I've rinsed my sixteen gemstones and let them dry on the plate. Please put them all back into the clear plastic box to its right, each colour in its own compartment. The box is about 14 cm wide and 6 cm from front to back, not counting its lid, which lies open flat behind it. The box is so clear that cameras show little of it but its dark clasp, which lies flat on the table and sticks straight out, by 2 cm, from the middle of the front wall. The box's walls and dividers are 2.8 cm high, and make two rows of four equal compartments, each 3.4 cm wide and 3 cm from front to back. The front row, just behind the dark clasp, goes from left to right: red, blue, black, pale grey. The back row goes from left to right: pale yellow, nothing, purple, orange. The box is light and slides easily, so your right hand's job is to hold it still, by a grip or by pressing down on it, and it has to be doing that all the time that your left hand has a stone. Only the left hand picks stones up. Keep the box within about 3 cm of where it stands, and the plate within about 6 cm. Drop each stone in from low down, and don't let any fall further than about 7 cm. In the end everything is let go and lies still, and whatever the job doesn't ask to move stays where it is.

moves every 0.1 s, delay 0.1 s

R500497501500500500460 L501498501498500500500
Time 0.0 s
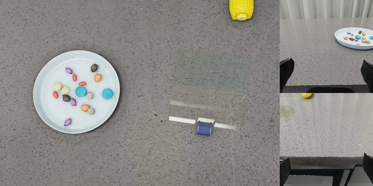C572 R569669255500538592600498501097 L434662260501521598600508497097

R500495502501500500460 L502496503496501500500
R500487504502500499460 L504491509492502499500
R500479507503499499460 L506485516489503499500
R499470511505499499460 L510482524486504499500
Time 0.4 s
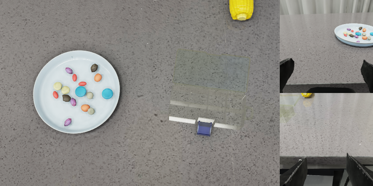C572 R569669255500539592600498501033 L434662262502531595600508495097

R498461514507498499466 L513480530484505498500
R496460517507497498482 L515481534483505498500
R494461519507496498500 L516484535482505499500
R490464522508495498500 L517489533481505499500
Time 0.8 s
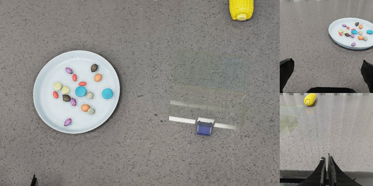C572 R568660259498536593600497504000 L439656272508550586599505488097

R487467524508493498500 L517491532480505500500
R482471524508492499500 L518492530480505501500
R479475524507490499500 L520493528480505501500
R476479522507490500500 L521494526480505501500
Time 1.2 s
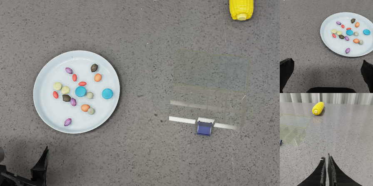C572 R563655266490533594599497512000 L444654283511569572598503481097

R475482520506489500500 L521495524479505502500
R474485517506489501500 L522494522479505503500
R475486515506489501500 L522495520480505503500
R482486511506492501500 L514495510486503502500
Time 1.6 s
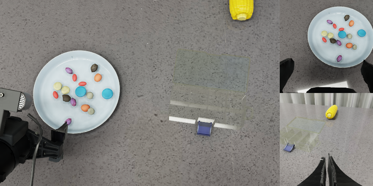C572 R555655271478531592597498524000 L452655294512584552597501476097

R484487508505493501500 L512496505488503502500
R485488507504493502500 L512495503489503502500
R486488507504493502500 L512494503489503502500
R487487507505494502500 L510493501490502502500
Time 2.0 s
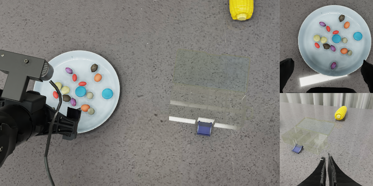C572 R550655272472531591595499530000 L456656299511591541596501472097

R489487506505495502500 L508493497492501502500
R491488505504495501500 L506492495493501501500
R492489504504496501500 L505492494494501501500
R493489504503497502500 L504491493495502501500
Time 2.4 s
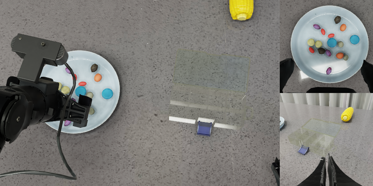C572 R547655273467530590594499534000 L459658303510594534596500471097

R494489504503497502500 L504490492495502501500
R494489505503498501500 L504489492495502502500
R496488505504498501500 L503488490496501501500
R498487504504499501500 L500487487
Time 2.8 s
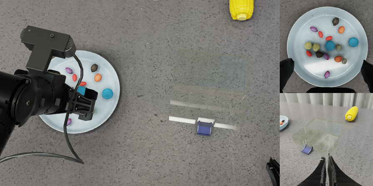C572 R546656273465531588593500537000 L461659304509595529595500470097

R498487504504500501500 L498486486
R499488504504500501500 L498486486
R499488504504500501500 L498486486
R499488504503500501500 L498486486
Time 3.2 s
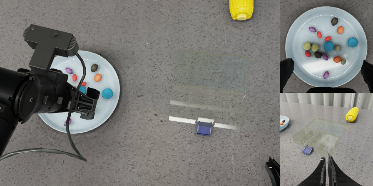C572 R546656273465530589593500537000 L461659304509595529595500470097

R499488503503500501500 L498486486
R499488503503500501500 L498486486
R499489503503500501500 L498486486
R499488503503500501500 L498487489
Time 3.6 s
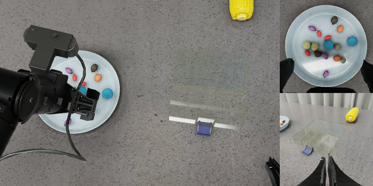C572 R546656273465530589593500537000 L461658303509596528595500470097

R499488503503500501500 L498490492
R499488503503500501500 L499494496
R499488504503500501500 L499497498
R499488504503500501500 L499497498
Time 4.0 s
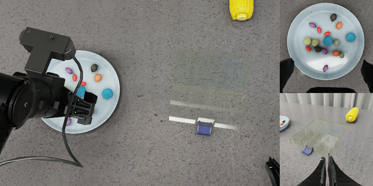C572 R546655274465529589593500537000 L461656302509596528595500470097

R499491503 L500497498
R500493502 L499497498
R500493502 L500497498
R500493502 L499497498
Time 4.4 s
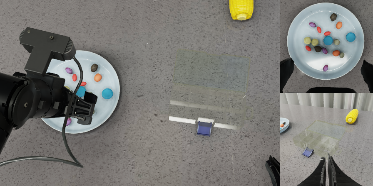C572 R545654274464529589593500537000 L461656301509596528595500470097

R500493502 L499497498
R500492502 L499497498
R501492502 L499497498
R500492502 L499497499
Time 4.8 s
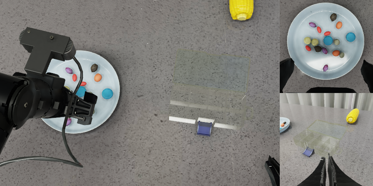C572 R545655274464529589593500538000 L461656301509596528595500470097

R500492503 L500498499
R500492502
R500492502
R500493502
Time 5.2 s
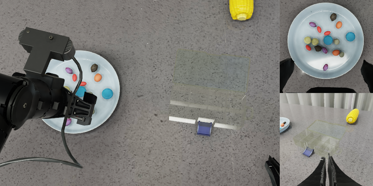C572 R545655274464529589593500537000 L461656301509596528595500470097

R501493502
R498494510 L504503502499504501460
R494496518 L509507504498507502460
R489497530 L511509506498514503460
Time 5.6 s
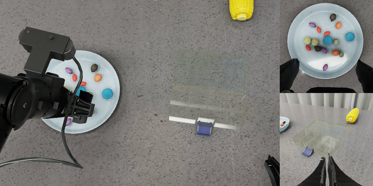C572 R545656276464531588593500538000 L462655302509596528595500468062

R487497538503501501500 L511512505498520504469
R490494529504501501500 L507510503498516503482
R490496530504501501500 L509509503498517502495
R488499533504500501500 L511509503498519502500
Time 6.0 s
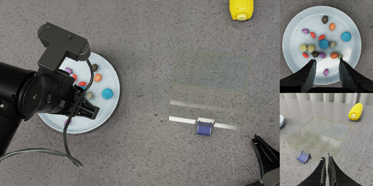C572 R541660285465534587593501537000 L463658303509596525587504451032

R491495527505500501500 L509508502499515501500
R494500519505500501500 L510509502499517501500
R495506513504500500500 L512509503499519501500
R497506509504501500500 L514510504499523501500
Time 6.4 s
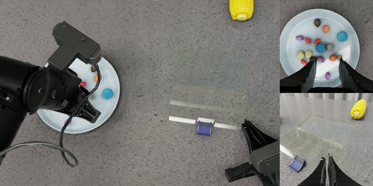C572 R539666292465536586593501537000 L466660304511597523576506435032

R499502505505501501500 L514511504499524501500
R500495502505500501500 L514511504499525501500
R500492500505500501500 L514510504499525501500
R501492500503500500500 L515509503500525501500
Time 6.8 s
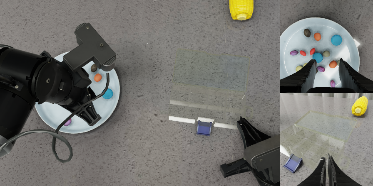C572 R538668293465535587593501537000 L469663307514597519555509417032

R501492500503500500500 L515509502500525500500
R501493499503500500500 L515509502500524500500
R501493499503500500500 L514508502500522499500
R501492499503500500500 L512506500499517499500
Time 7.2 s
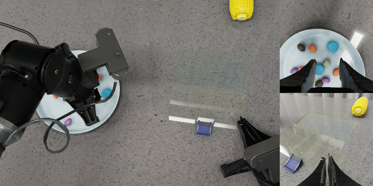C572 R538668293465535587593501537000 L472666309517597516531511406032

R501492500503500500500 L511505499499513498500
R501493499503500500500 L511505499498510498500
R501492499503500500500 L512505499498509498500
R501492500503500500500 L512505499498508498500
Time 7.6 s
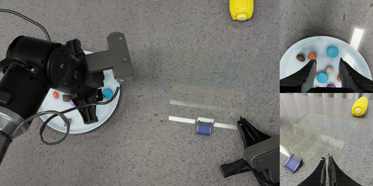C572 R538668293465535587593501537000 L474668310518597515518511402032

R501493499503500500500 L509503497498506497500
R501493499503500500500 L507501496498503497500
R501492500503500500500 L506499496498501497500
R501492500503500500500 L505499496498500497500
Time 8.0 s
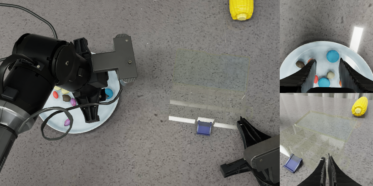C572 R538668293465535587593501537000 L475669310518597514514511402032

R501493499503500500500 L505499496498500497500
R501492499503500500500 L505500495498500497500
R501492499503500500500 L505500495498500497500
R501493500503500500500 L505500495498500497500
R501493500 L505500496498500497500
R501492499503500500500 L505500495498500497500
R501492499 L504500496
R501492499503500500500 L503500496
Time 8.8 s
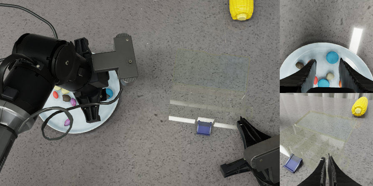C572 R538668293465535587593501537000 L476669310519597513514511402032

R501493500 L503500496
R501493499 L503500496
R501493499 L503500496
R501493499 L503500496
R501493500 L502500497
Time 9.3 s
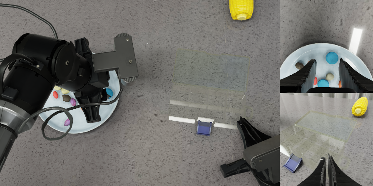C572 R538668293465535587593500537000 L476668310520597513514510402032

R501493500 L501500497
R500493500 L500500498
R500493500
R501493500
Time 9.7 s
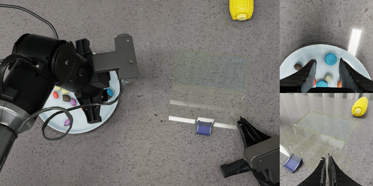C572 R538668293465535587593500537000 L476669309521597513514510401032

R501493500
R501497499 L499507499498500501500
R501500498 L499512499496500501500
R501501498 L499516499496500502500
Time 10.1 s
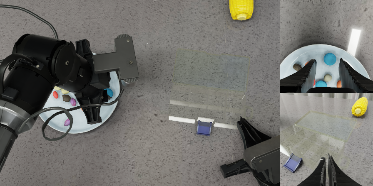C572 R538668293465534587593500537000 L476669309520597511514509401032

L499513499496500501500
R501503499 L499511500497500501500
R501505498 L500511501
R501507498 L499511501497500501500
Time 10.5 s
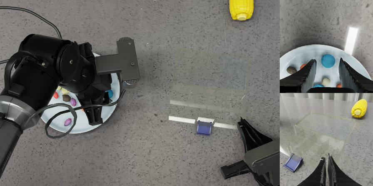C572 R538668293465531588593500537000 L476673309519598508514505401032

R501509498 L499512501497500501500
R502509498 L499509501
R502511497 L500505501
R502513496497500499500 L500502501
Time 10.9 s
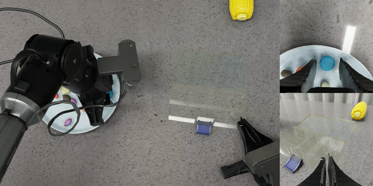C572 R538668293465529589593500537000 L476676309519598506513503401032

R502513496497500499500 L500502501
R503513496496500498500 L499502501
R503513496495500498500 L500502501
R503513496495500498500 L500501501
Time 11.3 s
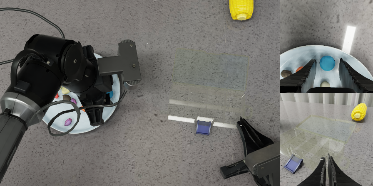C572 R538668293464527589593500537000 L476676309519598505513503401032

R503513496495500498500 L500501501
R503513496495500498500
R503513496495500498500
R503513496495500498500
R503513496495501498500
R503512496495501498500
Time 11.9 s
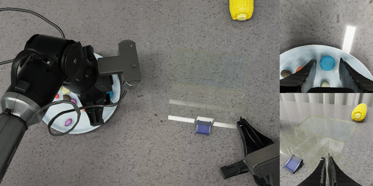C572 R538668293464527589593500537000 L476676309518598505513503401032

R503512496495501498500
R502512496495500498500
R502512496495500498500
R503512496495501499500
R503512496495501498500
R503512496495501498500
R503512496495501498500
R502512496495500498500
R502512496495500498500
R503512496495501499500 L500500500500500500468
R503512496495501498500 L500500500500500500468
R503512496495501498500 L499500500500500500481
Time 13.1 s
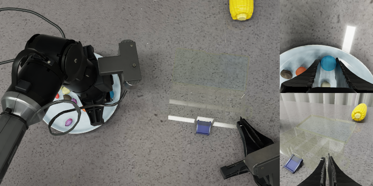C572 R538668293464527589593500537000 L476676309518598505513503401019

R503512496495501498500 L500500500500500500481
R502512496495500498500 L500500500500500500481
R502512496495500498500 L502487500503500499490
R503512496495501499500 L503474500507500498490
R503512496495501498500 L519462495510499498490
R503512496495501498500 L536453490512498498490
R503512496495501498500 L544463488510499499490
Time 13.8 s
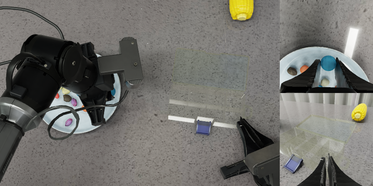C572 R538668293464527589593500537000 L482668308521597512514510402019

R502512496495501498500 L543474488508499499490
R502512496495500498500 L539483490506500500490
R502512496495500498500 L526488494505500500490
R503512496495501498500 L527491495504499500490
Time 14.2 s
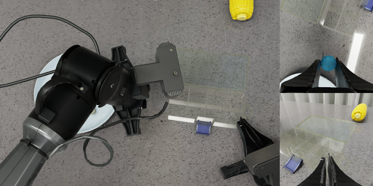C572 R538668293464527589593500537000 L496661303522596518514515402019

R503512496495501498500 L531494495504499500490
R503512496495501499500 L536494494504499500490
R502512496495501498500 L529495495504500500490
R502512496495501498500 L524496497504500500490
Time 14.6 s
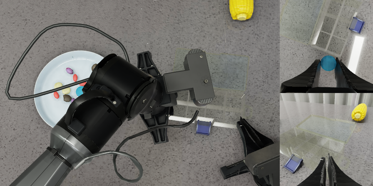C572 R538668293464527589593500537000 L507660300523595519515516402019

R502512496495500498500 L520497499504499501490
R502512496495500498500 L519498499504499501490
R503512496495501499500 L516497499504500500490
R503512496495501499500 L513496500504500500490
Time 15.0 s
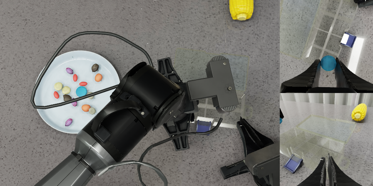C572 R538668293464527589593499537000 L513661298522595520515516403019

R503512496495501498500 L510495502505500500490
R503512496495501498500 L506495504505500500490
R503512496495501498500 L506496504504500500490
R502512496495500498500 L507497504504501500490
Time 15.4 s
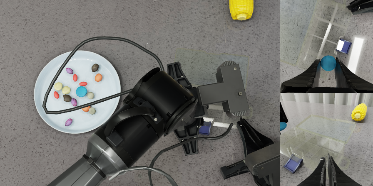C572 R538668293464527589593499537000 L516662297522595520515517403019

R502512496495500498500 L508497503504501500490
R503512496495501499500 L507497503504502500490
R503512496495501499500 L505495504504501500490
R503512496495501498500 L502494505505501500490
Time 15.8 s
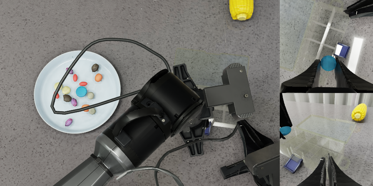C572 R538668293464527589593499537000 L518663296522596519514516402019

R503512496495501498500 L501493505505501500490
R503512496495501498500 L500493504505500500490
R502512496495500498500 L500493505505500500490
R502512496495500498500 L500493504504500500490
R503512496495501499500 L500493505504500500490
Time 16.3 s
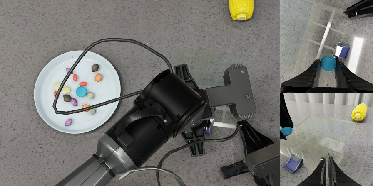C572 R538668293464527589593499537000 L518664296522596519514516402019

R503512496495501499500 L500493505504501500490
R503512496495501498500 L500493504504501500490
R503512496495501498500 L500493504504500500490
R503512496495501498500 L500493504504500500490
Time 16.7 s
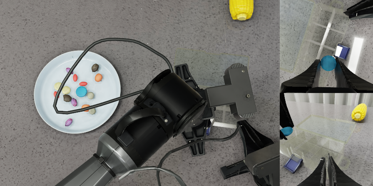C572 R538668293464527589593499537000 L518664296522596519514516402019

R502512496495500498500 L500493504504500500490
R502512496495500499500 L500493504504501500490
R503512496495501499500 L500495506504500500490
R503512496495501498500 L499497508504500500490
R503512496495501498500 L499497508504500500490
R503512496495501498500 L499498510504499500490
R502512496495501499500 L499498512504499500490
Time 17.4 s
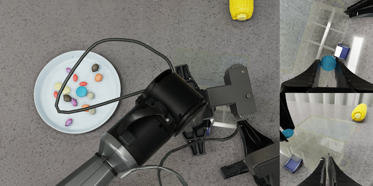C572 R538668293464527589593499538000 L518665296521596518514516402019

R502512496495501499500 L499498512504499500490
R502512496495501499500 L499496511504499500490
R502512496495501499500 L498494509505500500490
R502512496495501498500 L498492508505500500490
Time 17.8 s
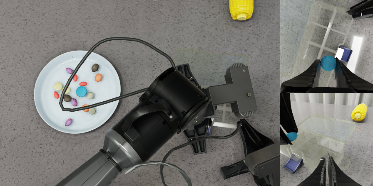C572 R538668293464527589593500537000 L519667297521596518514515402019

R502511496496500498500 L498492507505500499490
R502511496496500498500 L497492507505500500490
R502511496495500498500 L498492507505500500490
R503511496495501498500 L498492507505500499490
R503511496495501498500 L498492507505500499490
R502511496495500498500 L498492507505500500490
R502511496495500498500 L498492507505500500490
R502511496495500498500 L498492507505500499490
R503511496495500498500 L497492508505500499490
R503511496495500498500 L497492508505500500490
R503511496495501498500 L496491509505499499490
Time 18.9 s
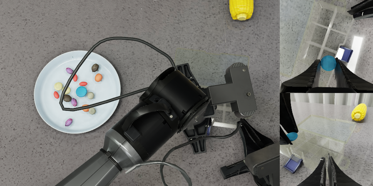C572 R538668293464527589593500537000 L519667298521596518514515402019

R503511496495501498500 L495491510505499499490
R503511496496501498500 L495491510505499499490
R502511496495500498500 L497491509505499499490
R502511496495500498500 L498491508505500499490
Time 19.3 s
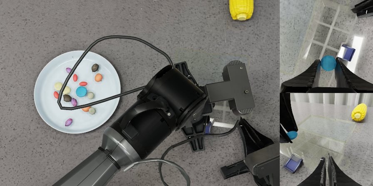C572 R538668293464527589593500537000 L518667298520596518515515402019

R502511496495500498500 L498491507505500499490
R503511496495501498500 L499491507505500499490
R503511496495501498500 L499491507505500499490
R502511496495501498500 L499491507505500499490
R502511496495500498500 L499491507505500499490
R502511496495500498500 L498491507505500499490
R502511496495500498500 L499492506504500499490
R503511496495501498500 L499493505503500499490
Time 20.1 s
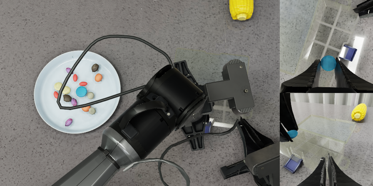C572 R538668293464527589593500537000 L518666299521596520515517403019

R503511496496500498500 L499493504503500500490
R502511496495500498500 L499493504503500500490
R503511496495501498500 L499494504
R503511496495501498500 L499494503
R502511496495500498500 L499494503
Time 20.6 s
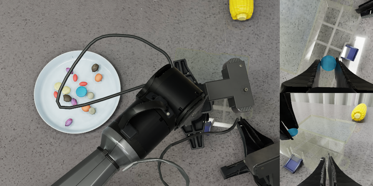C572 R538668293464527589593500537000 L518666300520596520515518403019

R502511496495500498500 L499495503
R502511496495500498500 L499495503
R503511496495500498500 L499495503
R503511496495500498500 L499495503
R502511496496501498500 L499495503
R502511496495501498500 L499495503
R502511496495500498500 L499495502
R502511496495500498500 L500496501
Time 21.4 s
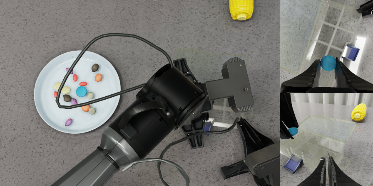C572 R538668293464527589593500537000 L518665300520596521515519403019

R502511496495500498500 L500497501
R502511496495500498500 L500497501
R502511496496500498500 L500497501
R503511497496500498500 L500497501
R502511496495500498500 L500497501
R502511496495500498500 L500497501
R502511496495500498500 L500498500
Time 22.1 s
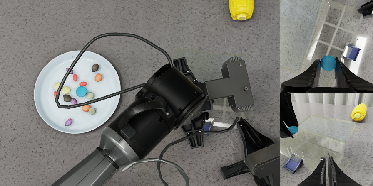C572 R538668293464527589593500537000 L518665300520595522515519403019

R502511496495500498500
R503511497495501498500
R503511497495501498500
R502511496495500498500
R501508497495500498500 L500502499
R501506498495500498500 L501504498
R501503499495500498500 L501506497499501501490
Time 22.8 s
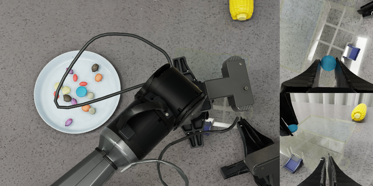C572 R538668293464528589593500537000 L517664300521595522515519403019

R500501499496500498500 L501507497
R500502499497500499500 L501506497
L501506497
L501506497
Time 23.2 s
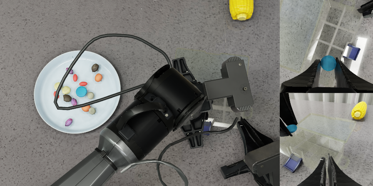C572 R538668293465530589593500537000 L517665300520595522515519403019

L502505497
L502504498
L502504498
L502504498
L502504498
L502504498
L502504498
L502504498
L502504498
L502504498
L501504498
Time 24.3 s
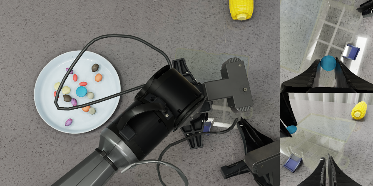C572 R538668293465530589593500537000 L517665300520595522515519403019

L501504499
L500503499
L500502499
L500503499
L500503499
L500503499
L500502500
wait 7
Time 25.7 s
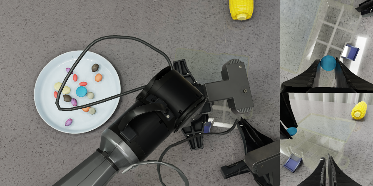C572 R538668293465530589593500537000 L517666300520596522515519403019

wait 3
L500500500499500500514
L500500500499500500510
L500495500500500499507
L500490499501500498500
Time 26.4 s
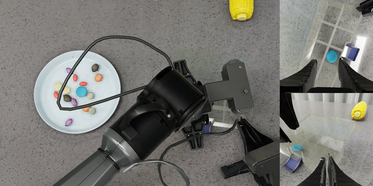C572 R538668293465530589593500537000 L518667300520596521515519403029

L487485498500495498500
L474480497499490497500
L462484497497484498492
L455492497495480498492
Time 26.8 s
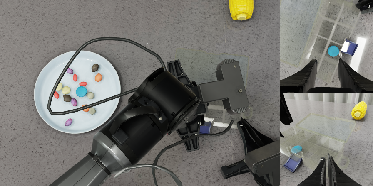C572 R538668293465530589593500537000 L512662299520595523521519404025

L466498497495484499500
L466502497495484499500
L463503497494482499500
L472502497495486499500
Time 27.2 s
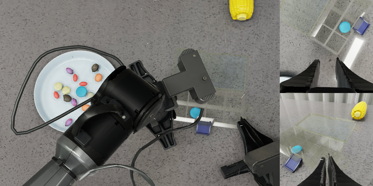C572 R538668293465530589593500537000 L500662298515596521539514409022

L470502498495484499500
L465504496494481499500
L460506494493478499500
L457506495493476499500
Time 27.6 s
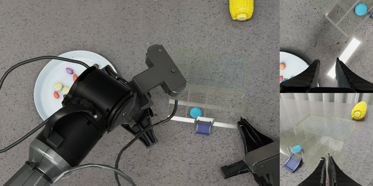C572 R538668293465530589593500537000 L489662298512597520556510418022

L457507495494476499500
L458508494493476499500
L460509494493477499500
L463510495494478499500
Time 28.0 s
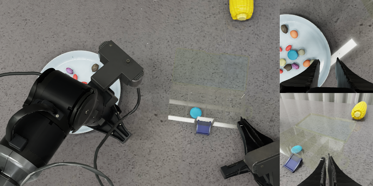C572 R538668293465530589593500537000 L475663297508598519575507434022

L473509495495484499500
L478510496495486499500
L482510497495488499500
L483510497495488499500
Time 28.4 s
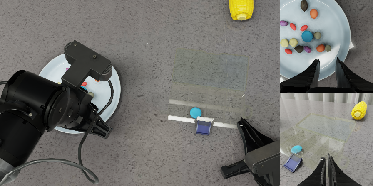C572 R538668293465530589593500537000 L466664297505598517585504447022

L485510496495490500500
L489509496496492500500
L491509496496494500500
L491509497495495500500
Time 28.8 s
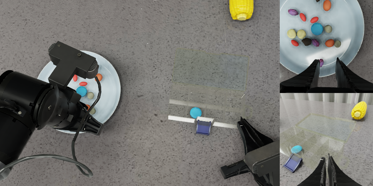C572 R538668293465530589593500537000 L463666296504599516589503455022

L490510497495495500500
L490510497495496501500
L492511496495496501500
L495510495495497501500
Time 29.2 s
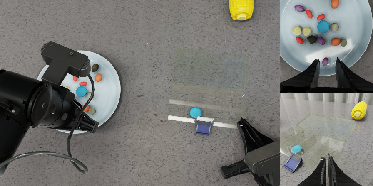C572 R538668293465530589593500537000 L460666297504599515590503457022

L496510495495498501500
L497509496496498500500
L497509496496498500500
L497509496496499501500
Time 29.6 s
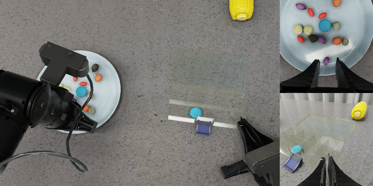C572 R538668293465530589593500537000 L460667296503599515591503458022

L498508497496499500500
L498507497496499500500
L498507497496499500500
L498507497496498500500
L499507497496499500500
L499507497496499501500
L499507497496499501500
L499507497496499500500
L498507497496499500500
L498507497496499501500
L498515496494498501500
L497521495492498502500
L496524495491498502500
L496524495491498502500
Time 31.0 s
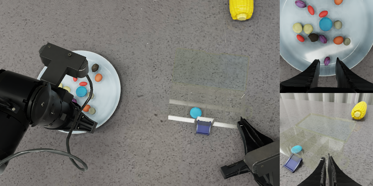C572 R538668293465530589593500537000 L459669296503599512591503458022

L496521495492498502500
L497519495492499502500
L497518496492499502500
L497519496492499502500
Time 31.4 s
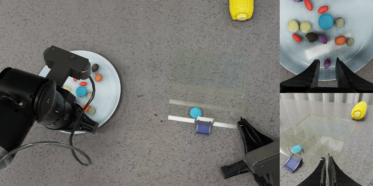C572 R538668293465530589593500537000 L459673296501600508591502459022

L497518496493498502500
L497515496494498501500
L497511496494499501500
L497510495495499501500
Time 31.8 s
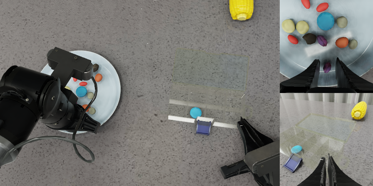C572 R538668293465530589593500537000 L459675296501600506591502459022

L497509495495499501500
L497508495495498501500
L497508495495499501500
L497508495495499501500
L497508495495499501500
L497508495495499501500
L497508495495499501500
L497508495495498501500
L498508495495498501500
L497508495495499501500
L497508495495499501500
L497509495495499501500
L497511495494499501500
L498510495494499501500
L497509495495499501500
L498508495495498501478
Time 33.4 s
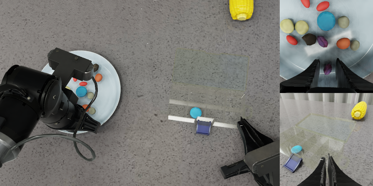C572 R538668293465530589593500537000 L459676296500600505591502459022

L498508495495498501478
L498508495495499501491
L498508495495499501491
L498508495495499501491
L498495495499498500491
L499483495503498498491
L506467496508494496491
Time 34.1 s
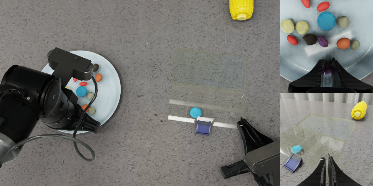C572 R538668293465530589593500537000 L459674296501600507591502459010

L514458497511490494491
L526467500508490493491
L535478502505492494491
L539487503502494495491
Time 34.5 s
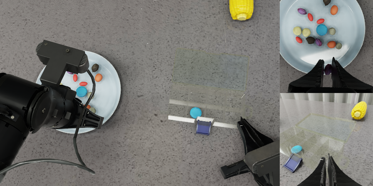C572 R538668293465530589593500537000 L466661297508597522595500468010

L527495501500496497491
L527500503498496498491
L531503505497496498491
L536503506498496497491
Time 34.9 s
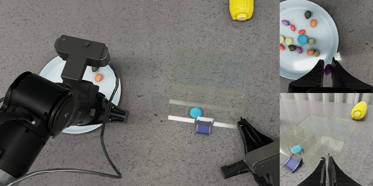C572 R538668293465530589593500537000 L478657299512596525596495472010

L527504504498497498491
L523506503498497499491
L520507503498497500491
L520508503498497500491
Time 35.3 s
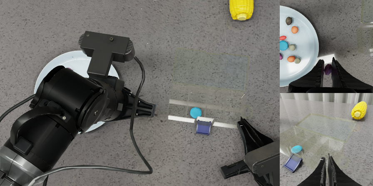C572 R538668293465530589593500537000 L487657300515596525596491475010

L517507503498497500491
L513506503
L509505503
L505505502
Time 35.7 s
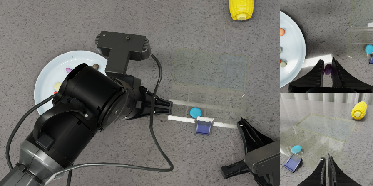C572 R538668293465530589593500537000 L493658300516596525597490477010

L504506501
L504507501498500502491
L505508502
L505508502498501502491
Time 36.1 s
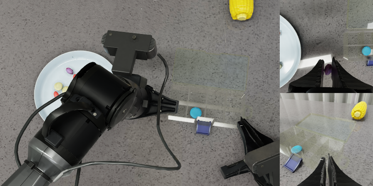C572 R538668293465530589593500537000 L495659301516596524597490477010

L503507500
L501505500
L500503500
L499503500
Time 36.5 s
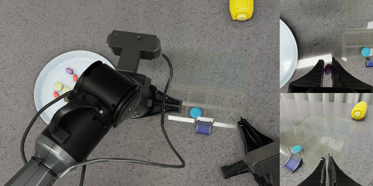C572 R538668293465530589593500537000 L496660301516596524597490476010

L499503500
L499503499
L499503499
L499503500
L499503500
L498503500
L498504499
L498503499
L498504499
L508504501499502501491
L518504502500503501491
L530505504501505500491
L538505505501507499491
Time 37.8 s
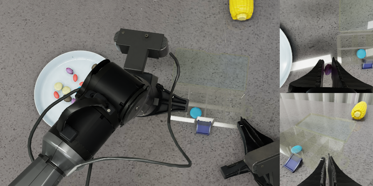C572 R538668293465530589593500537000 L501661302518595524596489473010

L532504505501506499491
L533504505502505499491
L536503505502506499491
L531501504502505499491
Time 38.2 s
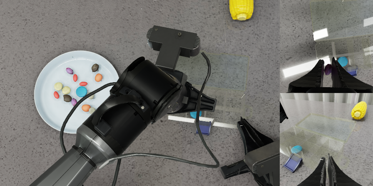C572 R538668293465530589593500537000 L514662304522594525593488466010

L530501504502504498491
L530500504503504498491
L529499504503504498491
L526498503503503498491
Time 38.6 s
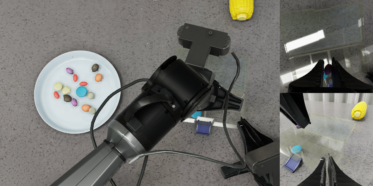C572 R538668293465530589593500537000 L525664305525593526591486460010

L517497502502502498491
L510495502
L504494501
L501493501
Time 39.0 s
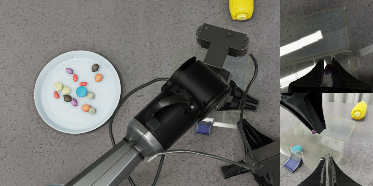C572 R538668293465530589593500537000 L529665306527593526590486458010

L500493500501500500514
L500492500501500499510
L500488499502500499506
L499485499503500498500
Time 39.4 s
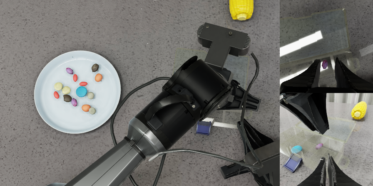C572 R538668293465530589593500537000 L530665306527593526590486458019

L486480502502495498500
L472475505501490498500
L460479508500485499507
L453487511499482500507
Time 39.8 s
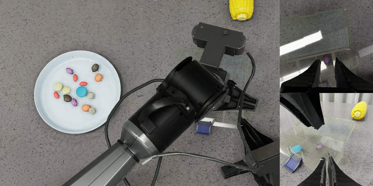C572 R538668293465530589593500537000 L525661306527592528592484465022

L461493509499485501500
L462497509499484502500
L459499510498483502500
L466498508499486502500
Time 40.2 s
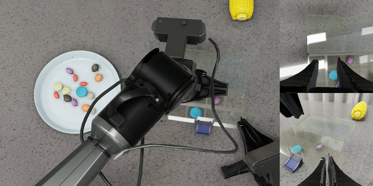C572 R538668293465530589593500537000 L512661309519594529597485482026

L463499508499485502500
L458501509499483502500
L465501507499486502500
L462501509499484502500
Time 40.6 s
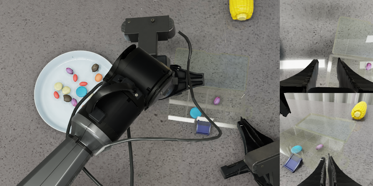C572 R538668293465530589593500537000 L501663311513595529599487500026

L459502510499483502500
L466502507499486502500
L463504508499484502500
L462505508499484503500
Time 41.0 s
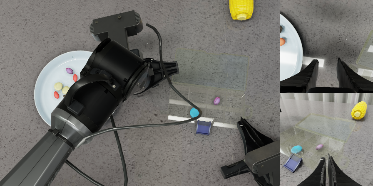C572 R538668293465530589593500537000 L491664313507596528598488516026

L466504506500486503500
L469504506500487503500
L472504505500489503500
L475504505499490503500
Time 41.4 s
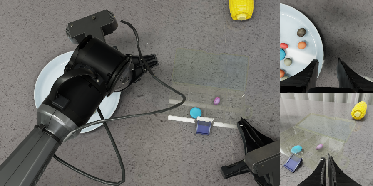C572 R538668293465530589593500537000 L483666315501596527595490530026

L477504505499491503500
L479503504500493503500
L484503502499495503500
L486504501499496503500
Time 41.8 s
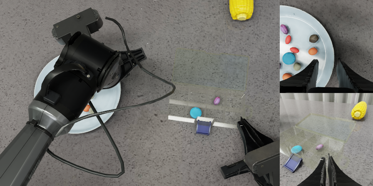C572 R538668293465530589593500537000 L478667316499596527592491537026

L486504501499497503500
L485505501499497503500
L484505502499497503500
L485505502499497503500
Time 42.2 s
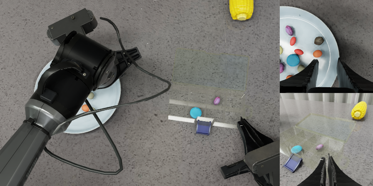C572 R538668293465530589593500537000 L476668316498597526592491539026

L488504501499498503500
L490503500499498503500
L491503500499499503500
L492503500499499503500
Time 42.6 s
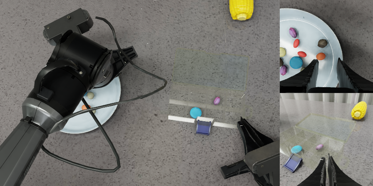C572 R538668293465530589593500537000 L475668317498597526591492540026

L492503500499499503500
L492503500499499503500
L492503500499499503500
L492503500499499503500
L493502500
L495502499
L497502498
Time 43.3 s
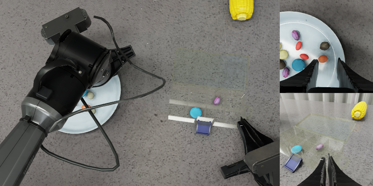C572 R538668293465530589593500537000 L473669317496596526591493541026

L498502498
L497501498
L498501498
L498501498
L498501498
L498501498
L498501498
L498501498
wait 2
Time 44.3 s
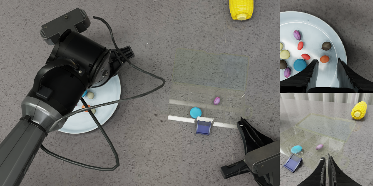C572 R538668293465530589593500537000 L473669317495597525591494541026

hold
L498506500498499501500
L497511500497499501500
L497514500497499501500
L498512501498499501500
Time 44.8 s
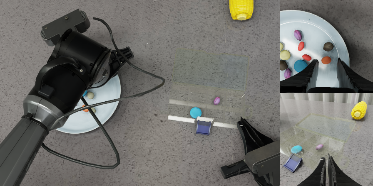C572 R538668293465530589593500537000 L472671317494597523591496542026

L499510501498500501500
L500509501
L500509501498500501500
L501509501
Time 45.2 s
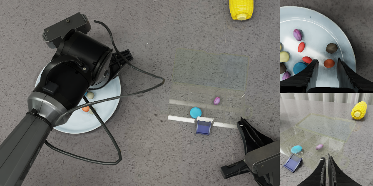C572 R538668293465530589593500537000 L472675317492598520591498542026

L501507502
L501502502
L501501502
L501501502
L501501502
L501501502
L501501502
L501501502
L501501501
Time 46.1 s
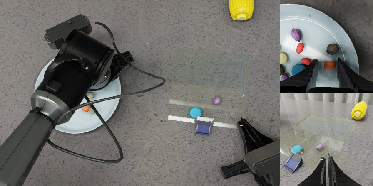C572 R538668293465530589593500537000 L472676317492598520591499542026

hold
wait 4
L501501500500500500474
L501501500500500500474
L501501500499500500486
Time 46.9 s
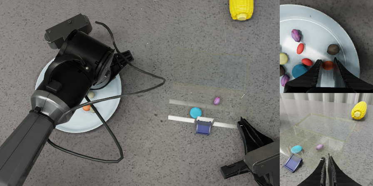C572 R538668293465530589593500537000 L472676317492598520591499542015

L500501500499500500486
L500501499499500500486
L503489498502501499490
L505476497505502497490
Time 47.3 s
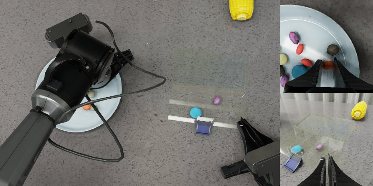C572 R538668293465530589593500537000 L472676318492598520591499542015

L522465494507507495490
L539456491509513493490
L550463488508516493490
L551472487505517493490
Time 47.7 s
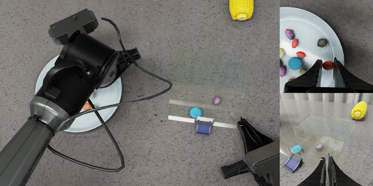C572 R538668293465530589593500537000 L480667316498596528594492534015

L549479488504516494490
L534484492503511495490
L535487491502511496490
L539489491502512495490
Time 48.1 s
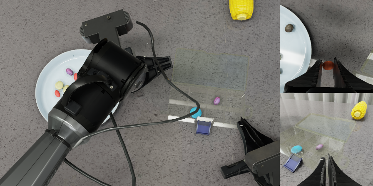C572 R538668293465530589593500537000 L492664314506595530597488521015

L546489489502515495490
L535490490501511496490
L536490490501511495490
L539490490502512495490
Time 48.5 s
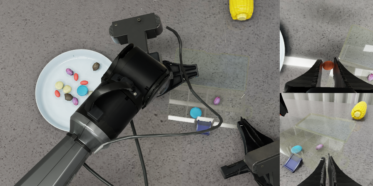C572 R538668293465530589593500537000 L503663312512594530598485508015

L546489488502514494490
L536489489502511495490
L536489489502511495490
L540489489502511494490
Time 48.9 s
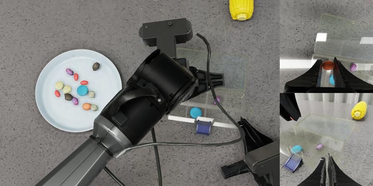C572 R538668293465530589593500537000 L514664309518594530598482497015

L544488488502512493490
L536488488502510494490
L531488489502509495490
L527488491502508495490
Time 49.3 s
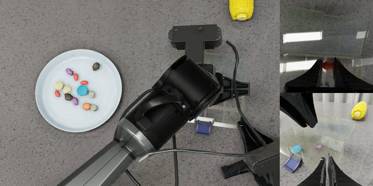C572 R538668293465530589593500537000 L525665307523593529597480487015

L526488491502507495490
L523487491501506494490
L521486491501506494490
L518485492501505495490
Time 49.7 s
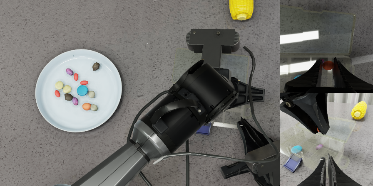C572 R538668293465530589593500537000 L531666306526592528596478482015

L514484493502504495490
L513484493502504495490
L513485493502504495490
L515486494502504495490
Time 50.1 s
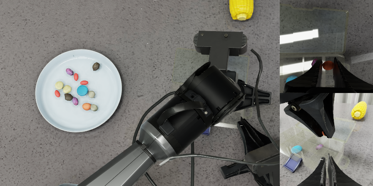C572 R538668293465530589593500537000 L533667305527592527596478480015

L516485494502503495490
L514483495502503495490
L510482495502503495490
L507482495501502495490
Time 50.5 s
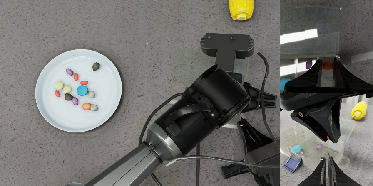C572 R538668293465530589593500537000 L536668305527592527595478478015

L506481495501502495490
L506481495501502495490
L506481496501502495490
L506481496501502495490
L506481496501502495490
L505482496502502495490
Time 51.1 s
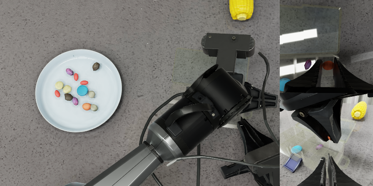C572 R538668293465530589593500537000 L536668305528592527595478478015

L505482496502502496490
L505482496501502496490
L506480496502502495490
L505481496502502495490
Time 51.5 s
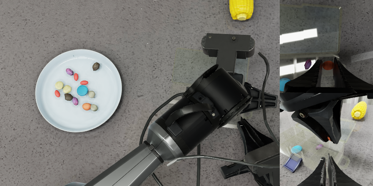C572 R538668293465530589593500537000 L536668305528592527595478478015

L505481496502502495514
L505481496502502495510
L506472496503502494506
L506464496504502492500
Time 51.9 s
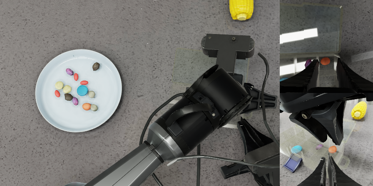C572 R538668293465530589593500537000 L536669305527593526595478478024

L492460500505502494500
L478459504506503496500
L479465503505503497500
L473475507504504499500
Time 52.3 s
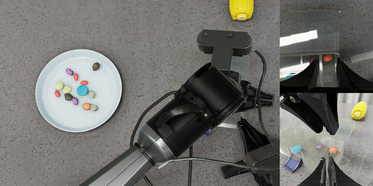C572 R538668293465530589593500537000 L531662306528592529595479476024

L469482508503505501500
L468485507503506502500
L466486508503506502500
L465487508502506502500
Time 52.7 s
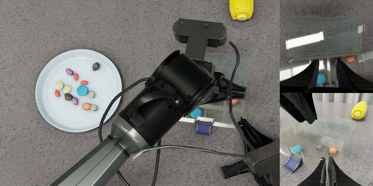C572 R538668293465530589593500537000 L519663309523593528595486472024

L468488508502506502500
L467490508502506502500
L465491507502506502500
L468491506502506502500
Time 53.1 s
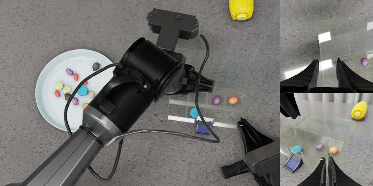C572 R538668293465530589593500537000 L506664313517595526594492467024

L467492508502505501500
L466492509502505501500
L469493508502505501500
L468493509502505501500
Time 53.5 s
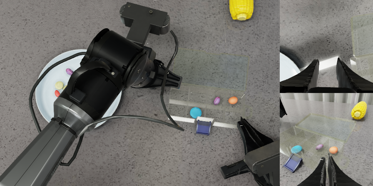C572 R538668293465530589593500537000 L493666316512596525593498463024

L467494509501505501500
L470494508501505501500
L473495507501504500500
L478495505501504499500
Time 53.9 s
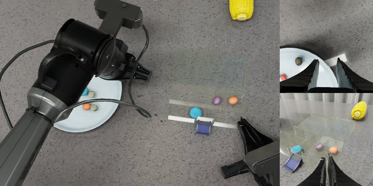C572 R538668293465530589593500537000 L481667320509597524591502459024

L483494503501503499500
L487493503502503498500
L492492502502502498500
L495491502502502498500
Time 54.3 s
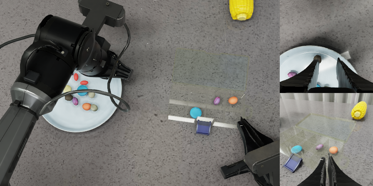C572 R538668293465530589593500537000 L474669321507597522590504457024

L497491502502501497500
L497492502501500497500
L496492501501499497500
L497493501501499497500
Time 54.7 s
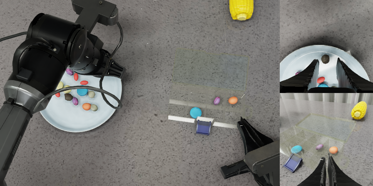C572 R538668293465530589593500537000 L471669322506597523590504457024

L498494501501499497500
L501494500501500497500
L503493499501500497500
L505493498501501497500
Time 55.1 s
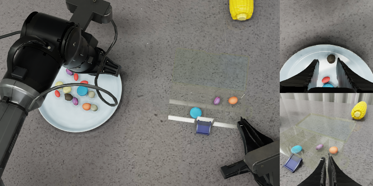C572 R538668293465530589593500537000 L469669323506597523591504459024

L505493498501501496500
L505494499501501497500
L505493499501501497500
L505493499501500496500
L506493499501500496500
L506493499501501497500
L506493499501501497500
L506493499501501496500
L506493499501501496500
L506493499501501497500
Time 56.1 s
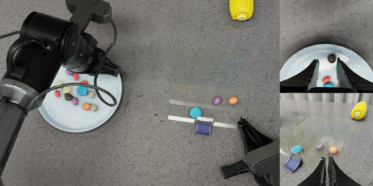C572 R538668293465530589593500537000 L469669323506597522591504458024

L508499499500501497500
L509504500499501497500
L510507500498501498500
L510507500498501498500
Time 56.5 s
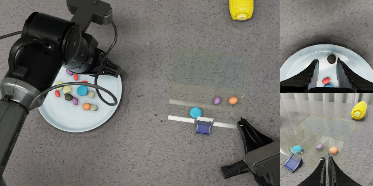C572 R538668293465530589593500537000 L469672323505598520591504458024

L509502501500501497500
L509499500500501497500
L509498500500501497500
L509500500500501497500
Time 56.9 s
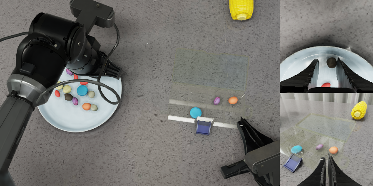C572 R538668293465530589593500537000 L469676323504598518591504458024

L509500500500501497500
L509498500500501497500
L509498500500501497500
L509498500500501497500
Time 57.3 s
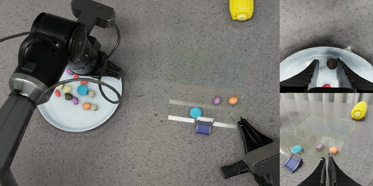C572 R538668293465530589593500537000 L469676323504598517591504458024

L508498499500501497500
L508498498500501497500
L508498498500501497500
L508498498500501497500
L508498498500501497500
L508498498500501497500
L507498498
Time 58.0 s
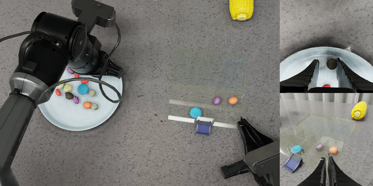C572 R538668293465530589593500537000 L470676324505598518591503458024

L506498498
L504498498
L502499499
hold
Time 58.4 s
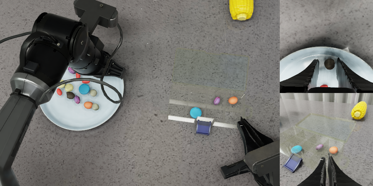C572 R538668293465530589593500537000 L471676323507598517590501457024

hold
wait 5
L500499499500500500476
L500499499500500500476
L499499500500500500487
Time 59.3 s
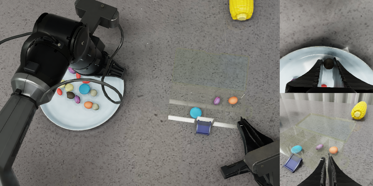C572 R538668293465530589593500537000 L471676323507598517590501457013

L499499500500500500487
L499499500500499500487
L501487499503500499490
L503476498505501498490
L519466492507500496490
L533461487508499495490
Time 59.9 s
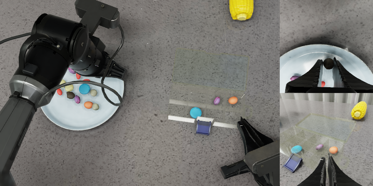C572 R538668293465530589593500537000 L473672322509598520590501456013

L541469482506499495490
L540480482503498495490
L534487485502498496490
L533491486501498497490
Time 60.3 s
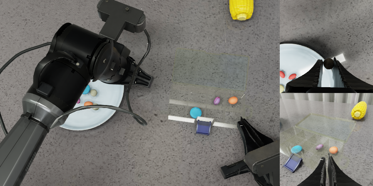C572 R538668293465530589593500537000 L488665315514596524589498455013

L534492486501498497490
L534491487501498497490
L534492488502498497490
L535494488501498497490
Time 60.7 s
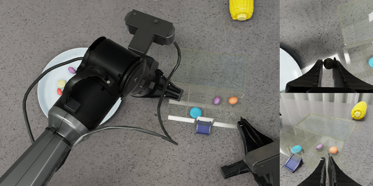C572 R538668293465530589593500537000 L501663309519596523589493455013

L533496489
L535497489501498497490
L534497488501498497490
L532497489501498497490
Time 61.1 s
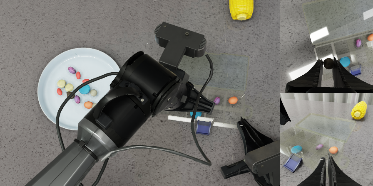C572 R538668293465530589593500537000 L513664303522595522589490456013

L521496495502498498490
L517496498
L515497500502499499490
L515497500
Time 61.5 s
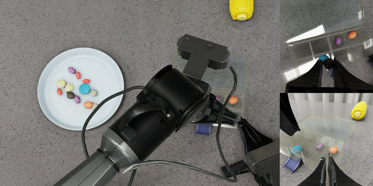C572 R538668293465530589593500537000 L521664299523595521589488456013

L513497500
L510496500
L507496501502499499490
L503495503
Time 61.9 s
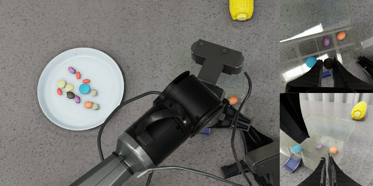C572 R538668293465530589593500537000 L526665297524595521589487456013

L503496504
L504497504503500500490
L506497503
L506496503
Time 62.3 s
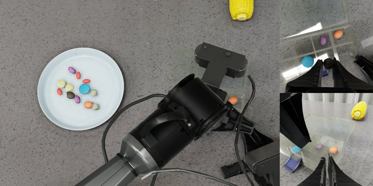C572 R538668293465530589593500537000 L527667296524595520588487455013

L503494505503500499490
L501493507503499499490
L500492508503499499490
L499492508503499499490
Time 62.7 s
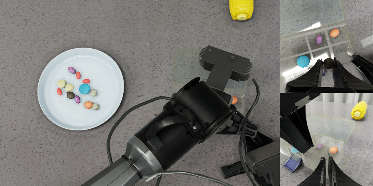C572 R538668293465530589593500537000 L528667296524595520588487454013

L499493507503499499490
L498493507503499500490
L498493507503499500490
L498493507503499500490
L498493507503499500490
L498493507503499500490
L498494505
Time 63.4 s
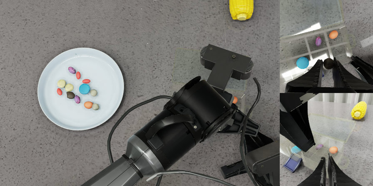C572 R538668293465530589593500537000 L528666296525595520588487454013

L498495504
L498496504
L498496504
L498496504
L498496504
L498496504
L498496504
L499497503
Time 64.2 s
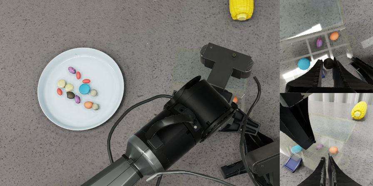C572 R538668293465530589593500537000 L528666297524595522588488454013

L499498502
L498498501
L498499501
L498499501
L498499501
L498499501
L498499501
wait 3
L500499500500499499514
L500499500500499499510
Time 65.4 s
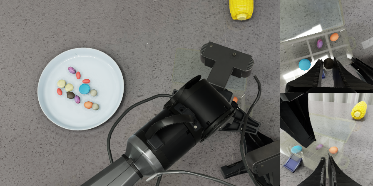C572 R538668293465530589593500537000 L528666297524595522588488454015

L500495500501500499506
L500491500
L487487504501495498500
L473483509501490498500
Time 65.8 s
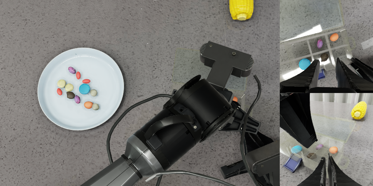C572 R538668293465530589593500537000 L528664297525594522588487455022

L477487508501491498500
L472494511500488500500
L467500513499486501500
L472503510498488501500
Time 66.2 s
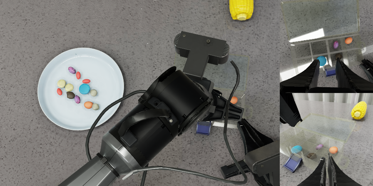C572 R538668293465530589593500537000 L518660300522594526594487467022

L469504511498486501500
L465505512498483501500
L471505510499486501500
L469505511499485501500
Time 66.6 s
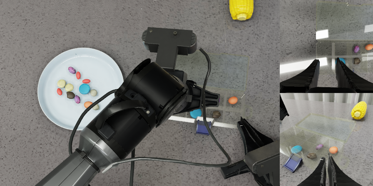C572 R538668293465530589593500537000 L507661304516595527598487485022

L466506513499484501500
L473506511499487501500
L470507512499486501500
L465507514499484501500
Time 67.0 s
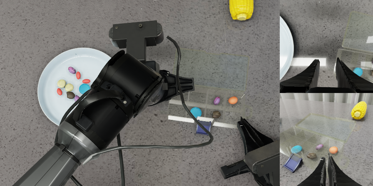C572 R538668293465530589593500537000 L497661308511595528599488502022

L472507510499487501500
L469507512499485501500
L465508513499483502500
L473508510499487502500
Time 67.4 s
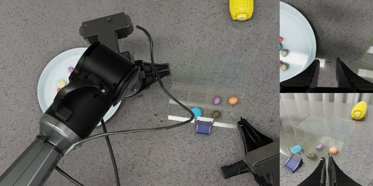C572 R538668293465530589593500537000 L487662312506596529598489519022

L469509510499486502500
L464510511499484502500
L471509509499487502500
L468510511499485502500
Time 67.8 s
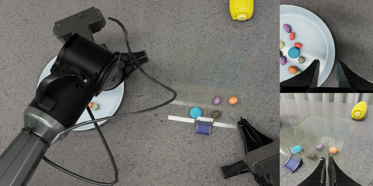C572 R538668293465530589593500537000 L477663316500596529593489536022

L467511511499485502500
L472511509499487502500
L473513508499488502500
L477515507498490502500
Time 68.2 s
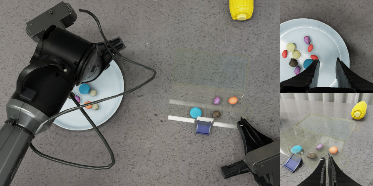C572 R538668293465530589593500537000 L469663319496596529586489549022

L479515507498491502500
L482515506498492503500
L485514505498494503500
L490512504498497502500
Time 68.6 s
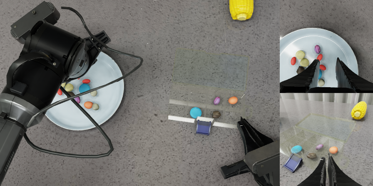C572 R538668293465530589593500537000 L463665320492596528581490558022

L491511503498498502500
L490511504498498502500
L490512504498498502500
L490512504498498502500
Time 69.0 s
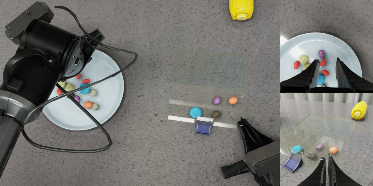C572 R538668293465530589593500537000 L461666321491596527579490560022

L490511504498498502500
L493510503
L496509503
L498508502
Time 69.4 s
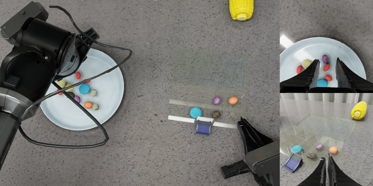C572 R538668293465530589593500537000 L459667322490596526578491561022

L498508502
L498507502
L498507502
L498507502
L498507502
L498507502
L498506502
L498503501
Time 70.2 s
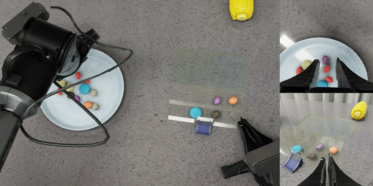C572 R538668293465530589593500537000 L459669322489596525579493561022

hold
hold
hold
L498503500500496499500
L497507500500491498500
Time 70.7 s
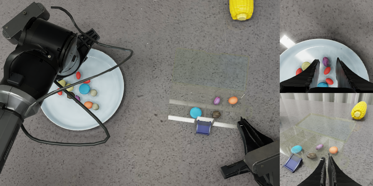C572 R538668293465530589593500537000 L458669322489596525578493562022

L498511500499488498500
L498514499498488498500
L499513498498490499500
L499511498498494500500
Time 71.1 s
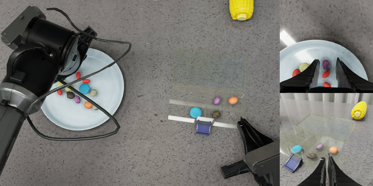C572 R538668293465530589593500537000 L458672323488596523569491571022

L499510498497497500500
L500511497497500501500
L500511497496500501500
L500509497497500501500
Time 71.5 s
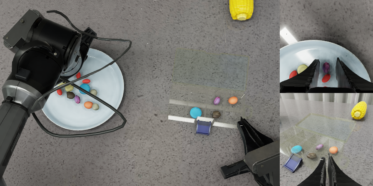C572 R538668293465530589593500537000 L458675323487597521567493573022

L500506497
L500502497
L500501497
L500502497
L500502497
L500501497
L500502497
L500502497
L500501497
L500502497
L500502497
L500501497
L500501497
L500502497499500500477
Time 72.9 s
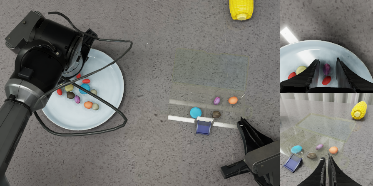C572 R538668293465530589593500537000 L458676323487597521567494574022

L500502497499500500477
L500502497499500500492
L500502497498500500492
L500502496498500500492
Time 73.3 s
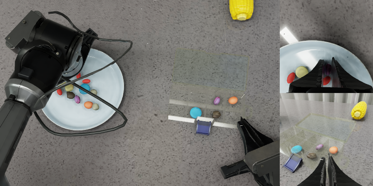C572 R538668293465530589593500537000 L458676323487597521568493573009

L500496496500500500492
L500490497501500499492
L500479497504500499492
L500470497506500498492
L500476496504500498492
L500486496
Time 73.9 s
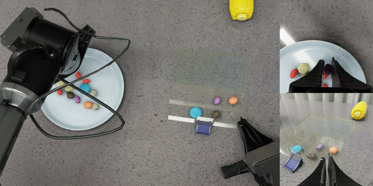C572 R538668293465530589593500537000 L458669323489596526567488573009

L500494496
L500497496
L500497496
L500497496
L500497497
L500497496
L500497497
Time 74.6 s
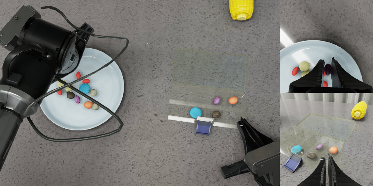C572 R538668293465530589593500537000 L458669323489596526567488573009

L500497498
L500497497
L500497498
L500497498
L500497498
L500497498
L501497498
L501498498
L501498499
L501499499
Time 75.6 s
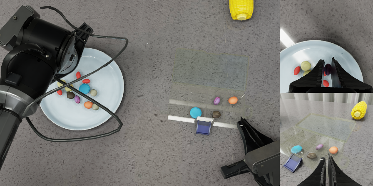C572 R538668293465530589593500537000 L458668322489596526567488573009

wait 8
L511494497502503500492
L522489495503506499492
L533488493503512499492
L542490491502517499492
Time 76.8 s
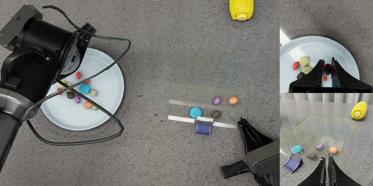C572 R538668293465530589593500537000 L462665321491595529571486569009

L535493493501515499492
L537494493501516499492
L539494493501518499492
L532495494501515500492
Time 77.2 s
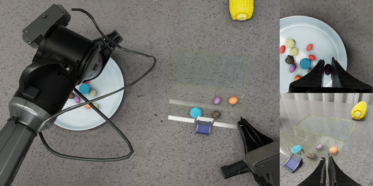C572 R538668293465530589593500537000 L473663319497595531582485555009

L535497494501516499492
L539498493501518499492
L533500495501515499492
L537501494501517499492
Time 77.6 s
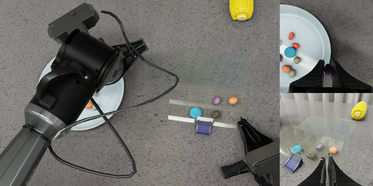C572 R538668293465530589593500537000 L484661316504595531591484539009

L541502494501518499492
L535502495501515499492
L538502494501516499492
L541501493502518499492
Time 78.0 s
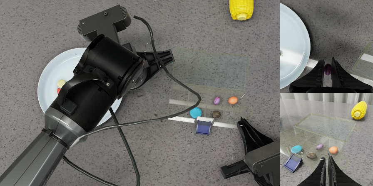C572 R538668293465530589593500537000 L494661314509595531596483523009

L536501494502516499492
L539501493502517498492
L543501493502518498492
L538501494502515498492
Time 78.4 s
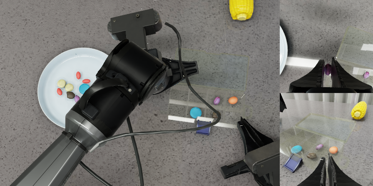C572 R538668293465530589593500537000 L505661312515594530598483504009

L540501492502516498492
L540501492503516497492
L538500493503515497492
L536501493503513497492
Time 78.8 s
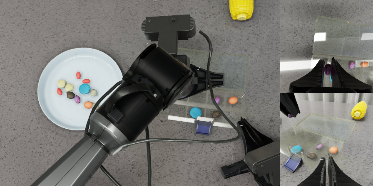C572 R538668293465530589593500537000 L515662309521594528598483487009

L532501495503510497492
L528500496502508497492
L524499497502507496492
L520498497502506496492
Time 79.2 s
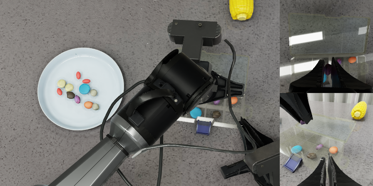C572 R538668293465530589593500537000 L523663308523593527596482477009

L517498497501504497492
L518497497502503496492
L517498497501503496492
L517499497501503496492
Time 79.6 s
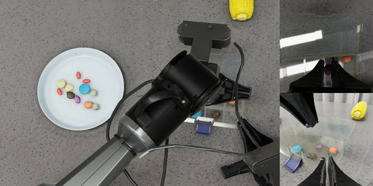C572 R538668293465530589593500537000 L525664307524593526595482474009

L517499498502503496492
L514497498502502497492
L513495498502501496492
L511494500502501496492
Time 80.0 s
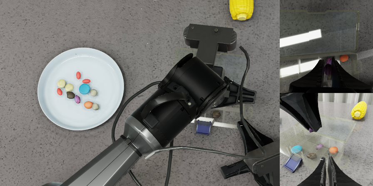C572 R538668293465530589593500537000 L527665306525593526595482473009

L509494500502501496492
L509494500502501496492
L509494500502501496492
L509494500502500496492
L509494500502500496492
L509494500502500496492
L509494500502500496492
L509494500502500496492
L508495501501500497492
L505496501
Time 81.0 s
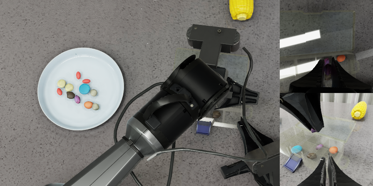C572 R538668293465530589593500537000 L529665306526593526594481472008

L503497500
L502499500
hold
hold
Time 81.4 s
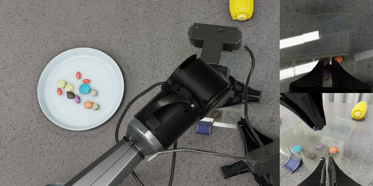C572 R538668293465530589593500537000 L529664307527592527594480472008

hold
hold
hold
hold
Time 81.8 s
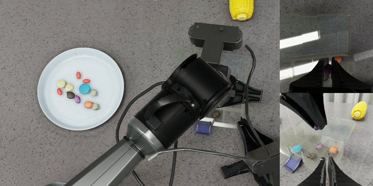C572 R538668293465530589593500537000 L530664307528592527594480472008

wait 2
L499506499
L499511499499500502492
L500510499499500501514
L501505500500500500510
L500499501501501500506
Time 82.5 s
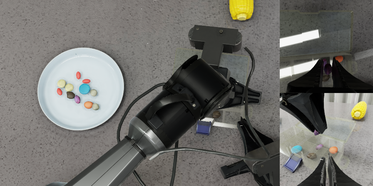C572 R538668293465530589593500537000 L529666306526593526594481473019

L501495501501501499500
L487490504501498499500
L472487506501496500500
L468486507501495501500
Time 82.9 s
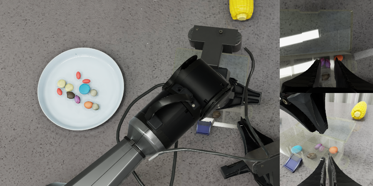C572 R538668293465530589593500537000 L527665306526593525595481474018

L462491510501493502500
L459497511500493503500
L454502511499492505500
L465502510500494504500
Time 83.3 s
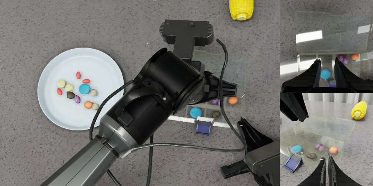C572 R538668293465530589593500537000 L515662308522594526597482482018

L464502510500494504500
L460503510500493504500
L454505510499492505500
L464504510500493504500
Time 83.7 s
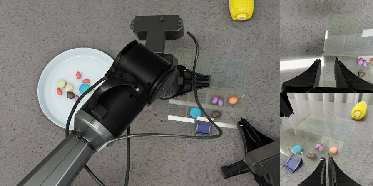C572 R538668293465530589593500537000 L504662310518595525598484490018

L463505510500493504500
L459506510500492505500
L454507510499491505500
L464506509500493504500
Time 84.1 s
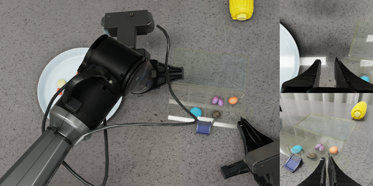C572 R538668293465530589593500537000 L493663313513596526599487498018

L463507509500493504500
L459508510499492505500
L454509510498491505500
L463508508499492505500
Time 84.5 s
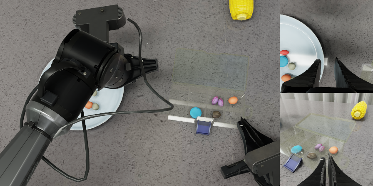C572 R538668293465530589593500537000 L482664316509596526599489507018

L465509506498493505500
L467510505498494504500
L468511504498494504500
L470510503498494504500
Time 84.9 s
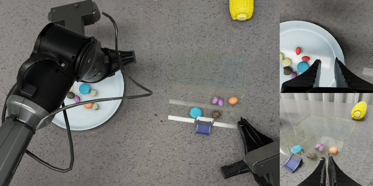C572 R538668293465530589593500537000 L473665318505597525599492514018

L475509503498495504500
L479508503499496504500
L481509502498497504500
L483509502498497503500
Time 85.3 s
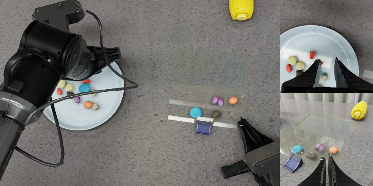C572 R538668293465530589593500537000 L468666319502597524598493518018

L483510502498497503500
L484511501498498503500
L484512501497498503500
L486511500497498503500
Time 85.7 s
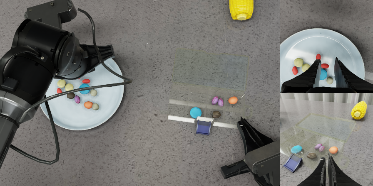C572 R538668293465530589593500537000 L465666320501597524598493521018

L489510500498499503500
L492510500498499503500
L493510499498499503500
L493510499498499503500
L493510499498500503500
L493510499498500503500
L493510500498500503500
L493510500498500503500
L493509500498500503500
L493509500498500503500
L493510500498500503500
L493509500498500503500
L493509500498500503500
L489515500497499503500
L485519500495498504500
L485524500494498504500
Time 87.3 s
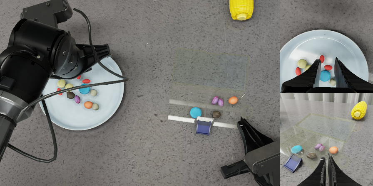C572 R538668293465530589593500537000 L463667320501597523597494523018

L488525499494498504500
L490523498494499504500
L491518498495499504500
L491518499496500504500
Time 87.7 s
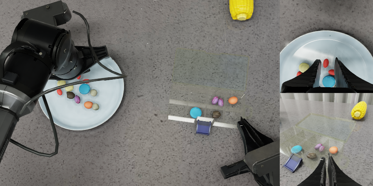C572 R538668293465530589593500537000 L462672320499598520597496524018

L492517499496500503500
L492518499496500503500
L491519499495500504500
L492517498496500504500
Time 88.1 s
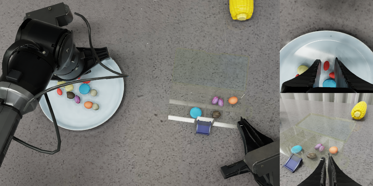C572 R538668293465530589593500537000 L462674320499598518597497524018

L492514498496500503500
L492510498497500503500
L492509498497500503500
L492509498497500503500
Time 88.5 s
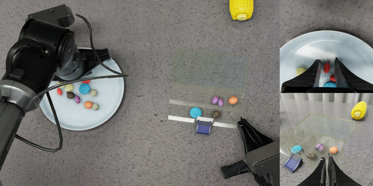C572 R538668293465530589593500537000 L462676320498599517597498524018

L492509498497500503500
L492509498498500503500
L492508498498500503500
L492508498498500503500
L492508498497500503500
L492508498497500503500
L492508498498500503500
L492508498498500503500
L492508498497500503500
L492508498497499503481
L492508498498500503481
L492508497498500503492
L492508497497500503492
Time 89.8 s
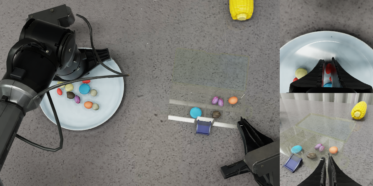C572 R538668293465530589593500537000 L462676320498599517597498524008

L492508497497500503492
L492497497500500502492
L493486497503500501492
L504472493506502500492
L514462489508505498492
L525472486506508498492
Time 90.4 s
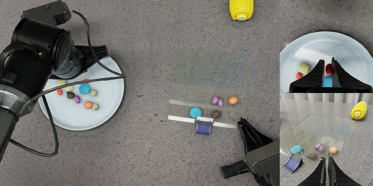C572 R538668293465530589593500537000 L463667320501597524597493522008

L533485483502510499492
L532497483500509500492
L534502483498510500492
L535503483498510499492
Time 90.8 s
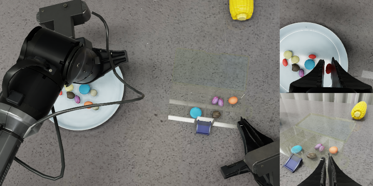C572 R538668293465530589593500537000 L475661315507596529599490511008

L533504484498509499492
L534503485498510499492
L536503485499510500492
L535504486499510500492
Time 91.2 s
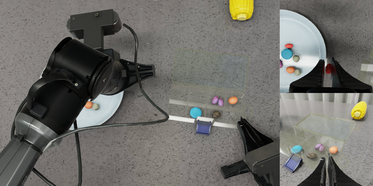C572 R538668293465530589593500537000 L487659310512595528599487501008

L536507486498510500492
L535509487498509500492
L533510487498509500492
L522510491498506501492
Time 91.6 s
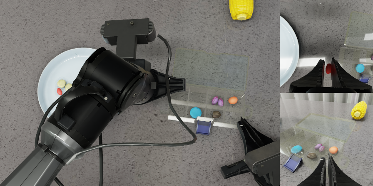C572 R538668293465530589593500537000 L500659306517595526598485490008

L518510493498505501492
L515511494498505501492
L515511494498505501492
L514511495498504501492
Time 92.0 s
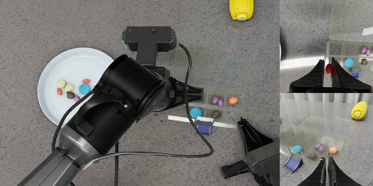C572 R538668293465530589593500537000 L505660303519595525598484485008

L512510496498504501492
L510509497498503502492
L506508498499502502492
L504509497499502502492
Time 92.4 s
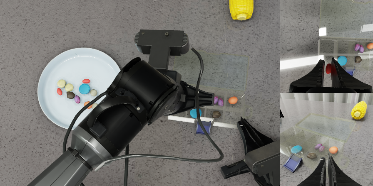C572 R538668293465530589593500537000 L509661302520595524597484482008

L504510497498502502492
L505512497498502502492
L504512498498502502492
L502509499499502502492
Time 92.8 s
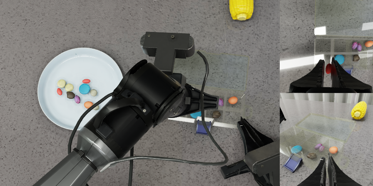C572 R538668293465530589593500537000 L511663301520595523597484481008

L501507500
L501506500
L500506500
L500506500
L500506500
L500506500
L500506500
L499506501
L499506501
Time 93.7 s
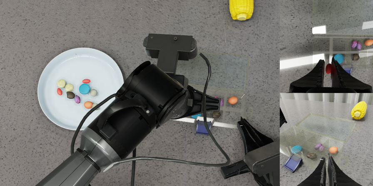C572 R538668293465530589593500537000 L511663301520596522597484480008

L499504501
L499503501
L499503501
L499503501
L499503500
L499503500
L499503501
L499503501
L499503500
L499503501
L499503501
L499509501498500502492
L499514501497500503492
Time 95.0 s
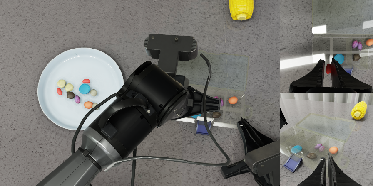C572 R538668293465530589593500537000 L511664301519596522597485480008

L499512500498500503514
L498507500498500502510
L498499499500500500506
L498494499
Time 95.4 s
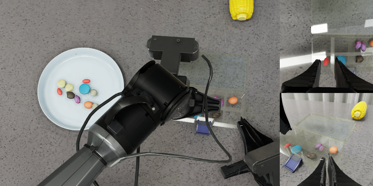C572 R538668293465530589593500537000 L512667301518596520597486480018

L490489499501494499500
L482484499501488498500
L473487500500481499505
L468493501499478500505
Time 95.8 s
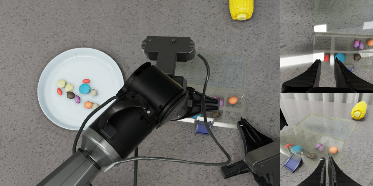C572 R538668293465530589593500537000 L510663300519596522598483488020

L464501502497476501500
L463504502497475501500
L463505502497475502500
L463506503498475502500
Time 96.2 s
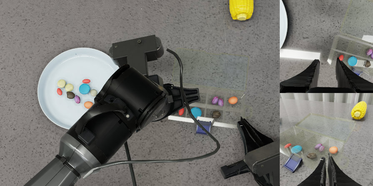C572 R538668293465530589593500537000 L500662300513596524597483515022

L463506503498475502500
L463507502498474502500
L463507502499474502500
L463508502499475502500
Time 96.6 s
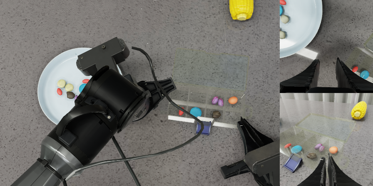C572 R538668293465530589593500537000 L490663300506597524589484542022

L463509502499475503500
L466509503499477503500
L473508502499483503500
L476509501499485503500
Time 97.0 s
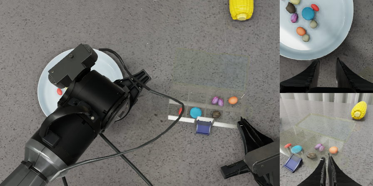C572 R538668293465530589593500537000 L482664301500597525576484563022

L477510501499487504500
L478510501499488504500
L480510501499489504500
L483508501499492504500
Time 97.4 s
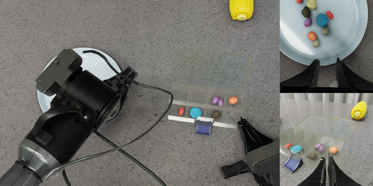C572 R538668293465530589593500537000 L478666301497597524568484572022

L484509501498494504500
L484510501498496505500
L483511500497496505500
L483512500497496505500
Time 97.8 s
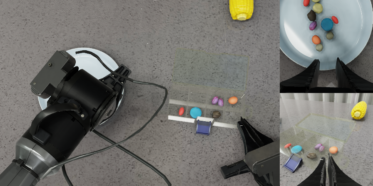C572 R538668293465530589593500537000 L476666301496597524565485574022

L485511500497496505500
L487510499497497505500
L489510499498498505500
L489510499498499505500
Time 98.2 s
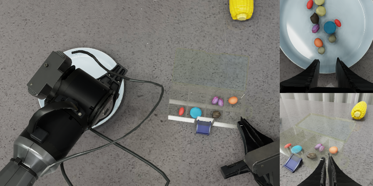C572 R538668293465530589593500537000 L475666301495597523563485576022

L489510499498499505500
L490509499498499505500
L490508499498499504500
L490508499498499504500
L490508499498499504500
L490508499498499504500
L490508500498499504500
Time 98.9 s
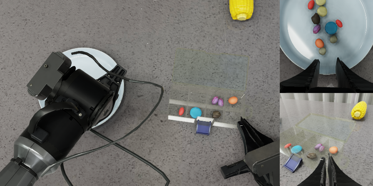C572 R538668293465530589593500537000 L474667301494597523563486576022

L492506500498499504500
L493506500498499504500
L493506500498499504500
L493506500498499503500
L494506499498499503500
L494506499498499503500
L494506499498499503500
L494506499498500503500
L494505499498500503500
L494505499498500503500
L494505499498499503500
L494505499498499503500
L495505499498499503500
L495505499498500503500
L495505499498500503500
L495504499498500503500
L495504499499499503500
L495504499499499503500
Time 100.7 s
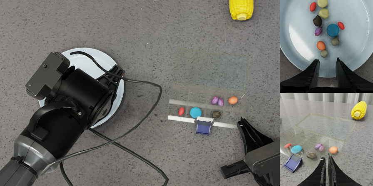C572 R538668293465530589593500537000 L473668301493597523563487576022

L495504499498499503500
L495504499498500503500
L495504499498500502500
L496504499
L496504499
L496504498
L496504498
L495510499497496503500
L494515499496494503500
L493518499495492503500
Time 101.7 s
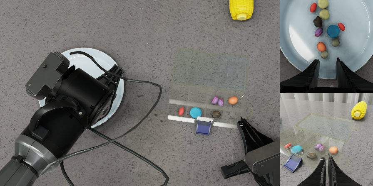C572 R538668293465530589593500537000 L473669302492597521561488578022

L492517499496493503500
L493512499497495503500
L494511499497497503500
L495512499496499503500
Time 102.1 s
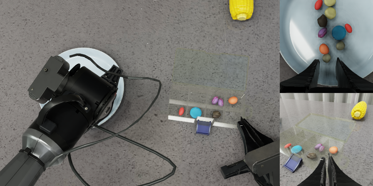C572 R538668293465530589593500537000 L472672302490598519557490582022

L494513499496499503500
L495513499496499504500
L496510499497499503500
L496507499498500503500
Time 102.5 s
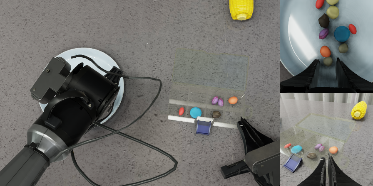C572 R538668293465530589593500537000 L472676302489598516556493582022

L496504499
L496504499
L496504499
L496504499
L495504499
L496504499
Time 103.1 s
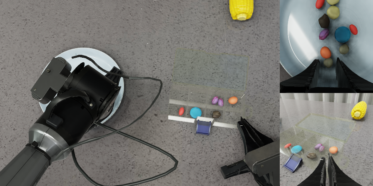C572 R538668293465530589593500537000 L472676302488598516557493582022

L497504499
L498504499
L498504499
L497504498
L497504499
L498504498
L498504498
L498504498
L497504498
L497504499
L498503499498499501477
L498503498498500501477
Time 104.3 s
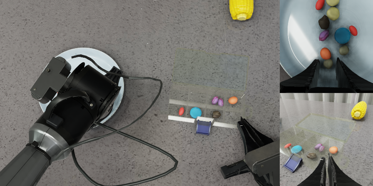C572 R538668293465530589593500537000 L471676302488598516557494582012

L499503499498500501489
L499503499499500501489
L499503498499499500489
L498497498500499500490
L498491498501500499490
L498481497504500498490
L498470498507500496490
L499475498506500496490
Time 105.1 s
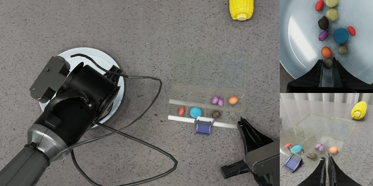C572 R538668293465530589593500537000 L472672302489598519556490582012

L499485498503500498490
L499494498
L498497498
L499497498
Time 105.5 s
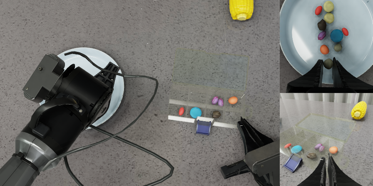C572 R538668293465530589593500537000 L472669302491597522556486582012

L499497498
L499497498
L499497498
L499497498
L499497498
L499497498
L499498499
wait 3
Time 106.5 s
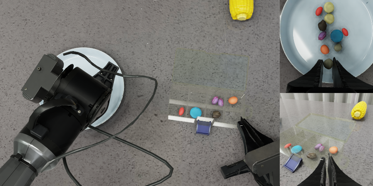C572 R538668293465530589593500537000 L471668302491597522556486582012

hold
L510493498502502499490
L520486498504505497490
L532482497504510495490
L541481498504514494490
L543484497503515494490
L545488497503515495490
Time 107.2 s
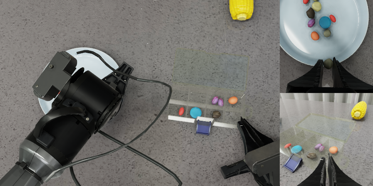C572 R538668293465530589593500537000 L481663301499596527564480574012

L547491496502516495490
L547494497502516495490
L548495497501516495490
L550495497501516494490
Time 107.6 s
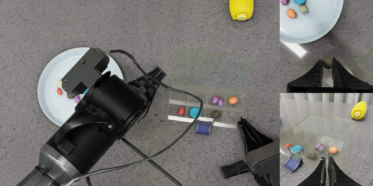C572 R538668293465530589593500537000 L494660300507596528574477563012

L551495497502516494490
L551495496502516494490
L552495496502516494490
L549495496502515494490
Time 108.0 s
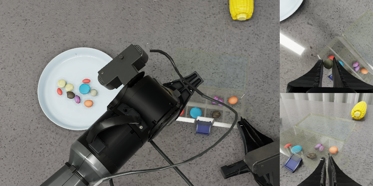C572 R538668293465530589593500537000 L509660299515595526582473550012

L537496496502511494490
L532496496502509494490
L530496498502508494490
L531495499503508494490
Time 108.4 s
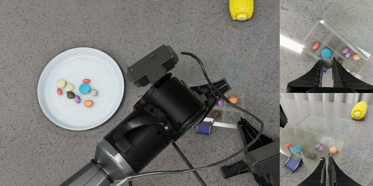C572 R538668293465530589593500537000 L518662297520595524586472542012

L529494499503507494490
L525493498503506494490
L523492499502505494490
L519491499502504494490
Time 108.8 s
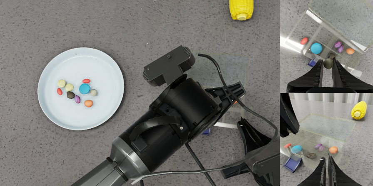C572 R538668293465530589593500537000 L523663297522595523588471537012

L518491499502504495490
L517493498502503495490
L518493498502503495490
L517494498502503496490
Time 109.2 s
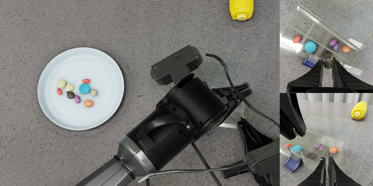C572 R538668293465530589593500537000 L525664297523595523589470536012

L515492499502503495490
L512490498502502495490
L510489499502502495490
L510489499502502495490
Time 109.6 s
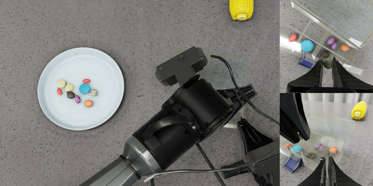C572 R538668293465530589593500537000 L527665297523595522589470535012

L510489499502502495490
L510489499502502495490
L510489499502502495490
L509490499502501496490
L508491499502501496490
L508491499502501496490
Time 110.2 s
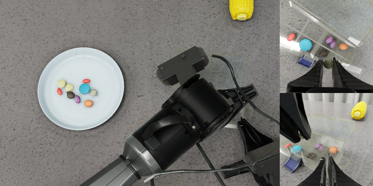C572 R538668293465530589593500537000 L527664297524595522589469534012

L507492500502501496490
L507492500502501496490
L507492500502501497490
L507492500502501497490
L507492499502501496490
L507493499502501497490
L506493499502501497490
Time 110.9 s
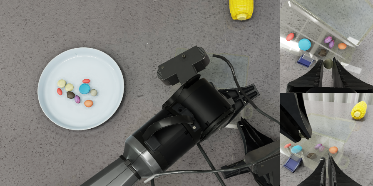C572 R538668293465530589593500537000 L528664296524594522589469534012

L506493499502501497490
L506493500502501497490
L506493500502501497490
L506493500502501497490
L506493500502501497490
L506493500502501497490
L506493500502500497490
L505493500502500497490
L503494501
L502494501
L502495501
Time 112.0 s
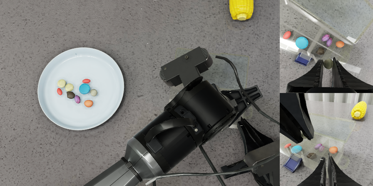C572 R538668293465530589593500537000 L529663296525594523589468533012

L501495501
L501495501
L501495501
L502495501
L502495501
L501496500
L501496501
L501496501
L501497500
L501498500
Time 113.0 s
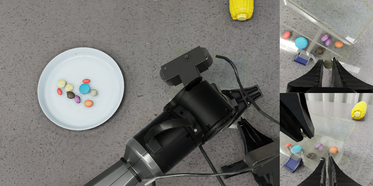C572 R538668293465530589593500537000 L529663297526594523589467533012

L501498500
L501497500
L507500499500501499490
L514503498500502499490
L519505498500503498490
L520508497500503499490
L515508497
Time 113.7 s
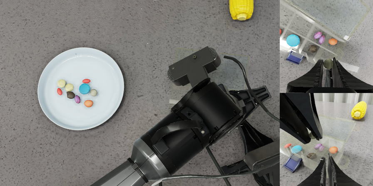C572 R538668293465530589593500537000 L534663296528593523589466530012

L511505498
L506502500
L504500501
L502500501500500499514
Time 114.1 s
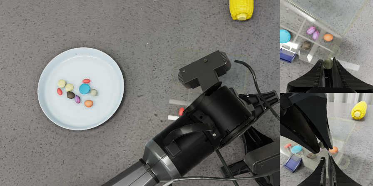C572 R538668293465530589593500537000 L536665296529593523589465529012

L501500500500500500510
L500496500501500499506
L501492500
L486488502501499500500
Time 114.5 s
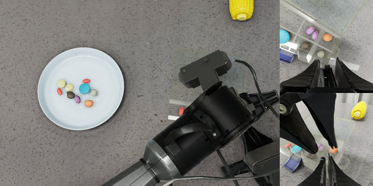C572 R538668293465530589593500537000 L536665296529593523589465529021

L472484503502499501500
L468486504
L462492507501499504505
L459498508501499506505
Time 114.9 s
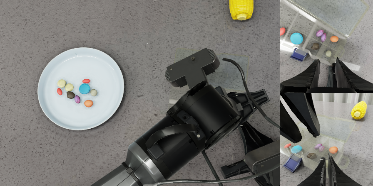C572 R538668293465530589593500537000 L528660295527593524590466529023

L455503507500499507500
L466503506500499505500
L466504506500499506500
L462506507500499507500
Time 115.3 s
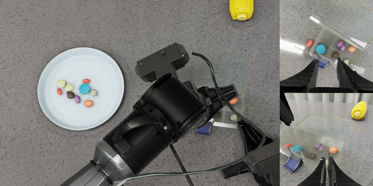C572 R538668293465530589593500537000 L516660297522595523591471531026

L455508507500499508500
L465507506500499506500
L464507507499499506500
L461509508499499506500
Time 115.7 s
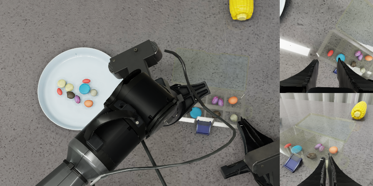C572 R538668293465530589593500537000 L505660298517596523592476531026

L455511507499498507500
L465510506499498506500
L465510506498498506500
L461511506498498507500
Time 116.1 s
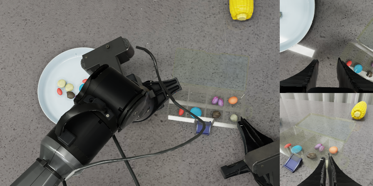C572 R538668293465530589593500537000 L494662300513597523592480533026

L455513505497498508500
L464512504498498507500
L467513504497498506500
L469514503497498506500
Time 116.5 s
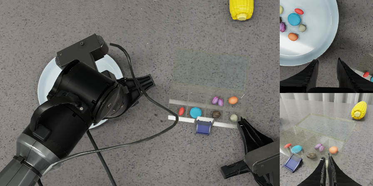C572 R538668293465530589593500537000 L483663301507597522592485536026

L470514503496498506500
L472514503496498506500
L476513502497498505500
L479512500497499505500
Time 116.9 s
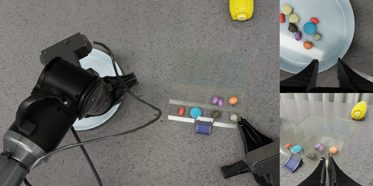C572 R538668293465530589593500537000 L476665303504598520592488538026

L482512500497498504500
L485512501497498504500
L485512501496498504500
L485512501496498504500
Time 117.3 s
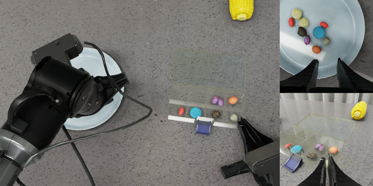C572 R538668293465530589593500537000 L472666303503598520591489539026

L485513500496498504500
L487514499496498504500
L490513498496499504500
L492512498496499503500
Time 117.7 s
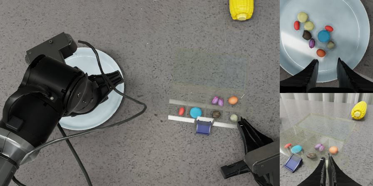C572 R538668293465530589593500537000 L470666303502598519591490541026

L493511499496499503500
L493511499496499503500
L493511499496499503500
L493511498496499503500
L494511498496500503500
L495510498497500503500
L495509498497500503500
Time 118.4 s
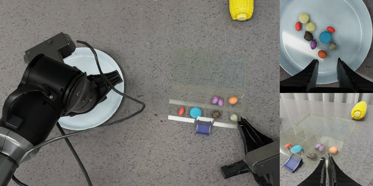C572 R538668293465530589593500537000 L470667304501598519591491541026

L495509498497500503500
L495509498497500503500
L495509498497500503500
L495509498497500503500
L496508497497500502500
L497505497
L498503498
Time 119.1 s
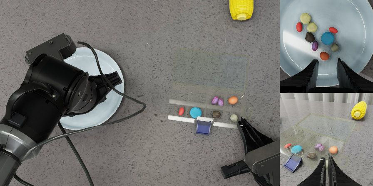C572 R538668293465530589593500537000 L469668303500598517591493541026

L499501498
L499501498
L498501498
L499501498
L499501498
L499501498
L499501498
L499501498
L499501499
hold
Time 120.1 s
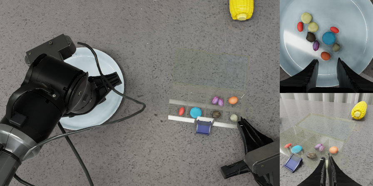C572 R538668293465530589593500537000 L469669303499599517591494541026

hold
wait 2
L499506500498499501500
L499511501497499501500
L499513501497499501500
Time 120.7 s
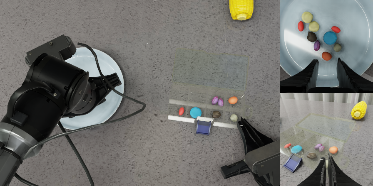C572 R538668293465530589593500537000 L468671303498599514591496541026

L499511502498499501500
L499509502498499501500
L500508501
L500508501498499501500
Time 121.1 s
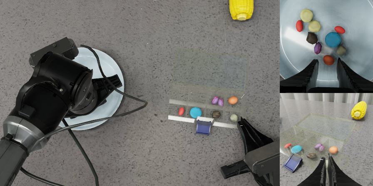C572 R538668293465530589593500537000 L468674303497599511591499542026

L500507501
L501506502
L501502502
L501501502
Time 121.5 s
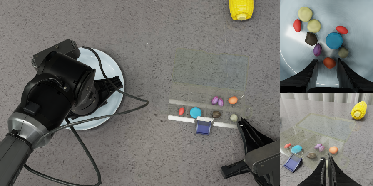C572 R538668293465530589593500537000 L468676303496599509591500542026

L501501502
L501501502
L501501502
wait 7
L500500500499500500474
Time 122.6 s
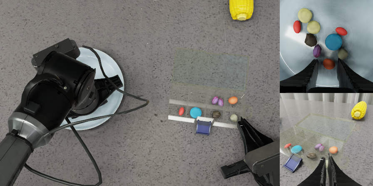C572 R538668293465530589593500537000 L468676303496599510591500542026

L500500500499500500474
L500500499499500500485
L500500498499501500485
L500500498499501500485
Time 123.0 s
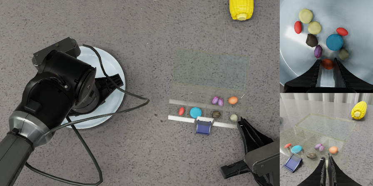C572 R538668293465530589593500537000 L468676304496599510591499542015

L501489498502501499490
L502478497505501497490
L515466497509505495490
L527455498512510493490
L538460498510514494490
L544467498509516494490
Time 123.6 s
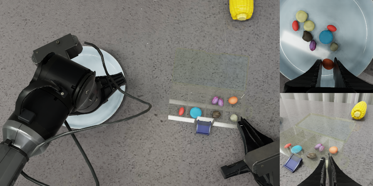C572 R538668293465530589593500537000 L474667304501598519593492535015

L539476497506514495490
L540481496505514495490
L543483497505514495490
L542485497504514496490
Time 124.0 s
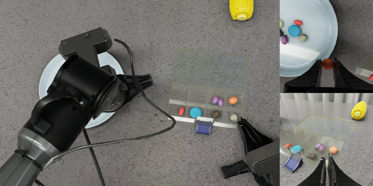C572 R538668293465530589593500537000 L486663304508597524597487520015

L544485497504514495490
L546485497504514495490
L543486496504513495490
L544487496504513495490
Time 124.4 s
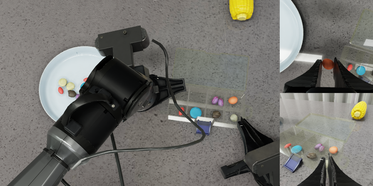C572 R538668293465530589593500537000 L500662304514596526599484506015

L543487496504513495490
L541487496504512495490
L529486496503509496490
L524486496503507496490
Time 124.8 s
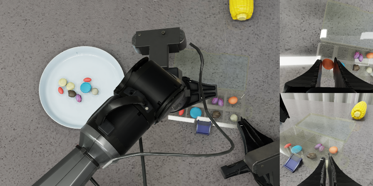C572 R538668293465530589593500537000 L512663304519595526598482494015

L522487496502507496490
L522486496503506495490
L520486495502506495490
L517485495502505495490
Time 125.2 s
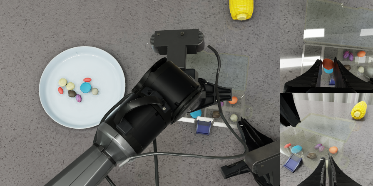C572 R538668293465530589593500537000 L517664304520595525598482489015

L516483496503505495490
L512482496503504496490
L512483496503503496490
L512484497502503496490
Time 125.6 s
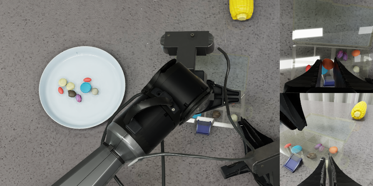C572 R538668293465530589593500537000 L520665304522594525597481486015

L512485497502503496490
L510484497502502496490
L507482496502502496490
L506481495502502496490
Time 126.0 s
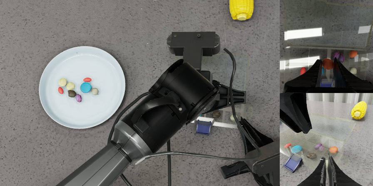C572 R538668293465530589593500537000 L522666304522594524597481485015

L505480496502502496490
L505480496502502495490
L504480496503502495490
L504481496503502496490
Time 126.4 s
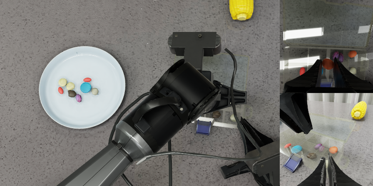C572 R538668293465530589593500537000 L522666304522595524597481485015

L504480496503502496490
L505479497503502495490
L505479497503502495490
L505479497503502495490
L505479497503501495490
L505479497503501495490
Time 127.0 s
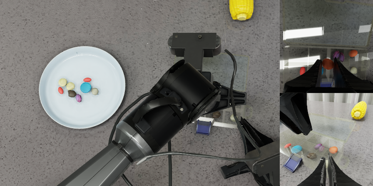C572 R538668293465530589593500537000 L522666304522595524597481485015

L504481497503501496490
L504482497502501496490
L504483498502501496490
L504483498502501496490
L504483498502501496490
L503483498502501496490
L503483498502501496490
L503483498502501496490
L503483498503501496490
L503484498503501496490
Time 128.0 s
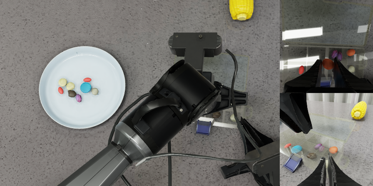C572 R538668293465530589593500537000 L523665303523594524597480485015

L503487498502501497490
L503490499
L503492499
L503492498
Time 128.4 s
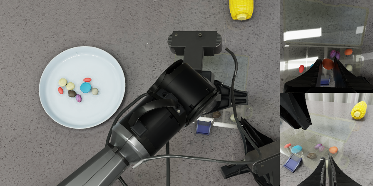C572 R538668293465530589593500537000 L523663303524594525597480484015

L503492499
L503492499
L503492499
L503492499
L503492499
L503492499
L503492499
L502492499
L502493499
L501495499
L501496500
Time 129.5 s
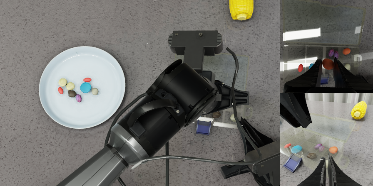C572 R538668293465530589593500537000 L523662303525593525596479484015

L501497500
L501497500
L501497500
L509498500501501499490
L518499500502503498490
L526503499502504498490
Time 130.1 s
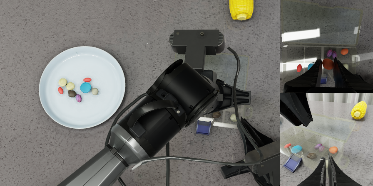C572 R538668293465530589593500537000 L526661303527593527596477482015

L530508499502504498490
L528508500501504498490
L524506500501503498490
L517503501
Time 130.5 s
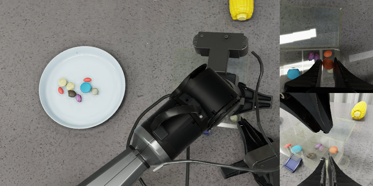C572 R538668293465530589593500537000 L535663303530591527594475477015

L511502500501501499490
L505500499
hold
L501499501500500500514
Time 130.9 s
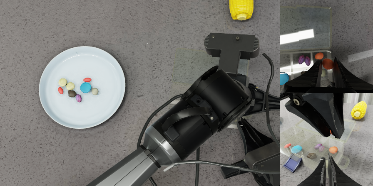C572 R538668293465530589593500537000 L537664303531591527594475476015

L500499501500500500510
L500495501501500499506
L499492500
L485487501500495499500
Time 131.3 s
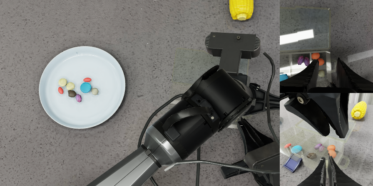C572 R538668293465530589593500537000 L538664303532591527594475476024

L471482502500490499500
L474485503500490499500
L468491507499486500500
L462498509498483502500
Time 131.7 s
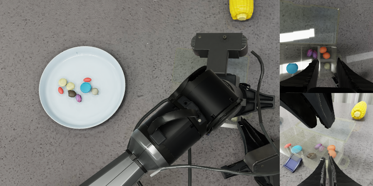C572 R538668293465530589593500537000 L531659302530591528595474484024

L465501508498485502500
L462502509498483502500
L458504508498482503500
L464504508498484503500
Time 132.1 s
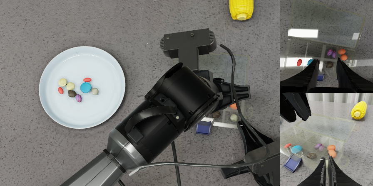C572 R538668293465530589593500537000 L520659303523593528597476502024

L462505508499483503500
L458507508498481503500
L464507507498484503500
L462508508499482503500
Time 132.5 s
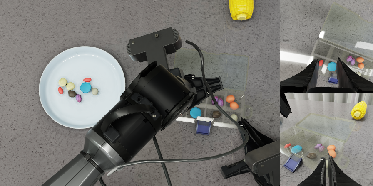C572 R538668293465530589593500537000 L509660304516594529595478521024

L458509508499481504500
L464509506499484504500
L462510507499483504500
L457511507498481505500
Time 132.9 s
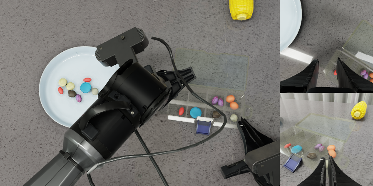C572 R538668293465530589593500537000 L498661305509595530591480537024

L464511506499484505500
L461512506498483505500
L459514505498482505500
L463513504498485505500
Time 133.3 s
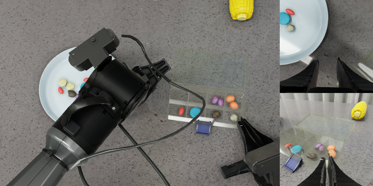C572 R538668293465530589593500537000 L488663307502596529583482553024

L465514504498485505500
L469513504499487505500
L471513503498488505500
L474512503498490505500
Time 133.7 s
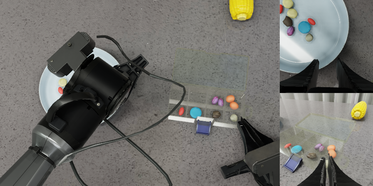C572 R538668293465530589593500537000 L480665308497596528574483565024

L477511502498492505500
L479511501498494506500
L481512501498495506500
L481512501498496506500
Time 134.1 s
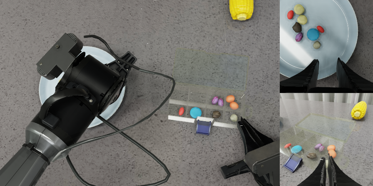C572 R538668293465530589593500537000 L477666308494596528571484569024

L481512500497496505500
L481512500497496505500
L483511500497496505500
L487510500498497505500
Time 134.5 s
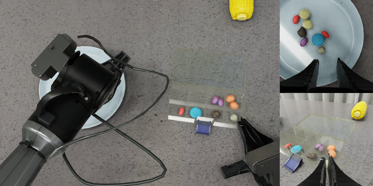C572 R538668293465530589593500537000 L474667309492596527569486571024

L489509500498498505500
L489509499498498505500
L489509499498499505500
L489510499498499505500
L489509499498499505500
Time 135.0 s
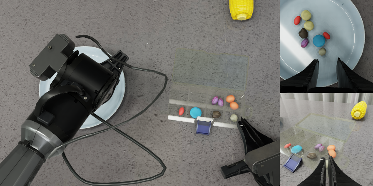C572 R538668293465530589593500537000 L474667309492596527568486572024

L490509500498498505500
L490508500498498505500
L489508500498498505500
L489508500498499505500
L490508499498499505500
L490508500498499505500
L490508500498498505500
L490508499498498505500
L490508500498498505500
L485513501497498505500
L481517502496496506500
L482521502495496506500
L485524501494497507500
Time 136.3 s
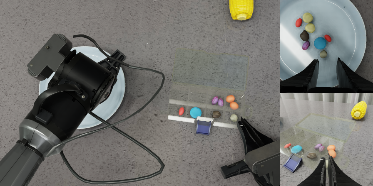C572 R538668293465530589593500537000 L472668310491596526567486573024

L487524500494498507500
L488523499494499507500
L488521499494499506500
L488520499495498506500
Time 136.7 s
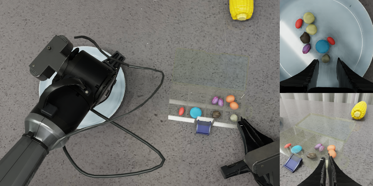C572 R538668293465530589593500537000 L471672310489597523567490574024

L489520499495498506500
L490518499495499506500
L490516498496499506500
L490512498496499505500
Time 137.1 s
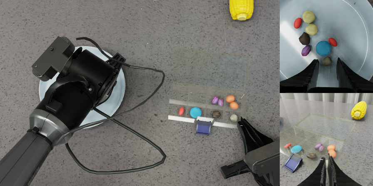C572 R538668293465530589593500537000 L471675310488597520567493574024

L490510499497499505500
L489510498497499505500
L489510498497499505500
L490510498497499505500
L489511498497499505500
L489510498497499505500
L489510498497499505500
L489511498497499505500
L489510498497499505500
L489511498497499505500
L489511498496498505500
L489513497496499506500
L488516496495499506500
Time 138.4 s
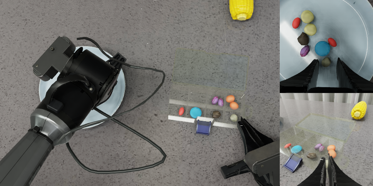C572 R538668293465530589593500537000 L471675310488597521567492574024

L489515496495499506500
L489514496496499506500
L489512496496499506500
L489511497496498505500
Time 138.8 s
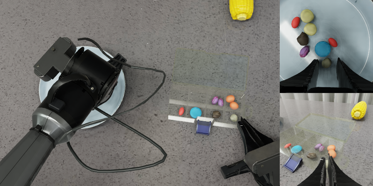C572 R538668293465530589593500537000 L471676310488597520567493574024

L488512497496498505500
L488511497496499506500
L489511497496499505500
L489511496496499505500
L489511496496499505500
L489511497496499505500
L489511497496499505500
L489511496496499505500
L489511496496499505500
L489511496496499505475
L489511496496499506475
L489511497496499505488
L489510497496499505488
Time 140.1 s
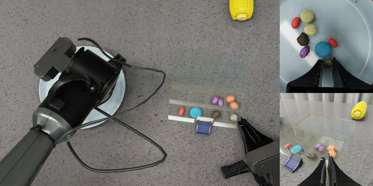C572 R538668293465530589593500537000 L471676310488597520567493574012

L490510497497499505488
L490504496498499504490
L491498496499499503490
L491488496502499502490
L491478496504498501490
L491483497503498501490
L491493497
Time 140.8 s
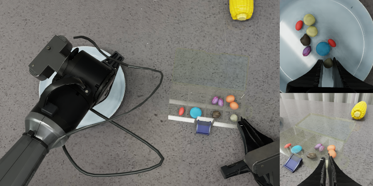C572 R538668293465530589593500537000 L471670310490596525567488573012

L492501497499499503490
L491504497498499504490
L491504497498499504490
L491504497498499504490
L492504497498499504490
L491504497498498504490
L491504497498498503490
L492504497498499503490
L492504497498499504490
L492504497498499504490
L492504497498498503490
L499496496500500502490
L506487494502502501490
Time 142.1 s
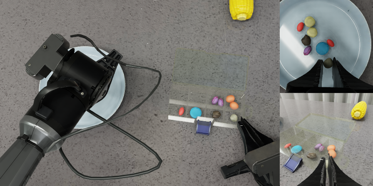C572 R538668293465530589593500537000 L471669310490596526567487573012

L518484492503506499490
L529483490503509498490
L533486491502509497490
L536490490500510496490
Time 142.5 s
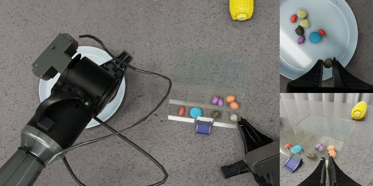C572 R538668293465530589593500537000 L479663308496595531572481567012

L538492490499511496490
L537495490499511497490
L539498490499511497490
L540502490498511497490
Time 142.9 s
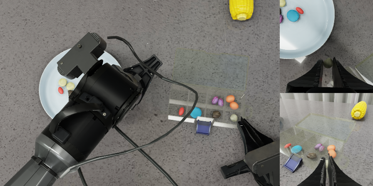C572 R538668293465530589593500537000 L492659305506594532578475558012

L539503490498510497490
L540502490498510497490
L542502490498510496490
L540502491498510496490
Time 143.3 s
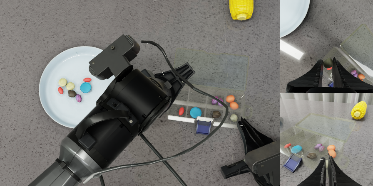C572 R538668293465530589593500537000 L505658302515594531582471549012

L541503491498510496490
L541504490499510496490
L538504490499509497490
L527503493499507498490
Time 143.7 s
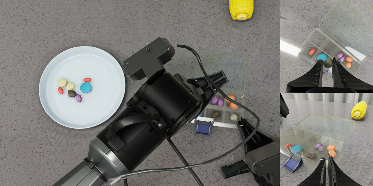C572 R538668293465530589593500537000 L518659300522593528586468540012

L523502495499505498490
L520503495499505498490
L520503494499504498490
L518503494499504498490
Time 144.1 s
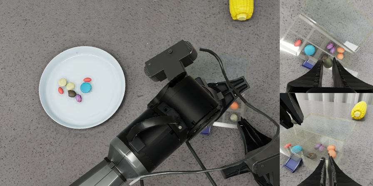C572 R538668293465530589593500537000 L525660298525593526587466536012

L516501495499503498490
L513501496500503498490
L509500497
L509500497
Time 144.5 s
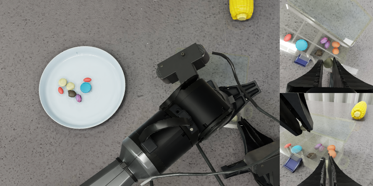C572 R538668293465530589593500537000 L528661297527593525588466534012

L510500497500502499490
L512501497
L510501497
L507500497
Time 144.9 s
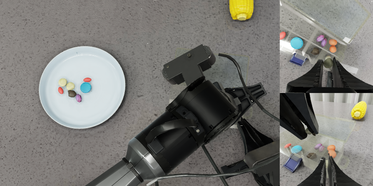C572 R538668293465530589593500537000 L531662297527593525588465532012

L504499498
L502498498
L502498498
L502498498
L502498498
L502498498
L502498498
L501498499
L501498499
L501498499
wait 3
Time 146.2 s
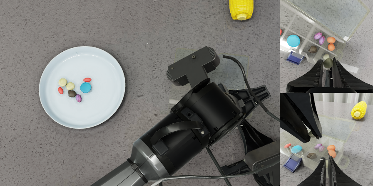C572 R538668293465530589593500537000 L532662297528593525588465532012

hold
L503502499499501500490
L506505498
L509508497499503500490
L510510496499503501490
L508508497
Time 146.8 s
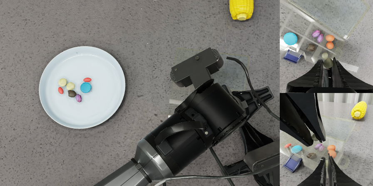C572 R538668293465530589593500537000 L534664296528593523589466531012

L506505498
L503503499
hold
L500500501501501500514
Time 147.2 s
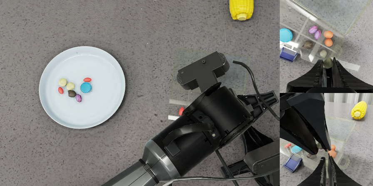C572 R538668293465530589593500537000 L536665295528593522589466530012

L500500501501501500510
L500496501501501499506
L500492501
L486487504503503500500
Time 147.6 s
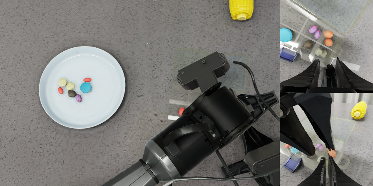C572 R538668293465530589593500537000 L536665295528593522589466530022

L472484508504505502500
L473486507504505502500
L467492511504507504508
L462499512504509507508
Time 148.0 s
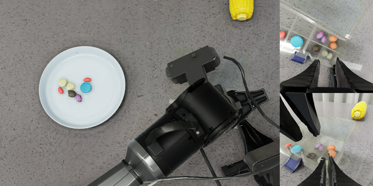C572 R538668293465530589593500537000 L528661297527593524591467524025

L461502512504510508500
L460503513503511508500
L457503513503511508500
L458504512503511508500
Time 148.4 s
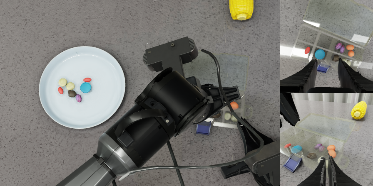C572 R538668293465530589593500537000 L515661300522595523596475512029

L458506512502511508500
L458507512502511508500
L460507511502510508500
L459508511501510508500
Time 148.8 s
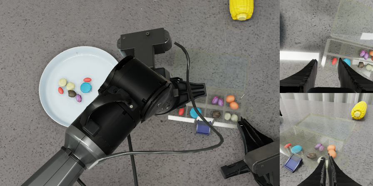C572 R538668293465530589593500537000 L502662303517596523599483500029

L457508512501510508500
L458509512501510508500
L457510511500510508500
L457511511500510508500
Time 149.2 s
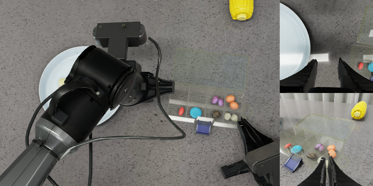C572 R538668293465530589593500537000 L489663307512597522599490489029

L458511510500510507500
L462512509499508507500
L468511508499507506500
L473511507499506504500
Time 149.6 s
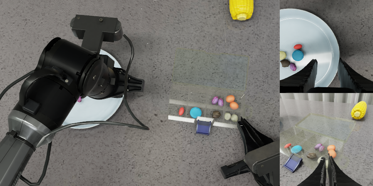C572 R538668293465530589593500537000 L477664310508597521598496480029

L477511505498505504500
L481510504499504503500
L485510503499503503500
L487510502498501502500
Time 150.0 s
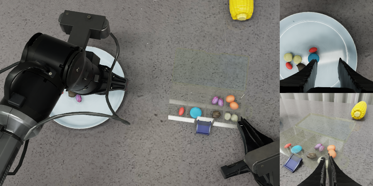C572 R538668293465530589593500537000 L471666312506598520597499475029

L488510503
L488510503498498502500
L488511502498498502500
L489512502497498501500
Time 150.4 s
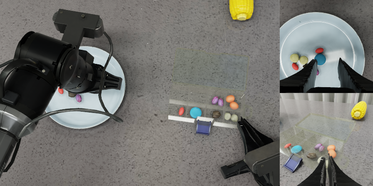C572 R538668293465530589593500537000 L469666312506598520597499476029

L491512501497499501500
L493511501
L496511500
L497511500
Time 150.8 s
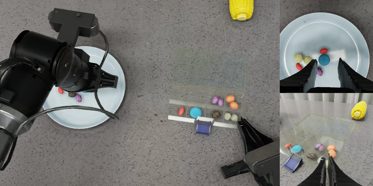C572 R538668293465530589593500537000 L468666313505598520597500477029

L497511500
L496511500
L496510500
L497510500
L497510500
L497510500
L497510500
L497510500
L497508499
L498506499
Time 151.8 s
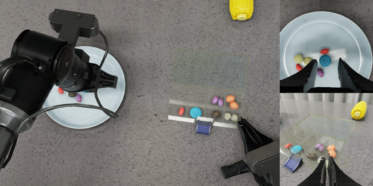C572 R538668293465530589593500537000 L467668313504598518597500477029

L499503499
hold
hold
hold
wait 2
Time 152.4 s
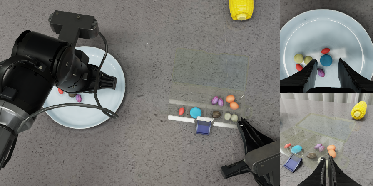C572 R538668293465530589593500537000 L467669313504598518597500477029

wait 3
L500506500499499501500
L499511500497499501500
L499514500497499501500
L499513500497500502500
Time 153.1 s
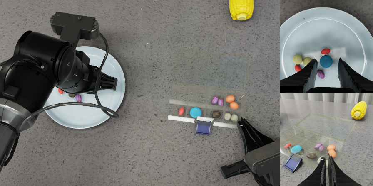C572 R538668293465530589593500537000 L467671313504599516597500477029

L499508500
L499506500498499501500
L499506500
L499507500498499501500
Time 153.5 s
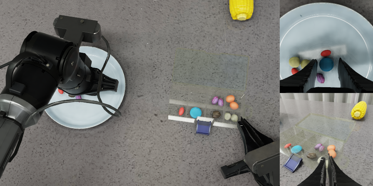C572 R538668293465530589593500537000 L466674313503599513597500477029

L499508500
L499506500498500501500
L499503500
hold
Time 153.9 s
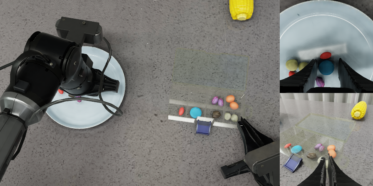C572 R538668293465530589593500537000 L467676313502599512597500477029

hold
hold
hold
L499501499
L499501498
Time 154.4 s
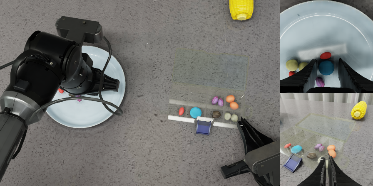C572 R538668293465530589593500537000 L467676313502599512597500477029

L499501498
L499501498
L499501498
L499501498
L499501498
L499501499
L499501499499500501470
L499501499499500501470
L500501499499500500481
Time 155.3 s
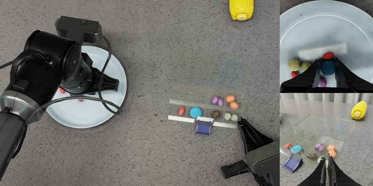C572 R538668293465530589593500537000 L466676313502599512597500477019

L500501499500500500481
L500501499500500501481
L502488498503500499490
L503476498506501498490
L520464494509500496490
L536455491511499493490
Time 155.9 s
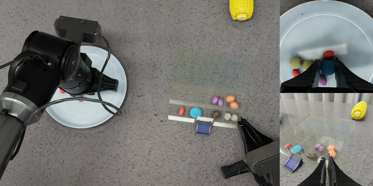C572 R538668293465530589593500537000 L467673313503599515597500478019

L546462489509500493490
L548472490507501494490
L547480491505501494490
L532485495504501496490
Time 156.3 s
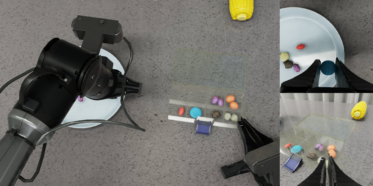C572 R538668293465530589593500537000 L482665308509597521597495477019

L532487496504501496490
L536490495503501495490
L544491493503500494490
L533491495503500495490
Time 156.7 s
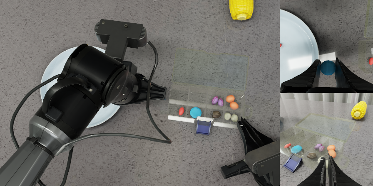C572 R538668293465530589593500537000 L492663306513597521597492477019

L534491495503500495490
L538491495503500495490
L543491494503501494490
L534491495503501495490
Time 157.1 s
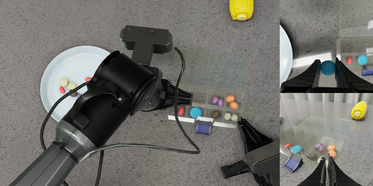C572 R538668293465530589593500537000 L504664303516596521597489477019

L529491496503501495490
L526491497503500495490
L525491497503500496490
L523491497503501496490
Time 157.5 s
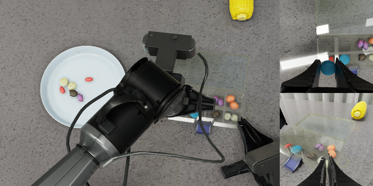C572 R538668293465530589593500537000 L511665301518596521596487477019

L519491498503501496490
L516490499504501496490
L512489500504500496490
L512489501504501497490
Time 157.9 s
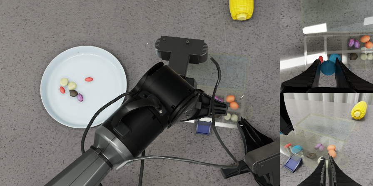C572 R538668293465530589593500537000 L515666300519596520596486477019

L513489502504502497490
L514490501504502497490
L513491500504502497490
L510489500504502497490
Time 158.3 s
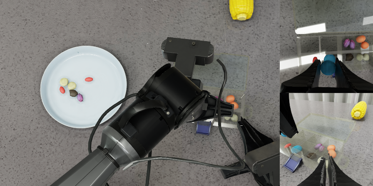C572 R538668293465530589593500537000 L517667300519596520596486476019

L508488502504501497490
L507486503504501497490
L506486503504501497490
L505487502504501497490
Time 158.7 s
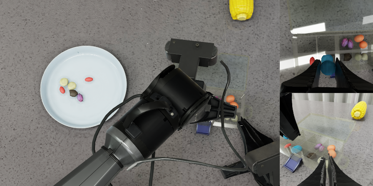C572 R538668293465530589593500537000 L518667300519596520596486475019

L505487501504501497490
L505487501504501497490
L505487501504501497490
L505487501504501497490
L505487501504500497490
L505487501504500497490
L504488502504501497490
L504488502504501497490
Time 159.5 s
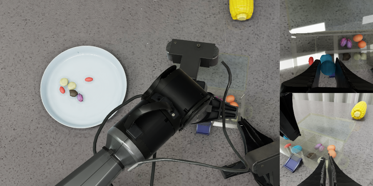C572 R538668293465530589593500537000 L518667299519596519596486475019

L504488502504501497490
L503488503504500497490
L503487502504500497514
L503487502503500497510
L504482502504501496507
L503477502506501495500
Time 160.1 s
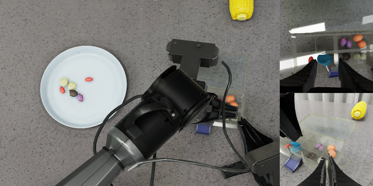C572 R538668293465530589593500537000 L518667299519596520596486475029

L489473507506499496500
L475472512507498497500
L474478512506499498500
L468487514504499501500
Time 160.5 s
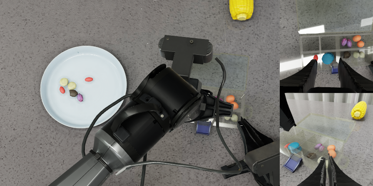C572 R538668293465530589593500537000 L513662301520595523596485476029

L466493515504499502500
L461496516503499503500
L473495512503499502500
L473496513503499502500
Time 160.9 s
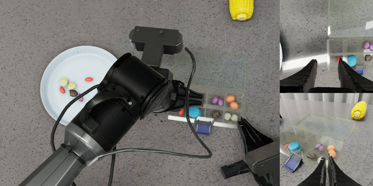C572 R538668293465530589593500537000 L501662305516596523597489479029

L468497514503499502500
L462499515502499503500
L472497512503499502500
L472498512503499502500
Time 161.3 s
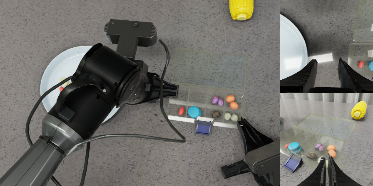C572 R538668293465530589593500537000 L491664308512597522598492482029

L468499513502499503500
L463501516502499503500
L472499513503499502500
L475500511502499502500
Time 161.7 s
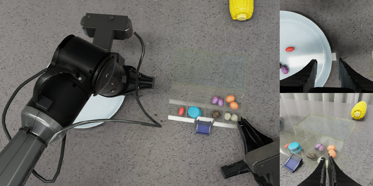C572 R538668293465530589593500537000 L480665311508597521599495484029

L477500510502499502500
L477500511
L478501510502499502500
L482500509
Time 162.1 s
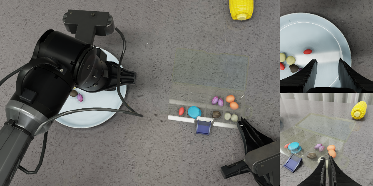C572 R538668293465530589593500537000 L474667313506598520599497485029

L487499508
L489500507502500501500
L490501507
L491501507501499501500
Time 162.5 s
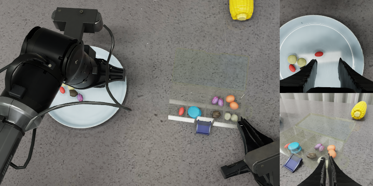C572 R538668293465530589593500537000 L470667315505598520599497486029

L491502506
L491503506501499501500
L494501505
L496500505
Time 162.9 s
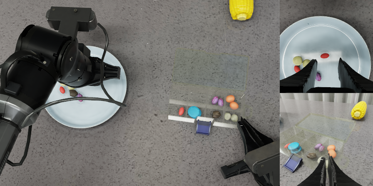C572 R538668293465530589593500537000 L468668316504598519599498488029

L498500504
L498499504
L498499504
L498499504
L498499504
L498499504
L498499504
L499499504
L499499503
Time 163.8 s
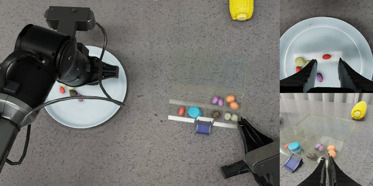C572 R538668293465530589593500537000 L467668316504598520599498488029

L500499502
L500499502
L500499502
L500499502
L500499502
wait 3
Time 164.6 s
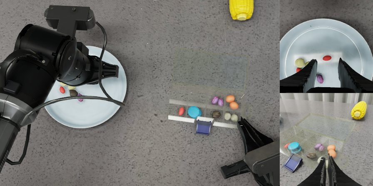C572 R538668293465530589593500537000 L467668316504598521599499488029

hold
L500507501499500501500
L499512501497500501500
L500516501496500501500
L500515501496499501500
L500510501
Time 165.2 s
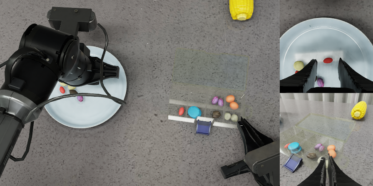C572 R538668293465530589593500537000 L467672317502598517599500488029

L500507501498499500500
L500506501
L500508500498499500500
L501508500498500501500
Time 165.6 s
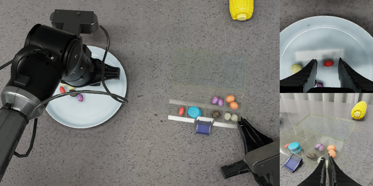C572 R538668293465530589593500537000 L467675317502599516599500488029

L501507499
L501504499
hold
hold
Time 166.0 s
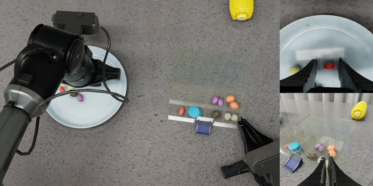C572 R538668293465530589593500537000 L467676317501599515599500488029

hold
L500501500499499500470
L500501500499499500470
L500501499499499500486
L500501498499500500486
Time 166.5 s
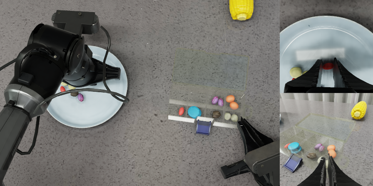C572 R538668293465530589593500537000 L467676317501599515599501488014

L500501498499500500486
L501490498501500499490
L503479497504500498490
L516466493507500495490
L528456488509499493490
L539465483507500493490
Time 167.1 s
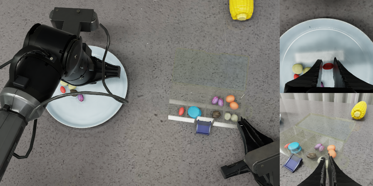C572 R538668293465530589593500537000 L470669317504598521599499488014

L543477481504501494490
L540486483501502495490
L539490484500502495490
L540491484500502495490
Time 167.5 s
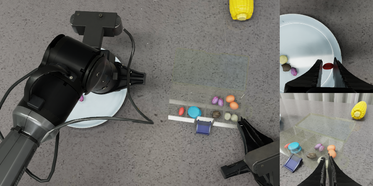C572 R538668293465530589593500537000 L483664312509597524599494485014

L539492484500501495490
L541495482499501495490
L541497483499501495490
L539498484498501495490
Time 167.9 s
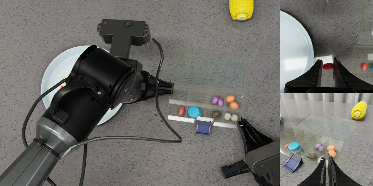C572 R538668293465530589593500537000 L495663306513596524598491483014

L528497489499501496490
L523498491499501497490
L521499491499501497490
L521499491498501497490
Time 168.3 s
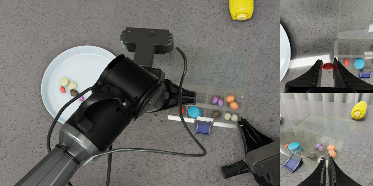C572 R538668293465530589593500537000 L503664304515596523598489482014

L519499492498501497490
L517498493499500497490
L514497493
L511496494
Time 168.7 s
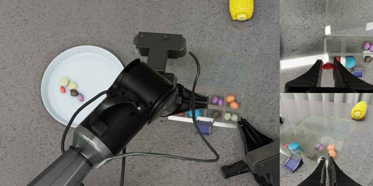C572 R538668293465530589593500537000 L507665302516596522597488481014

L510497495499501498490
L510499495
L510500495499502499490
L510499495
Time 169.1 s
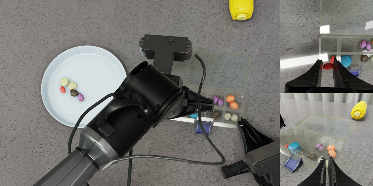C572 R538668293465530589593500537000 L509666301516596522597488480014

L508497496
L505495496
L504495496
L504495497
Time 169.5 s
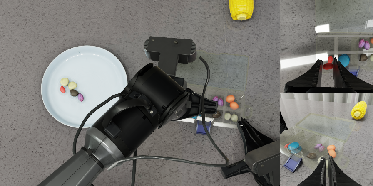C572 R538668293465530589593500537000 L510666301516596521597488479014

L504495497
L504495497
L504495497
L504495497
L503495497
L502496497
L501497498
L500497498
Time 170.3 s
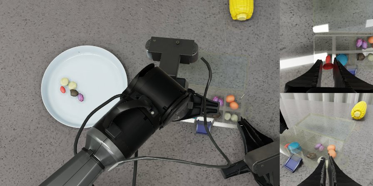C572 R538668293465530589593500537000 L511666300517596521597487479014

L500497498
L500497498
L500497498
L500497498
L500497499
L500497499
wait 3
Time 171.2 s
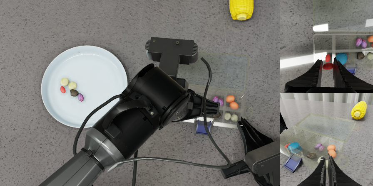C572 R538668293465530589593500537000 L511666300517596521597487479014

hold
hold
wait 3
L500500500500500500514
L500500500500500500510
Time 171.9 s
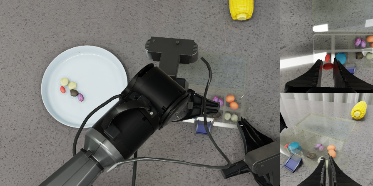C572 R538668293465530589593500537000 L511665300518596521597487479016

L500496500500500499506
L500492500501500499500
L487488502501495498500
L473486504501489498500
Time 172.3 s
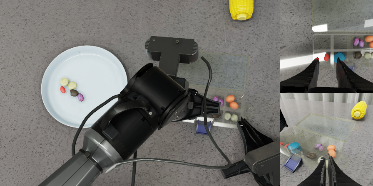C572 R538668293465530589593500537000 L511663300519596522597485480023

L461493506499483500500
L454502508498480501500
L463507507497484502500
L463511508497484503500
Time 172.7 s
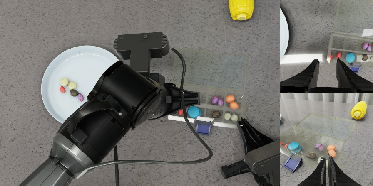C572 R538668293465530589593500537000 L499659301517596523599483499023

L459511509497483504500
L466511507498486504500
L463511507498484504500
L458513508497482504500
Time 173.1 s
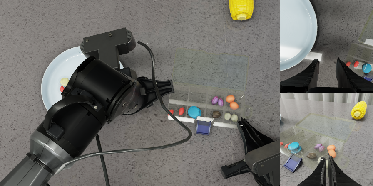C572 R538668293465530589593500537000 L490661303511597524597485516023

L466512506497486503500
L463513507497485503500
L462514507497484504500
L467513506497486504500
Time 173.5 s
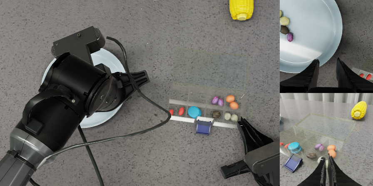C572 R538668293465530589593500537000 L480662304507597523593486533023

L469514505497487504500
L472515504497489504500
L474515503497490504500
L476514503497491504500
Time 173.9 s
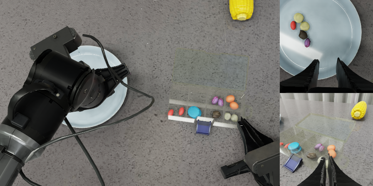C572 R538668293465530589593500537000 L472664306503598521588488546023

L480513503498493504500
L485511502498496504500
L486512502498497504500
L486513502498497504500
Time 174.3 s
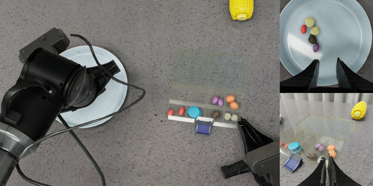C572 R538668293465530589593500537000 L469665306501598521585488551023

L484514502497497504500
L484515502497497504500
L485514502497497504500
L488514502497498504500
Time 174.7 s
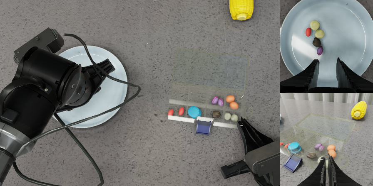C572 R538668293465530589593500537000 L467665306500598520584489553023

L490513502497499504500
L491513501497499504500
L491513501497500504500
L492513501498500504500
L492513501498500504500
L492513501497500503500
L492512501498500503500
L492512501498500503500
L493512501498499503500
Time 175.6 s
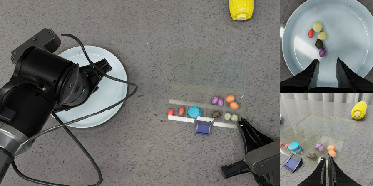C572 R538668293465530589593500537000 L466666306499598519583490554023

L493511501498499503500
L493511501498500503500
L493511501498500503500
L493512501498500503500
L493512501498500503500
L493511501498500503500
L493511501498500503500
L493511502498500503500
L493511502498500503500
L493511501498500503500
L490516502496499504500
L487521503495498504500
L487526502494498505500
L489527502494498505500
L491525501494499505500
L491521500495500504500
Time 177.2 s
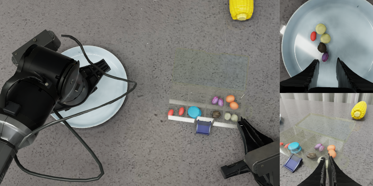C572 R538668293465530589593500537000 L465670307497599515583493556023

L491520500495500504500
L491519501495500504500
L492521500495500504500
L492521500495500504500
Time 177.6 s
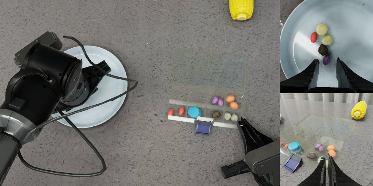C572 R538668293465530589593500537000 L464673307496599513582496556023

L493518500496500504500
L493516500496500504500
L492513500497500503500
L492512500497500503500
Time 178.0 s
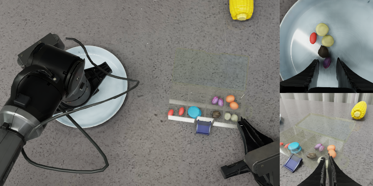C572 R538668293465530589593500537000 L464675307496599511582497556023

L493511500498500503500
L493511500498500503500
L493511500497500503500
L493511499497500503500
L492511499497500503500
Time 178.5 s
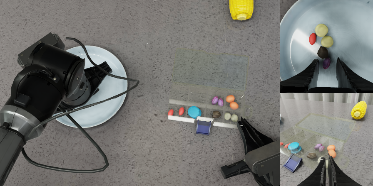C572 R538668293465530589593500537000 L464675307496599512582497557023

L492511499497500503500
L492511499497500503500
L493511499497500503500
L493511499497500503500
L494509499498500503500
L494508499498500503500
L494507499498500503500
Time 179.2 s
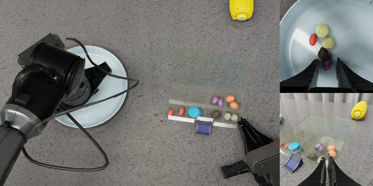C572 R538668293465530589593500537000 L464676307495599511582498557023

L494507499498500503500
L494507499498500503500
L494507499498500503500
L494507499498501503500
L494507499498501503500
L495507498
L496506498
L496506498
L496507498
L496507498
L496506498
L496506498
L496507498
L496507498
L496506498
L496506498498500502476
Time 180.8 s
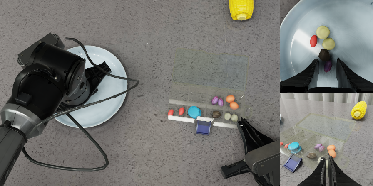C572 R538668293465530589593500537000 L463676307495599511583498556023

L496506498498500502476
L496506498498500502490
L496506498498500502490
L496506498498500502490
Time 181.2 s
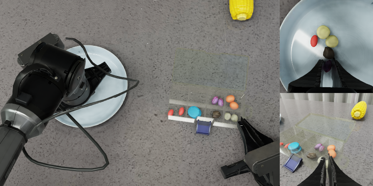C572 R538668293465530589593500537000 L463676307494599511583498556010

L496500498500500501490
L497494498501500500490
L497483498504500499490
L498473498507500498490
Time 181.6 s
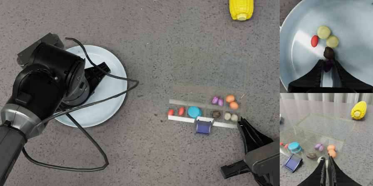C572 R538668293465530589593500537000 L463676307494599512583498556010

L498476499506500498490
L499484500504500498490
L499492500
L499495499
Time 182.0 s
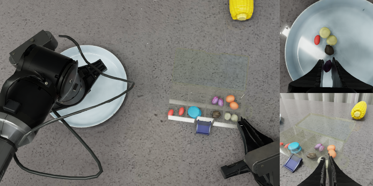C572 R538668293465530589593500537000 L462671307495599516582495556010

L500495499
L500495499
L500495499
L501495499
L501495499
L501496500
L501497500
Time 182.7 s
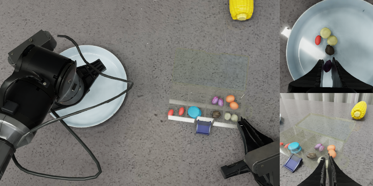C572 R538668293465530589593500537000 L462670307496599517582494556010

L501497500
L501497500
L500497500
L500497500
L501498500
L501498499
L501498499
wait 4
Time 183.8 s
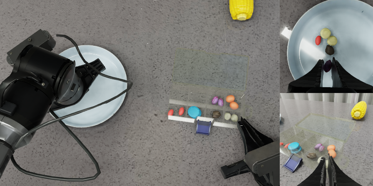C572 R538668293465530589593500537000 L462669307496598517582493556010

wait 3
L509493500502502500490
L517485500504504499490
L528481500506510498490
L537479500507515497490
L529484501505512498490
L532487502505514498490
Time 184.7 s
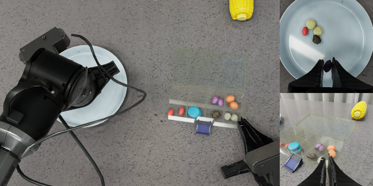C572 R538668293465530589593500537000 L471664306500597522589490545010

L538487502505516497490
L531490502503513498490
L535493502503514498490
L539495502503515498490
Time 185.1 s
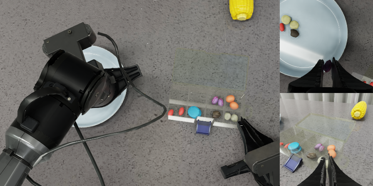C572 R538668293465530589593500537000 L480661306505597526594487531010

L533496501503513498490
L536495501503514498490
L540495502504515497490
L535495502503513497490
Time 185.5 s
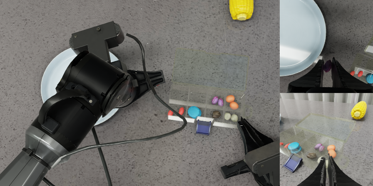C572 R538668293465530589593500537000 L491660306510596526598485515010

L538496501504514497490
L542495502504515497490
L537495502504513497490
L540495501504514497490
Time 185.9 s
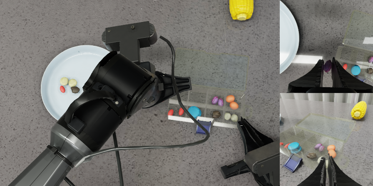C572 R538668293465530589593500537000 L502660305516595526599484499010

L540495501505514497490
L539495501505513496490
L535496500504511496490
L531495501504509496490
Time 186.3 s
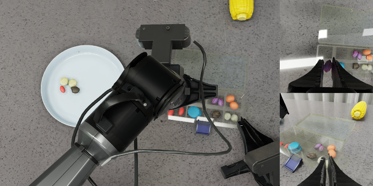C572 R538668293465530589593500537000 L512661305520595526598484485010

L527494502504507496490
L523494502503506496490
L520493501503505496490
L517493501503504496490
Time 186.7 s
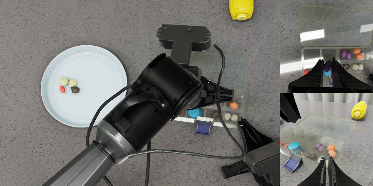C572 R538668293465530589593500537000 L518662305522594525596484478010

L516493501503503496490
L516493501503502496490
L517493501503502496490
L515492501502502496490
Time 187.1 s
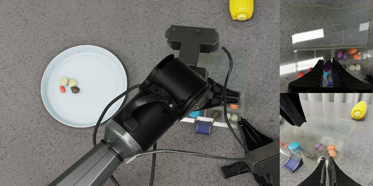C572 R538668293465530589593500537000 L520663305522594525596484476010

L512491502502501496490
L509490501502501496490
L508490501503501496490
L508489501503501496490
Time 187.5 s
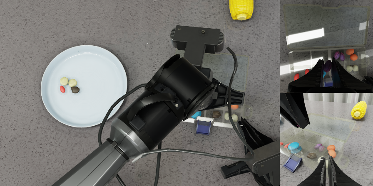C572 R538668293465530589593500537000 L521664305522594524596484475010

L508489501503501496490
L508490501503501496490
L508490501503501496490
L508489501503500496490
L507489501503500495490
L507489501503500495490
L507489502503500496490
L508488503503500495490
L508487502503500495490
L515488503504501494490
L521488504504502494490
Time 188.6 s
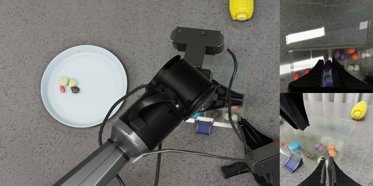C572 R538668293465530589593500537000 L521664305522595524596484475010

L526489504505503493490
L528490503505503493490
L524490502504503494490
L520488503504502494490
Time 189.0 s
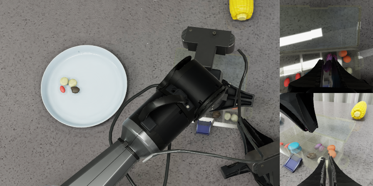C572 R538668293465530589593500537000 L527666305524594525595483472010

L515487503504501494490
L511486502503501494490
L509486502503501495514
L509485502504501495510
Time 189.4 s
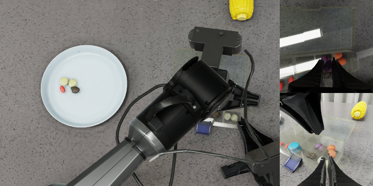C572 R538668293465530589593500537000 L529666305525594525594482472013

L508482502504500494506
L508478502505500494500
L494474503504496494500
L479470504503492494500
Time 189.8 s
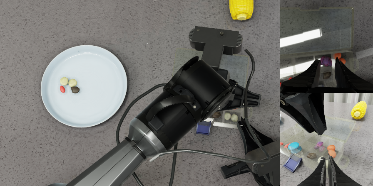C572 R538668293465530589593500537000 L528665305525593525594482472020

L477471504503491495500
L471477507502488496505
L466485508501486497505
L463490508500485498500
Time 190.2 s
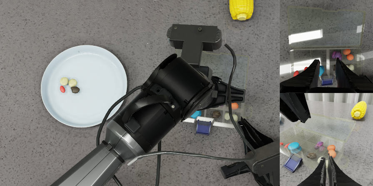C572 R538668293465530589593500537000 L518661304523594525597481483024

L461492509500484499500
L461493510500483499500
L463494509501484499500
L462496508501484499500
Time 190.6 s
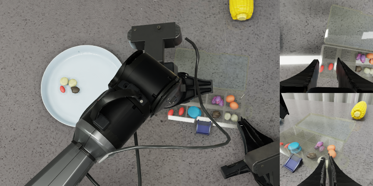C572 R538668293465530589593500537000 L504661306515596525599484501024

L461497508500484499500
L465497509501485499500
L464499510501484500500
L462501509501483500500
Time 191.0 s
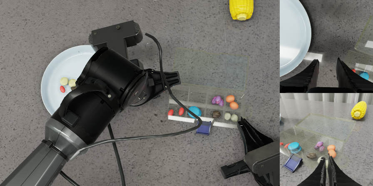C572 R538668293465530589593500537000 L491662307509597524597486518024

L466501508501484500500
L464502509501484500500
L463503509501483501500
L466504509501485501500
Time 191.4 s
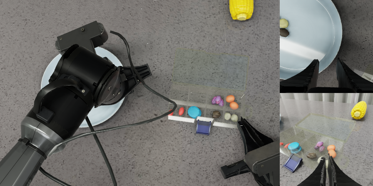C572 R538668293465530589593500537000 L479664308503598522593489536024

L469504508501486501500
L474504508501488501500
L478503507501489501500
L481503507502491500500
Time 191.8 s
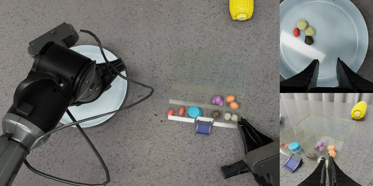C572 R538668293465530589593500537000 L469666309498598520587492548024

L484503506502493500500
L489501506502495500500
L492500506502496501500
L492501506502497501500
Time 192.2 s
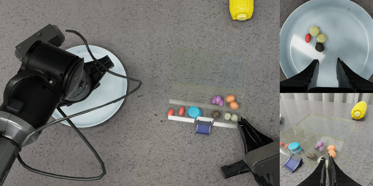C572 R538668293465530589593500537000 L466668309497598519584492554024

L491502506501497501500
L490503505501496501500
L490504505501496501500
L493503504
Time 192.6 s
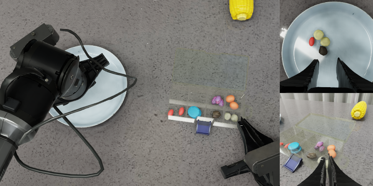C572 R538668293465530589593500537000 L463668309496598518583493556024

L495502505
L497501505
L497501505
L498501505
L498501505
L498501505
L498501505
L498501505
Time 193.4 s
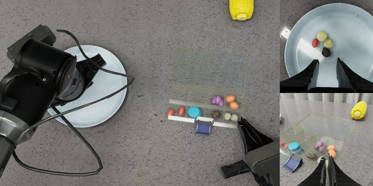C572 R538668293465530589593500537000 L462668309495598518582493557024

L498501504
L499501503
L500501501
hold
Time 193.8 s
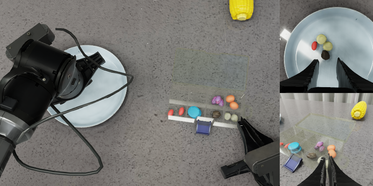C572 R538668293465530589593500537000 L462668310495598520582493557024

hold
L499508501498500501500
L498513501497500501500
L498515502496500501500
L498513502496500501500
L499508501
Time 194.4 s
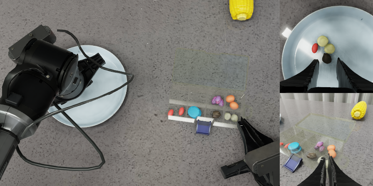C572 R538668293465530589593500537000 L461673311493599516581496558024

L500505500
L501504501499500500500
L501506501498500500500
L501508500497500501500
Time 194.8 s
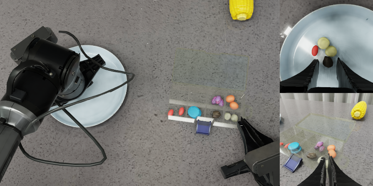C572 R538668293465530589593500537000 L461675311493599514581498558024

L501506500
hold
hold
hold
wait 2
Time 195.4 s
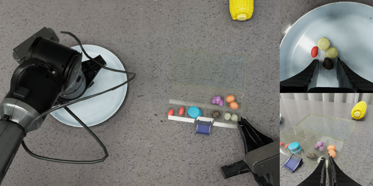C572 R538668293465530589593500537000 L461676311492599513581498559024

hold
L500501498
L499501498
L499501499
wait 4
L500501499499500500475
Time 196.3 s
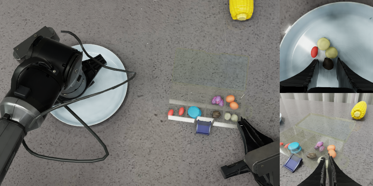C572 R538668293465530589593500537000 L461676311492599513581498559024

L500501499500500500475
L500501499500500500487
L500501499500500500487
L500501498499500500487
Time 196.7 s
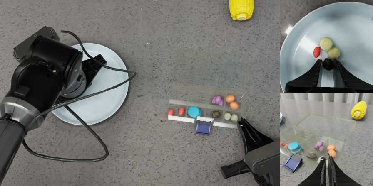C572 R538668293465530589593500537000 L461676311492599513581498559014

L500495498501500499490
L500489498502500499490
L500479498505500498490
L500469498508500497490
L500472499507500497490
L500481499505500498490
L500489498
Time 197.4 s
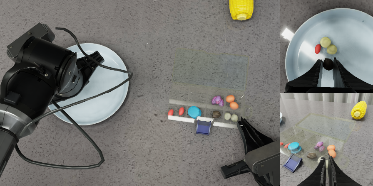C572 R538668293465530589593500537000 L461670311494598518581494558014

L500492499
L500492498
L500492498
L500492499
L500492499
L500492499
L500492499
L500492499
L500494499
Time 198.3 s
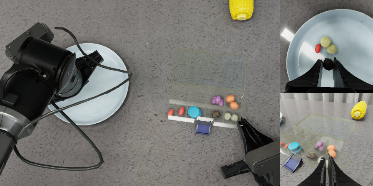C572 R538668293465530589593500537000 L461669311494598519581493558014

L501496499
hold
hold
hold
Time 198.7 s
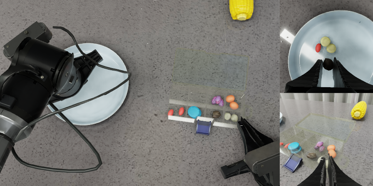C572 R538668293465530589593500537000 L461668311495598520581493558014

L510494498502503499490
L520488496503506498490
L532486493504511498490
L541486492504516498490
L536489494503515498490
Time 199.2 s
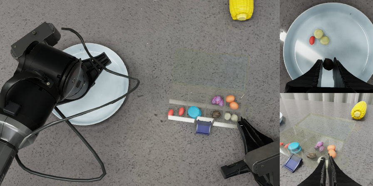C572 R538668293465530589593500537000 L468665309498597523586490550014

L537490495503516498490
L540491495503518498490
L536492496502515498490
L538494495502516498490
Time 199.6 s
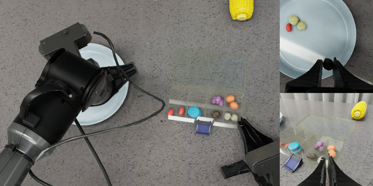C572 R538668293465530589593500537000 L479662307503597526593488534014

L541497494502517498490
L537499495501515498490
L540499495502516498490
L543498495502517498490
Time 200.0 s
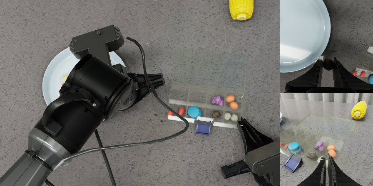C572 R538668293465530589593500537000 L490661304508596526598487518014

L539498496502515498490
L542498495502516497490
L544498494502517497490
L541498494503516497490
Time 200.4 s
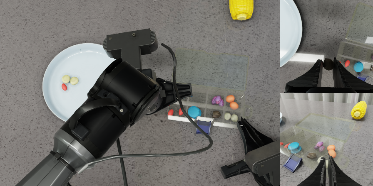C572 R538668293465530589593500537000 L502661302513596525599486500014

L543498493503516497490
L543498493503516496490
L543497494503515496490
L539498494503513496490
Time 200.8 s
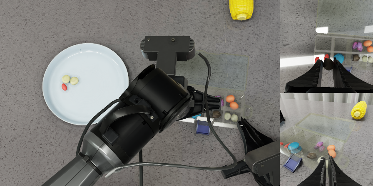C572 R538668293465530589593500537000 L514662300518595524597485483014

L533498495503510496490
L528497496502508496490
L524496497502507496490
L522495498502506495490
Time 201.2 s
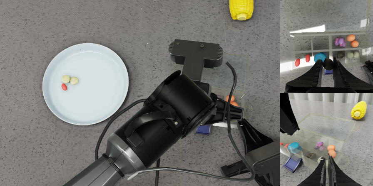C572 R538668293465530589593500537000 L521664298521595523595485474013

L519495498502505496490
L518495498502504496490
L517495498502503496490
L516495498501503496490
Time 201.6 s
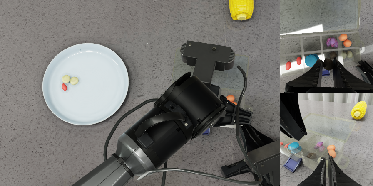C572 R538668293465530589593500537000 L524665298522595522594485471013

L516495498501503496490
L513494499502502496490
L511493499502502496490
L509492499502501496490
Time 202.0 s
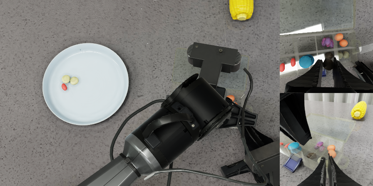C572 R538668293465530589593500537000 L526666297522595522594485469013

L509492500502501496490
L509491500502501496490
L508492500502501496490
L508492500502501496490
L508492501502501496490
L508492500502501496490
L508491500502501496490
L508492501502501496490
L508492500502501496490
L508491501502501496490
L508492500502501496514
L508491500502501496510
L508487501502501495506
L508484500503501494500
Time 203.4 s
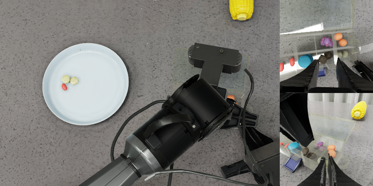C572 R538668293465530589593500537000 L526666297522595522594485469023

L497479503504505495500
L486475506506508497500
L477477509507515499500
L470483512507519501500
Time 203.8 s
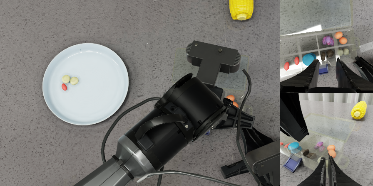C572 R538668293465530589593500537000 L522662298523595522591487461023

L469490512506522503500
L470493512506522503500
L470495511506523503500
L469496511506523503500
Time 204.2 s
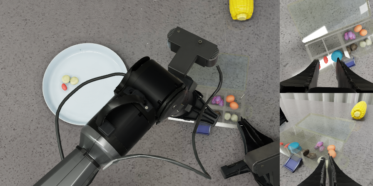C572 R538668293465530589593500537000 L509661302522596520579495440023

L468497511506523502500
L469497512506523502500
L469498513506524502500
L469498513506524501500
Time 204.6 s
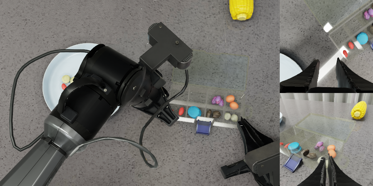C572 R538668293465530589593500537000 L496662305520596517561502421023

L468499513506524501500
L467500512506523500500
L467501512506523500500
L468502513506523500500
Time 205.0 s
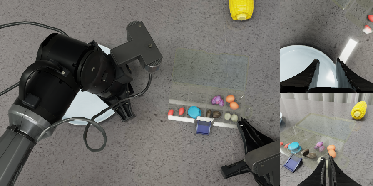C572 R538668293465530589593500537000 L482664309520597515537507407023

L468502514507523500500
L471503513507522499500
L482502509505516498500
L487501509505513497500
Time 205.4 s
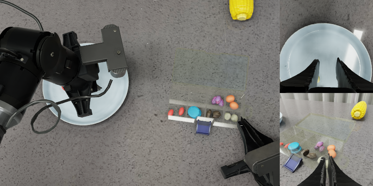C572 R538668293465530589593500537000 L469666313521597514513512402023

L490501509504510497500
L492502508504510497500
L493503507503508496500
L496504506502505496500
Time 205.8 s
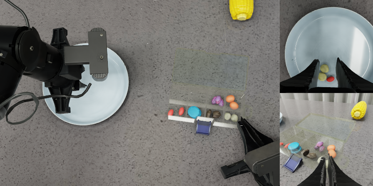C572 R538668293465530589593500537000 L464666314522597514501515401023

L499504506501502496500
L501504506501499496500
L501505506500498495500
L500505506500497495500
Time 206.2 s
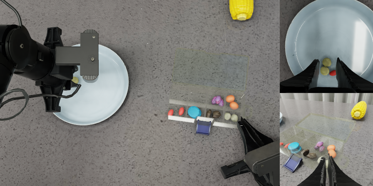C572 R538668293465530589593500537000 L461667315522597514499515401023

L500505506500497495500
L503504506500498496500
L505503505500498496500
L507501505500499495500
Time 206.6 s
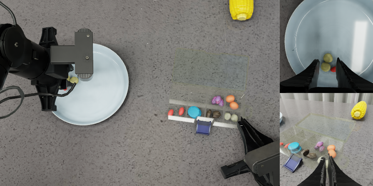C572 R538668293465530589593500537000 L459669315521597514500514401023

L507500505501499495500
L507500504501499495500
L508499504501499495500
L508499504501498495500
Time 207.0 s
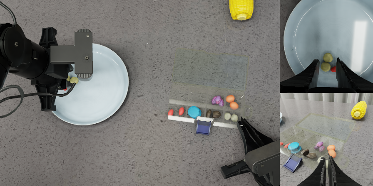C572 R538668293465530589593500537000 L459669315522597513500514401023

L508499504501498495500
L508499504501498495500
L508499504501499496500
L508499504501499496500
L507499504501499496500
L506499504501499496500
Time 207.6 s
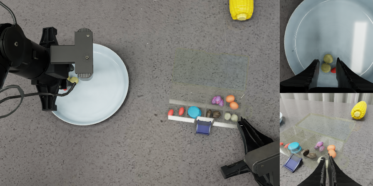C572 R538668293465530589593500537000 L460669315522597514500514401023

L506499504501499497500
L505500503501499497500
L505500503501499497500
L505500503501499497500
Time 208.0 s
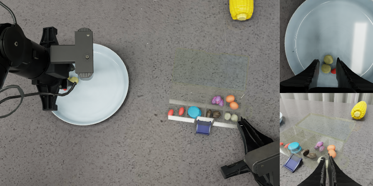C572 R538668293465530589593500537000 L460669316523596514500514401023

L505500503500499497500
L505500503500499497500
L504500502
L503500502
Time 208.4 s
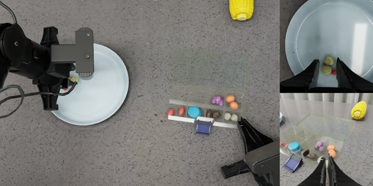C572 R538668293465530589593500537000 L460669316524596514501514401023

L503499502
L503499502
L503499502
L503499502
L503499502
L503499502
L502500502
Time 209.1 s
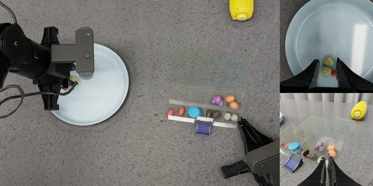C572 R538668293465530589593500537000 L461669316525596514501514401023

L501500502
L501499502
L501499502
L501499502
L501499502
L501499502
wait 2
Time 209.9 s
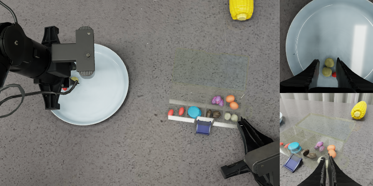C572 R538668293465530589593500537000 L461669316525596514501514401023

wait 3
L500505500499500500500
L499510500498500501500
L499512500497500501500
L499510500497500500500
L499509499
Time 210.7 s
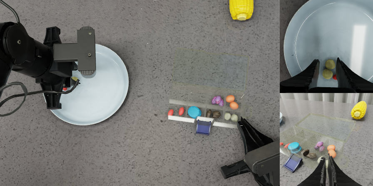C572 R538668293465530589593500537000 L461672317525596512502512401023

L499509499497500501500
L499509499
L499510499497500501500
L499507499
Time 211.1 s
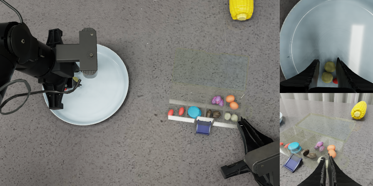C572 R538668293465530589593500537000 L461675317525596510502510400023

L499504498
L499501498
hold
L499500498
L499500498
L499500498
L499500498
L499500498
L499500498
L499500498
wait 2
L499500499
L499500499499500500476
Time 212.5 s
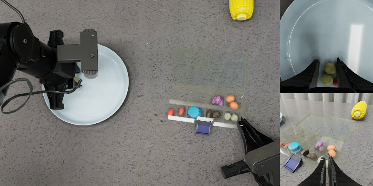C572 R538668293465530589593500537000 L461676317524597509502509400023

L499500499499500500476
L500500499499500500485
L500500499500500500485
L500500499500500500485
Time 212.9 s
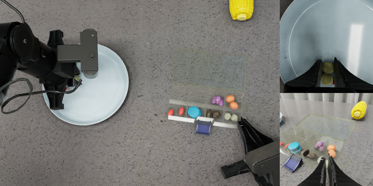C572 R538668293465530589593500537000 L461676317524597509502509400015

L500494499501500500490
L500488499502500500490
L500478499505500499490
L500470499507500499490
L500477499506500499490
L500488499
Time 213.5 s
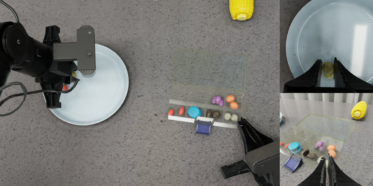C572 R538668293465530589593500537000 L461668317525596516502516401015

L500496499
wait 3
L509494498501502499490
L519488497503505499490
L530487495503502500490
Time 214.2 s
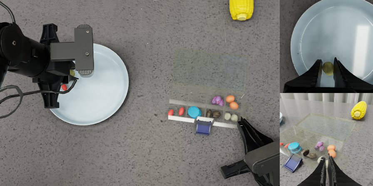C572 R538668293465530589593500537000 L462667316526595517501517401015

L541487494502500500490
L540488496501497500490
L539490497501495501490
L540492496501494501490
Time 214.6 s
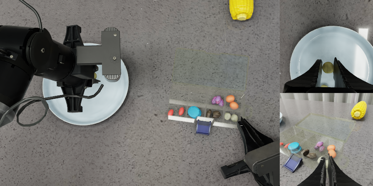C572 R538668293465530589593500537000 L475663314525595518501518402015

L538496496501495501490
L539498497501494501490
L540499497501493500490
L538499498501493500490
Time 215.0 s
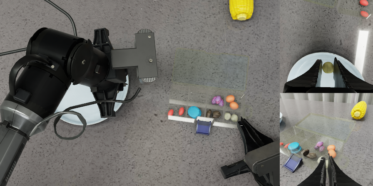C572 R538668293465530589593500537000 L488662311523595519507518402015

L539499498502493500490
L539499499503493500490
L537499499503493500490
L525498501503495500490
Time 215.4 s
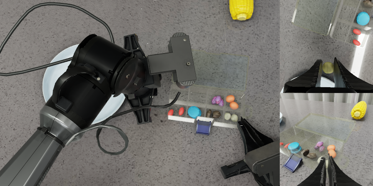C572 R538668293465530589593500537000 L501662309521595521514519403015

L520499502503496500490
L518499503503497500490
L518499503503497499490
L517499502503498499490
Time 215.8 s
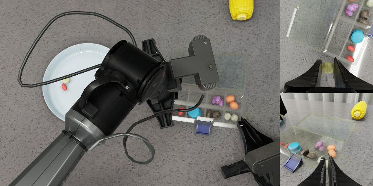C572 R538668293465530589593500537000 L507663307520595522517518403015

L514498503504498500490
L512497504504499500490
L508496505504499500490
L508497505504500500490
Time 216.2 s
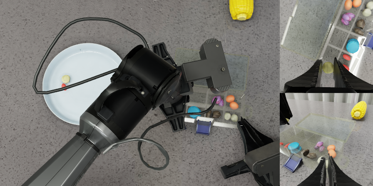C572 R538668293465530589593500537000 L510664307520595522519518404015

L508498505504501500490
L509498505503502500490
L508498505504501500490
L506496505504501500490
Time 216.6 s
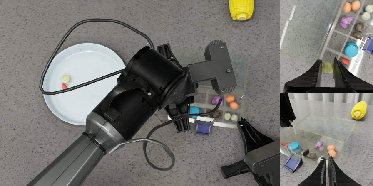C572 R538668293465530589593500537000 L512665307520596522518518403015

L504495505504501499490
L503495505504500499490
L503495506504500499490
L503495506504500499490
L503495506504500499490
L503495506504500499490
L503495506504500499490
L503495505504500499490
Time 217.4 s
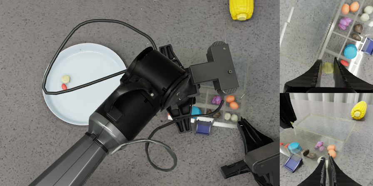C572 R538668293465530589593500537000 L513665307520595522518519403015

L503495504503500499490
L502496503
L501496502
L501497502
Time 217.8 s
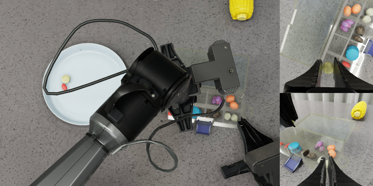C572 R538668293465530589593500537000 L513665307520595524518520404015

L501497502
L501497502
L501497502
L501497502
L501497502
L501498502
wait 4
L500503500500500501490
L500507500499501501490
L500507500499501501514
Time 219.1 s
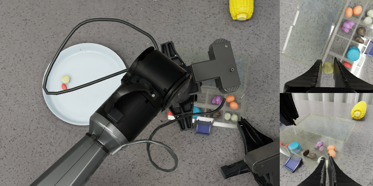C572 R538668293465530589593500537000 L513665308520595525518521404015

L500505500499500501510
L500499499500500500506
L499494499
L488488501500495498500
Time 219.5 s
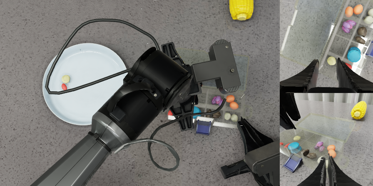C572 R538668293465530589593500537000 L514666308520595524518521404025

L477484503500490497500
L465487504498484497500
L458494505495479497500
L457501506494477498500
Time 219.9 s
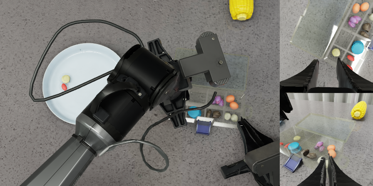C572 R538668293465530589593500537000 L506661309519594527532520407024

L458504505493477498500
L459505504493477498500
L459506503494477498500
L459506502494477497500
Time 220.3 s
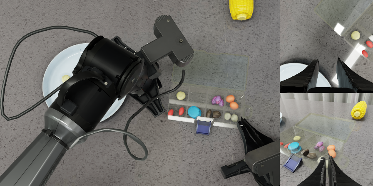C572 R538668293465530589593500537000 L493662312515595526555514418024

L460507502494477497500
L460506504494477497500
L461506504494477497500
L461507503494477497500
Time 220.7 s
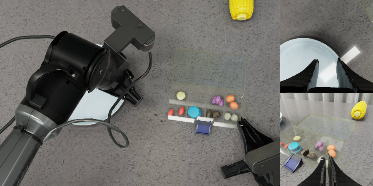C572 R538668293465530589593500537000 L480663314510596525575509434024

L462509501494477497500
L463510500494476496500
L465510500494478496500
L475508500495484497500
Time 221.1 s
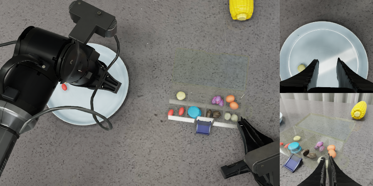C572 R538668293465530589593500537000 L468664316507597524589505456024

L480508499496487498500
L482509498495488498500
L483510498495489498500
L484510498495490499500
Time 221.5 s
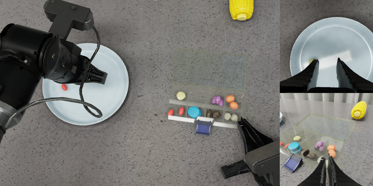C572 R538668293465530589593500537000 L462665318505597523595502468024

L488510496495493499500
L490511495495495499500
L490512495495496500500
L490513496495497500500
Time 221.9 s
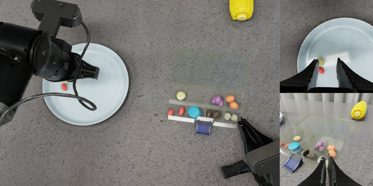C572 R538668293465530589593500537000 L459665318505597523597502474024

L490513496495497500500
L491513496495497500500
L493513496495498500500
L496512496495498500500
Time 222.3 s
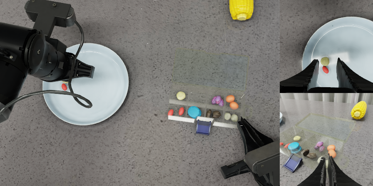C572 R538668293465530589593500537000 L457666318504597522597502476024

L497511495496499500500
L497510495496499500500
L497509495496499500500
L497509496496499500500
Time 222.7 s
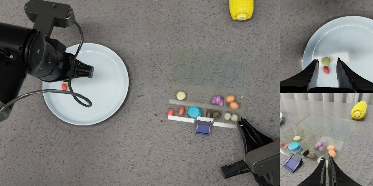C572 R538668293465530589593500537000 L457667318504598522597501477024

L497509496496499500500
L497508496496499500500
L497509495496499500500
L498509495496499500500
L497508496496499500500
L497508496496499500500
L497509495496500500500
L497508495496500500500
L496516494494499500500
L495521493492499501500
L494524492491498501500
L494524491491499501500
L494521491492499501500
L495519492493499500500
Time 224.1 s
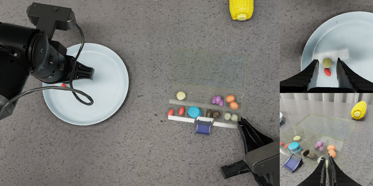C572 R538668293465530589593500537000 L456671318503598517597501478024

L496518493493499500500
L497518494493499500500
L498518494493499501500
L498516494494500500500
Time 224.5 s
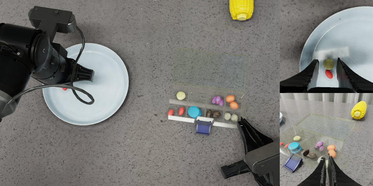C572 R538668293465530589593500537000 L455675317502599514598501478024

L498512494495500500500
L498509494496500500500
L498508493496499500500
L498508493495499500500
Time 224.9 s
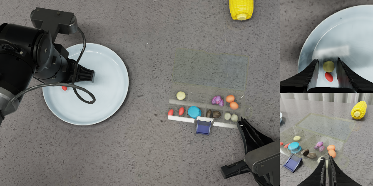C572 R538668293465530589593500537000 L456675318502599514598501478024

L498508493495500500500
L498508493495500500500
L498508493495500500500
L498508493495499500500
L498508493495499500500
L498507493496500500500
L498507493496500500500
L498507493495500500500
L498507493495500500500
L498507493496500500475
L498507493496499500475
L498507493495499500485
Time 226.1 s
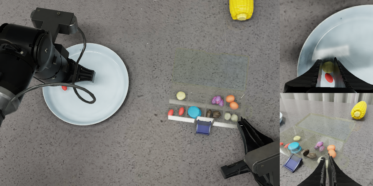C572 R538668293465530589593500537000 L456676318502599514598501478015

L498507493495500500485
L498507493496500500485
L498501492497500500490
L498495493499499499490
L498485493501500499490
L497477493503500499490
L498484492
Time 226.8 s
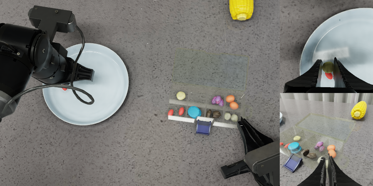C572 R538668293465530589593500537000 L456671318503598518598501478015

L498493492
L497501493
L497505493496500500490
L497505493496500500490
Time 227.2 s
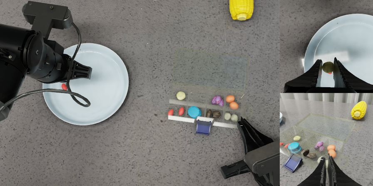C572 R538668293465530589593500537000 L456668318503598521598501478015

L498505493496500500490
L497505493496499500490
L497505493496499500490
L498505493496500500490
L498505493496500500490
L497505493496500500490
L498505493496500500490
L497505493496499500490
L506497491498502499490
L515489490501504499490
L526486489501503498490
L537488488501502496490
L540491489500501496490
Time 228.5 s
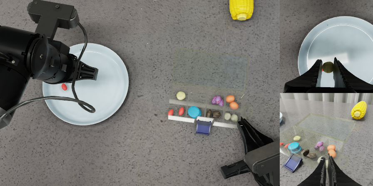C572 R538668293465530589593500537000 L463663316506597525597500475015

L540494489499500496490
L541496490499499496490
L541498490498499496490
L541501490498499496490
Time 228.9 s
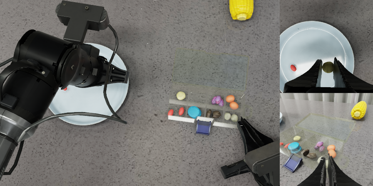C572 R538668293465530589593500537000 L477660314512595528597495475015

L541504490497499497490
L540506491497499497490
L540506491497499497490
L539506491497498497490
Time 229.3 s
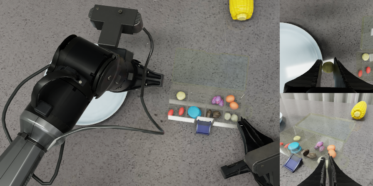C572 R538668293465530589593500537000 L492659312517595528597490476015

L537506492497498498490
L525506494497499499490
L519507494
L516508495498500500490
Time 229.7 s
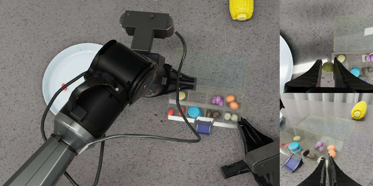C572 R538668293465530589593500537000 L503660310520594527596486478015

L515507495
L513506496
L511505498499500500490
L508504498
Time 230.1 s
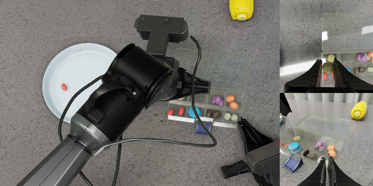C572 R538668293465530589593500537000 L509661309521594527596485478015

L504504498
L504504499
L505505498
L506506498499502502490
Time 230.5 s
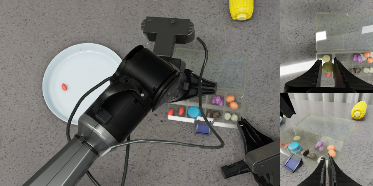C572 R538668293465530589593500537000 L511662308522594526596484478015

L505506498
L502504499
L499503499
L498502499
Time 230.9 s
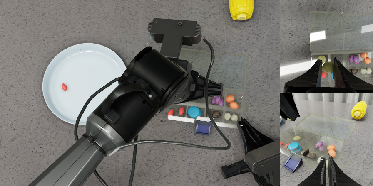C572 R538668293465530589593500537000 L513663308522594526596484477015

L497502499
L497502498
L496503498
L497503498
L497503498
L496503498
L496503498
L496503498
L496503498
L496503498
L496506498
L495508498497500502490
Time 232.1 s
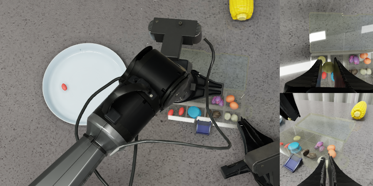C572 R538668293465530589593500537000 L513663308521594526596484477015

L496507498498500502490
L495507499498500502490
L494509500498500502490
L494511500497500502490
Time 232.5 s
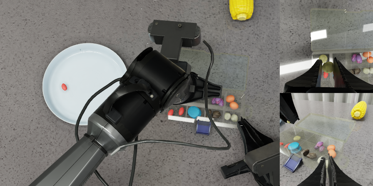C572 R538668293465530589593500537000 L512665308520595525596485477015

L496509500498500502490
L497506499
L497504500
L497503500
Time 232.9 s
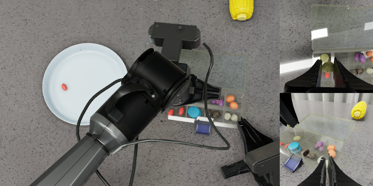C572 R538668293465530589593500537000 L512666307519595523596486477015

L497502500
L497502500
L497502501
L496502501
L497502501
L497502500
L497502500
L497502500
L497502500
L497502500499499501514
L497502500499500501510
L498498500500500500506
L498494500501500499500
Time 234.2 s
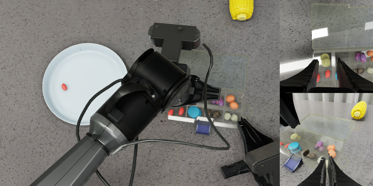C572 R538668293465530589593500537000 L512666307519595523596486477024

L484489502501496499500
L470485503501492499500
L469484504501492499500
L465490505500490500495
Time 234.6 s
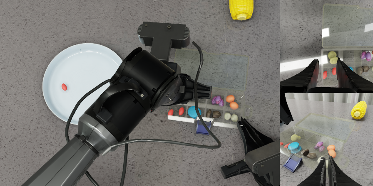C572 R538668293465530589593500537000 L505663308518595524597486482024

L462497505498488501495
L457501504497487502500
L469501503498490502500
L468502502498490502500
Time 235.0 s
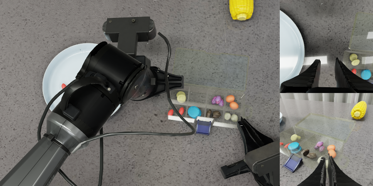C572 R538668293465530589593500537000 L493663310513596525599488494020

L464503502498489502500
L458504502497487502500
L468503503498490501500
L468504504498489501500
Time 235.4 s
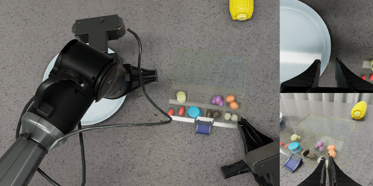C572 R538668293465530589593500537000 L482663311509597524599489506020

L464505503498488502500
L459506503497486502500
L468505503498489501500
L471506503498490501500
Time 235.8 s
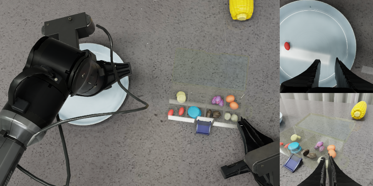C572 R538668293465530589593500537000 L470664312504597523598491519020

L474507502498491502500
L475508502498491502500
L476507502498492501500
L480506502498493501500
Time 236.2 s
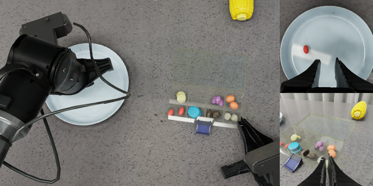C572 R538668293465530589593500537000 L463666312501598521596493528020

L484505502498494501500
L488506501498495501500
L489507500498496501500
L489508500498496501500
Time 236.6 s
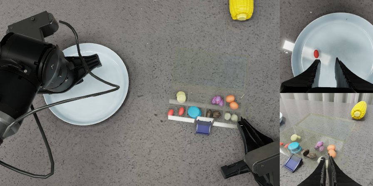C572 R538668293465530589593500537000 L459666313500598521594493532020

L489509500497496501500
L489509501497497501500
L492508500498498501500
L495508500498498501500
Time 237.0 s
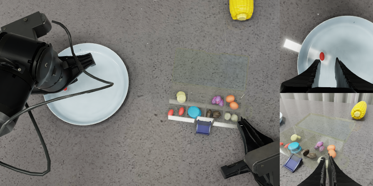C572 R538668293465530589593500537000 L457667313499598520593494535020

L497508500
L497507500
L497507500
L498507500
L498506501
L498506501
L498506501
L498506501
L498506501
L498506500
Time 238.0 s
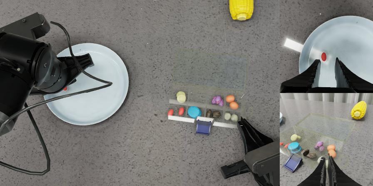C572 R538668293465530589593500537000 L456667313499598519593494535020

L498505501
L498505501
L498505500
L498505500
L498505500
L498505501
L498505501
L498504500
L499503500
L499503500
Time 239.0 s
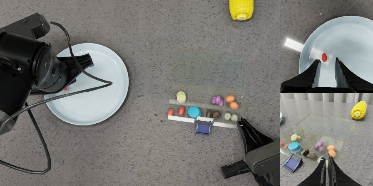C572 R538668293465530589593500537000 L456668313498598519593495536020

L499503500
L499503500
L499503500
L499503500
L499502500
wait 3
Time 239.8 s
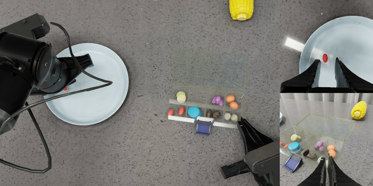C572 R538668293465530589593500537000 L456669313498598518593495536020

hold
L499507500498500501500
L498512500497500501500
L498514500496500501500
L498512500496500501500
L499507500
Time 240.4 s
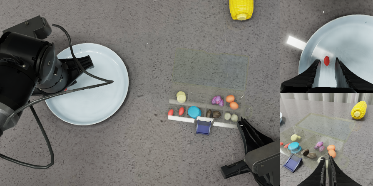C572 R538668293465530589593500537000 L455673313497599515593498537020

L500505500
L500504500498500500500
L500506500
L500507500498500500500
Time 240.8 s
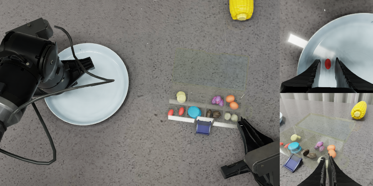C572 R538668293465530589593500537000 L455675313496599512593499537020

L501505500
L501502499
hold
hold
L501502499
L501501499
L501501499
L501501499
L501501499
L501501499
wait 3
L500501499499500500480
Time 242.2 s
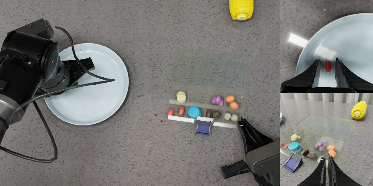C572 R538668293465530589593500537000 L455676313496599512593499537020

L500501499499500501480
L500501499499500500491
L500501498499500500491
L500501498499500500491
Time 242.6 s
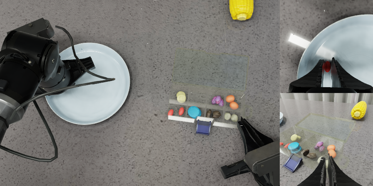C572 R538668293465530589593500537000 L455676313496599512593499537009

L501490498502500500491
L503479497505501499491
L516467494508505498491
L529456492510509496491
L540463489509513496491
L544473489506514496491
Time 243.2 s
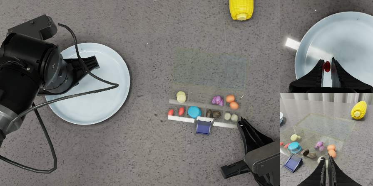C572 R538668293465530589593500537000 L461667312500598520595494530009

L541481490504513497491
L542485490503513497491
L544487490503514497491
L542488491503513497491
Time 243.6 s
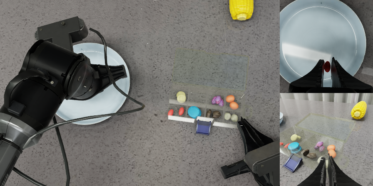C572 R538668293465530589593500537000 L474664309505597522598492516009

L543491491503513497491
L544493490502513497491
L542493491502513496491
L544493491502513496491
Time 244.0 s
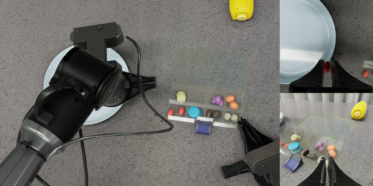C572 R538668293465530589593500537000 L488664306509597522599490502009

L543493491502512496491
L541493491503511496491
L530492493502508497491
L525493494502507497491
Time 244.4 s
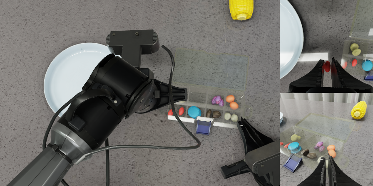C572 R538668293465530589593500537000 L499665303513597521599488491009

L523493496502506497491
L522493495502506497491
L521493495502505497491
L518492496502505497491
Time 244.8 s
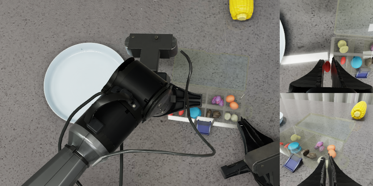C572 R538668293465530589593500537000 L505666302514597521598488485009

L516491496502504496491
L512490497502503496491
L512490498502503497491
L513491498502503497491
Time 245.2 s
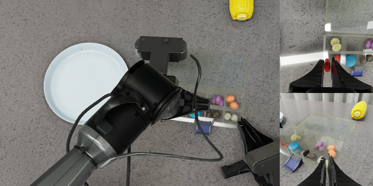C572 R538668293465530589593500537000 L507667301515597520598488483009

L513493498502503497491
L511492497501503497491
L509490498502502497491
L507489498502502497491
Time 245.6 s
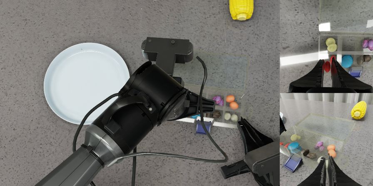C572 R538668293465530589593500537000 L509668301515597519598488482009

L506488498502501497491
L506488499502501497491
L506488499502501497491
L505488498502501497491
L505488498502501497491
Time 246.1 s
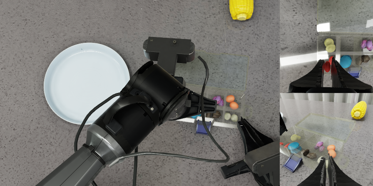C572 R538668293465530589593500537000 L510668301516597519598488481009

L505489498502501497491
L505489498502501497491
L505488498502501497491
L505488498502501497491
L505488498502501497491
L505489498502501497491
L505488498502501497514
L504489498502501497510
L504483499503501496506
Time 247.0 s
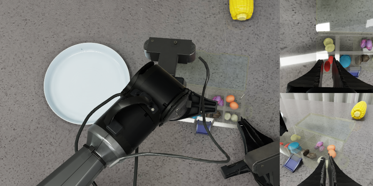C572 R538668293465530589593500537000 L510668301516597519597488481019

L504477499504501495500
L505471497505502494500
L507466495507503494500
R500500499 L511466490507506494500
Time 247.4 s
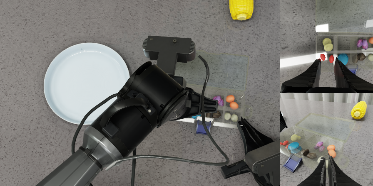C572 R538668293465530589593500537000 L510664300518596522597486480019

R500499499 L514469486507508495500
R500498499 L513473487506509496500
R500497499 L511477488505508496500
R499498500 L509481490504506497500
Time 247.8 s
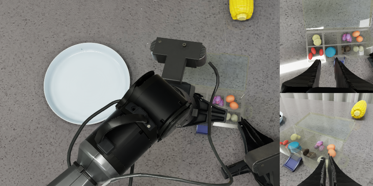C572 R539668293465531588593500537000 L514658296523594524595484472019

R499498500 L509483491504505497500
R499497500 L508485492503504497500
R499497500 L508485493503504497500
R499497500 L507485493503504497500
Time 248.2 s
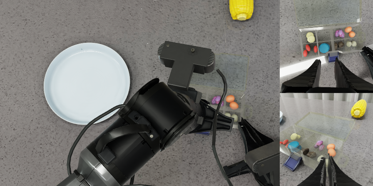C572 R539668293465532588593500537000 L516656294524594524593484468019

R499497500 L508485493504504497500
R499497500 L506485495504504497500
R499497500 L505487497503503497500
R499497500 L503489499503502497500
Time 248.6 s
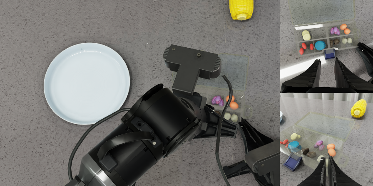C572 R539668293465532588593500537000 L517655292525594524592484465019

R499497500 L503489500503501497500
R499497501 L502489500503501497500
R499498501 L503490500502501497500
R499498501 L503490500502501497500
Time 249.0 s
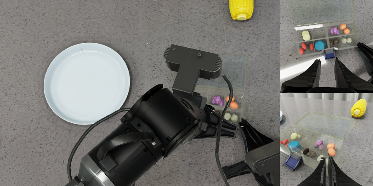C572 R539668292465532588593500537000 L517654292525594524592484464019

R499497501 L502490500503501497500
R499497501 L502490500503501497500
R499498501 L503490500502501497500
R499498501 L503490500502501497500
R499498501 L503490500502501497500
R499498501 L503490500502501497500
R499498501 L503490500502501497500
R499486501504500501500 L496489499502500498540
R499475501506500502500 L489487497502499498540
R499461499510500503500 L481486495502497498525
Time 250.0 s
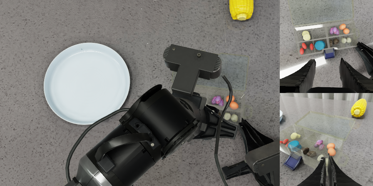C572 R539668292466534588593500537000 L516653291526593525592484464053

R499447500514500505500 L475488495501496499506
R498440502517500506500 L476490497501496499500
R499438499518500506540 L476491497501496499500
R500440495517500506540 L477493497501496499500
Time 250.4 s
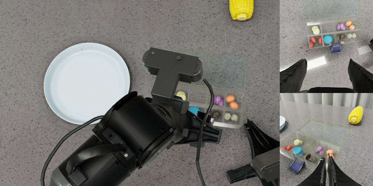C572 R540659290466528590593499536011 L509650289525593526593484467059

R502444494516500506540 L479493497501496499500
R501450495515500505528 L483494498501497499500
R501458493513500505514 L487496499
R502464492512500505505 L490498500501498499500
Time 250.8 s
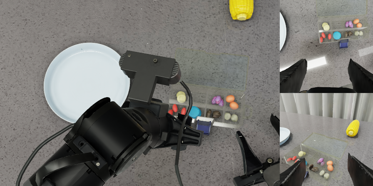C572 R541650287465521591593498536058 L502647288525593527594484470059

R502469492511500504500 L492499500
R502474493510500504500 L493499500
R502476494509500504500 L494499501501498499500
R502476494509500504500 L495499501
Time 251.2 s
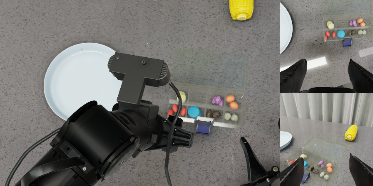C572 R542648284465518592593497536059 L499646287524593528594484471059

R501476494509500504500 L496500501
R501476495509500504500 L496500502
R500478497508500504500 L497500502
R499479500508500504500 L499501503
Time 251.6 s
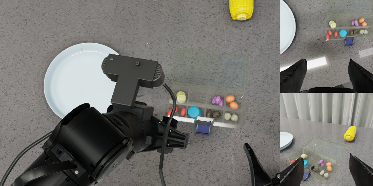C572 R543647282465517592593497536059 L498646287524593528595484472059

R498479501508500503500 L500501503
R499479502508500503500 L501502502
R499479502508500504500 L501502502
R499479502508500504500 L501501502
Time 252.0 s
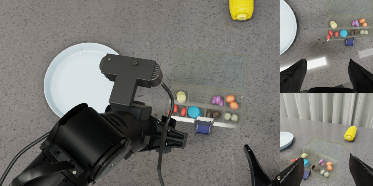C572 R543647282465517592593497536059 L498646287524593528595484472059

R499479502508500504500 L501501503
R499479502508500504500 L501501503
R499478502508500504500 L501501502
R499478502508500504500 L501501502
R499478502508500504500 L501501503
R499479502508500504500 L501501503
R499479502508500504500 L501501502
R499480503508500503500 L501501502
R499480503507500503500 L501501503
R499481502507500503500 L501501503
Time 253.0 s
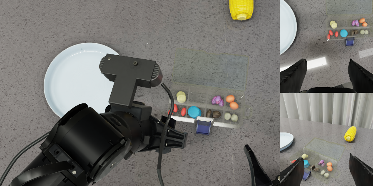C572 R543646281465516592593497536059 L497646287524593528595484472059

R499481502507500503500 L501501502
R499481503507500503500 L501501502
R499482503507500503500 L501501503
R499482503507500503500 L501501503
R499482503507500503500 L501501503
R499482503507500503500 L501502502
R499482503507500503500 L501502502
R499482503507500503500 L502501502
R499482503507500503500 L502501502
R499485502505500502500 L502501502
R500490502503500502500 L502501503
R500494501 L502500502
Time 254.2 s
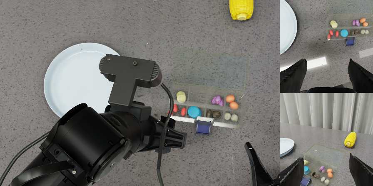C572 R543643282465511593593497536059 L497646287524593528595484472059

R500496500 L502501502
R500496500 L502501503
R500496500 L502500503
R500496500 L502500502
R500496500 L502501502
R500496500 L502501503
R500497500 L502500503
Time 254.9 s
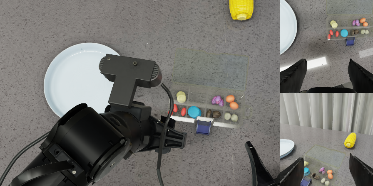C572 R543642282465510593593498536059 L497646287524593528595484472059

R500498500 L502501502
R500498500 L502501502
R500498500 L502500502
R500498500 L502500502
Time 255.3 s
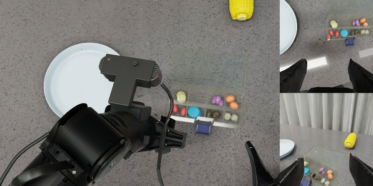C572 R543642282465510593593498536059 L497646287524593528595484472059

R500498500 L502501502
R500498500 L502501502
L502500502
L502501502
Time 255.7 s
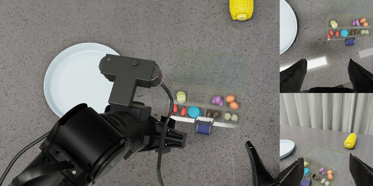C572 R543642282465510593593498536059 L497646287524593528595484472059

L502501503
L502500503
L502500502
L502501502
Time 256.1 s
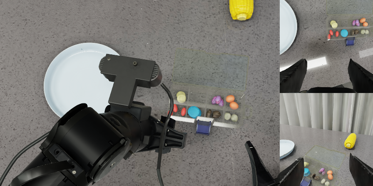C572 R543642282465510593593498536059 L497646287524593528595484472059

L502501503
L502500502
L502500502
done
